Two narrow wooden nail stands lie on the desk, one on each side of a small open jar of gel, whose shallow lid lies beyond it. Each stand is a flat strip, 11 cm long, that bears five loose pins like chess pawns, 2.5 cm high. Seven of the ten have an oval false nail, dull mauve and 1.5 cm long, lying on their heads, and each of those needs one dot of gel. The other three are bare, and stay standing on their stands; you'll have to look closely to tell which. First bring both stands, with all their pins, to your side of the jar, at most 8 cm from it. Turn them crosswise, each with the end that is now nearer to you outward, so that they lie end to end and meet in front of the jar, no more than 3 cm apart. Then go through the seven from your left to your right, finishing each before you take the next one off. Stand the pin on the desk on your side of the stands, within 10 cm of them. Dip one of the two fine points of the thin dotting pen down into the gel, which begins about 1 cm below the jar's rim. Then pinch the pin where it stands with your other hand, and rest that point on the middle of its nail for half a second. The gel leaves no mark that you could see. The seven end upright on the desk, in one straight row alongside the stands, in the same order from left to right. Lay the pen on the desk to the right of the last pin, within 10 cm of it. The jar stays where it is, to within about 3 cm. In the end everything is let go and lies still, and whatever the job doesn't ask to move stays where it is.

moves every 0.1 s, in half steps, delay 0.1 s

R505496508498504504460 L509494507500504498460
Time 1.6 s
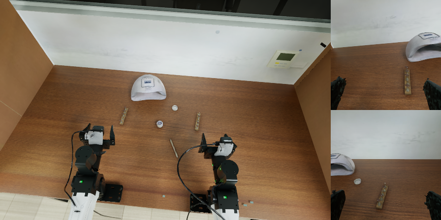C557 R556680332499504600600502501095 L432682347499510600598518499094

R510492515495508509460 L517490512498508496460
R507504531481512514463 L521504526485510493463
R502510542473512515481 L526512536477510492481
R498510555471514513492 L531514543473512491492
R498516561471516511500 L533504549477512490500
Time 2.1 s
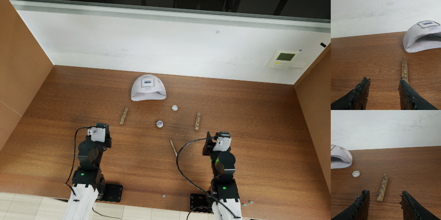C557 R556685337501519598600507498037 L434689351501523597598517495037

R496524561473518509500 L532506553479510490500
R494528561477518506500 L534512555479510490500
R497514549486516505500 L529500545487508491500
R495518549490514503500 L529502543491508491500
R489524551490514501500 L529508547491508491500
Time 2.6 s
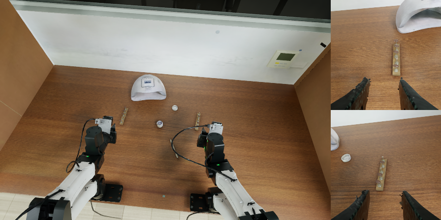C557 R554696347507543590599509489037 L438699358506544589599511488037

R487526552490512501500 L529510549491508491500
R486542544486512497500 L527524543487508493500
R486538540490510497500 L524522542489506493500
R484536538492508497500 L522518540491506493500
R487528533494508497500 L522512538495504494500
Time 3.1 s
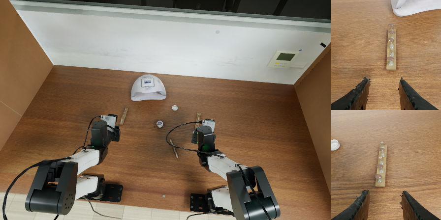C557 R550709353511556582599504483037 L440711363509558581598507484037

R489514529498508498500 L520500536499504494500
R491506527500506498500 L517496532501504494500
R493504525 L515492531504502496500
R492504523502504500500 L515492531504502496500
R492504519 L513490529504502496500
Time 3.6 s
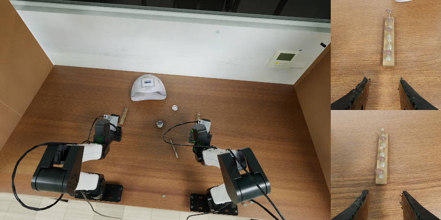C557 R549716355514562577598501481037 L441717364510564576598505483037

R490500521502502498500 L513488531504502496500
R490500519 L513488531504502496500
R492500521502502498500 L513488531506502495500
R492500521 L513488529506502495500
R494494521 L513484529506502495500
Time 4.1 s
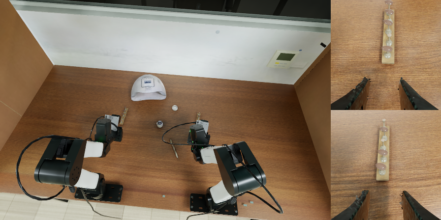C557 R548720355515564575598499481037 L441720365510567574598504483037

R494490519 L513480529508502495500
R494486519506502499500 L513476529508502495500
R494486519506502499500 L513478527508504495500
R494484519506502499500 L513476527508504497500
R496486519506502499500 L513478527508504497500
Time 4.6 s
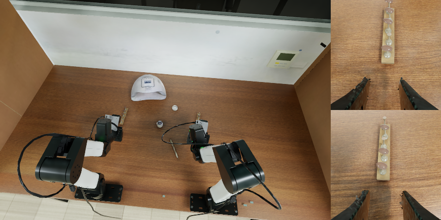C557 R547720356515565575598499481037 L441720365510567574598503483037

R497490514 L510482521506502497500
R499496506 L507492509
R498496504 L504496504
R498496504 L502498502
R500498502
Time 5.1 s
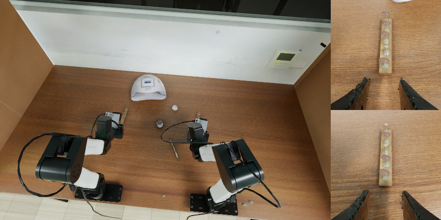C557 R547719358516563576598499481037 L443718368512565575598503482037

hold
hold
hold
R507508511502502502500 L502502516504500500500
R512514523502504502500 L505506528508500499500
R513524525 L505518528
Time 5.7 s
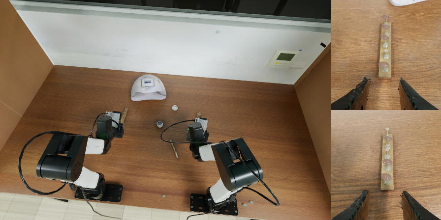C557 R547719359516562577598500480037 L443718370512563577598503482037

R512522523 L504526520
R510516517 L501522512
R507514513 L501518510496500500500
R505512512 L501516508
R503514512 L501516510
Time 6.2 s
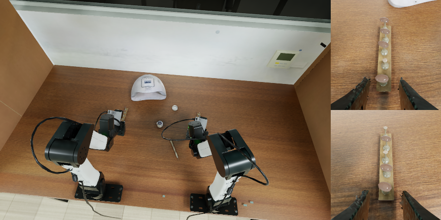C557 R548723363517561577598500478037 L444722374513562577598503482037

R503516512 L501516508496500500500
R501516510496496500500 L501516506
R501516510494496501500 L501516506
R501510508496496500500 L500516502
R502508504 L500510500
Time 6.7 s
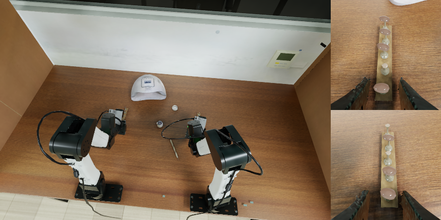C557 R547725365517562577598500478037 L444724377513563577598502482037

R504506500 L500504498
R504504500
R504504500 L500504496
R504504500 L500504498
R502504500 L500504496
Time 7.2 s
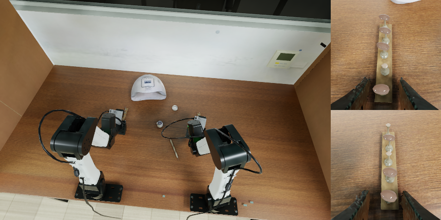C557 R548726365517562576598500479037 L444725377513563576598502482037

L500504496
hold
hold
hold
hold
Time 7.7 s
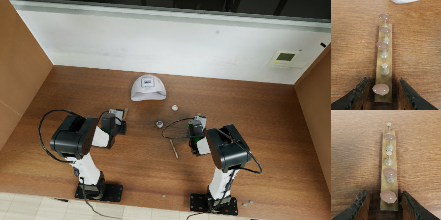C557 R548726366515563576598500480037 L444725377513563576598502482037

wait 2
R502500500500500500495 L500502498498500500495
R502500500500500500495 L500502498498500500495
R500500500500500500494 L500502498498500500494
R500500500500500500494 L500502498498500500494
R500500500500500500494 L500502498498500500494
R500500500500500500494 L500502498498500500494
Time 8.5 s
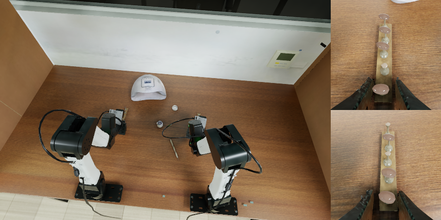C557 R548726366516563576598500480028 L444725377513563576598502482027

R500500500500500500494 L500498500500500500494
R500500500500500500494 L500498500500500500494
R500500500500500500494 L500498502500500500494
R500500500500500500494 L500496502500500500494
R500500500500500500495 L500496502500500502495
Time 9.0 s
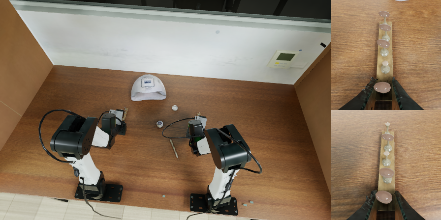C557 R548726366516563576598500480019 L444726376513564576598502482019

R500500500500500500495 L500496502502500500495
R498484504504500500507 L501482506506500499507
R497470510508500501500 L501466512510500499500
R495460513512500503500 L501458514514500499500
R495452515514500503500 L502452518516500498500
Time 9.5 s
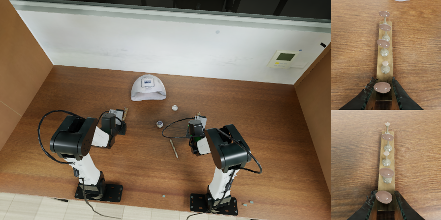C557 R548726366516563576598500480019 L444724377513564576598502482019

R490446517516496502500 L507458511514504499500
R486444516516490502500 L513462509512508499500
R482458500510480501500 L510466501508518501500
R482470486504470500500 L506468495504526502500
R483476474500460498500 L509464491508538503500
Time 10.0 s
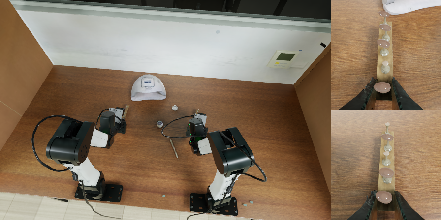C557 R546720367511559580599502485019 L446720377517562577597501477019

R478480466500452498500 L513458493511546505500
R470482465500446498500 L523462490513552505500
R464484466500444498500 L529464489513556505500
R460490464500442498500 L529464493515558505500
R460490464502440498500 L529464493517558504500
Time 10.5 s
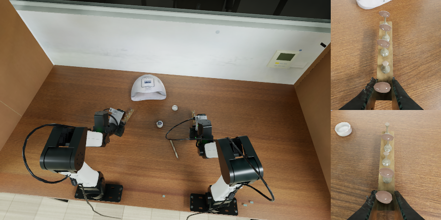C557 R545718363491561579599501511019 L449719372536565567588500453019

R459482474506440497500 L529472493516558502500
R460472484510440497500 L531480489512560501500
R458480482506440499500 L531482491512560501500
R458488484504440500500 L531484493514560501500
R459482488508440501500 L536486494516560500500
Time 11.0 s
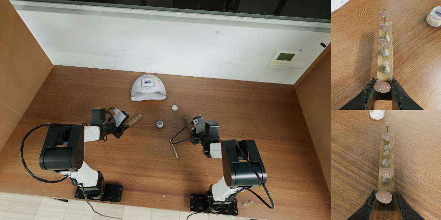C557 R542719357467565569590501543019 L456718368556566549567497426019

R459482490508440501500 L538486494518560498500
R459486488508440501500 L538488496518560498500
R459486488510440501500 L538490494518558498500
R459486490510440501500 L540492496518560496500
R459488492510440503500 L542494498518560496500
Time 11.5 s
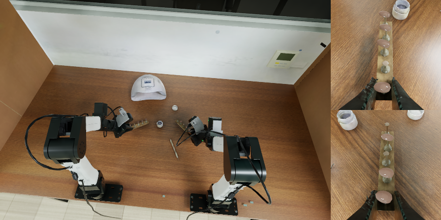C557 R538719354447567552571502570019 L462718365569567526539495408019

R455486495512440503500 L540500502519560494500
R453486493513440505500 L538504502519558494500
R453488493513440505500 L538512514521554494500
R451492495515438505500 L537518526521550494500
R453496497515440505500 L529524525519536492500
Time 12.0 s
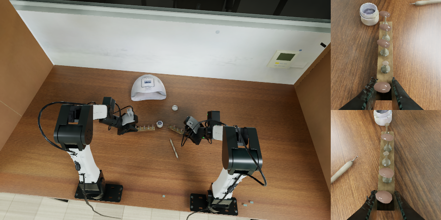C557 R534720353433568529544505590019 L470720364574567502505497400019

R453500497515438505500 L520528516515526492500
R461502510517448506500 L511522505509516493500
R468502523519460508500 L509514505507510491500
R474500525517470508500 L509508505505506491500
R476500517511476507500 L508506503503504492500
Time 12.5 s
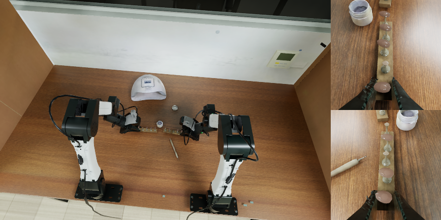C557 R530723356427568511516501599019 L473725366574567495493501400019

R479502506507484507500 L506504503503504494500
R479506496505488508500 L506504503503504494500
R481508490501492508500 L504504504503504494500
R481510488499494506500 L504504504503502494500
R483512490499496506500 L505504506503502494500
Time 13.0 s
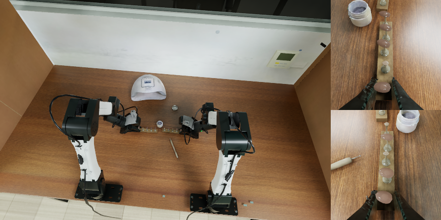C557 R530725358426567508509498600019 L473725366575566494492501400019

R483514490498496504500 L504502504
R485512488496496504500 L502500504
R484510486496496504500
R486510485496496502500
R487508487
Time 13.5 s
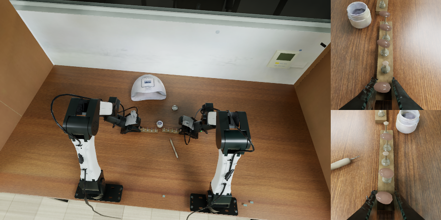C557 R529726359425566508509498600019 L474725366576565494491502400019

R487508487
R487508487
R489508487
R493506491
R497506490
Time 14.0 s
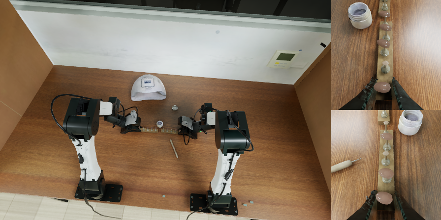C557 R528726358425565507507498600019 L474725366576564495491502400019

R497506492
R497506492
R499506492
R499506492
R499506494
R499506494
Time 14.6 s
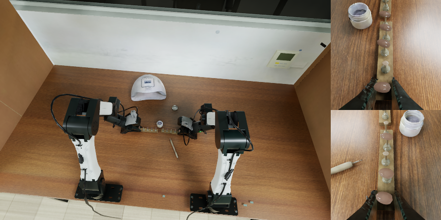C557 R528726358424565507507498600019 L474725366576564495491502400019

R502506496
R502506496
R502506496
R502506496
R502506496
R502506496
R502504496
R502504496
R502504498
R502504498
R502504498500500498540 L500498500500500500539
R502502498500500498540 L500498502500500500539
R505496506502500498520 L500498500500500502520
R507496509
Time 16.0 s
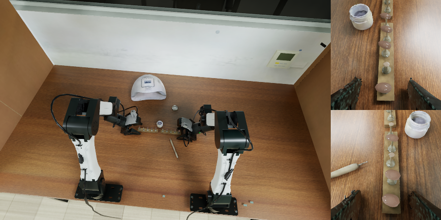C557 R527726356423563505506499600058 L474725366577564495491503400057

R508488515506502497500 L498492502502500502500
R506478519510502497500 L499482506506500501500
R507464525514502497500 L499468510512500501500
R507448529518502496500 L500452516516500500500
R506430536526502497500 L500434520522500500500
R506410542532504497500 L500426522526500499500
R505390550536506502500 L500422520526500499500
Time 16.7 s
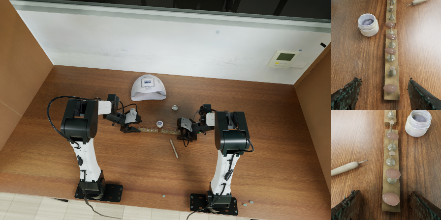C557 R527726356425566506506497600058 L474719368577564499491509401058

R502374558539508506500 L500422516524498500500
R499384546531518509500 L498434522520492500500
R499396532523528510500 L499444528514486501500
R497412506511538511500 L495462513504472498500
R495424490505546514500 L493472495496460496500
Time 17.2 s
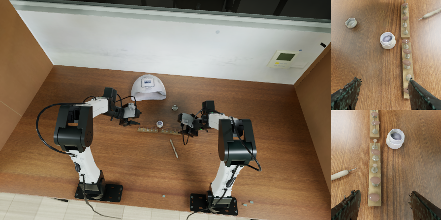C557 R528716360428566521514484598058 L474707374578562512495525403058

R496432480499552514500 L491486469485450495500
R498438476496556517500 L489500457477446496500
R498444480496558517500 L489512455473444495500
R500450480496558517500 L489520457473444495500
R502454482496560517470 L488524459473442495500
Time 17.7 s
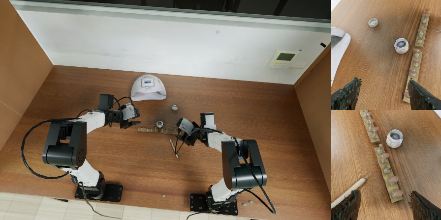C557 R526713350436565540543487589058 L473703372574557535523527407058

R504456483498560516470 L486526459473442495500
R505456487500562516486 L484528461475440495500
R505458489502562516500 L482530466477438494500
R507460491504564516500 L478532466477436496460
R508462495506564517500 L475532468479436496460
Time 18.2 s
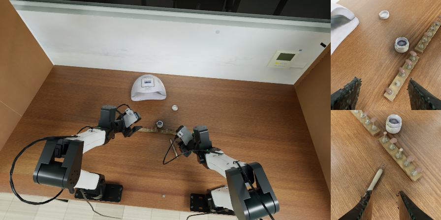C557 R524714338451568554570494571029 L472705365564557552552517417047

R506462497508566519500 L473530473481434496479
R504462500510566521500 L469532475483434496500
R494468501510558521500 L467532475485434495500
R486474503510550521500 L465530475488434497500
R489470513512538519500 L466524483492448499500
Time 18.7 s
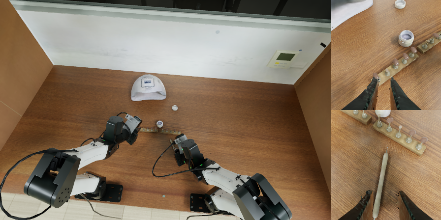C557 R521717330467570564588497548029 L471709359547561564577508436016

R493478515510528517500 L464520486494448499500
R491482513510518515500 L464520484494450499500
R487486509510510515500 L468518481496454498500
R485480512509508513500 L470522481496458500500
R486474516509506513500 L472526479494464503500
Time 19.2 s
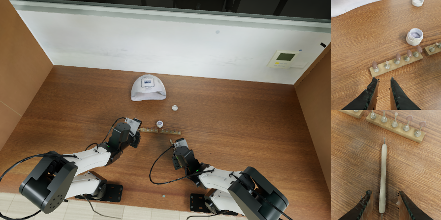C557 R521721327474569567593498537029 L470710355534562571589502455016

R484470520510506515500 L474526479494468505500
R484470522510504515500 L474528479494470505500
R484468520510502515500 L476522480496474504500
R482464522512502515500 L480520480496478504500
R482462522512502515500 L480518482499482506500
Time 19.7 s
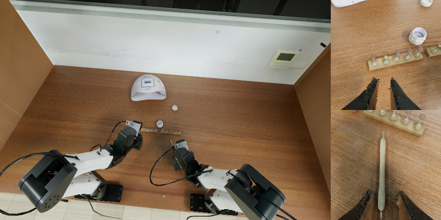C557 R522723326475570567593498536029 L471712353527563573594500466016

R480462524512502515500 L479516488499484506500
R480462522510502515500 L475516491499486508500
R484466520509502513500 L475516493499488508500
R484468518507502511500 L479514492499492508500
R486476516505500508500 L479514492499492508500
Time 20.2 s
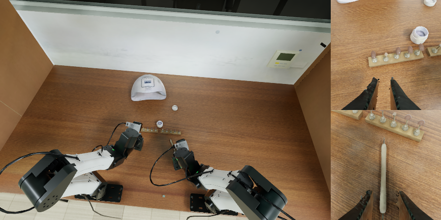C557 R521721327474567570594500535029 L471712352523563574596499471016

R487482513505500506500 L481514492499494506500
R491490507 L485510493500496504500
R496496502 L491506495
R496496502
R496498500
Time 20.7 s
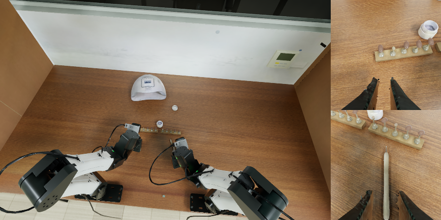C557 R519719329472565571594502535029 L468714350519564574596502473016

R498498500
hold
hold
L502496502
L502496502
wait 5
R493500509
R486500516
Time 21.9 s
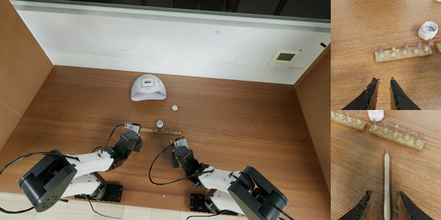C557 R519718329472564571594502535029 L468714350519564575596502474016

R486508516
R491520511496498496500
R502534498493498495500
R507538489491498493500
R514540484491498491500
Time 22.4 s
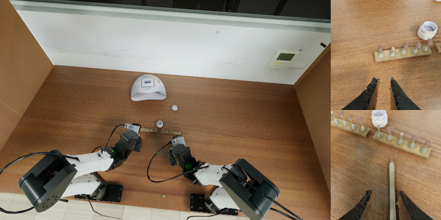C557 R516719332470563572593503536029 L469714350519564575596502473016

R518542480491500491500
R520542478491500491500
R524544475489500489500
R526544475489500487500
R526544475489500489500
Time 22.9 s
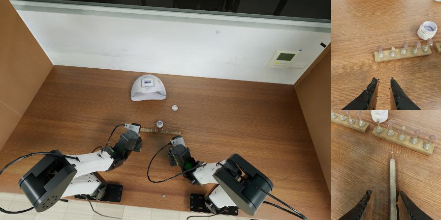C557 R516721332471564571593503536029 L469714350520564575596502473016

R525546473489500489500
R523542473489500489500
R524536475489500489500
R522530480491500491500
R520530480491498491500
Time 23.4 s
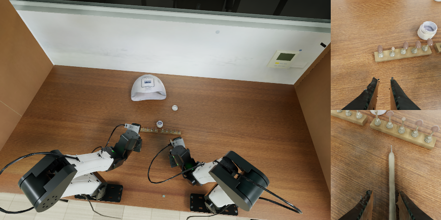C557 R516724331472566570593502536029 L469714350520564575596502473016

R520530480491500491500
R520530480491500491500
R516522484493500493500
R511512491495500494500
R508508495
R508506495
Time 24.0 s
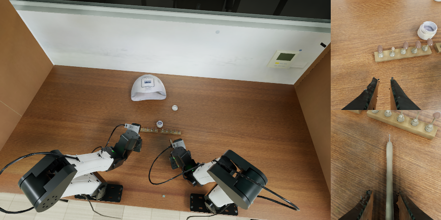C557 R518726329473568568593501536029 L469714350520564575596502473016

R508506495
R506506495
R506506495
R506506495
R506504497
R504502498
R504502498
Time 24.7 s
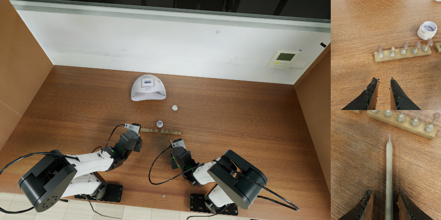C557 R518726329473568568593500536029 L469714350520564575596502473016

hold
hold
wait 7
R502502498500500500472 L502478516504500498500
R500502498500500500472 L505456532510502495500
R498494500502498502491 L509460547508504495500
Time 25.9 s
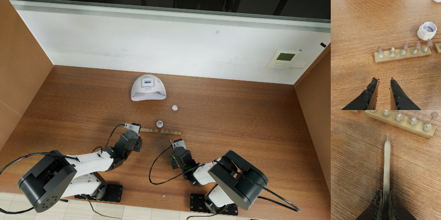C557 R519726329474569568593500536009 L468713351520563575596501473016

R496486502504500504494 L514472559506504497500
R496476502505500506494 L519482562506506497500
R492468505507500505494 L519490562506506497500
R491456509511498509494 L518502554504506500500
R483444514515498512494 L519516546502506502500
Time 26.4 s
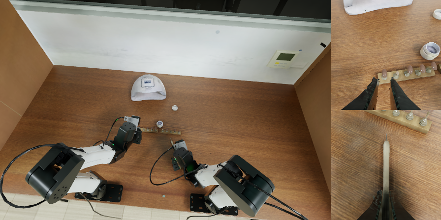C557 R521726327475570567593499536008 L469710361521559578596500474016

R481448506511490509494 L515528529498506504500
R475458495506480503494 L510530519494504505500
R475440515506474499494 L508516515
R474414543510472501494 L508502515
R464394564517474506494 L510490517
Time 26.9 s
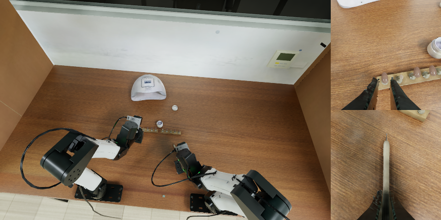C557 R525724323476576561591496541008 L469717363521562575596502472016

R457398571514466501494 L508490519
R465412566507460493494 L508490517
R467416570505456487494 L508490517
R465418572505454487494 L507492513
R464418576505452487494 L505496508
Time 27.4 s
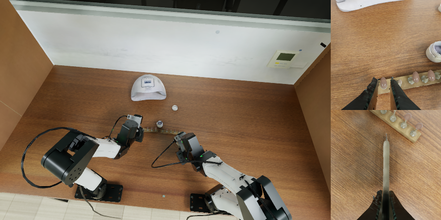C557 R527715330476583550583492554008 L470716364521561576596501472016

R466420578505452485494
R464422580505452485494
R464424584507452485494
R465428586505452485494
R465432586505454485494
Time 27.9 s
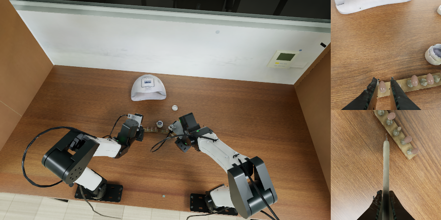C557 R526708338480593531566489575008 L471715365522561576596501472016

R465434586505454485494
R465438586505454485494
R459442587504452483494
R453446585504452483494
R453452585504452481494
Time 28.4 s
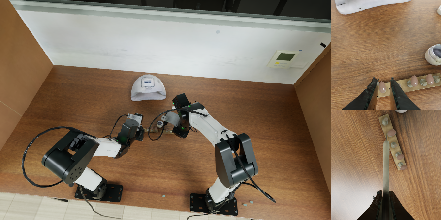C557 R524701348488598513542493590008 L471715365522561576596501472016

R455456585504454481494
R452462583509460485494
R454468577513466491494
R459470567516472494494
R462472556514478499494
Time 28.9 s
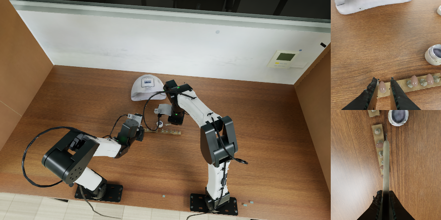C557 R520698359498600504521497598008 L471715365522561576596501472016

R463474550514482499494
R464478544514486501494
R466484538512486501494
R466488536510486501494
R466492536510486501494
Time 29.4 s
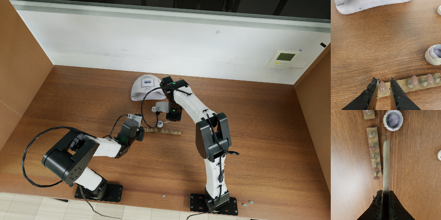C557 R519697363502600503514497599008 L471715365522561576596501472016

R466492536510486501494
R467488534510488503494
R469482531513490505494
R471480529515492505494
R471480527515492505494
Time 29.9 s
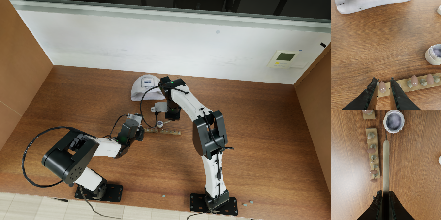C557 R518699364504600501511499599008 L471715365522561576596501472016

R471480527515494505494
R471480527513494505494
R476484521511494505494
R487492513506496503494
R493498509
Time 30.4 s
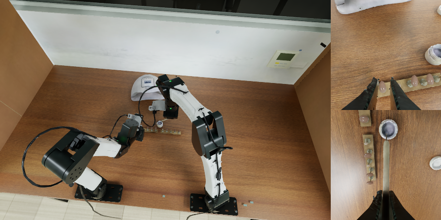C557 R516697366502600504508495600008 L471715365522561576596501472016

R495498509
R497498506
hold
hold
hold
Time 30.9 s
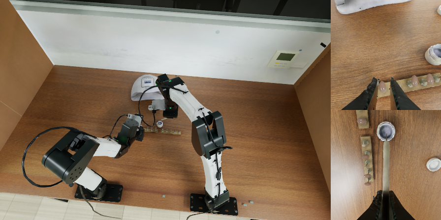C557 R515697367502600506508494600008 L471715365522561576596501472016

hold
L498504502
L498510504
L499518506
L501520506500500502500
L500516502
L500512500
L502508502502500500500
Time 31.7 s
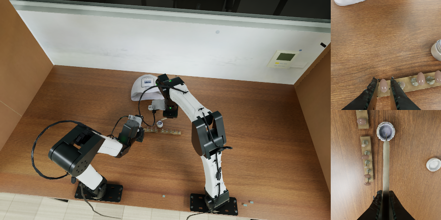C557 R515697367502600506508494600008 L470720366521563575596502472016

L500514498498500502500
L500514498
L500512500
L500512500500500502500
L500508498
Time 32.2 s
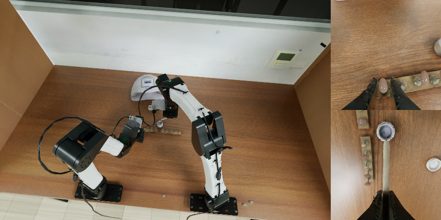C557 R515697367502600506508494600008 L470723365520564574596502472016

hold
hold
hold
hold
hold
hold
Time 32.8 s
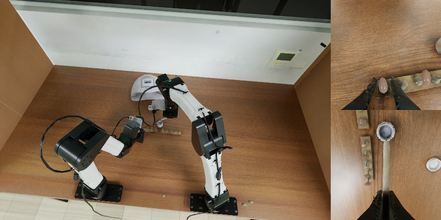C557 R515697367502600506508494600008 L470723366520564574596502472016

hold
L498502498
L498502498
hold
hold
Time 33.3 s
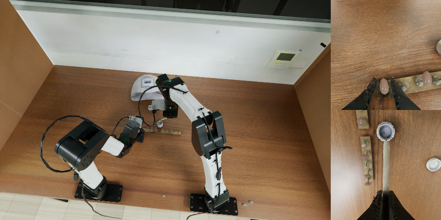C557 R515697367502600506508494600008 L470723366519564574596503473016

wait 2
L500502498500502500492
L500502498500502500492
L500504496
L500504496
L500504496
L500504496
L500492498500500498500
L502480502504500496500
L502470502506500495500
L502462500505500493500
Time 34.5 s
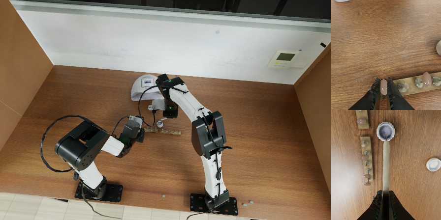C557 R515697367502600506508494600008 L470722366520563575596503472009

L494458499505496493500
L486460497506490495500
L485466475502484496500
L485472455500478496500
R506494499503500488494 L488472443501472494500
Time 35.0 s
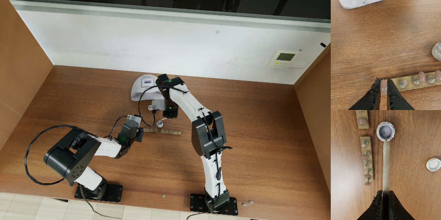C557 R515697367502600506508494600008 L469717363518563575597504474009

R512490501505498473494 L486470445503464492500
R502490502508494463494 L496462458507460487500
R494494503512492457494 L507450471514458480500
R484502504514490456494 L516470480514462478500
R482504502514490458494 L525486489514468478500
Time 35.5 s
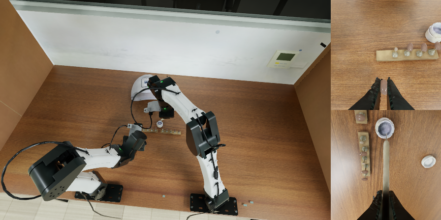C557 R512696367518598511500489599008 L470715350508565576599503487009

R488502505513494469494 L510510495509474487500
R497500506510498479494 L498518500505480493500
R505496508509500485494 L488518501504484496500
R507496505505502487494 L486520497502490500500
R504498502503500490494 L483522492500492502500
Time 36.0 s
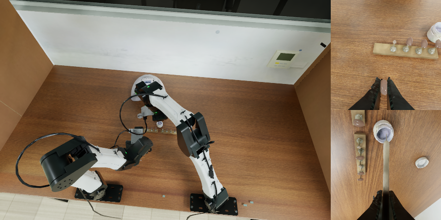C557 R508697367531593517492484598008 L471719348503563578600499497009

R502500500503500492494 L485518493500494502500
R504498500 L489514495502494500500
R506498499 L489512495500494502500
R508498499 L487514495500494504500
R508498499 L489514495
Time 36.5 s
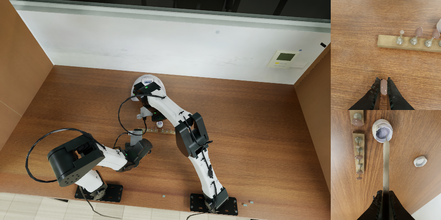C557 R507697367533592519490483598008 L470723347501564577600501498009

R506498497 L489514495500496502500
R506500497 L491510495
L493506495
L491506495
L491506493
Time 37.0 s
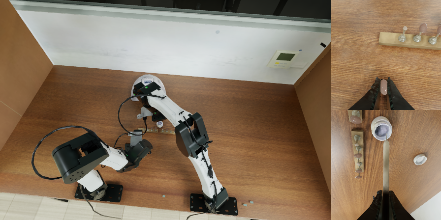C557 R508696367535592519491483598008 L469725347500564577600502499009

L491506493
L491506495
L493506495
L493506495
L495504494
L495504494
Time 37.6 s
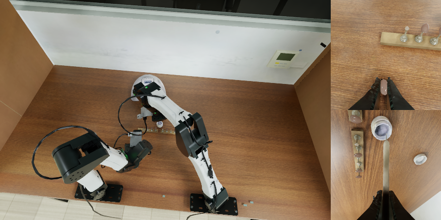C557 R508696367535592519491483598008 L469725347499563578600502500009

L498504496
L498504496
L498504496
L500504496
hold
L500502498498500500521
L500502498498500500521
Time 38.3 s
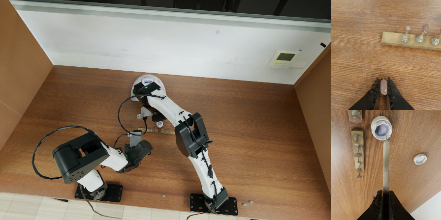C557 R508696367535592519491483598008 L468725346498564577600503500014

L506496503502500498511
L513492507
L513492507
L513492507
R502498500 L513492507
R506498499498500498494 L513492507
R504504500 L515480510505502491500
R500512504498500498494 L520470514509500489500
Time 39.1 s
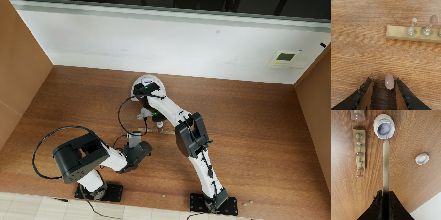C557 R508697367536592518491484598008 L467726345497565576600504500029

R497522506 L520458516510500485500
R495528509498500498494 L520448520514498484500
R497528506 L521432528522496480500
R497524506498500500494 L519428532526494479500
R495518507 L515430533528492481500
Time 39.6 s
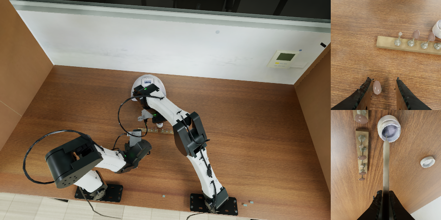C557 R509700366538591515491487599008 L471721347504561579600494499029

R495516507 L504444524533490487500
R495516507498500500494 L495454515537490492500
R495514507 L482484498532490503500
R495508509 L464518482526488517500
R493508511 L460528482516490522500
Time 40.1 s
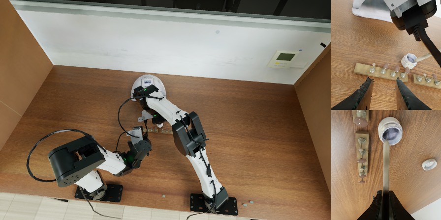C557 R509702366539591515490488599008 L478711351513539591597476496029

R493508511 L456528486507490525500
R493508511 L459520492504490522500
R495508507 L467514493504492518500
R496504504 L469518493504492518500
R496494504 L469516493504494516500
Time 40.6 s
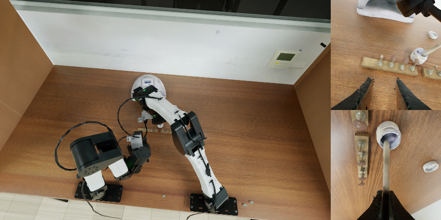C557 R508704367539591514490489599008 L475716349509537593599484497029

R496494504 L469512493502494516500
R496494504 L471506495501494514500
R496494502 L476502497503494512500
R498496502 L476502497503494512500
R500496502 L476502497503494512500
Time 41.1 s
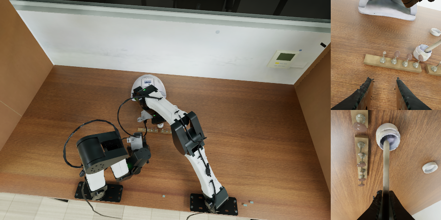C557 R508704367538591514491489599008 L475717348508537593599486497029

R500496502 L476500497503494510500
R500496500 L480498498503494508500
R500496500 L488498499502496504500
R500496500 L494498501
R500496500
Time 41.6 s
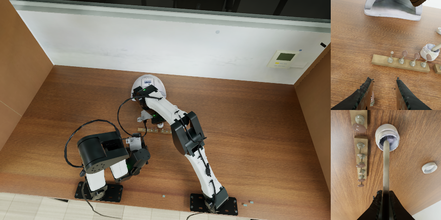C557 R508704367538591514491489599008 L472717348504536593600490499029

R500496500
R502496500
R502496500
R500496500
R500478502506500503494 L498510498496500504500
R498458502511500507494 L496516496495500507500
R500446502511500509494 L491526495493500511500
R502436500513500509494 L489532493493500511500
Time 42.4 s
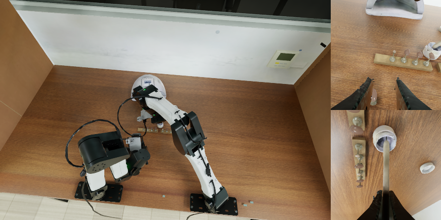C557 R507702368537592516491487599008 L471718347503537593600493500029

R501438492509502511494 L487534493491500513500
R500444482503502512494 L489528493493500511500
R487450471496506519494 L491520495495500509500
R472454465491508527494 L494518497495500507500
R472468461485512534494 L496510498
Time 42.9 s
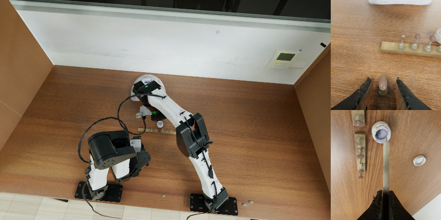C557 R506694366530594518492484598008 L469724346500541591600501500029

R477480456482518538494 L498506498
R473484451478518540494 L500504500498500502479
R470492447476518541494 L500504500498500502479
R468502445474518543494 L500504500498500500491
R462506444474518543494 L500504500
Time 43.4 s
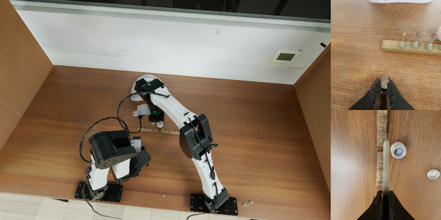C557 R500693359511599505501494600008 L468724346500542591600501500009

R466508443474518541494 L500506500
R468508443474518539494 L498506498
R470510441477514531494 L498506498
R472510441482510522494 L500506498
R472508445486506516494 L500506498
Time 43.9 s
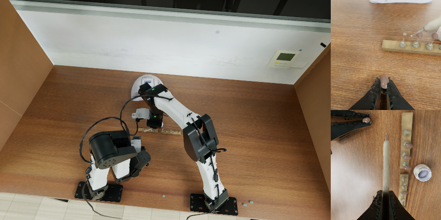C557 R495698351489599492509509599008 L468724346500541591600501500009

R482498458491504511494 L500506500
R478494466495502509494 L500506498
R477492472499502508494 L500506498
R483500476496502504494 L500506498
R492504477494502503494 L500506498
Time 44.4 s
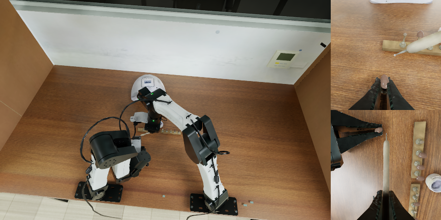C557 R491700347485598490509512599008 L468724346499541591600501500009

R496508480492502501494 L500506498
R498514482492502499494 L500506498
R498518482490502497494 L500506498
R500524482490502497494 L500506498
R500524482490502497494 L502506498
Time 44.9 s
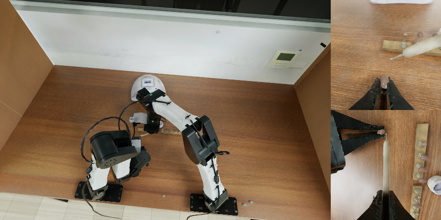C557 R491701346484598489509512599008 L468724346499541591600501500009

R500524482490502497494 L500506498
R500524482490502497494 L502506498
R500524482490502497494 L500504498
R500524482490502497494 L500504498
R500522484490502497494
R499514488494502499494
R499506492
hold
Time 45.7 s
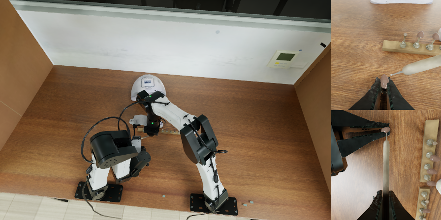C557 R491704344486598485511517598008 L468724346499541591600501500009

hold
R498496502
R498496502
R498496502
R498496502
R500496502
R500496502
R500496502
R500496502
R496496502
R494498503500500504494
R492498503
R494498501
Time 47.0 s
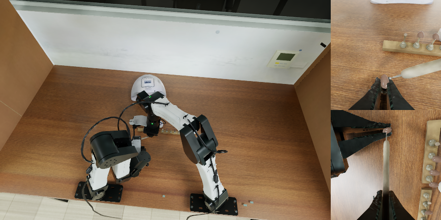C557 R490704344485598485511517598008 L468724346499541591600501501009

hold
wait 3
R496502500
R496506502498500500494
R498510500
R498514500
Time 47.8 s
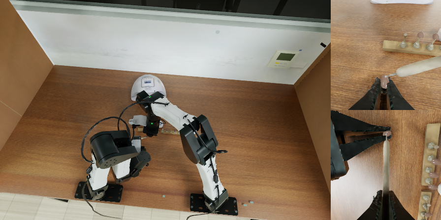C557 R490704344484597485511517598008 L468724346499541591600501501009

R500516502496500498494
R502520500496500496494
R502518500496500496494
R502514500
R502512500
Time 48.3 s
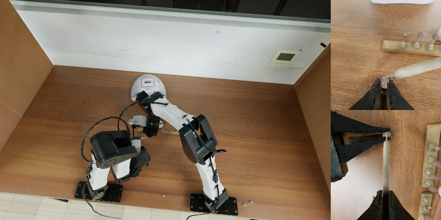C557 R489705344484597484510518598008 L468724346499541591600501501009

R502512500
R502512500
R502510500
R500506502
hold
hold
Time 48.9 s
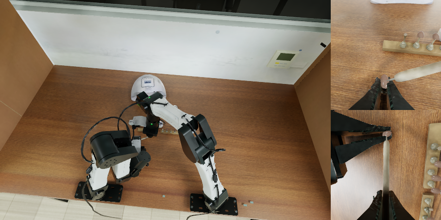C557 R489706344484597483511518598008 L468724346499541591600501501009

hold
R498484504502500502494
R498468504507500505494
R502456502509498505494 L500500500500502502521
R508446495509496505494 L500500500500502502521
R518428518513500507494 L500492504504498500511
R529412543519502508494 L496494504
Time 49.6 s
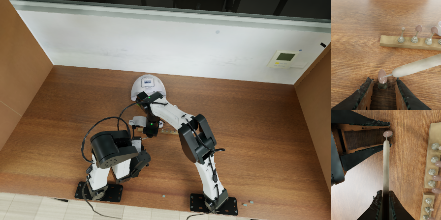C557 R490706344485597482510519598008 L469726345501544590600501498029

R530404559523502512494 L494492505504496502500
R550422571521504508494 L499484506506496497500
R564446570516504502494 L505476508508496495500
R552462551514502501494 L507474507507498493500
R556472551512502497494 L509468511511496489500
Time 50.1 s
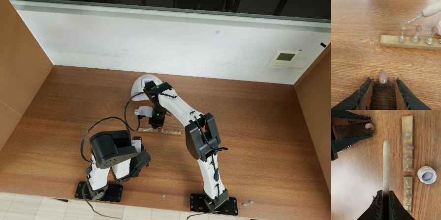C557 R496697353481598488514515598008 L469726345501544590600502498029

R562476554512502497494 L511460513513496487500
R551478549512502497494 L511460513513496487500
R562488552510502495494 L514452515514496482500
R564492554508502495494 L514448517514496482500
R553494547508500495494 L514452515514496482500
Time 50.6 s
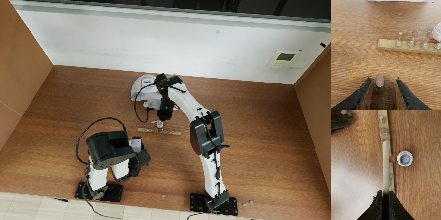C557 R506695362481598493517511598008 L470724346503542590600498497029

R558496552510504495494 L507472505506498495500
R560498556510504495494 L498494496497502508500
R551498547510504495494 L500490498498502504500
R543508528505502493494 L516456520501502492500
R527514507499498494494 L528428537503500486500
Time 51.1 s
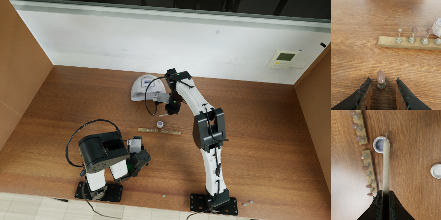C557 R515697371483598496522508597008 L469724344503547588600503495029

R520520498497496494494 L546402552506500477500
R520518498 L559400566506502477500
R520510498 L556410573500504482500
R518506500 L554434575495506488486
R518506500 L552450571493506493486
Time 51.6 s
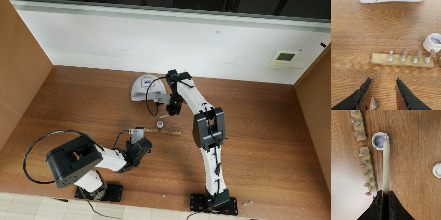C557 R516699371484598494520509597008 L473716352504555583600500495025

R518506500 L544460558497506494493
R518506500 L535472549500504496500
R516502500 L529478543502502496500
R510498501 L527476545504502496500
R504496502 L525474544504500496500
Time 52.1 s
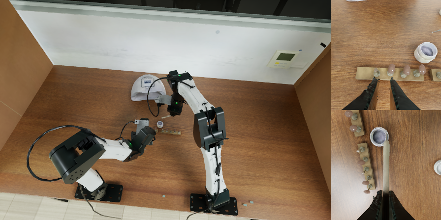C557 R518700371485599494520509597008 L478716359507563578600499491016

R500494502 L520470536508500495500
R500494502 L517472530510498495500
R500494500 L513474529510498497500
R498494500 L513478529510498497500
R500494500 L515476531512496497500
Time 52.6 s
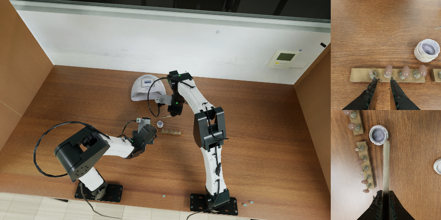C557 R518701371486599494520509598008 L479719360507566574599501489016

R498492500 L515470533514496495500
R498492500 L515464533513496493500
R500494500 L515458533515496492500
R500494500 L515458533515496492500
R500494500 L515458533515496492500
R500494500 L515458533515496492500
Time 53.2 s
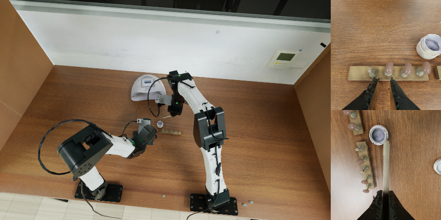C557 R518701371486599494520509598008 L479720360507567574599501489016

R498494500 L511466525512496495500
R500494500 L502478516508496499500
R500494500 L499484510506496499500
R498494500 L499488506
R498494500 L498492504
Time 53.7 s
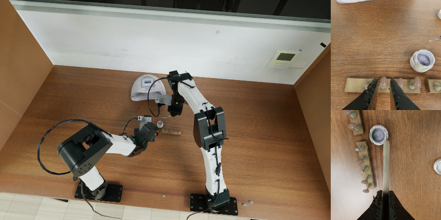C557 R518701371486599494520509598008 L481717363508563577600500490016

R500496500 L500494502
L502494502
L502496500
L502496500
hold
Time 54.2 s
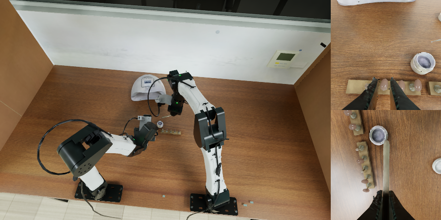C557 R518700371486599494520508598008 L481716364507563578600500491016

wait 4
L502504502
L504510504
L502520504
L500530502498500504500
L496538496495500507500
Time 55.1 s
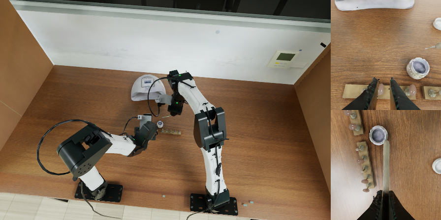C557 R518700371486599494520508598008 L482715365509560580600497491016

L493540495493500509500
L493538495493500509500
L491540493493500509500
L493536495493500509500
L493534493493500509500
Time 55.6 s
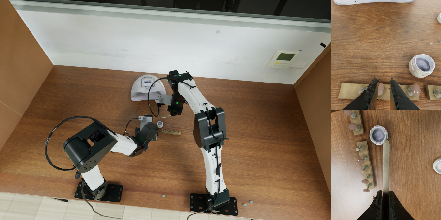C557 R518700371486599494520509598008 L482718365508561579600498491016

L491538493493500509500
L491536491493500509500
L491532491493500507500
L493526493495500507500
L493526493495500507500
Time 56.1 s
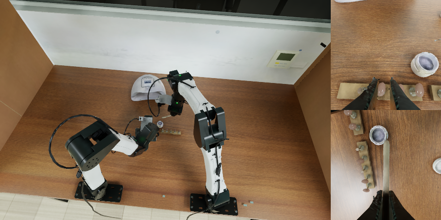C557 R518700371486599494520509598008 L482720365507562578600499492016

L493526493495500507500
L493524493495500507500
L495518492494500505500
L497510494
L498508496
L498506496
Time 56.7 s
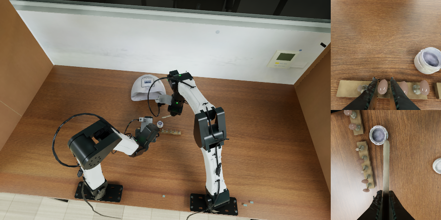C557 R518700371486599494520509598008 L481722365506563577600501492016

L498506496
hold
hold
hold
L500500500500500500493
L500500500500500500493
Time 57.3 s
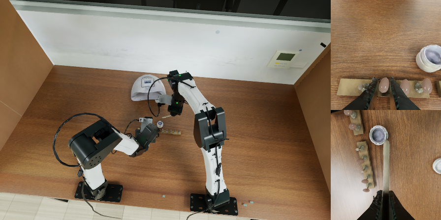C557 R518700371486599494520509598008 L481723364505564577600502492013

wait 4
L502488502504500498500
L504474504506500495500
L502466504505500493500
L502456504507500493500
L503446506509500491500
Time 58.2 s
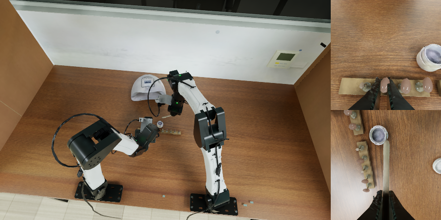C557 R518700371486599494520509598008 L481722364505564577600502492009

L500444504509498491500
R496478502509496491494 L497460472506504495500
R492456505518492482494 L494474444502510498500
R488448499523488471494 L487484429498512500500
R477442496527484465494 L484490427498512502500
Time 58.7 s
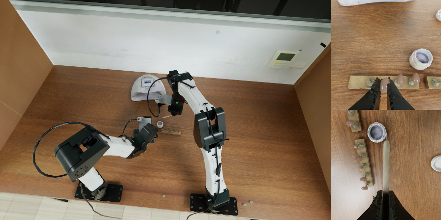C557 R519699371490599497519505598008 L480716360508563578599501489009

R473448495526482461494 L490486439502512498500
R477458496526482459494 L494486442505514493500
R487486493522482456494 L491506451503512494500
R493506493517484454494 L489524457502510496500
R501510494512488463494 L491526471500506498500
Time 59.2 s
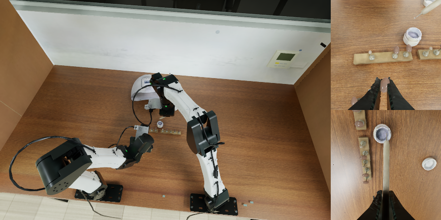C557 R512695368511599508505492600008 L479714349516562577598500480009

R503514494509490467494 L492532479
R502514496507492469494 L492536485498502502500
R495516494505492471494 L490542483496502504500
R489518495505492475494 L488536485
R492520499504494479494 L491526487
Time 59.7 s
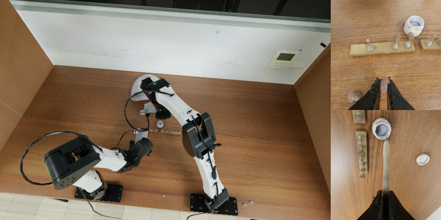C557 R510694367524596516497485599008 L479720348517562577598500479009

R498522500502496480494 L491524487496500504500
R502526500500496482494 L491524487
R500528502500496482494 L493522489
R500528500498496482494 L495522488498502502500
R500528498496496482494 L493518489
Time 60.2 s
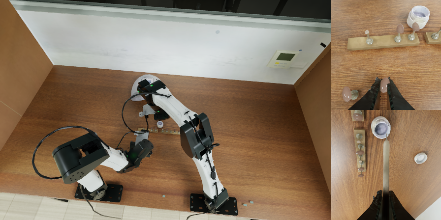C557 R509694367528594518494483598008 L478723347516563576598501479009

R498524498499496486494 L491512489
R498518500499498488494 L493506489
R498516500499498488494 L493506489
R498516500499498490494 L493506489
R494512503501498492494 L493506489
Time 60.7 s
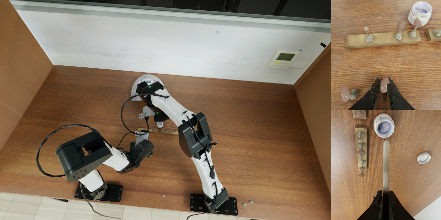C557 R510697366532593517493485599008 L478725347515563576598501479009

R496502504 L495504490
R498498504 L497504492
R500498504 L497504494
L497504494
L497504494
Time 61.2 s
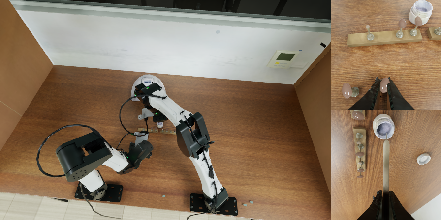C557 R509697367535592518491484598008 L478725346515563576598501479009

L498504496
L500504496
L500504498
hold
L500502498
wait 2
L500502498498500500520
L500502498498500500520
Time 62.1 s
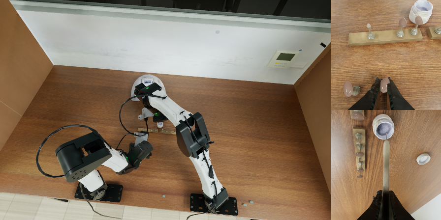C557 R509697367535592518491484598008 L477725346516564576598502478014

L502494504502498498511
L505492508
L505492508
L505492508
R500500498 L505492508
L505492508
R500506498498500500494 L509480509505498493500
R498510498 L513468513509498491500
R496518498496500500494 L518456516511498487500
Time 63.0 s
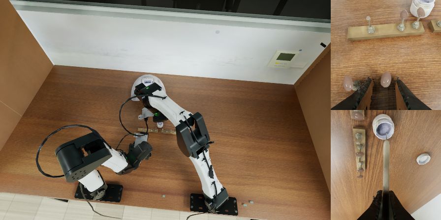C557 R509698367535592518491484598008 L477726345516565575598501478029

R494524501 L518454516513498487500
R494524501 L520440522518498482500
R496520498496500502494 L523432526522496480500
R494516499 L523430528524496479500
R494516501 L514448519528496483500
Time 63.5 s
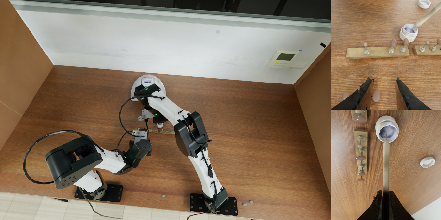C557 R509700367536592516491486599008 L480717348522555581598492479029

R496518498496500500494 L509462509533496487500
R496516498 L491500491526496499500
R496512500 L476534478520496514500
R496504500 L474540481512496519500
R496500500 L474542485504498524500
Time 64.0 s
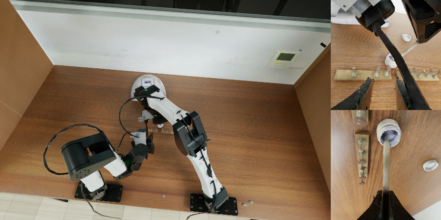C557 R509703367537592514491488599008 L484710350527532591596481478029

R496500500 L477534490500498522500
R496500500 L483528492500500518500
R496500500 L485526491500502516500
L487526489500502516500
L487526489500502516500
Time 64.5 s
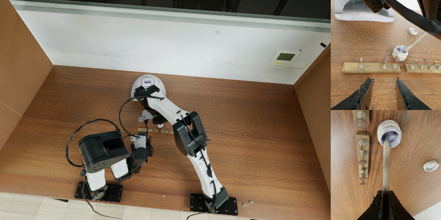C557 R509703366537592514491488599008 L482714348524533591597487479029

L489518491499502512500
L489514493499502512500
L491510493499502510500
L491510493501502510500
L491510495501502510500
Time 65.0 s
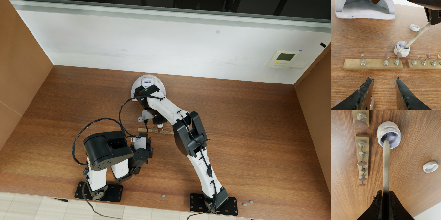C557 R508703366536592514491488599008 L482716348523534591597489479029

L489510495499502510500
L491508495499500508500
L496504496
hold
hold
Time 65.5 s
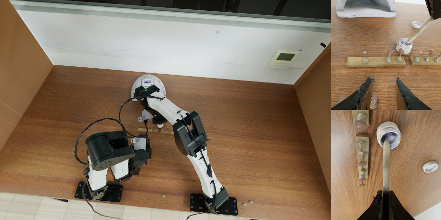C557 R508703367536592514491488599008 L481717347522535591597493479029

hold
hold
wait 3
R500480502504500504494 L500506500498502502500
R498462504509500507494 L498514498496502504500
R498448502511500509494 L493526495495502509500
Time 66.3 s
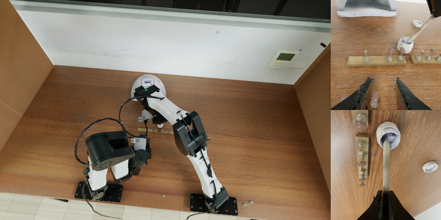C557 R508703367536592515491488599008 L480717347522535591598494479029

R498438502513500511494 L489538493491502513500
R497434494511502513494 L489540491491502513500
R497440486508504515494 L491534493493502511500
R487450475500510522494 L491530495493502509500
R480456464493514529494 L496522496495502507500
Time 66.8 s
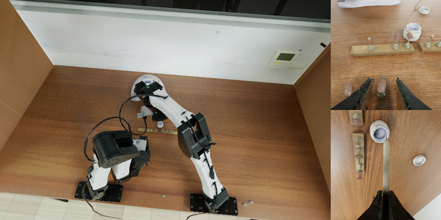C557 R507695367529593520493481598008 L478723346519541589598500479029

R485474453485522534494 L500512498
R490488447480528538494 L500510498
R488494439478530540494 L500508498498502502479
R486496439476532543494 L500508498498502502479
R476498442479532546494 L500508498498502502491
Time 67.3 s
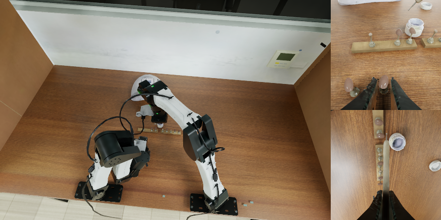C557 R505693358513599508508491599008 L478724346518542589598502479013

R472498441479532548494 L500508500
R477502438478530544494 L500510498
R481506436478530540494 L500510498
R481510434481522530494 L500510498
R479508438484516522494 L500510498
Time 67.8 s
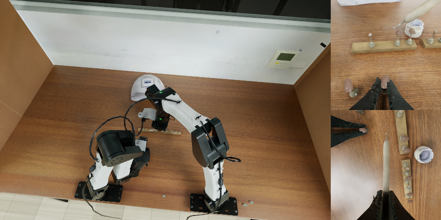C557 R501697348488599497526506596008 L478724346519541589598501479008

R480504446488510515494 L500508498
R484498459491506513494 L498508498
R481496468495502511494 L498508498
R478492478499500508494 L498508498
R484498482 L498508498
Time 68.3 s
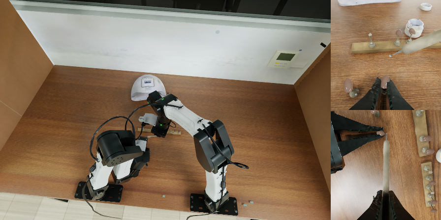C557 R499700342481598492530513594008 L478724346519541589598501479008

R490502483496500502494 L498508498
R496508484494502501494 L498508498
R496510484494502501494 L498508498
R496516484492500499494 L498508498
R496518484490500499494 L498508498
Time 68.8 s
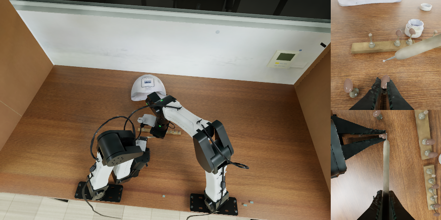C557 R498701341481598493531513594008 L478724346519541589598501479008

R497516486492500499494 L498508498
R497516486492500499494 L498508498
R497516486492500499494 L498508498
R497516486492500499494 L498508498
R497516486492500499494 L498508498
R497514486492500499494 L498508498
R499510490 L498508498
R501506492 L498508498
R503504494 L498508498
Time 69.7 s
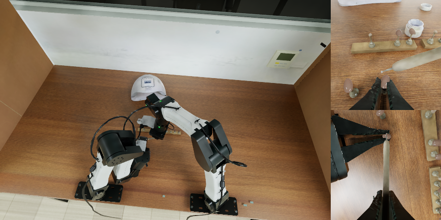C557 R497703340481598490531516594008 L478724346519541589598501479008

R502502496 L500508498
L500508496
L500506498
L498506498
L500506498
R502504502500500498494 L500506498
R506508501500500496494 L498506498
R506512501 L498506498
R504514504500500496494 L500506498
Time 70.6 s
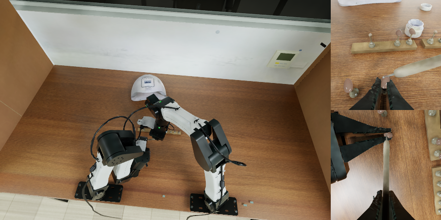C557 R498704339481598488531517594008 L478724346519541589598501479008

R506516501497500494494 L500506498
R504516504 L500504498
R505510506 L500504498
R504510504 L500504498
R504510504 L500504498
R504510504 L500504498
R504510504 L500504498
R504510504 L500504498
R504510504
R504508504
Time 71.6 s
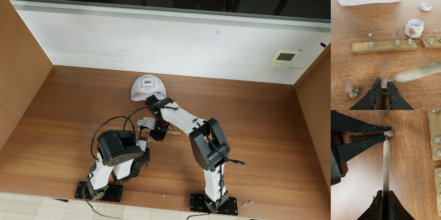C557 R498705339482598487531518593008 L478724346519541589598501479008

R504506504
R504504502 L500504498
R504504502
R504502502 L500504498
R504502502
R504502502
R504502502
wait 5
R502486502504500502494
R500470504508500503494
R504460498508496503494 L500504500498500500521
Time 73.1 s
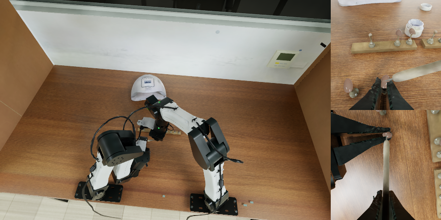C557 R497706340482598487531518593008 L478724346519541589598501479008

R509450493508494503494 L500504498498500500521
R518436518513492505494 L504494502500500496511
R517424548515492509494 L504492504
R504420560518494516494 L506490503
R508426578520494518494 L511480505505500491500
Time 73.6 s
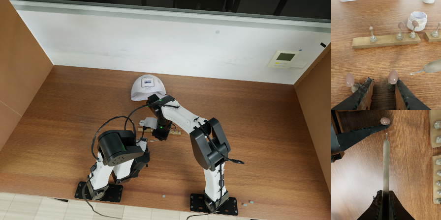C557 R503702341489599487529516594008 L477726345517543588598504479028

R520442574514492515494 L515470509507500487500
R510454559511492513494 L511472509507500489500
R515460563511490513494 L511466511509498487500
R519458566511488513494 L509460511511496487500
R510460557512492515494 L507460513511494487500
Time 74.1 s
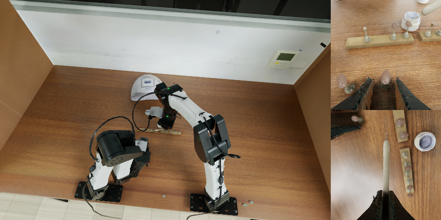C557 R509698352488599491527512595008 L479725345521544587597501476028

R517464563514492515494 L505456514511494487500
R519464568513490513494 L505452514512494485500
R510464559511492513494 L505454514512494485500
R516476561511494513494 L496484502502496500500
R519486564511494511494 L489508493493500513500
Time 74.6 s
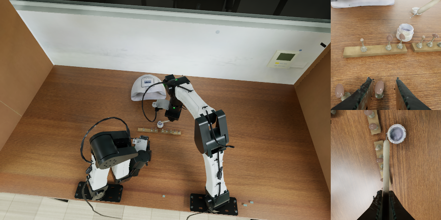C557 R516698363489599492525510596008 L480722345524541588597498475028

R514484555511494513494 L492502497495500509500
R504484538509494511494 L510460519501500494500
R489480525509492511494 L522426536503498486500
R480480522509492513494 L536400553506498479500
R482476518509496513494 L545396568506500479500
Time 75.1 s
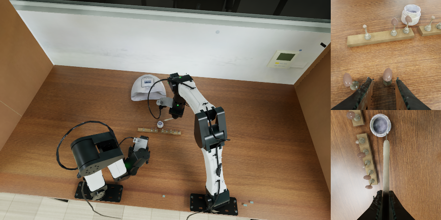C557 R521703369490599491523511597008 L478723345521552582596504473028

R482470516509496513494 L542408572503502486500
R482466518509498513494 L532430555505502489500
R482466516509498513494 L532448555501504494487
R482466518509498513494 L526466558498504502487
R482466516509498513494 L524464556500502500493
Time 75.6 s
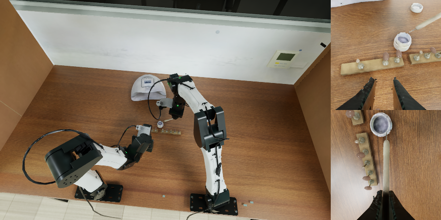C557 R521703369490599491522511597008 L483715353524557578596498472019

R483470514507498513494 L523472552502502500500
R487476507505500510494 L517482545502502502500
R490480505505500508494 L513486545502500502500
R496486502 L512484541
R498488502 L510484535506498501500
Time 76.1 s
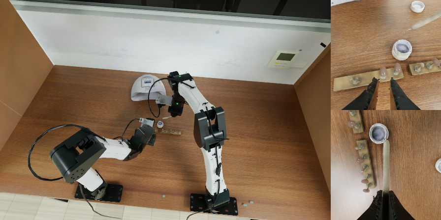C557 R519701371486599493520510597008 L486716359525563574595498470016

R500488502 L507486529508498501500
R500488502 L507488527508498501500
R502488502 L507488527508498501500
R502490502 L507480527510496499500
R500492502 L507472531514496497500
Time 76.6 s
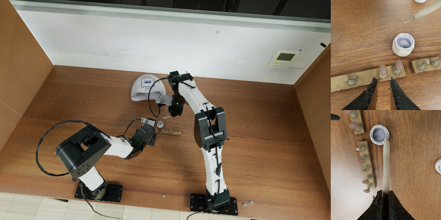C557 R519701371485599494520509597008 L486720359524566571595499468016

L507468531514496497500
L507470529514496497500
L505470528512496499500
L505470528512496499500
L503474526512496499500
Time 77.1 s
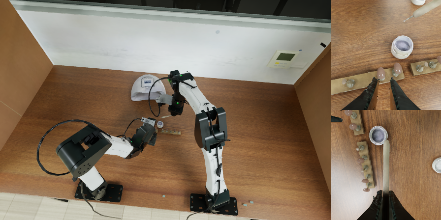C557 R519700371484599495521508598008 L487719361525565572595499468016

L500482518508496499500
L497490510504496502500
L496496504
hold
hold
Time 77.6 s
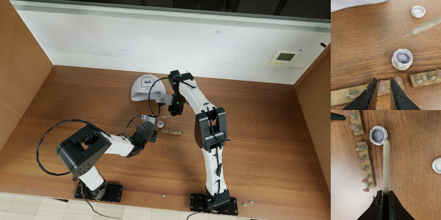C557 R519700371484599495521508598008 L487716363524562575595500470016

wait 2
L500506500
L500510502
L502520502
L502524502498498502500
L500522500
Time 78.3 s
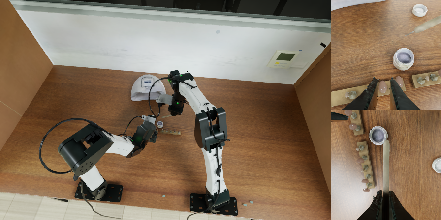C557 R519700371484599495521508598008 L487717364523562575595500470016

L500518500
L504514502
L502518500498500500500
L502516496
L502514498
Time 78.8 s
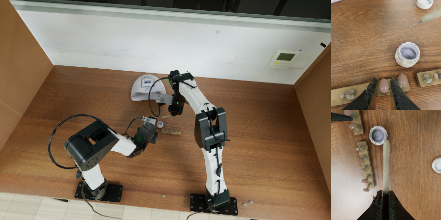C557 R519700371485599495521508598008 L487721364522563574596502471016

L502516498498500500500
L502514496
L502508498
hold
hold
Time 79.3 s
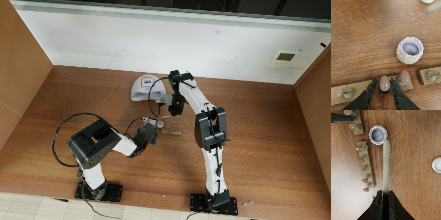C557 R519700371485599495521508598008 L486723364521564574596503471016

hold
hold
hold
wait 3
L500500498500500500493
L500500498500500500493
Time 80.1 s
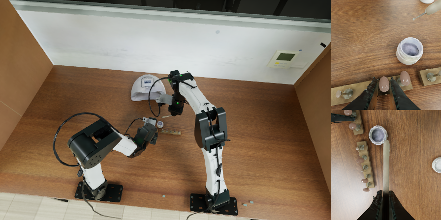C557 R519700371485599495521508598008 L486723364521564574596502471014

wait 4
L502488502502500498500
L504474504504500496500
L502466504505500493500
L502456504507500493500
L498452500505498493500
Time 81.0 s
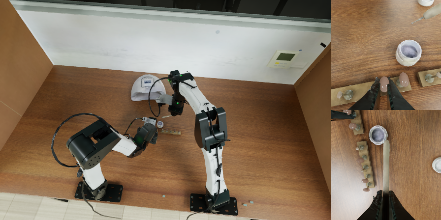C557 R519700371485599495521508598008 L487721364522563575596502471009

L492456497504494496500
R499486494505496489494 L489468469502496498500
R499472490510492481494 L486482443498498502500
R501472492510494483494 L488494445
R491462491514490476494 L486498445496496502500
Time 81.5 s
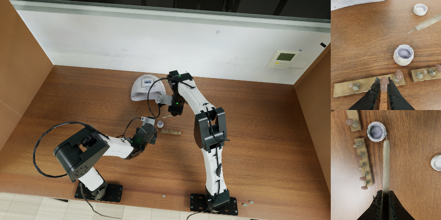C557 R519700371490599496519506598008 L486715360522562575596501472009

R489454489519486472494 L486496445498494500500
R483450488523484465494 L494490438
R479446490527482465494 L498488442503494494500
R487470489522482460494 L499508450502496496500
R495490490518484460494 L493528456
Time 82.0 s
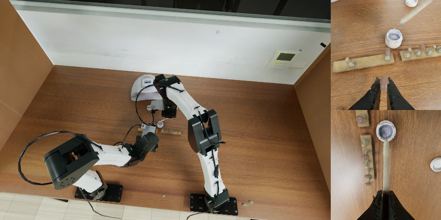C557 R514698367509600503507496600008 L488714350522562575596500471009

R503496492513490467494 L491532469
R502496496511492473494 L488540479
R498494500510492477494 L484542486496496504500
R492496501510492479494 L483544488497498506500
R488496501508492483494 L483538488497500508500
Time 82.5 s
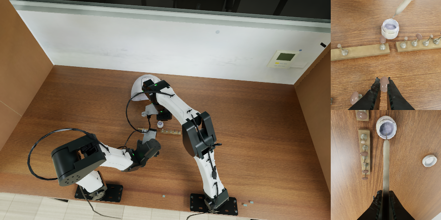C557 R511697366525596513497488599008 L489718347522561576596498473009

R490498505507496485494 L482532486497500508500
R495502507505498487494 L484528486497500508500
R497504508505498489494 L485528488497500508500
R497502508505498491494 L487530487497500508500
R497502506505498491494 L487530487497500508500
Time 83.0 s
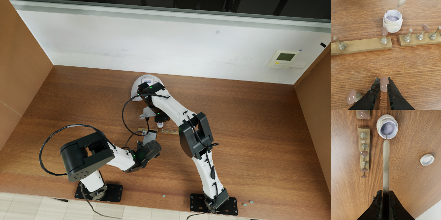C557 R510697365531594516493486599008 L488722346521562576597500474009

R496502504503498492494 L487524487497500506500
R496504502501498492494 L487516487
R496504502 L489510487
R496504504 L489510487
R496500504 L489510489
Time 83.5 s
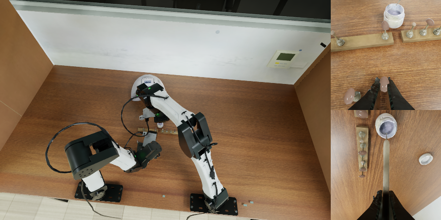C557 R510698366534593517491485598008 L488724346520563575597501474009

R496496504 L489510489
R498496502 L489508491
L493506493
L496504496
L496504496
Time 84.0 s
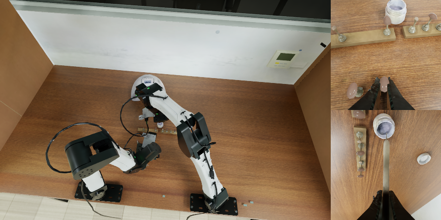C557 R510697366534592518491484598008 L487725345519563575597502474009

L498504498
L498504498
L498504498
L498504498
L498502498
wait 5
L500502498498502500520
L500502498498502500520
L504496502500500498511
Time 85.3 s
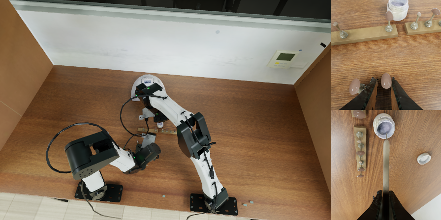C557 R510697366534592518491484598008 L486726344518564574596503474023

L507492505
L507492505
L507492505
L507494505
L509494505
R498506500 L513480507505500493500
R496512500498500500494 L517466508507500489500
R494520503 L519458512509500487500
R494524503496500502494 L520454514510500485500
R494520501 L522444520514498480500
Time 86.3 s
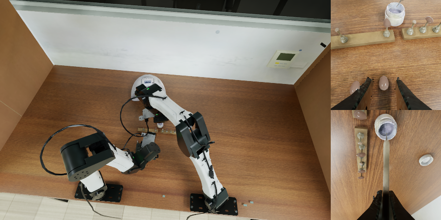C557 R510699366536592517491485598008 L487723345521562575596500473029

R494518501 L525438524518496478500
R494516503498500502494 L525436526520496478500
R496514500 L516452520517496486500
R496516500 L507464513523494488500
R494512501 L503470510531494489500
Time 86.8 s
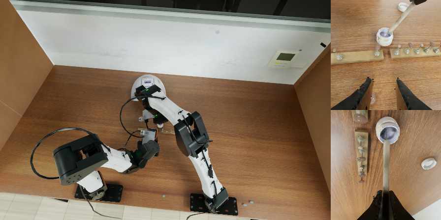C557 R509702366536592516491487599008 L491714348529552580596489473029

R494508501 L488496497530494497500
R494508501 L472532483523494512500
R496508500 L470540485516494518500
R496508500 L471538489508494521500
R496508500 L473530491504496520500
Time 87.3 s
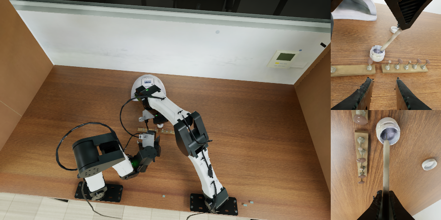C557 R509702367536592516491487599008 L493712348531535588595484473029

R498506498 L479524492504498516500
R500506496 L483526490503498514500
R500504498 L483528490503498514500
L483524492503498514500
L483516494503498512500
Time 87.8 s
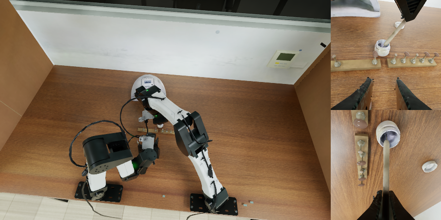C557 R509703367535592515491487599008 L491716347529535589596489473029

L485510493503498510500
L487508493501500508500
L487510493501500508500
L487508493501500508500
L491506495503500506500
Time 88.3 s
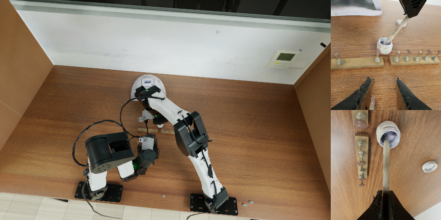C557 R509703366535592515491487599008 L490717347528536589596491473029

L494504497
L496504498
hold
hold
hold
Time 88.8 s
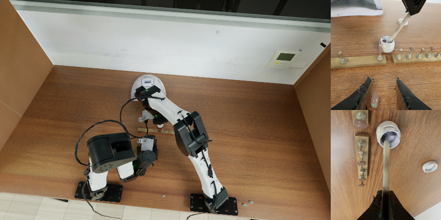C557 R509703366535592515491487599008 L489717346527535590596494473029

R498480502502500504494 L498510498498500502500
R498462504507500505494 L498518496496500504500
R496448504511500509494 L494526497495500509500
R495436509515500510494 L491530495493500509500
R494424503516502514494 L491530495493500511500
R494414497514504519494 L489530495493500511500
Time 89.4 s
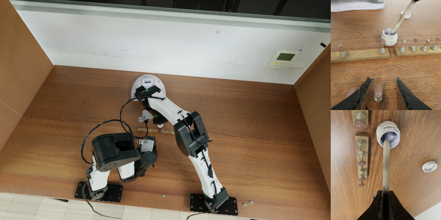C557 R509702367534593516491487599008 L488721345525539589596498473029

R498420484508512523494 L494524497495500507500
R503436476501518528494 L494520497496500504500
R502450466496524535494 L498512498
R503460455492528537494 L500506500
R505468451490532539494 L502500500498500498479
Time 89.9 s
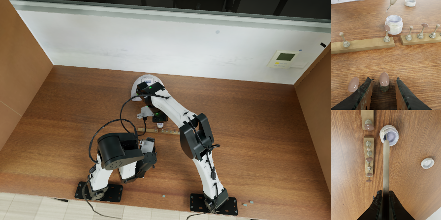C557 R507696363524596514499486599008 L486725345523542588596502473029

R503472447488532541494 L502500500498500500479
R497476448488532543494 L502500502500500498491
R495480448488532543494
R492484446488532543494
R490486447488530543494 L502502500498500500500
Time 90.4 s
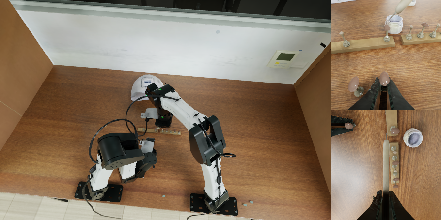C557 R508697352504600501518499598008 L486725345523542588596502473009

R496490444488530539494
R500492446488530537494
R498494446489522529494
R493492452492514521494
R490492459498508516494
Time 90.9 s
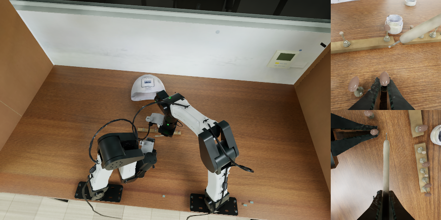C557 R508701342486599492532512594008 L486725345523543587596503473009

R491488471501506512494
R490482483503504510494
R485478491507502511494
R487484493505502510494
R493490491501502506494
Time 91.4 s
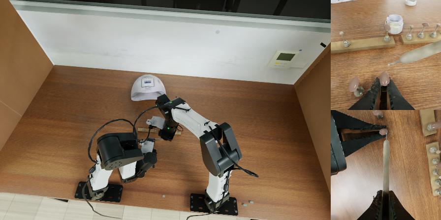C557 R508703339482598491535515593008 L486725345523543587596503474009

R495494492
R495500492498502502494
R497504490496502502494
R497506490
R497506490
R497506490
R497504492
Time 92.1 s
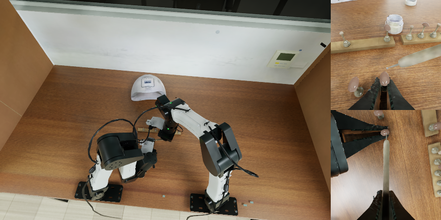C557 R507703338482598491535515592008 L486725345523543587596503474009

R497504492
R497502494
R498500496
hold
hold
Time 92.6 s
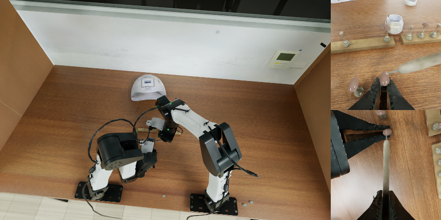C557 R507704337481598489535517592008 L486725345523543587596503474009

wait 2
R502502502500500498494
R502506502
R502510502498500496494
R502514502
R502516502
R502514502
R502510502
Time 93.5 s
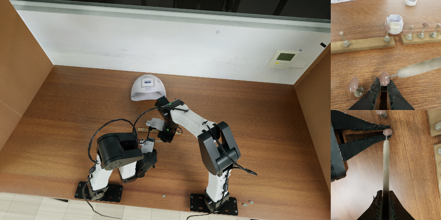C557 R507705337481598489536518592008 L486725345523543587596503474009

R502508500
R502506502
R502506502
R502506502
R502504502
R502502502
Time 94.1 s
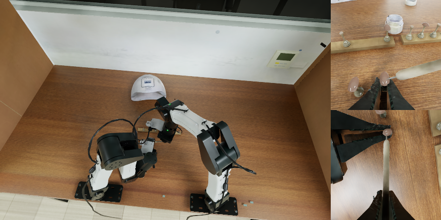C557 R507706337481598488536518592008 L486725345523543587596503474009

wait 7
R500486504504500500494
R499472506508500503494
R502460500508496503494 L500500500500500500520
R507450493508494503494 L500500500500500500520
R510436523513492505494 L500496502502500498511
R512426555517490506494 L498496502
R505428564519492508494 L498496502
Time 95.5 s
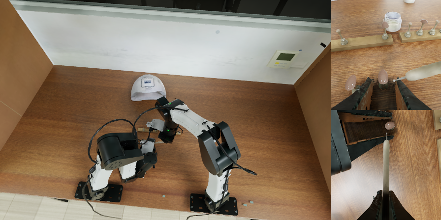C557 R508703337484598487534518592008 L487726344524544587596502472029

R518446573515492507494 L500488504504498496500
R530464571508490501494 L505478506505498493500
R535472583508488501494 L507472507505498491500
R535474587510486501494 L509464509507498489500
R533476587510484501494 L511456509509498485500
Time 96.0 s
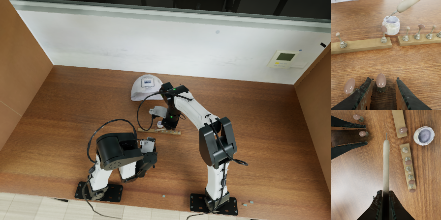C557 R512696351484598492531513594008 L488724345525542587596500472029

R535480587510484501494 L511456509509498485500
R533490587512486503494 L502480500500500498500
R531500585512486503494 L493504491491504511500
R522506556506488501494 L503480508491504507500
R513510531502490500494 L519444526493504495500
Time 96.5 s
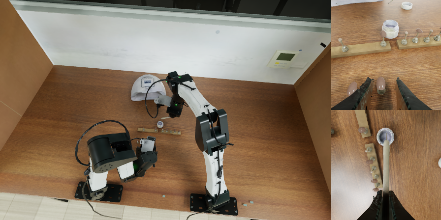C557 R517698368485599495525508596008 L487723344524545586596503471029

R507506513500492500494 L534418541498502482500
R505492510502494502494 L534422553495502486500
R505484510504496504494 L524438558489504495500
R505480510504498504494 L521458562486506499486
R505478508504498504494 L522472560486508501486
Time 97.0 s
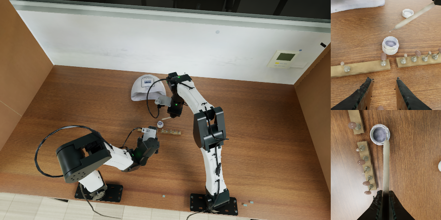C557 R518702370487599493522510597008 L489713352523552582596499473026

R505478508504498504494 L520486542490508501493
R505480508504498504494 L518496534492508501500
R505482508504498504494 L511508529492506505500
R505486506 L505512530493504507500
R500488502 L505506528494504505500
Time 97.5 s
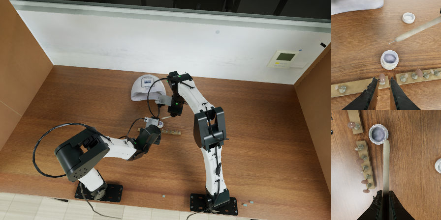C557 R519701371487599494521509597008 L492713360524559577596498472016

R498490500 L504502522
R496490500 L505504514
R496490500 L505510508498504504500
R496490500 L505514508
R498492498 L505512510500502504500
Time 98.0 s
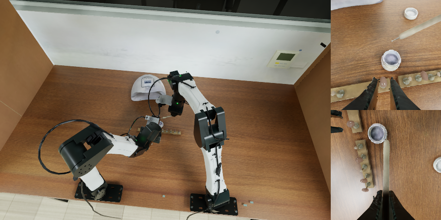C557 R519701371486599494520509598008 L492715362524562575596499471016

R498494498 L505504512
R498494500 L505496512
R500494500 L507490511
R500494500 L505492512
R500494500 L505492512
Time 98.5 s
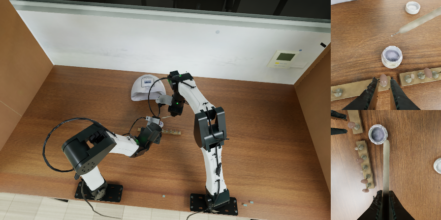C557 R519701371486599494520509598008 L492717362523563574596500471016

R500494500 L503494510
L501496506
hold
hold
hold
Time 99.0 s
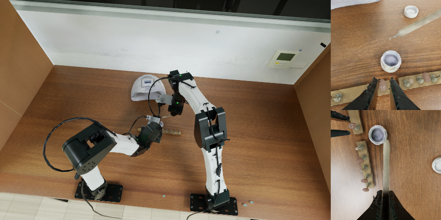C557 R519700371485599495520508598008 L492716363523562575595500470016

L500504502
L501510506502498500500
L500520504
L498524502498498504500
L494520499
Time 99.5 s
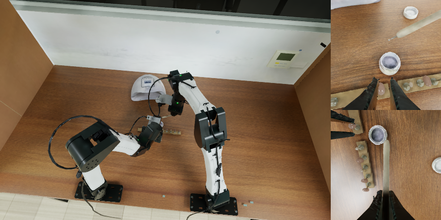C557 R519700371485599495520508598008 L493718364524561575595500470016

L496516498
L496514500
L496518498498498504500
L494516497
L494514499
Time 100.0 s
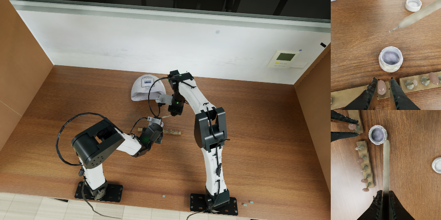C557 R519700371485599495520508598008 L493721364523563574595501470016

L494514499498498504500
L494512499
L494506499
L496502498
L496502498
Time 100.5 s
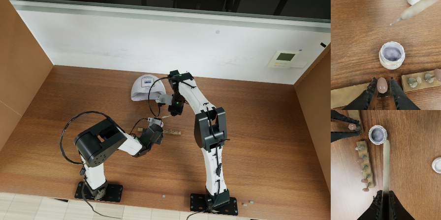C557 R519700371485599495520508598008 L493723364522564574595502470016

L496502498
L496502498
L496500500
hold
hold
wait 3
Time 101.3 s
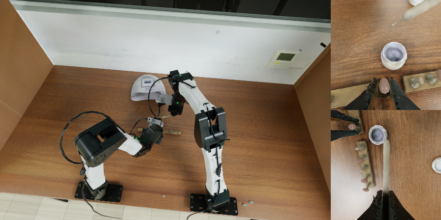C557 R519700371485599495520508598008 L492723364521564574596502471016

hold
L500500498500500500493
L500500498500500500493
hold
hold
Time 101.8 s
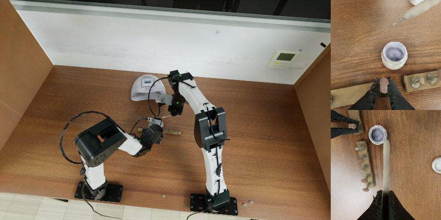C557 R519700371485599495520508598008 L492723364521564574596503471009

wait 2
L502486502502500496500
L504474504503500494500
L504464504505500493500
L506456503505500491500
L502448504507498491500
L496446504507494491500
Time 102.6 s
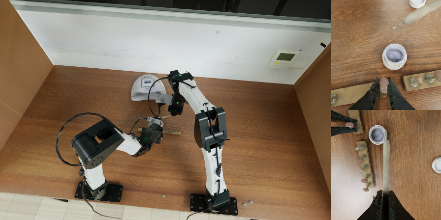C557 R519700371485599495520508598008 L492721364521564574596503471009

R500486496505496491494 L495460474503496494500
R497472492512492481494 L494474446500496496500
R502472496512494481494 L497486448
R491468495517488474494 L494494444
R487470495519486468494 L494496444500494498500
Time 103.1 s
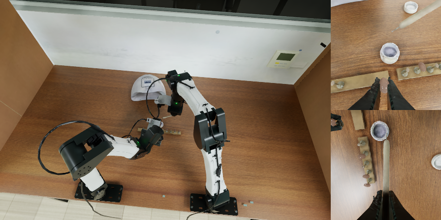C557 R519698370492600497518505598008 L492715358520563575596502472009

R483472494522484463494 L501492436500494496500
R479472496526482461494 L508488439501494494500
R486484499524484459494 L509506447501494494500
R492500501520486458494 L508524457501494494500
R498508504514490464494 L498532466
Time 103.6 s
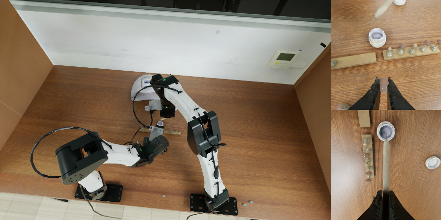C557 R513695367512599507505493600008 L496714348521563575596501472009

R498512504513490469494 L490544477
R496516504509492471494 L485544488
R492520503507492473494 L485542490
R490524505506492477494 L483540490497498506500
R493524509506494481494 L485532490496498504500
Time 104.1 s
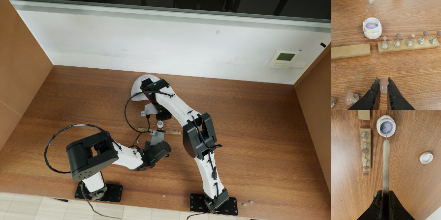C557 R511694365525596514496486599008 L497720346521562576596500474009

R497524510504496483494 L487528489
R499524508502498484494 L487526489498498502500
R497528508502498484494 L485530490
R495528509503496486494 L485532488497500506500
R497524508503496488494 L485526488496500504500
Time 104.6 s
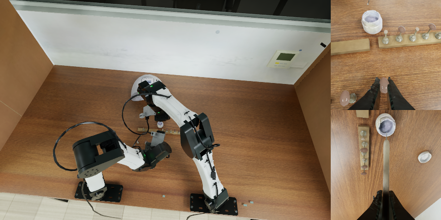C557 R510695365530594517493485599008 L497723346519563575597501474009

R499522508501498488494 L487520487
R499522506501498490494 L487514489
R497522506501498490494 L487514489
R496522504499498492494 L487514489
R496520504499500492494 L487514489
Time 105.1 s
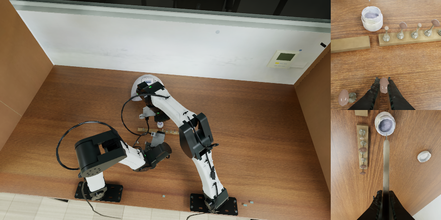C557 R510695366533593518492484598008 L497724346519563575597502474009

R498510504 L489512489
R498502504 L495508492
R500496502 L500504496
L500504498
L498504498
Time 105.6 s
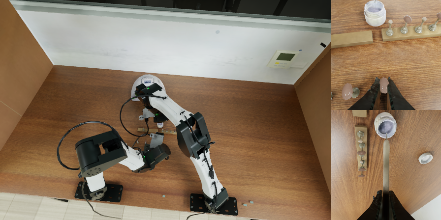C557 R510698366535592518492484598008 L496725345518564575597502475009

L498502498
L498504498
hold
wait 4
L500502498500500502520
L500502498500500502520
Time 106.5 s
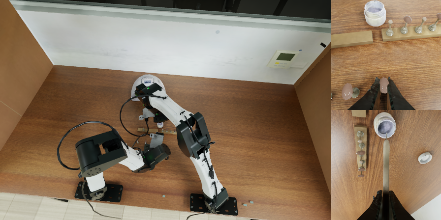C557 R510698366535592518492484598008 L495726345518564575597502475014

L502498500500500500510
L502494502
L502494502
L502494502
R498500500 L502494502
R496500502500500502494 L502494502
R496506502 L507480505503500494500
R496512502 L513466507505500489500
R496520500496500500494 L517458508507500485500
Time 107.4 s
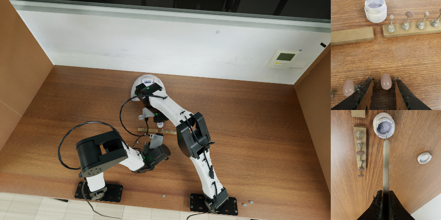C557 R510697366535592518492484598008 L495726344518564575597503474028

R496528500 L519452510508500483500
R494532501 L524444516512498481500
R494534501494500499494 L524438520516498478500
R498534496492500499494 L524436522518498476500
R498532496492500499494 L520446520516496482500
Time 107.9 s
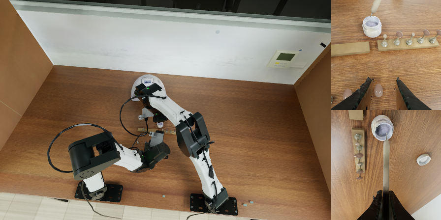C557 R509699367535592518492484598008 L498719346524559577597495474028

R496526498 L507462511521496488500
R496524498 L503470508529496487500
R496522498 L494488497531496493500
R496520498 L481514490529496505500
R498518498 L477526490520496514500
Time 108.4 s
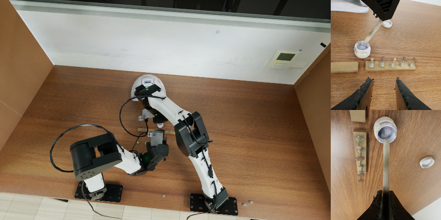C557 R509701367536592517492485599008 L502712347531541586595483474028

R498518498 L477524496512498517500
R498516498 L482518498507498513500
R500512498 L488516497507500511500
R500508498 L488518497507500511500
R502504500 L490514497505500510500
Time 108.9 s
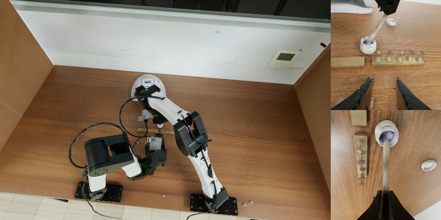C557 R509702367535592515492487599008 L499716346528538588596489474028

L492510497505500510500
L494502499505500506500
L494502501505500506500
L494502501
L494502501503500506500
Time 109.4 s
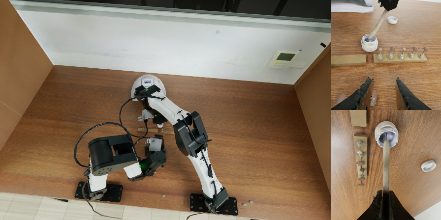C557 R509702367535592515492487599008 L499717345528537589596491474028

L494502501
hold
hold
hold
hold
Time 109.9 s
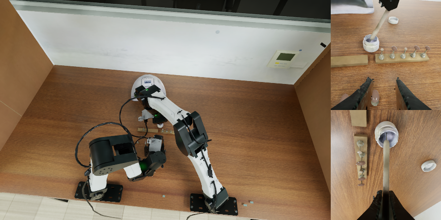C557 R509703367535592515492487599008 L498717345527537589596494474028

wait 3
R498482500504498504494 L498508498498500502500
R496462502509498505494 L496516498
R498448502511500507494 L494526497497500506500
R496432504515500510494 L491534495495500511500
R494420501516502514494 L491532495495500511500
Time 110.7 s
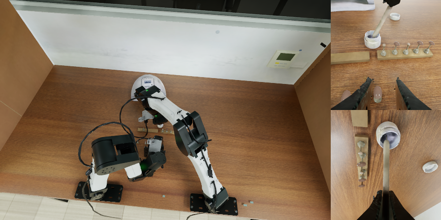C557 R509703367535592515492487599008 L497720345526539589596496474028

R494412497516502518494 L491530495497500508500
R502424484508510523494 L494524497497500506500
R513442470499518526494 L496518496
R512456459493522531494 L500508498
R515462454490528537494 L500506498
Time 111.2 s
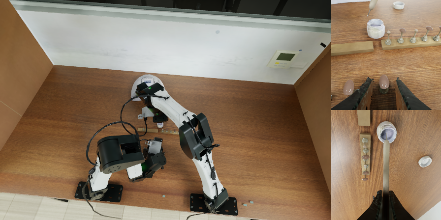C557 R509696364527595516496485599008 L495724344523542588596502474028

R513464450490530539494 L502504500500500500480
R505464451492530543494 L502502500500500500480
R501470450493530545494 L502502500500500500491
R501474448490530543494
R500478446488530543494
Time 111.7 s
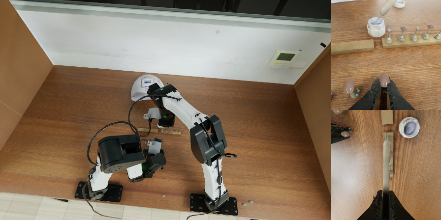C557 R513697354510599503514496599008 L495725344523542588596502474009

R498482446488530543494 L502504500
R502486445490530541494 L502504500
R504488445490530539494 L502504500
R505490449493524531494 L502504500
R499490456494516523494 L502504500
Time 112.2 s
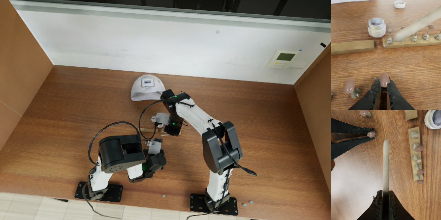C557 R516700343489599493531510595008 L495725344523542588597502474009

R496488464498512516494
R488482479503506514494
R481476490507502511494
R481480496507502509494
R488486497503502508494
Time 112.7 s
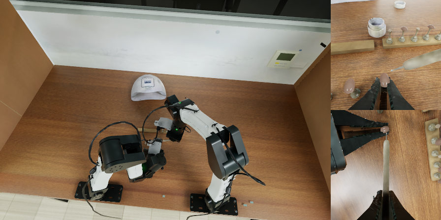C557 R517703338483598491534515593008 L495725344523542588597502474009

R489490493501502506494
R489494495498502504494
R489498495
R489500495496502502494
R489500495
R489498495
R490492497
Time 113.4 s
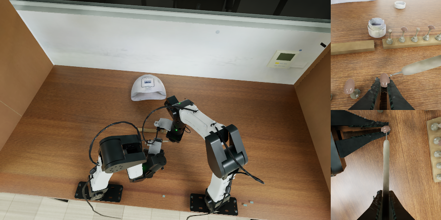C557 R517704337484598490535516592008 L495725344522542588597502475009

R490490497
R490490497
R490492497
R492492499
R496492500
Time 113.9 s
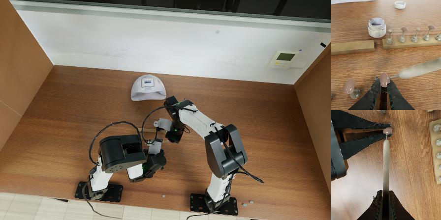C557 R516704337483598489535517592008 L495725344522542588597502475009

R498492504
R498492504
R499492506
R499492506
R498494504
R500496504
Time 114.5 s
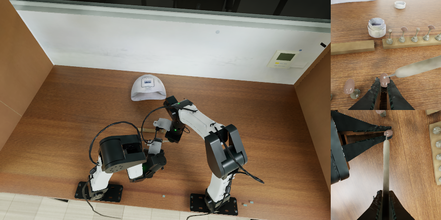C557 R515704337482598489535517592008 L495725344522542588597502475009

R500496502
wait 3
R502500502
R506504501502500498494
R506508501500500496494
R506512499
R506514499
R508518499495500494494
R508518499495500494494
R508518499495500494494
R506518499497500494494
R506518499497500494494
R508516499497500494494
R506512499
R504506500
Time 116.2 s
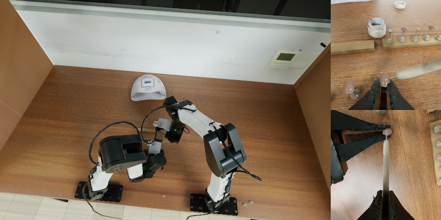C557 R515705337483598488536517592008 L495725344522542588597502475009

R502504500
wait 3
R500488500504500502494
R498474502509500505494
R498468504511500507494
R496460504513500507494
R496468502509500507494
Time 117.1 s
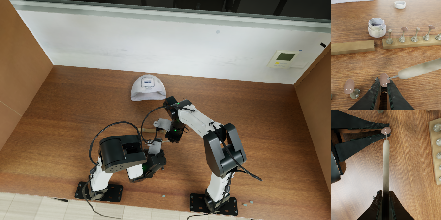C557 R516705337484598489536516592008 L495725344522542588597502475009

R498482500504500504494
R498492498
R498496498500500502494
R498498496
R498498496
R498498496
R498498496
R498498496
R498498496
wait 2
R498498496
R498498498
R498496498
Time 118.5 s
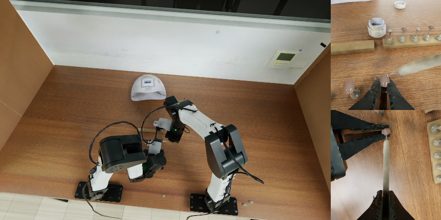C557 R516704337483598490535516592008 L495725344522542588597502475009

R498496498
R498496498
R498496500
R498494500
R498496500
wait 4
R500502502
R500506502498500500494
R500510502
R500514502496500498494
R502516502
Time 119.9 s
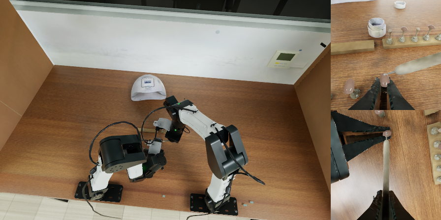C557 R515704337482598490535515592008 L495725344522542588597502475009

R502520500494500497494
R502520500494500497494
R502518500494500497494
R502518500494500497494
R502518500494500497494
R502516502
R502508502
hold
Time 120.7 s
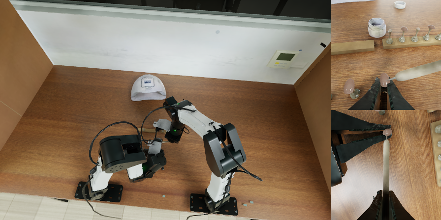C557 R515706337483598488535517592008 L495725344522542588597502475009

hold
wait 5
R500488502506500501494
R499472506510500503494
R504462498510496503494 L500500500500500500520
R509452493510494503494 L500500500500500500520
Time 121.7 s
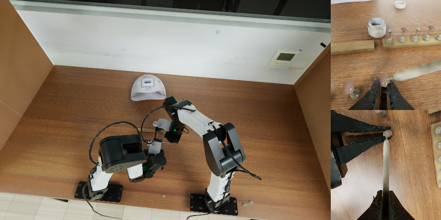C557 R515706337483598488535518592008 L495725344523542588596502474014

R512438521514494503494 L498492502502498498511
R514428553517492504494 L492492503
R511434565519494504494 L492492503
R520452574514492501494 L494480505506494497500
R526470572508490497494 L499468508507494491500
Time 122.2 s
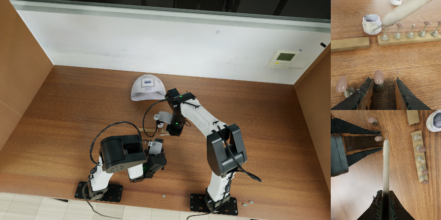C557 R516697343481598492532514594008 L497726344525543587596501472029

R522480556508492497494 L499468508507494491500
R522478558510490497494 L501462508507494491500
R525474564508488497494 L503454510509494487500
R529476583508488497494 L507444511510494483500
R533482587508488497494 L508434515514492480500
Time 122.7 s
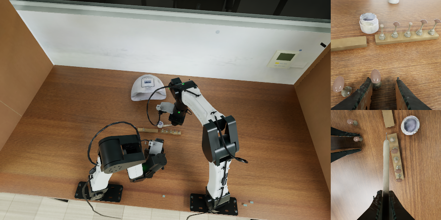C557 R519695357483598492528512595008 L498726343527545585595500470029

R529486587510488497494 L493446511509490489500
R525488588512488499494 L479466506504488502500
R519488564512490499494 L479470506504488502500
R512496541508492497494 L497438524505484489500
R506500521504494496494 L514408543504480483500
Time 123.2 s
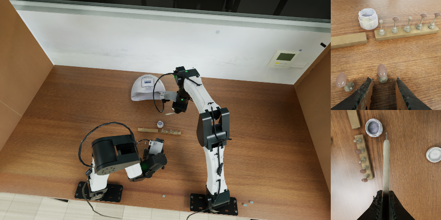C557 R523696373484599495523509597008 L496726342526550583595504468029

R504504520502494498494 L528390553505478475500
R505500512 L541386568505476473500
R507492505 L540398572502474478500
R506484503 L536422579496474484486
R506482503 L536436577497474486486
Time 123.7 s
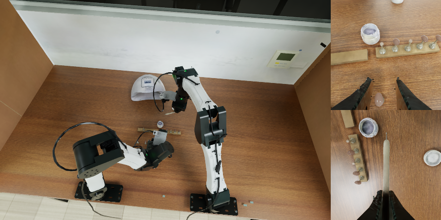C557 R523698376485599493521510597008 L500718349518560578597503476026

R506482503 L526446562503480488493
R506484503 L523464552507482489500
R506484503 L517470547507484491500
R506486503 L517468548509484493500
R504488502 L515462547511484493500
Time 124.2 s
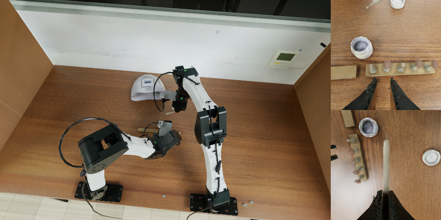C557 R523697376485599494520509597008 L505718356513566574598500482016

R502490502 L512460543513486493500
R502492500 L506464536513486493500
R500492500 L501470532514488495500
R500492500 L499474528514488497500
R500492500 L499474528514488497500
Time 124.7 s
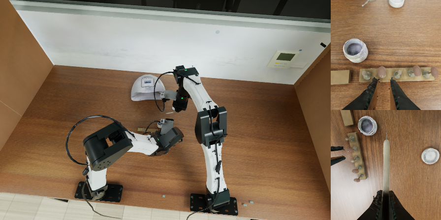C557 R524697376485599494520509597008 L507720358512568572599500483016

R500492500 L501466530516488496500
R500492500 L503460532517488494500
R500492500 L503456532517488494500
R500492500 L501456532517488494500
R500494500 L501454532519488494500
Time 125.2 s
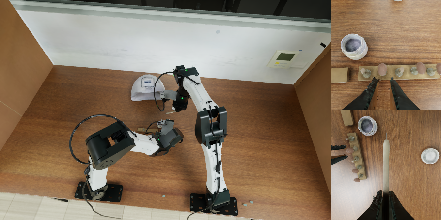C557 R524697376485599494520509598008 L507721358512569571599501483016

L501456530517488494500
L499460526517488494500
L496466523514490497500
L493474515510492499500
L495480511508494497500
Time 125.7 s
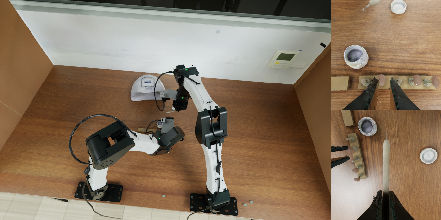C557 R524696376485599495520508598008 L507718361510565575599500487016

L498486504
L500488502
L502492498
L502494498
hold
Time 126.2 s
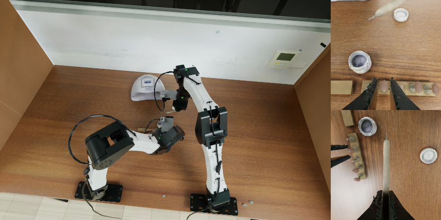C557 R524696376485599495520508598008 L507716362509563577599500489016

hold
L500504496
L500504496
L500504496
L500504496
L500504496
L498504496
L498504498
L500510498
L500516498
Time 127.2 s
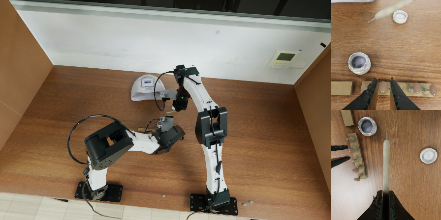C557 R524696376485599495520508598008 L507716362509562578599499489016

L500526498498502504500
L496536496495502507500
L491540495495502511500
L491548493493502511500
L491552493493500511500
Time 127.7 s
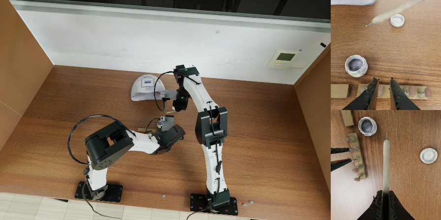C557 R524696376485599495520508598008 L508715363511561579599496489016

L489556493493502513500
L489550493493502511500
L489548493493502513500
L487550491493500513500
L489548491493502513500
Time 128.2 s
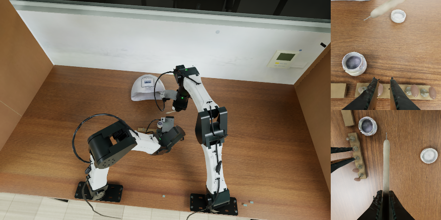C557 R524696376485599495520508598008 L508718363510562578599498489016

L489540493493500511500
L489538493493502511500
L489538493493502511500
L489538493493502511500
L489538493493502511500
L491538493493502511500
L491536493493502509500
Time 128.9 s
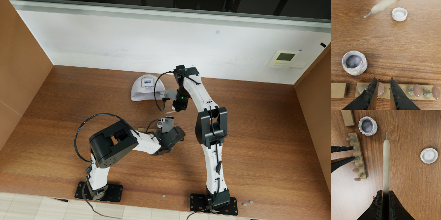C557 R524696376485599495520508598008 L508719363509561578599498490016

L491534491493502509500
L493518493496502504500
L500494500
L500490500
L500490500
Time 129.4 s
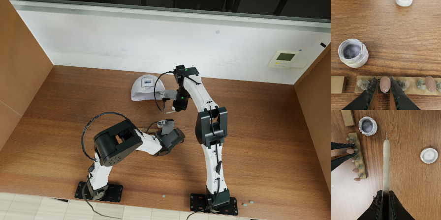C557 R524696376485599495520508598008 L507724361507565576599502489016

L500492500
L500492500
L500492500
L500492502
L502492502
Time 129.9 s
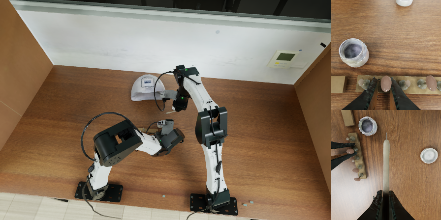C557 R524696376485599495520508598008 L507724361507565576599502488016

L502492502
L502492504
L504492504500500498493
L504492504500500500493
L504494504
L504494504
L504494504
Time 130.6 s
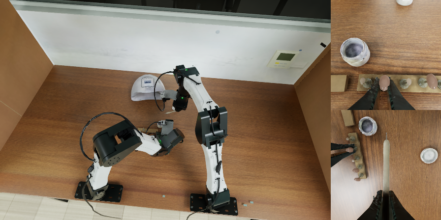C557 R524696376485599495520508598008 L506724361507565576599503488010

L504494504
L509478505504498496500
L511464509505498491500
L513456509507498489500
L511456507507498491500
L505458506505498493500
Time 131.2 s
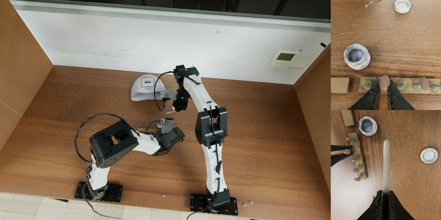C557 R524696376485599495520508598008 L507720361509564576599501488010

L502458504505496493500
R497494490505496487494 L500470476502502496500
R494488483510492477494 L497484448500508500500
R486480477515488466494 L491496433498512504500
R467468477520482464494 L486508425497514506500
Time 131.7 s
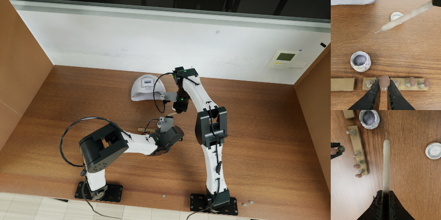C557 R525697373492599493519508598008 L507713358513562577599498485009

R462468480524480461494 L485510431498514504500
R466476481524482459494 L487508435500514502500
R470484485524484459494 L486530443498512504500
R475488491524486461494 L485546455498510504500
R484486498523488471494 L483552468497506506500
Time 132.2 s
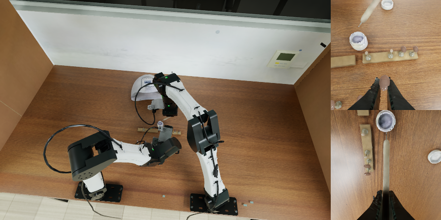C557 R516695367515599503505497600008 L506713347520563575597499475009

R484492504520490476494 L486552477497504508500
R484496504516492478494 L492552485497502508500
R478500502514490480494 L490558485497502508500
R478506502512490483494 L488558485497502510500
R482512504509492485494 L486552485495502511500
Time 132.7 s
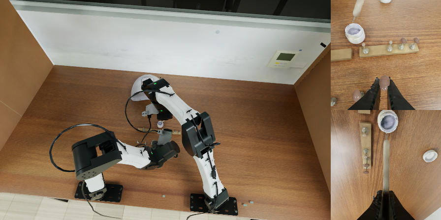C557 R512695365528595512496489599008 L506717345522562575596498474009

R486516505507494487494 L486550485495500511500
R491520507507496487494 L488550485497502510500
R489522507507496487494 L488552485497502510500
R490524505505496487494 L486550485495500511500
R490526505503498490494 L484542486495500511500
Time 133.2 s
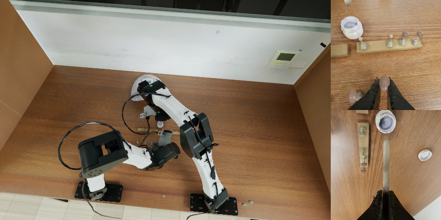C557 R511694366532593517493485599008 L506721345521563575596499474009

R492526505501498492494 L486536485497500508500
R492526505499498492494 L486532485497500508500
R492526503499498492494 L486532485497500508500
R490524505499498494494 L486532485497500508500
R492518503 L487526489499500506500
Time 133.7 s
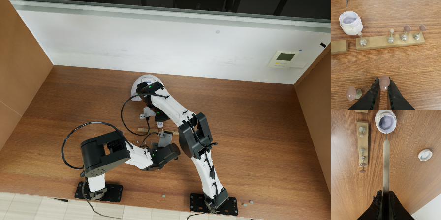C557 R511696366535592517492485599008 L506723344520564574596501473009

R492506505 L491514495
R496498502 L496504498
hold
hold
hold
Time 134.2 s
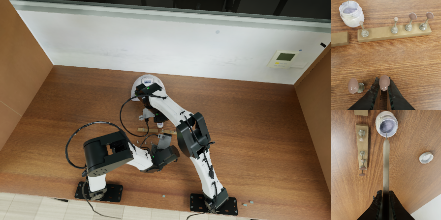C557 R510697366536592517491485598008 L504725343519565574596503473009

L500502500500500500520
L500502500500500500520
L500502500498500500511
hold
hold
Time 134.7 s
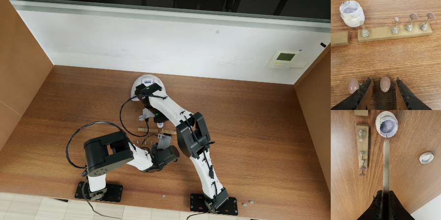C557 R510697366536592517491485599008 L504725343519564574596502474029

hold
R498498504502500502494
R497500506
R495506507 L506484501502500496500
R497512506 L510470503503502492500
R496518504 L515458507505500487500
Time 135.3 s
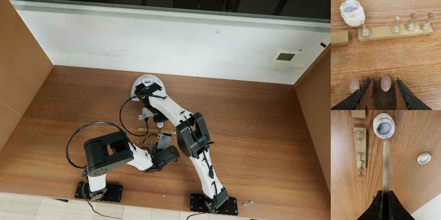C557 R509698367535592518491484598008 L504725343518565574596503474029

R496522502 L519448506506500483500
R498522498496500498494 L521438512510500481500
R502522496494500497494 L522436516514498478500
R502520496 L522436518516498478500
R502512496 L516444516514498482500
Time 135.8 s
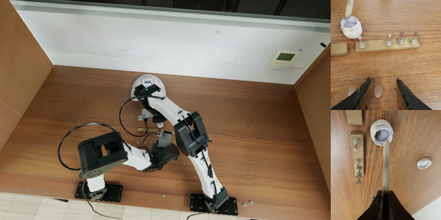C557 R508701368535592518491485598008 L507719345524560576596495474029

R500506498 L507458509521496488500
R500508498 L500468504529496489500
R500506498 L494484497532496495500
R500506496 L483504494531496505500
R502506496 L479518494521496512500
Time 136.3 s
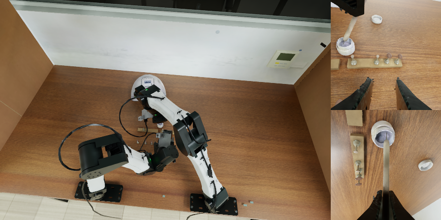C557 R508702368536592517491485598008 L510712345530543585595484474029

R502506496 L477520496514498517500
R502506496 L484514498509498513500
R502506496 L488512497509500511500
R502506496 L492514497507500509500
R502506496 L492512497505500510500
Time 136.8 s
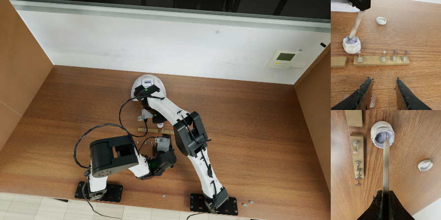C557 R508702368536592518491485598008 L508716345528538588596490474029

R502506496 L494506499505500508500
R502506496 L496498498505502506500
R502506496 L498498498505502506500
R502504496 L498500498503502506500
R502504496
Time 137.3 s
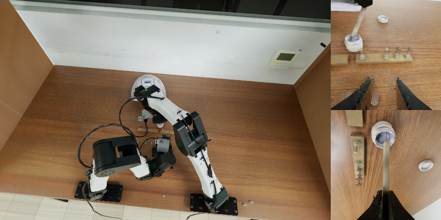C557 R508702368536592517491485598008 L507717344527538588596492474029

hold
hold
hold
hold
R498478502504500504494 L498508500500500502500
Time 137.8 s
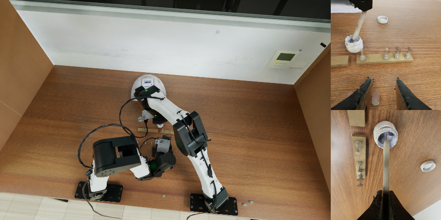C557 R509703367536592516491486599008 L507717344527538589596494474029

R496460504509500507494 L498516498498500504500
R496448504511500509494 L494528497497500508500
R497436506513500511494 L492532497495500509500
R494422503516502514494 L490532497495500509500
R492414499516502518494 L492530497495500509500
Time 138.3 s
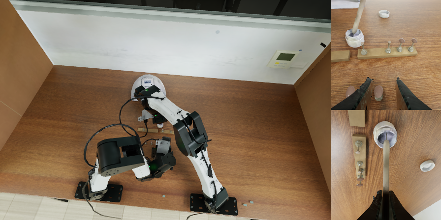C557 R508702367535592517491485598008 L506721344525540588596498474029

R501418492511510525494 L492524497497500506500
R514426482505516530494 L494520499497500506500
R525444467498520534494 L496512498
R532456458492524537494 L500506500
R534464456490526539494 L500504500498500500479
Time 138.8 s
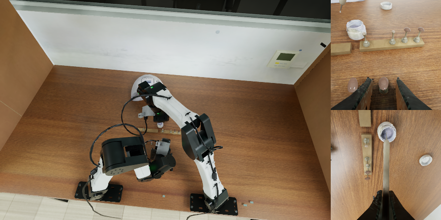C557 R509694363524596516500484599008 L505724343523542588596502474029

R527470453490526541494 L500504500498500500479
R525476449490526541494 L500504500498500500491
R523478447488526541494 L500504500
R523480447488526541494 L500506500
R521484448488526541494 L500506500
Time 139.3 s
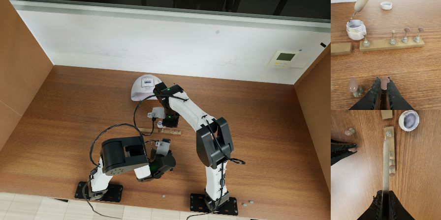C557 R517695353505600503519496598008 L505724343523542588596502474008

R525488447490524539494 L500506500
R527492447490524537494 L500506500
R519496448493518529494 L500506500
R509494453496510523494 L500506500
R502492464500506516494 L500506500
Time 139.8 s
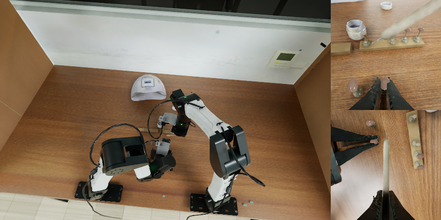C557 R523699341487599494533510594008 L505724343523542588596502474008

R503492476501504512494 L500504500
R504494483503504508494 L500504500
R505490491505504506494 L500504500
R506490495503504506494 L500504500
R502490502502504504494 L500504498
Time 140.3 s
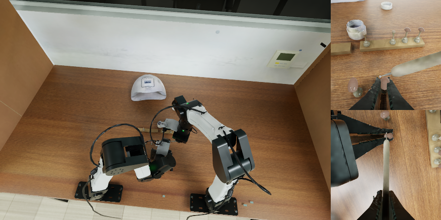C557 R523702336484598490533515593008 L505724343523542588597501474008

R502494502500502504494 L500504498
R502500502500502502494 L500504498
R502504502498502502494 L500504498
R504506502
R504504502
hold
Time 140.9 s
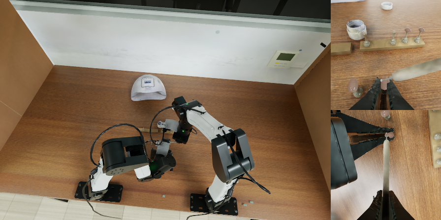C557 R524703335484598490534515593008 L505724344523542588597501474008

hold
hold
hold
hold
hold
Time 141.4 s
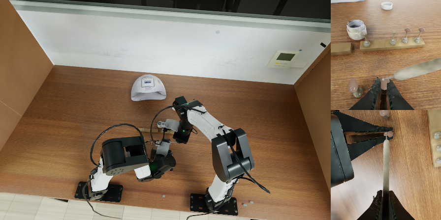C557 R524703336483598489535516592008 L505724344523542588597501474008

hold
hold
hold
hold
hold
hold
hold
R504500500500500498494
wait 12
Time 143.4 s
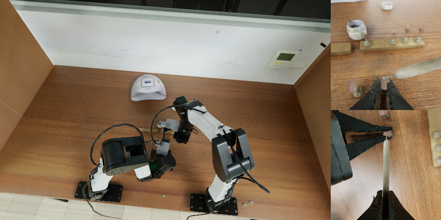C557 R524703336483598489535516592008 L505724344523542588597501474008

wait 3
R500504502
R500506502500500498494
R502510500498500496494
R500514500
R500516500496500496494
R498516500
R498512500
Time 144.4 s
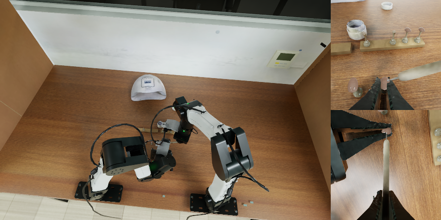C557 R525704336485598488535516592008 L505724344523542588597501474008

R498510500
R498510500
R498510500
R498510500
R498508500
R498506498
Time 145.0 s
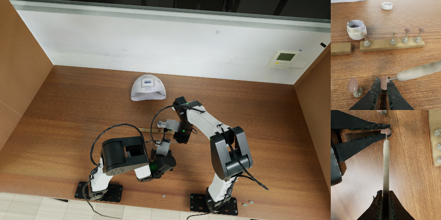C557 R525705336485598488535516592008 L505724344523542588597501474008

R500506498
R500504498
R502502498
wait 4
R498488502504500502494
R496474504509500505494
R500464498511498505494 L498502500500500502521
R503452492511494505494 L498502500500500502521
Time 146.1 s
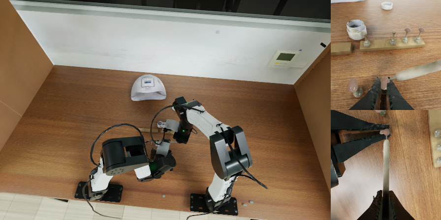C557 R525706336485598488535516592008 L505725343523543587596502474013

R502438520513492505494 L500492502502500498511
R498428555517490506494 L500492502
R491432571521490508494 L500492502
R497446583519490506494 L504480502502500496500
R504456582512488503494 L508468503503500492500
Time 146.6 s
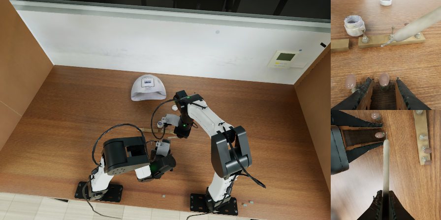C557 R525699341486598490532514594008 L505726343523543587596502473029

R503464566513490505494 L508468503503500492500
R503464570513490505494 L511462505505500487500
R504462578513488505494 L513456507507498485500
R506464598515488505494 L515446507506498483500
R510470597512486503494 L517438508508498481500
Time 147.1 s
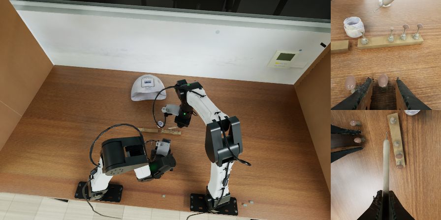C557 R526696355487599490528514595008 L505725343524543587596501472029

R508472598515486505494 L506452503503498490500
R506474600517488504494 L494474499498498500500
R504474576517490504494 L494480499
R504482554513492505494 L512452515495494490500
R504486538508494503494 L525426532493488487500
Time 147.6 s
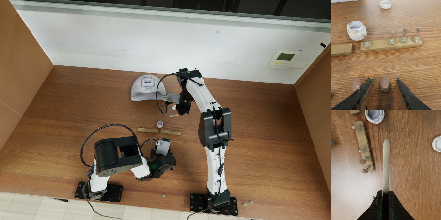C557 R528697371487599492523511597008 L504723342522547586596505472029

R504490534508496503494 L547402543495486474500
R503486526508496503494 L562408558495484472500
R502478518508496503494 L554436559488484483500
R500470518511498505494 L553452565485484488486
R502468516511498505494 L557456564486484483486
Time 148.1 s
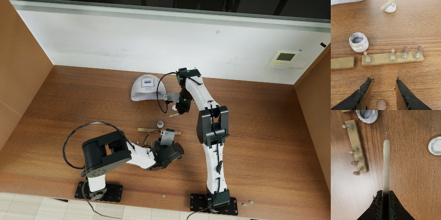C557 R528700374488599491522512597008 L508716349514556582598506480025

R501470514511498505494 L547466549492488485493
R501470514511498505494 L542478540495490486500
R499474512509498505494 L538482536497492488500
R497476508506500503494 L538484538499492488500
R496480504504500504494 L534482535501492488500
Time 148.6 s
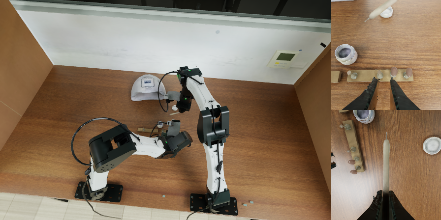C557 R529698376488599493521509597008 L514715356510563577599503485015

R496486498 L529480531501494490500
R498490498 L521482524503496492500
R498490498 L516486520503496492500
R498490498 L514492517503496494500
R498490498 L516494516503496494500
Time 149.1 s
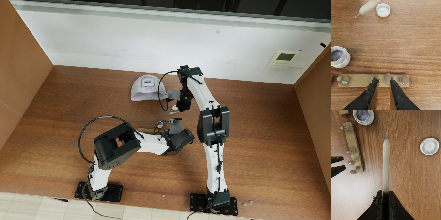C557 R529697376487599494521509597008 L516717358509565576599502486015

R500492500 L516488518505496493500
R500492500 L518480520505496491500
R500494500 L518474520507496489500
L518472520507496489500
L516472520507496489500
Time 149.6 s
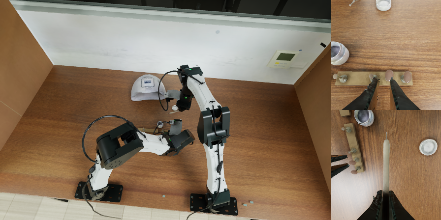C557 R528696376486599494521508597008 L516719358508566575599504486015

L516472520507496489500
L514476517505496491500
L509484509504498496500
L505490506
L500494502
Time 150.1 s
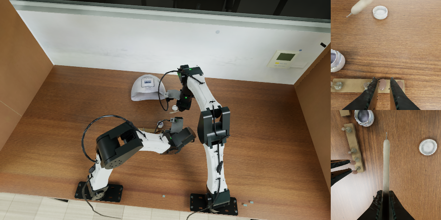C557 R528696376486599495521508597008 L518716360510564576599500487015

L498496502
L498496502
L498496502
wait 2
L500502502502498500500
L502508504
L502518502
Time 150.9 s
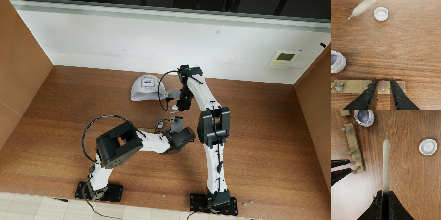C557 R528696376486599495521508597008 L518716361509563577599500488015

L500530500500500504500
L496532498499500506500
L494530497497500506500
L496528496497500506500
L496528496
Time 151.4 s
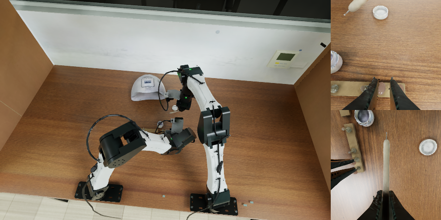C557 R528696376486599495521508597008 L519719361509563577599500489015

L498524496
L498522496
L496522496
L496522496
L493520495497500506500
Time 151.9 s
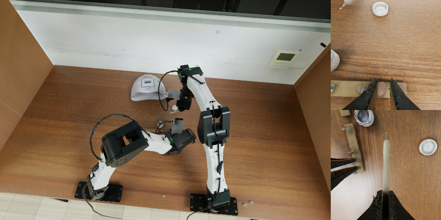C557 R528696376486599495521508597008 L519721361508563577599500489015

L493518495497500506500
L493516495
L493516495
L493516495
L495514494
L496508496
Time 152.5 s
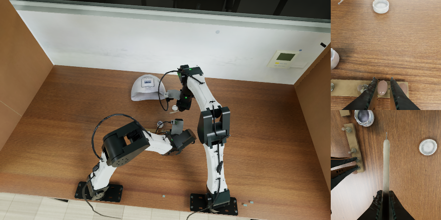C557 R528696376486599495521508597008 L518722361507563577599502489015

L500504496
hold
hold
L500500498500502500493
L500500498500502500493
hold
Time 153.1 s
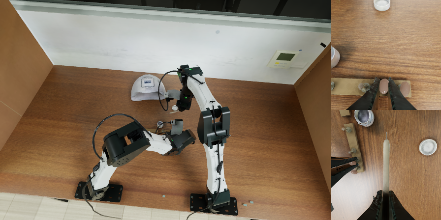C557 R528696376486599495521508597008 L518723361507564577599502489010

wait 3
L502486500502500498500
L504470502503500494500
L504460502503500494500
L502452502503500492500
R495494490505496489494 L502440502505500489500
R490488483508492477494 L500432502505498489500
R479482474513488467494 L493450473502504496500
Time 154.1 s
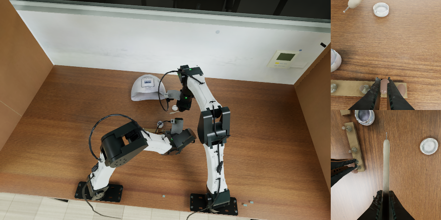C557 R529696375488599494521508598008 L519719361508563577599500489009

R459478474516484460494 L490466443500510500500
R453482475518482458494 L485476429500514500500
R460490478520482456494 L486478427500516500500
R466506479517484454494 L485476437502516496500
R466518483517484452494 L490476443503516494500
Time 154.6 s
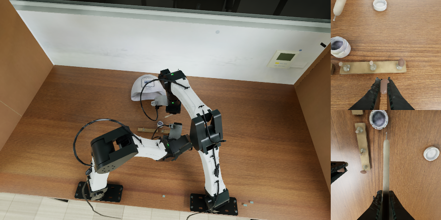C557 R518693369510599502507497600008 L516716351513564576598502482009

R463520488520482456494 L491492451501514494500
R461524490518482458494 L490508459502512496500
R477526496513488469494 L489510473500510498500
R490530505507494475494 L494516481500506502500
R501534508504498479494 L501518488
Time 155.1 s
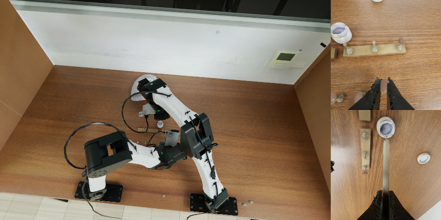C557 R509692365528595515493486599008 L513717345519562576597499477009

R503538510502500482494 L501524490498504504500
R501534508503500486494 L493536489497504508500
R497532506501498488494 L493536489497504508500
R494532505501498488494 L495528488499504506500
R494532505501498488494 L495526488499504506500
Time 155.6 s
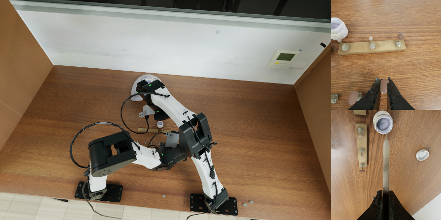C557 R510693366533593517493484599008 L514720344519562576597499476009

R494532503499498490494 L495528488497504506500
R494532503499498490494 L493530489497504508500
R494530503499498492494 L495526490499504506500
R494526503499498492494 L495518490498504504500
R498514502 L495514490498504504500
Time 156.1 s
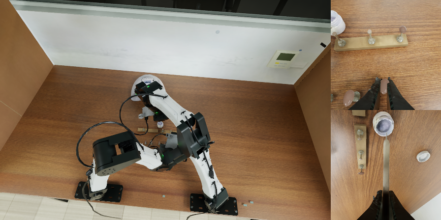C557 R509696366535592517492485598008 L514724344519563576597500476009

R500506502 L495512488499504506500
L495512490499504506500
L495512490499504506500
L495510490498504504500
L497506492
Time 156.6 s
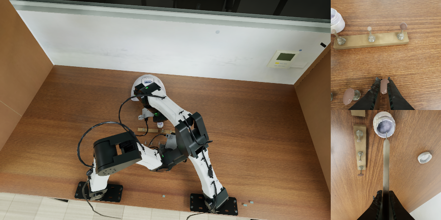C557 R510697367537591517491485598008 L513725344518563575597501475009

L500502496
hold
hold
hold
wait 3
L500502498498500500521
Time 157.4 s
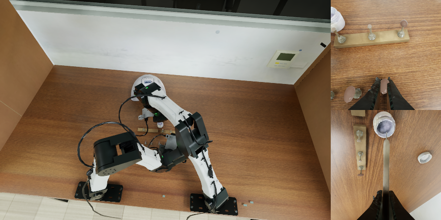C557 R510697367537591517491485598008 L513725344519563575597502475009

L500502498498500500521
L502498500500500500510
L500496504
L500496504
L500496504
L500496504
L500496504
R498506500 L507480505504498496500
R496512502 L511464507505498489500
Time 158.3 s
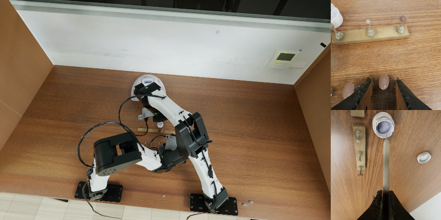C557 R509697367537591518491485598008 L513726343519564574596502473029

R494518503498500502494 L515454509507498487500
R494524503 L517444510506498483500
R494522503496500502494 L522432514512496479500
R498522498 L524428518514496476500
R500522496494500501494 L524430520516496478500
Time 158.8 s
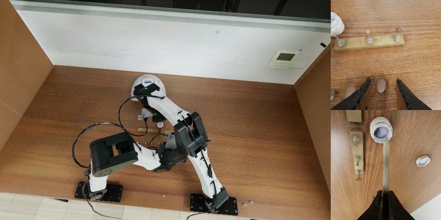C557 R508700368537591518491485598008 L515721343522562576597498474029

R500514496 L520440516512496483500
R500510498 L513456511521496486500
R500512498 L511464507529496485500
R500512496 L498480498531498491500
R502512496 L481508492528496503500
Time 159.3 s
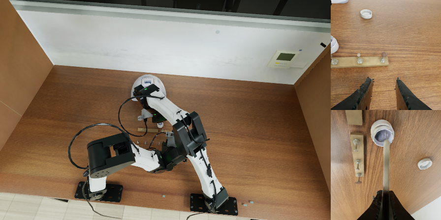C557 R508701368537591517491485598008 L519712345529548583596487474029

R501512494 L475524493519496510500
R501512494 L477526494513498513500
R501512494 L482518498509498509500
R503512494 L485518495507498509500
R503508494 L487518495505500508500
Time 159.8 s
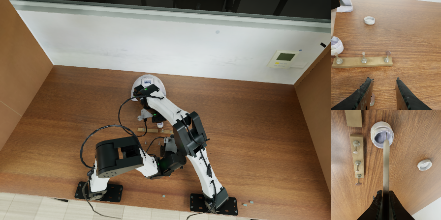C557 R508702368536592517491485599008 L517715344527539588596491474029

R504506496 L492512497505500506500
R504502498 L492508499
L494504499
L496504498
L496504498
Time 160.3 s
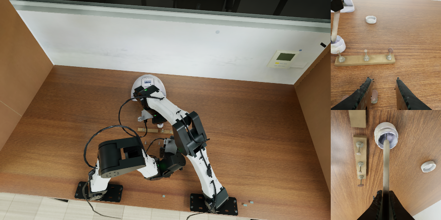C557 R508703367536592516491487599008 L516716343527538588596493474029

L496504498
L496506498
L496504500
hold
hold
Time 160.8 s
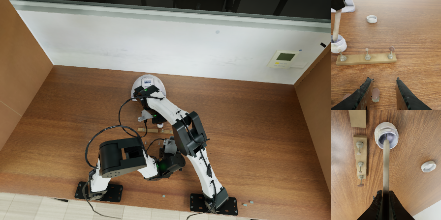C557 R508703367536592515491487599008 L516717343526538589596495474029

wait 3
R498478502504500502494 L498508500498500502500
R496460504509500505494 L498516498496500504500
R497448506511500507494 L494526499497500508500
R497434506513500509494 L492534499497500508500
R492424505516500514494 L492534497497500508500
R488418505516502518494 L492530497497500508500
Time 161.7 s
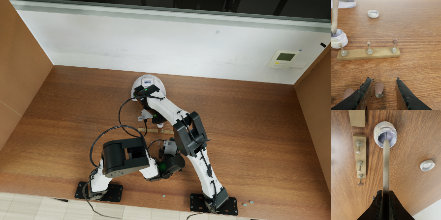C557 R508701367535592517491485599008 L514721343525540588596499474029

R505424491508508523494 L494520499497500506500
R520436482503514528494 L496516498
R535452466495520533494 L498510498
R544464459492526537494 L498508500
R543476453490528539494 L500504500498500500479
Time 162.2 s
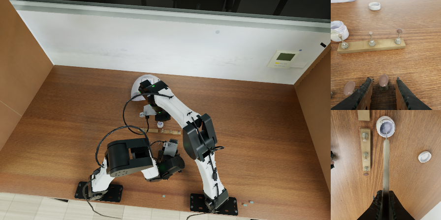C557 R512693364524596516499484599008 L513724343523542588596502474029

R537484448488526539494 L500504500498500500479
R534488444488526539494 L500504500498500500492
R532490444486526540494
R532492444486526542494 L500504500
R530496445486526542494 L500506500
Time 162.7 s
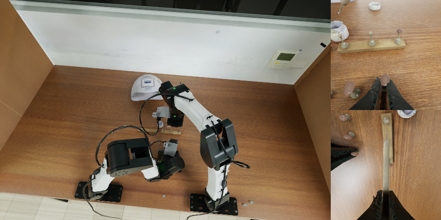C557 R523694353506600504518496598008 L513725343523542588596502474008

R532500444488526537494 L500506500
R533504446490524535494 L500506500
R518496464495518527494 L500504500
R513498467496512521494 L500504500
R507500469500508516494 L500504500
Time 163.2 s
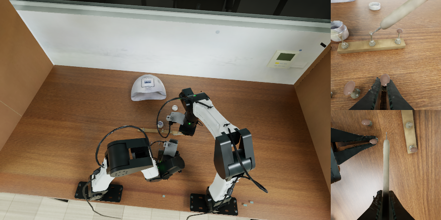C557 R531697343488599495532508594008 L513725343523542588596502474008

R511502469499506512494 L500504500
R507502475499504508494 L500504500
R502502482501502506494 L500504500
R501500486 L500504500
R499500492500500504494 L500504498
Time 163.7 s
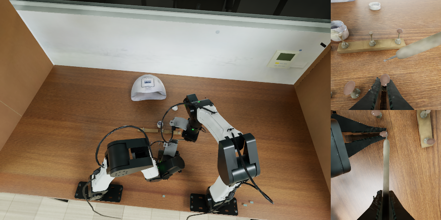C557 R534701337485599492535513593008 L513725343523542588597502474008

R498500498498500504494 L502504498
R496504500496502504494 L500504498
R498510498494502503494
R498514498492502503494
R498514498492502503494
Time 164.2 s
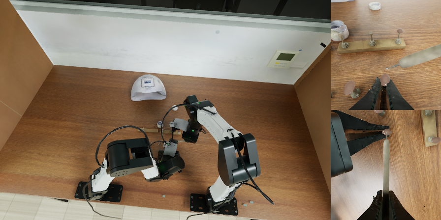C557 R534702336485598491534514593008 L513725343523542588597501474008

R498510498494502503494
R498506500
R498504500
R498504500
R498504500
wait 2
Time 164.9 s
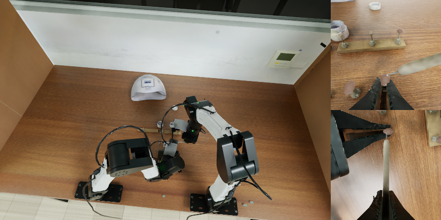C557 R534703335484598489535516592008 L513725343523542588597501474008

hold
hold
hold
R500504504
R503506506
R503510506500500498494
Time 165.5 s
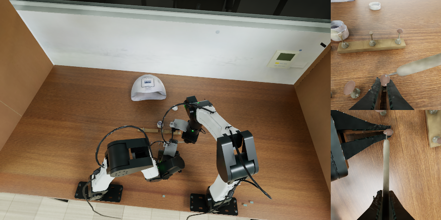C557 R533704336484598488535517592008 L513725343523542588597501474008

R502512502
R500512502498498496494
R502512498
R502510498
hold
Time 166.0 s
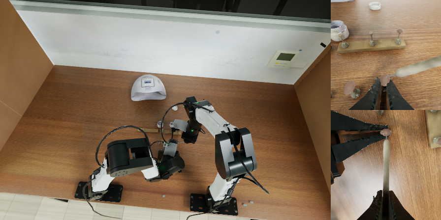C557 R534706336484598487535518592008 L513725343523542588597501474008

hold
hold
hold
hold
hold
R504502500
R504502500
R504502498
hold
R504502500
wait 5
R502488502504500500494
R500474504510500503494
R502462498510500503494 L500502500500500502521
R503452492512498503494 L500502500500500502521
R494440519513494505494 L502492502502500498511
R485434548511492507494 L500492502
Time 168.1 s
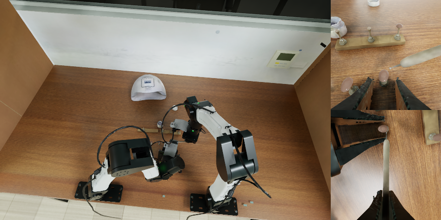C557 R535704336486599490535514593008 L513726342523543587596502473028

R480436562513492509494 L500492502
R478448577513492509494 L504480504504500496500
R480458578507492505494 L508468503503500492500
R479462591507490505494 L510460503505500489500
R482466594507490505494 L513452505505500485500
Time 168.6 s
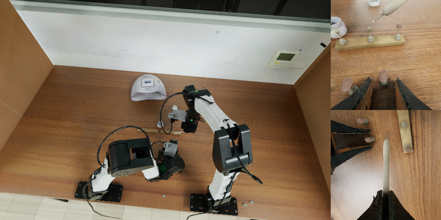C557 R533697348488599492529511595008 L513726342523543587596502473029

R483468592507490507494 L515442507506498483500
R484470594509490507494 L517432506506498481500
R481474592509492507494 L512440503503500488500
R482478594511492507494 L508452499499502494500
R485480572511494507494 L510458499499502494500
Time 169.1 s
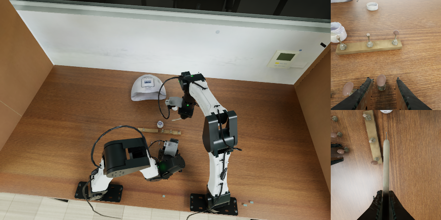C557 R530696366489599493523510597008 L514723342524544586596502472029

R489488551507496507494 L522436518497502488500
R492494535503498508494 L534410535494500484500
R491496529503498508494 L545396542498500478500
R494492517503500508494 L554396553496500476500
R495482511503500508494 L548412557492504485500
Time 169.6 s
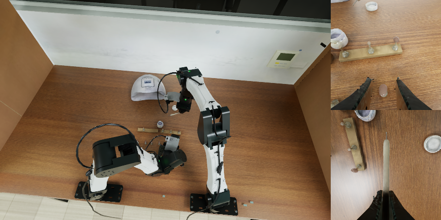C557 R529699375490599493521509597008 L515718345524551583596503471029

R495476511505502508494 L547436565489504491486
R495476511505502508494 L549446563489506491486
R495476511505502508494 L545454550493506493493
R493476511505502508494 L538470540495506494500
R493482507503502508494 L532482535498506496500
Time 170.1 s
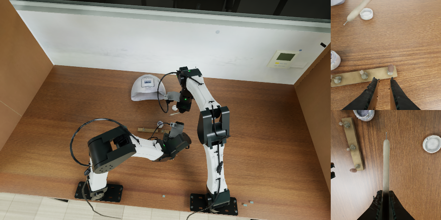C557 R529698376490599494520508598008 L520714354523561576595501470016

R492488503501500508494 L528482535500504496500
R492494499499500506494 L526476534502502496500
R494496501 L523470530503502494500
R496498498 L521474524505500493500
L518478520506500495500
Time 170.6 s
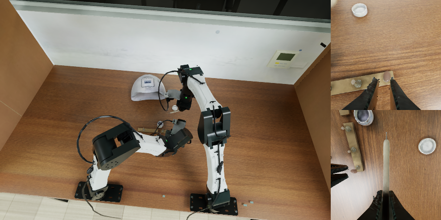C557 R529696376486599495521508598008 L522717358524565572595500468016

L518482518506500495500
L518482518506500495500
L518476518508500495500
L518470520509500493500
L518464520509500493500
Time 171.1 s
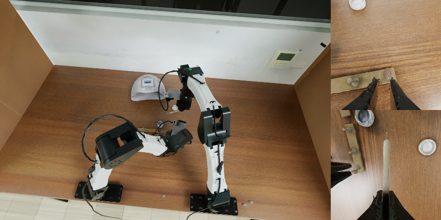C557 R528696376486599495521508598008 L522721357523567571595502468016

L518462520509500491500
L518462520509500491500
L518462520509498491500
L514466519507498493500
L509474513506498495500
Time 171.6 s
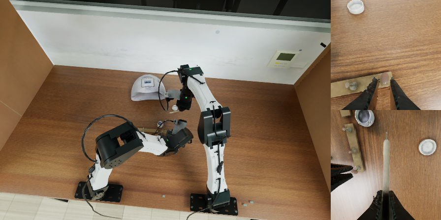C557 R528696376486599495521508598008 L523719359524565572594501467016

L503482510506498497500
L501484506
L500488504
L500490502
L500490502
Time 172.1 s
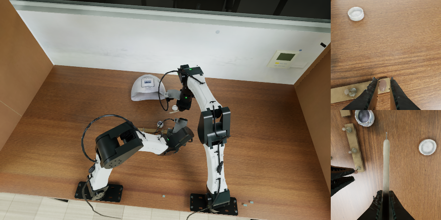C557 R528696376486599495521508598008 L524717360524564573595501468016

L502492500
L502492500
L502492500
L502492500
L502494500
hold
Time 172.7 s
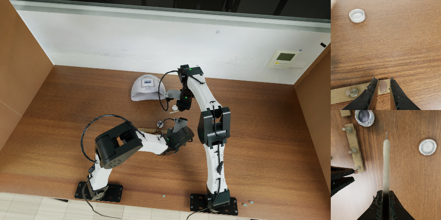C557 R528696376486599495521508598008 L524717360524563574595501468016

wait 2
L500506500
L502510500
L500522500
L498530500498500504500
L494536497497500506500
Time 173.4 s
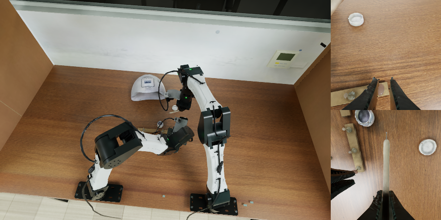C557 R528696376486599495521508598008 L525715361526561575595499468016

L491546495495500509500
L491552495495500511500
L489558495493500511500
L489556495493500511500
L491552495495500511500
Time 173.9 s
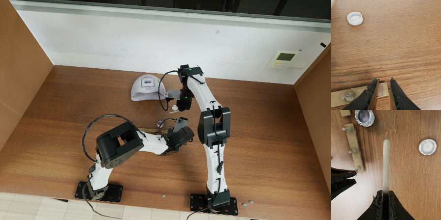C557 R528696376486599495521508598008 L525717361526561575595499468016

L491552495495500511500
L489550495495500511500
L491544495495500509500
L491540495495500509500
L491540495495500509500
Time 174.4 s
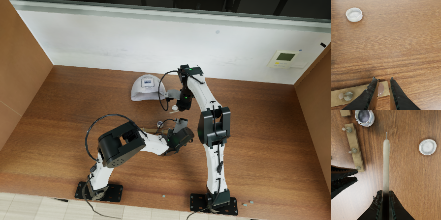C557 R528696376486599495521508598008 L525719361525562574595500468016

L491540495495500509500
L491540495495500509500
L491538493495500509500
L491538491493502509500
L491536489493502507500
L493522491494502505500
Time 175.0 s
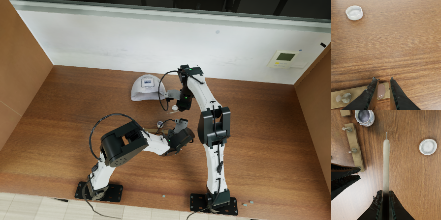C557 R528696376486599495521508598008 L525722361523563574595502469016

L496496496
L496492498
L496492498
L496492498
L496492498
L496492498
L498492500
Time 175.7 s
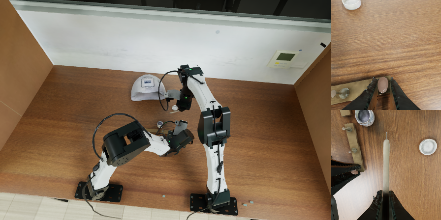C557 R528696376486599495521508598008 L524724360522565573595503468016

L500492500
L502492502
L502492502
L502492502502500498493
L502492502502500498493
L502494502
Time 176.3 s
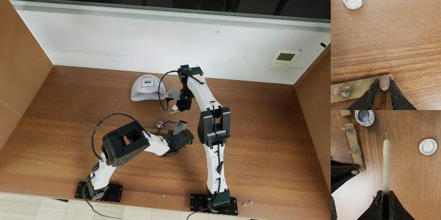C557 R528696376486599495521508598008 L523724360522565573595503468011

L504496502
L502496502
L502498502
L506480503502500496500
L509464505503500492500
L509458505503500492500
L504462502503500494500
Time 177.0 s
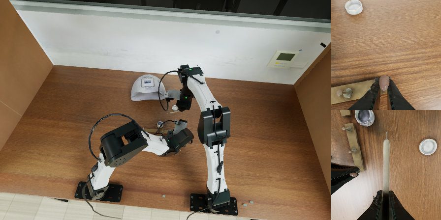C557 R528696376486599495521508598008 L524721360524563574595501468010

R495494492505496489494 L496470500502498498500
R488488483508494477494 L490472501500494498500
R476478478513488469494 L485484471498496502500
R458464478521484466494 L482496444497496506500
R469458489522490476494 L485506451497498506500
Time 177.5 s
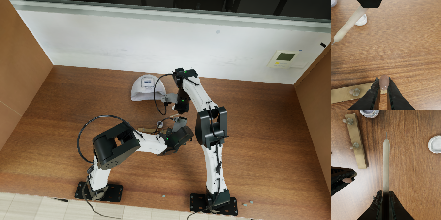C557 R527699373498600493516507598008 L523714359524563574595500469010

R473450491525490473494 L493502450498496502500
R467448493529490471494 L491498453498492502500
R461460492529486465494 L496494442500492500500
R450476487526482463494 L504492441501492494500
R453482491527484467494 L501516454502492496500
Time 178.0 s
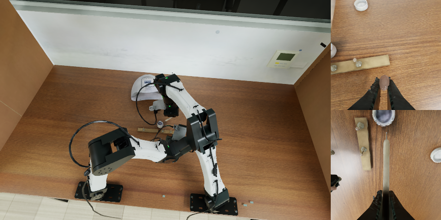C557 R517698368519598502504498600008 L522714348522565573595502470010

R463486496523486471494 L496534466500492500500
R472490499520490478494 L494546477498494504500
R484496506516494482494 L495552486499494506500
R491500509513498487494 L495560490499496508500
R495502511511500491494 L495558494499498508500
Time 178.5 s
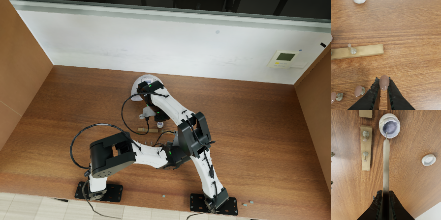C557 R510697366533594513492489599008 L523715343522564574596499473010

R493500509509500493494 L495552494499498508500
R491496507510500495494 L495546492499500508500
R490496505508500497494 L495546492499500508500
R490496505508500499494 L493546493499500508500
R491494507508500499494 L493550493499500510500
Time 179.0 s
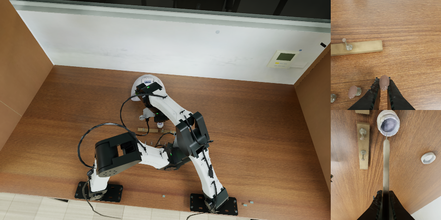C557 R511698366537592515491488599008 L523719343521564574596498473010

R490496505508500499494 L491548493499500510500
R490496505506500501494 L491542493499500510500
R494496503 L491536491499500510500
R498496502 L493532493499500508500
L493532493499500508500
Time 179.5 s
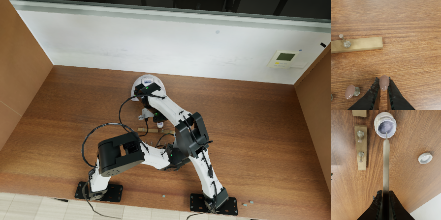C557 R510698366537591517491485598008 L523721343521564574596499473010

L493532493499500508500
L493532493499500508500
L493526493499500508500
L498514496
L500504498
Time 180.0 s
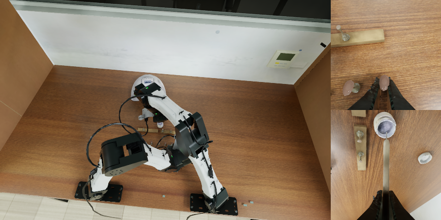C557 R510698367537591517491485598008 L522725342519565573596502473010

hold
hold
hold
L500500500500500500520
L500500500500500500520
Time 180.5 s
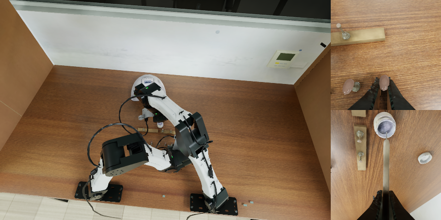C557 R510698367537591517491485598008 L522725342518565574596503474014

L500500500500500500510
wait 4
R498498502
R498504502 L506484501502500496500
R496508504 L510468503503500492500
R496516502 L515458505505500487500
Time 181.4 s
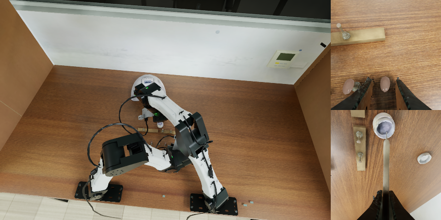C557 R509698367536591518491484598008 L522725342518565574596503474029

R496524500496500498494 L517448504505500485500
R498528498494500497494 L521430510510498479500
R500530496492500497494 L526420513511498475500
R500532498492500497494 L526422517514498476500
R498530498494500497494 L520434514512498481500
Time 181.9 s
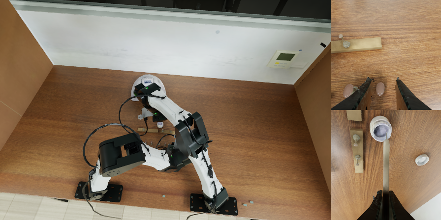C557 R509698368536591519491483598008 L524720343522562576597498474029

R498530498494500497494 L513450509520498484500
R498530498494500499494 L511460505528498483500
R498528498494500499494 L496476496531500491500
R500526496494500497494 L481496496530498501500
R501526494492500497494 L476512497523498510500
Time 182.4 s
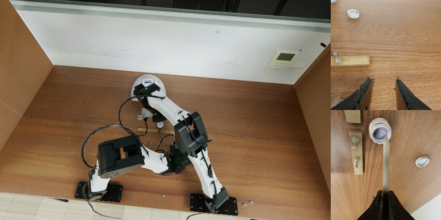C557 R508699368536591519491483598008 L528713343529545584596486474029

R501526494492500497494 L476522498516498514500
R501526494492500497494 L480520498510500515500
R500520496494500499494 L486516499507502511500
R500510496 L488514497505502510500
L490510499505502508500
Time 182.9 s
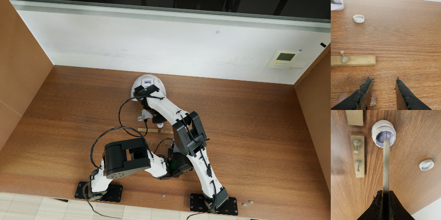C557 R508703368537591516491486599008 L526716343527539588596491475029

L494506499503502506500
L494504499503502506500
L494504499501502506500
L494504499501502506500
L496502498
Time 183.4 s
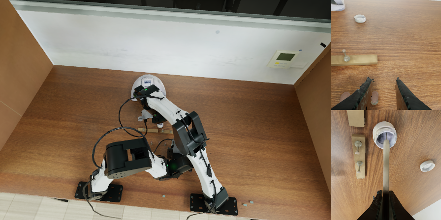C557 R508703368537592516491486599008 L525717343526539588596493475029

hold
hold
hold
hold
hold
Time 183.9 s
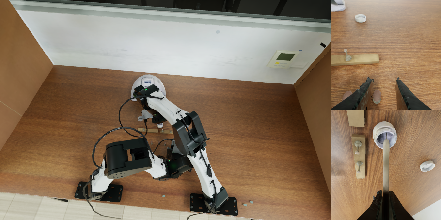C557 R508703368537592516491486599008 L525717343526539588596495474029

R500480502504500502494 L500506500500502500500
R498462502509500505494 L500514498498502502500
R498450504511500507494 L498526498497502506500
R498438504513500509494 L496536496497502508500
R492426505516500514494 L494538497497502510500
R486420503518500518494 L494536497497502508500
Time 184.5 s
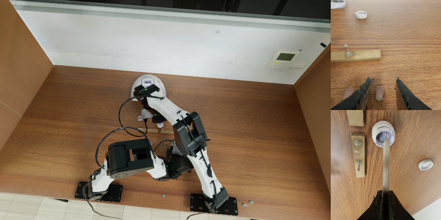C557 R508701368535592517491485598008 L523720342525540588596498474029

R509426491511508525494 L496526498497502506500
R532436479503514528494 L498520498
R545452465498520534494 L500514498
R556464462494524537494 L502512498
R558476454490526537494 L502508500498500500479
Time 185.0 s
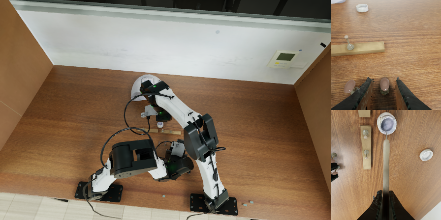C557 R513693363525596515499484599008 L522724342523542588596502474029

R551482450490524539494 L504506500498500500479
R549488447490524541494 L504506500498500500492
R547488445490524541494 L504506500
R547490445490522541494 L504506500
R543494447490522541494 L504508500
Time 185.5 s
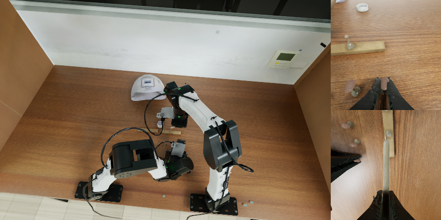C557 R528694352506600502519496598008 L522724342523542588596502474008

R545500449492520537494 L504506500
R545504453493518533494 L504506500
R529498469499510526494 L504506498
R523498473502506520494 L502506498
R520500476504504516494 L502506498
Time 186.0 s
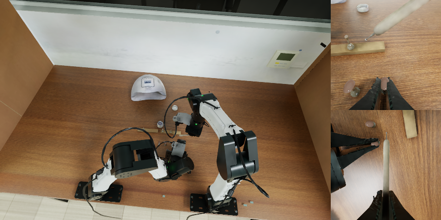C557 R539697341489599494534510594008 L522724342523541588597502474008

R523500473503504512494 L502506498
R514502478505502510494 L502506498
R504504483505498508494 L500504498
R501502486505496506494 L500504498
R499502494502498504494 L500504498
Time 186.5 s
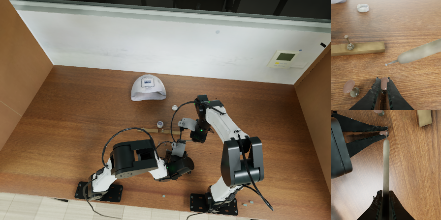C557 R543701335485599491536513592008 L522724342522541588597502475008

R500502500502498504494 L500504498
R498504504500500504494 L500504498
R498510502498500502494 L500504498
R500514502496500502494 L500504498
R500514502 L500504498
R498510502 L500504498
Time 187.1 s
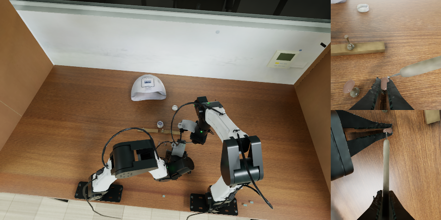C557 R543702334485598489535515592008 L522724342522541588597502475008

R498504502
R498504502
R498504502
R498504502
R500502502
hold
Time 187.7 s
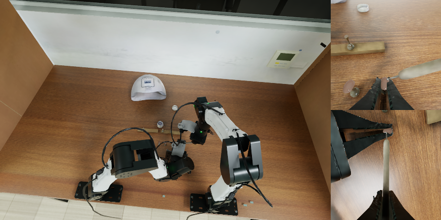C557 R543703334485598489535516592008 L522724342522541588597501475008

hold
hold
hold
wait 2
R500504502498500500494
R500508502
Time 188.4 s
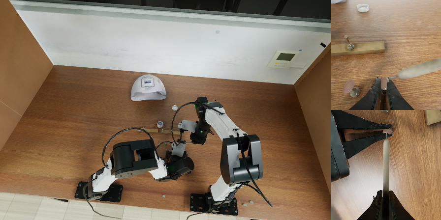C557 R543703334484598489535516592008 L522724342522541588597501475008

R498512502496500500494
R498510502
R500510502496500498494
R502510500
R502508500
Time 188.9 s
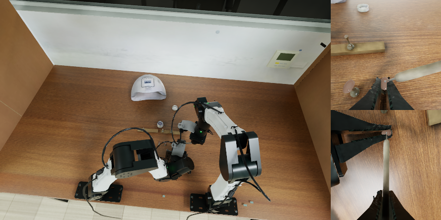C557 R542705335483598487535518592008 L522724342522541588597501475008

R504506498
R504504498
R504504498
R504502498
R504502498
R504502498
R504502498
R504502500
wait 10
R502488504506500499494
R503476506510500501494
R503468506514500501494
R501462506516500500494
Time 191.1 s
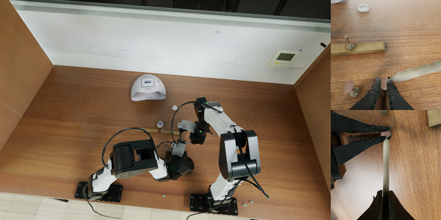C557 R542706335483598487535519592008 L522724342522541588597501475008

R500468502512500501494
R494478497507500505494
R487486495501500508494
R483488496501500510494
R483488496501502512494
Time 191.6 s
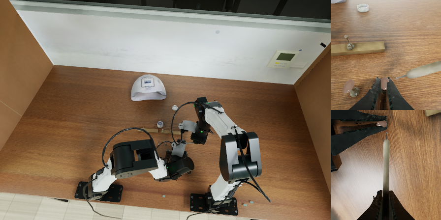C557 R545705335489599488535515592008 L522724342522541588597501475008

R482490498501502512494
R482490498501502512494
R482490498501502512494
R482488498501502512494
R482488498501502512494
R482488498501502512494
R482488500501502512494
R484488500503500512494
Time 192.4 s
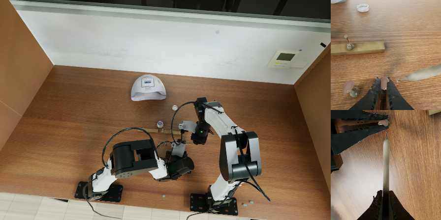C557 R545705335488598487535517592008 L522724342522541588597501475008

R488490501503500508494
R488490501503500508494
R488490501503500508494
R490490501503500508494
R490490501503500508494
R488494503503500508494
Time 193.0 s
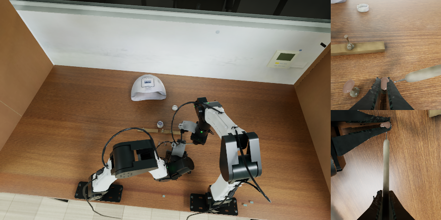C557 R544705334487598487536517592008 L522724342522541588597501475008

R488496503503500506494
R496500500
R510504501499498494494
R514506501499498490494
R514506503501498490494
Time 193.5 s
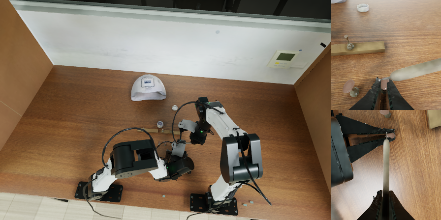C557 R541703334480597487536519591008 L522724342522541588597501475008

R513508505501498492494
R508508503499498494494
R504508504
R502508504
R502508504
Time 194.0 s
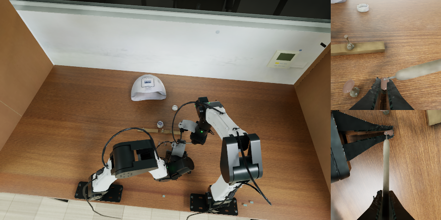C557 R542703334482598487536518592008 L522724342522541588597501475008

R502508504
R502508504
R502508504
R502508504
R502508504
R502506502
R500502502
hold
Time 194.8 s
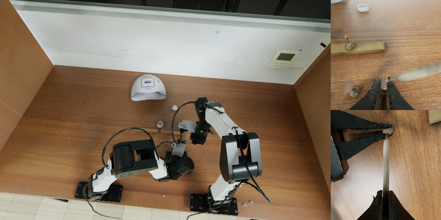C557 R543704334483598487535519592008 L522724342522541588597501475008

hold
R498504504
R499508506
R500510504
R500512502498500500494
R500512500
R500512498494500499494
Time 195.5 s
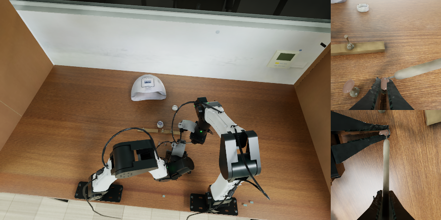C557 R543706336483598487535518592008 L522724342522541588597501475008

R502508496
R501506494
R501504494
R501504494
R501504494
R501504494
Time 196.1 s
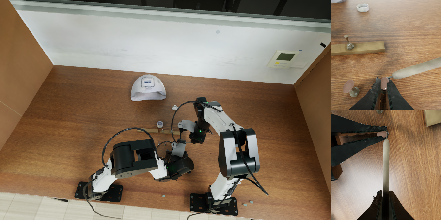C557 R542707336483598486535519592008 L522724342522541588597501475008

R501502494
R502502496
R502502496
R502502496
R502502496
R502502496
R502502496
R502502496
R502502496
R500502496
R500502496
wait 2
R500490500504502502494
R500478504510502501494
R500470502512500501494
R500464502514500503494
R500472500510500501494
R500482500506502501494
R500492498502502502494
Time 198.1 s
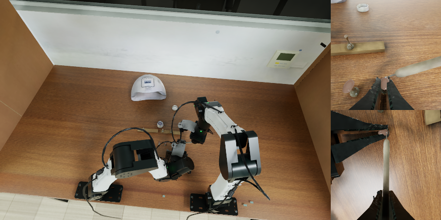C557 R543706336484598488535517592008 L522724342522541588597501475008

R500494498500502502494
R500494498
R500496498
R500496498
R500496498
R500496498
R500496498
R500496498
R500496498
R498496498
R498496496
R498496498
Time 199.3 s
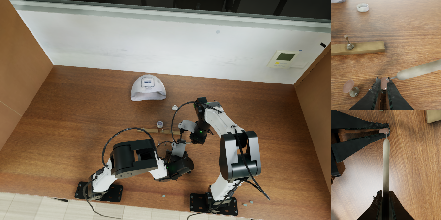C557 R543706335484598487536518592007 L522724342523541588597501475008

R498496498
R498496500
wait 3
R498486502504498502494
R499476506510498501494
R499472508512498501494
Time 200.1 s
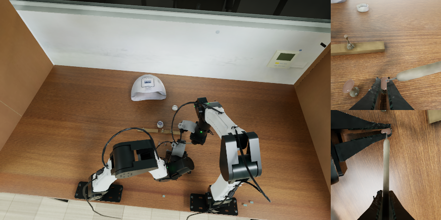C557 R543705334484598487536518592007 L522724342523541588597501475008

R499474510512500501494
R499490506504500500494
R501502506500500500494
R500510504496500498494
R500512504
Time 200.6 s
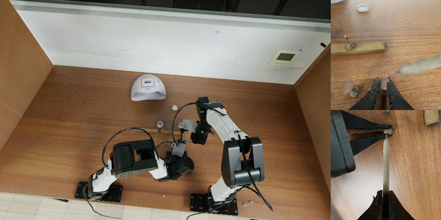C557 R543702334483598490535515592007 L522724342523541588597501475008

R500512504
R500514504496502498494
R501512506
R501512506
R501512508
R501512508
R501508508
R501502508
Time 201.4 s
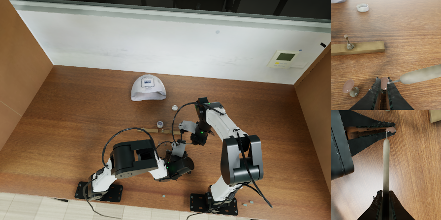C557 R543703333483598487535518592007 L522724342523541588597501475008

R501500508
R501500506
R501498506
R500498504
R501498506
R500498504
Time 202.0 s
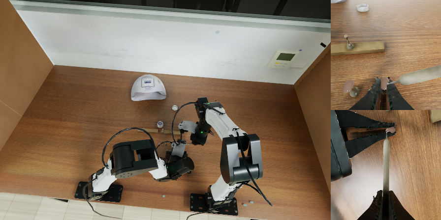C557 R543704333483598487535518592007 L522724342523541588597501475008

R500496504
R502496504
R500496504
R500498504
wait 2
R498502502
R499508506
R499512506498500502494
R499514506
R498514504498498500494
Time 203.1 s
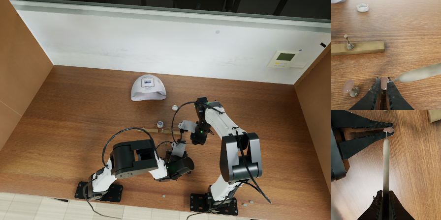C557 R543704334484598486536519592008 L522724342523541588597501475008

R496514500496498500494
R498512500
R500510498
R500508498
R500508496
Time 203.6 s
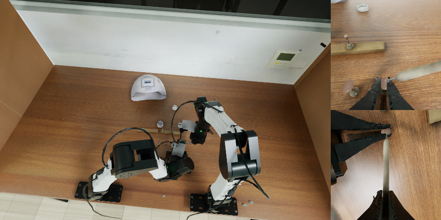C557 R543705335484598486536519591008 L523724342523541588597501475008

R500508496
R500508496
R500506496
R501506494
R501504494
R501504494
R501504494
R501504494
R501504494
R501504494
R499502494
R499502494
R501502494
R501502494
R500502496
R500490498504500502494
R500476502510500503494
R491462511519496508494 L500502500498502500521
R482450522528494513494 L500502500498502500521
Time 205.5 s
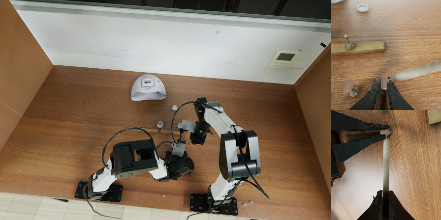C557 R543706335483598487535519592008 L523725342524543587596501473013

R488446523535496525494 L496490504504498500511
R496448521538500534494 L489488509506494501500
R508456523538502538494 L493476511506494497500
R511460531540500540494 L495462511507494493500
R512482537541500542494 L497454512507494491500
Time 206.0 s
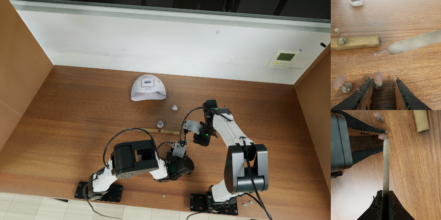C557 R545703336470595502534508594008 L524726341526544586596500471029

R514502537537500542494 L499448512507494491500
R511516529535498543494 L503436512509494487500
R507520525535498543494 L506426516510492483500
R501534510528500541494 L499424514511490487500
R502544498520502540494 L491422515511488489500
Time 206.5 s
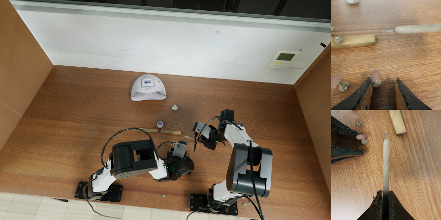C557 R551712339450584523537497593008 L525726340528547584595500469029

R496520498515502531494 L494422519513488487500
R495510507512500521494 L493394527510484483500
R496504519514500515494 L489372533508480483500
R500504518509502513494 L498368534511480475500
R499508514505502510494 L483374534511478475500
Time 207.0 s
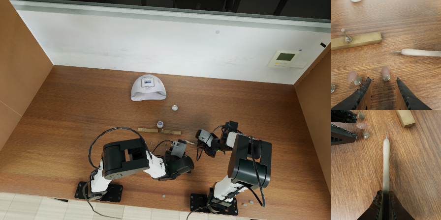C557 R551723336440575526538498592008 L522722339525552581595504468029

R500508516507502507494 L455392529507478485500
R500508516507502507494 L441398528505476487500
R499504514505502508494 L438404526506478483500
R501502512 L452422525508480483500
R505500512 L456434525509480487500
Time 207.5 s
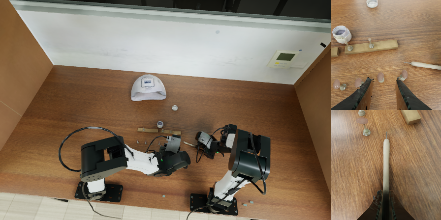C557 R550726336436572527538499592008 L513713338521558579596503473029

R507498511 L459438526511482487500
R509498511 L461436528513482487500
R509498511 L465434528513482487500
R509498511 L471436529515484488500
R507498511 L475442527515484488500
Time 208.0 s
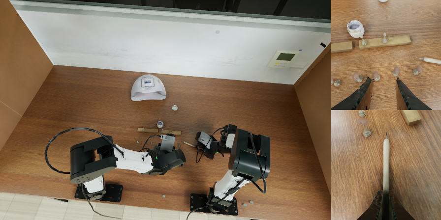C557 R550726336436572527538499592008 L507712338518562576597503475029

R507498511 L474448525515486490500
R507498511 L476452525515486492500
R507498509 L476452525517486492500
R507498509 L481448526517486490500
R507498509 L483446528519486490500
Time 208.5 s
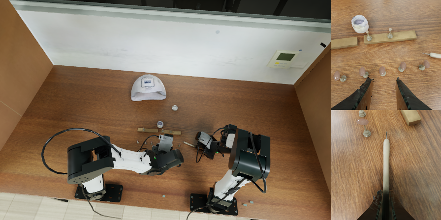C557 R550726336436571527539500592008 L504714337516565575597505475029

R507498509 L489442529519486488500
R505498508 L489440529519486488500
R502498504 L489440529521486488500
L489440531521486488500
L489448527519486490500
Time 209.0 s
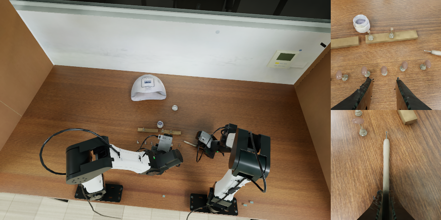C557 R550726337436572528539499592008 L504712337516564575597503476029

L490462523516488494500
L493476515512492497500
L495484511508494499500
L499490506506496499500
L500494504
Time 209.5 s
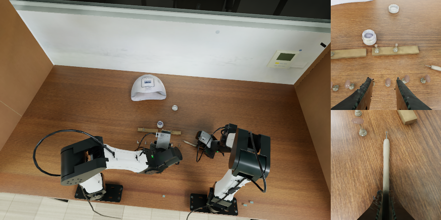C557 R550726337436572528539499592008 L502707340514558580598502481029

hold
hold
L504500500
L504500500
L504500500
L504500500
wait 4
R500498500500500500518
R500500500500500500518
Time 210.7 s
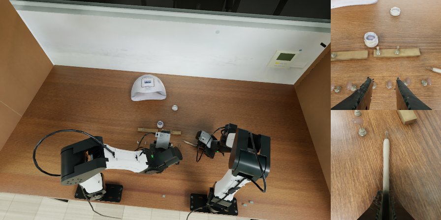C557 R550726337437572528539499592009 L502707340513557581598502482029

R500500500500500500513
R496500496
R496500496
R495500494
R498486500504498500500
R498474504508498499500
R498462504512498499500
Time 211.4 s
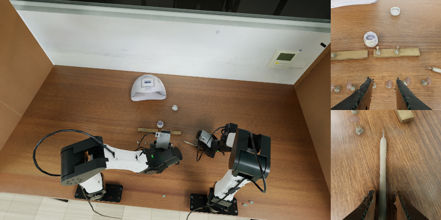C557 R551726338438573529540497592024 L502707340514557581598502482029

R496456502512498499500
R491452493508496501500
R488452485506496501500
R500444498510496501500
R513434513514496501500
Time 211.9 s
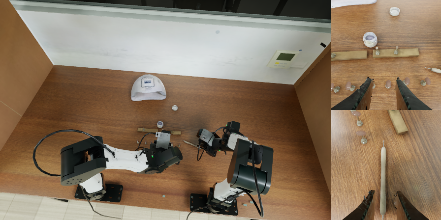C557 R551718337440573532539492592024 L503707340514557581598502482029

R524436520512496501500
R527438523514496501500
R515458512510496503500
R506474501506496503500
R498482500505496506500
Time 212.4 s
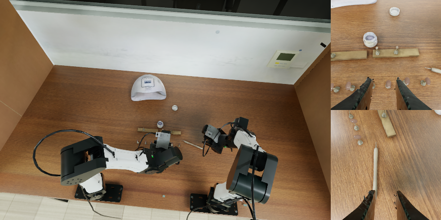C557 R556710338442574534541490591024 L503706340514557581598502482029

R497482506507496505500
R497480508508496503500
R495480509509496505500
R495482509509496505500
R495482509507496505500
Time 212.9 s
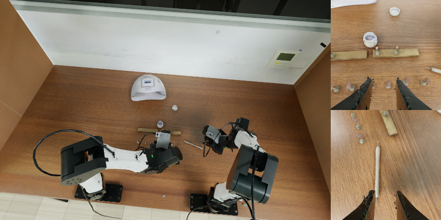C557 R557709337441574533540491591024 L503706340514557581598502482029

R495484507507496505500
R495488507504498504500
R496494502
R498496500
hold
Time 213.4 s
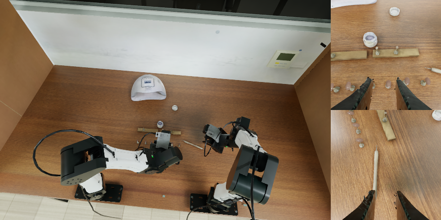C557 R556708338440572535539489591024 L503707340514557581598502482029

hold
hold
hold
hold
hold
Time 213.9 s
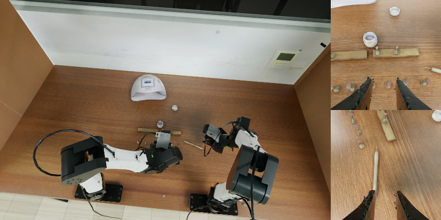C557 R556707338439572535539489591024 L503707340514557581598502482029

hold
hold
hold
hold
hold
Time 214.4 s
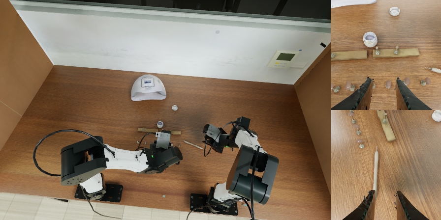C557 R556707338439572535539489591024 L503707340514557581598502482029

hold
hold
hold
hold
hold
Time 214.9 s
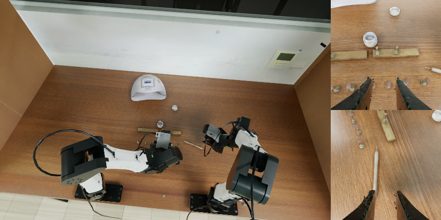C557 R556707338439572535539489591024 L503707340514557581598502482029

done
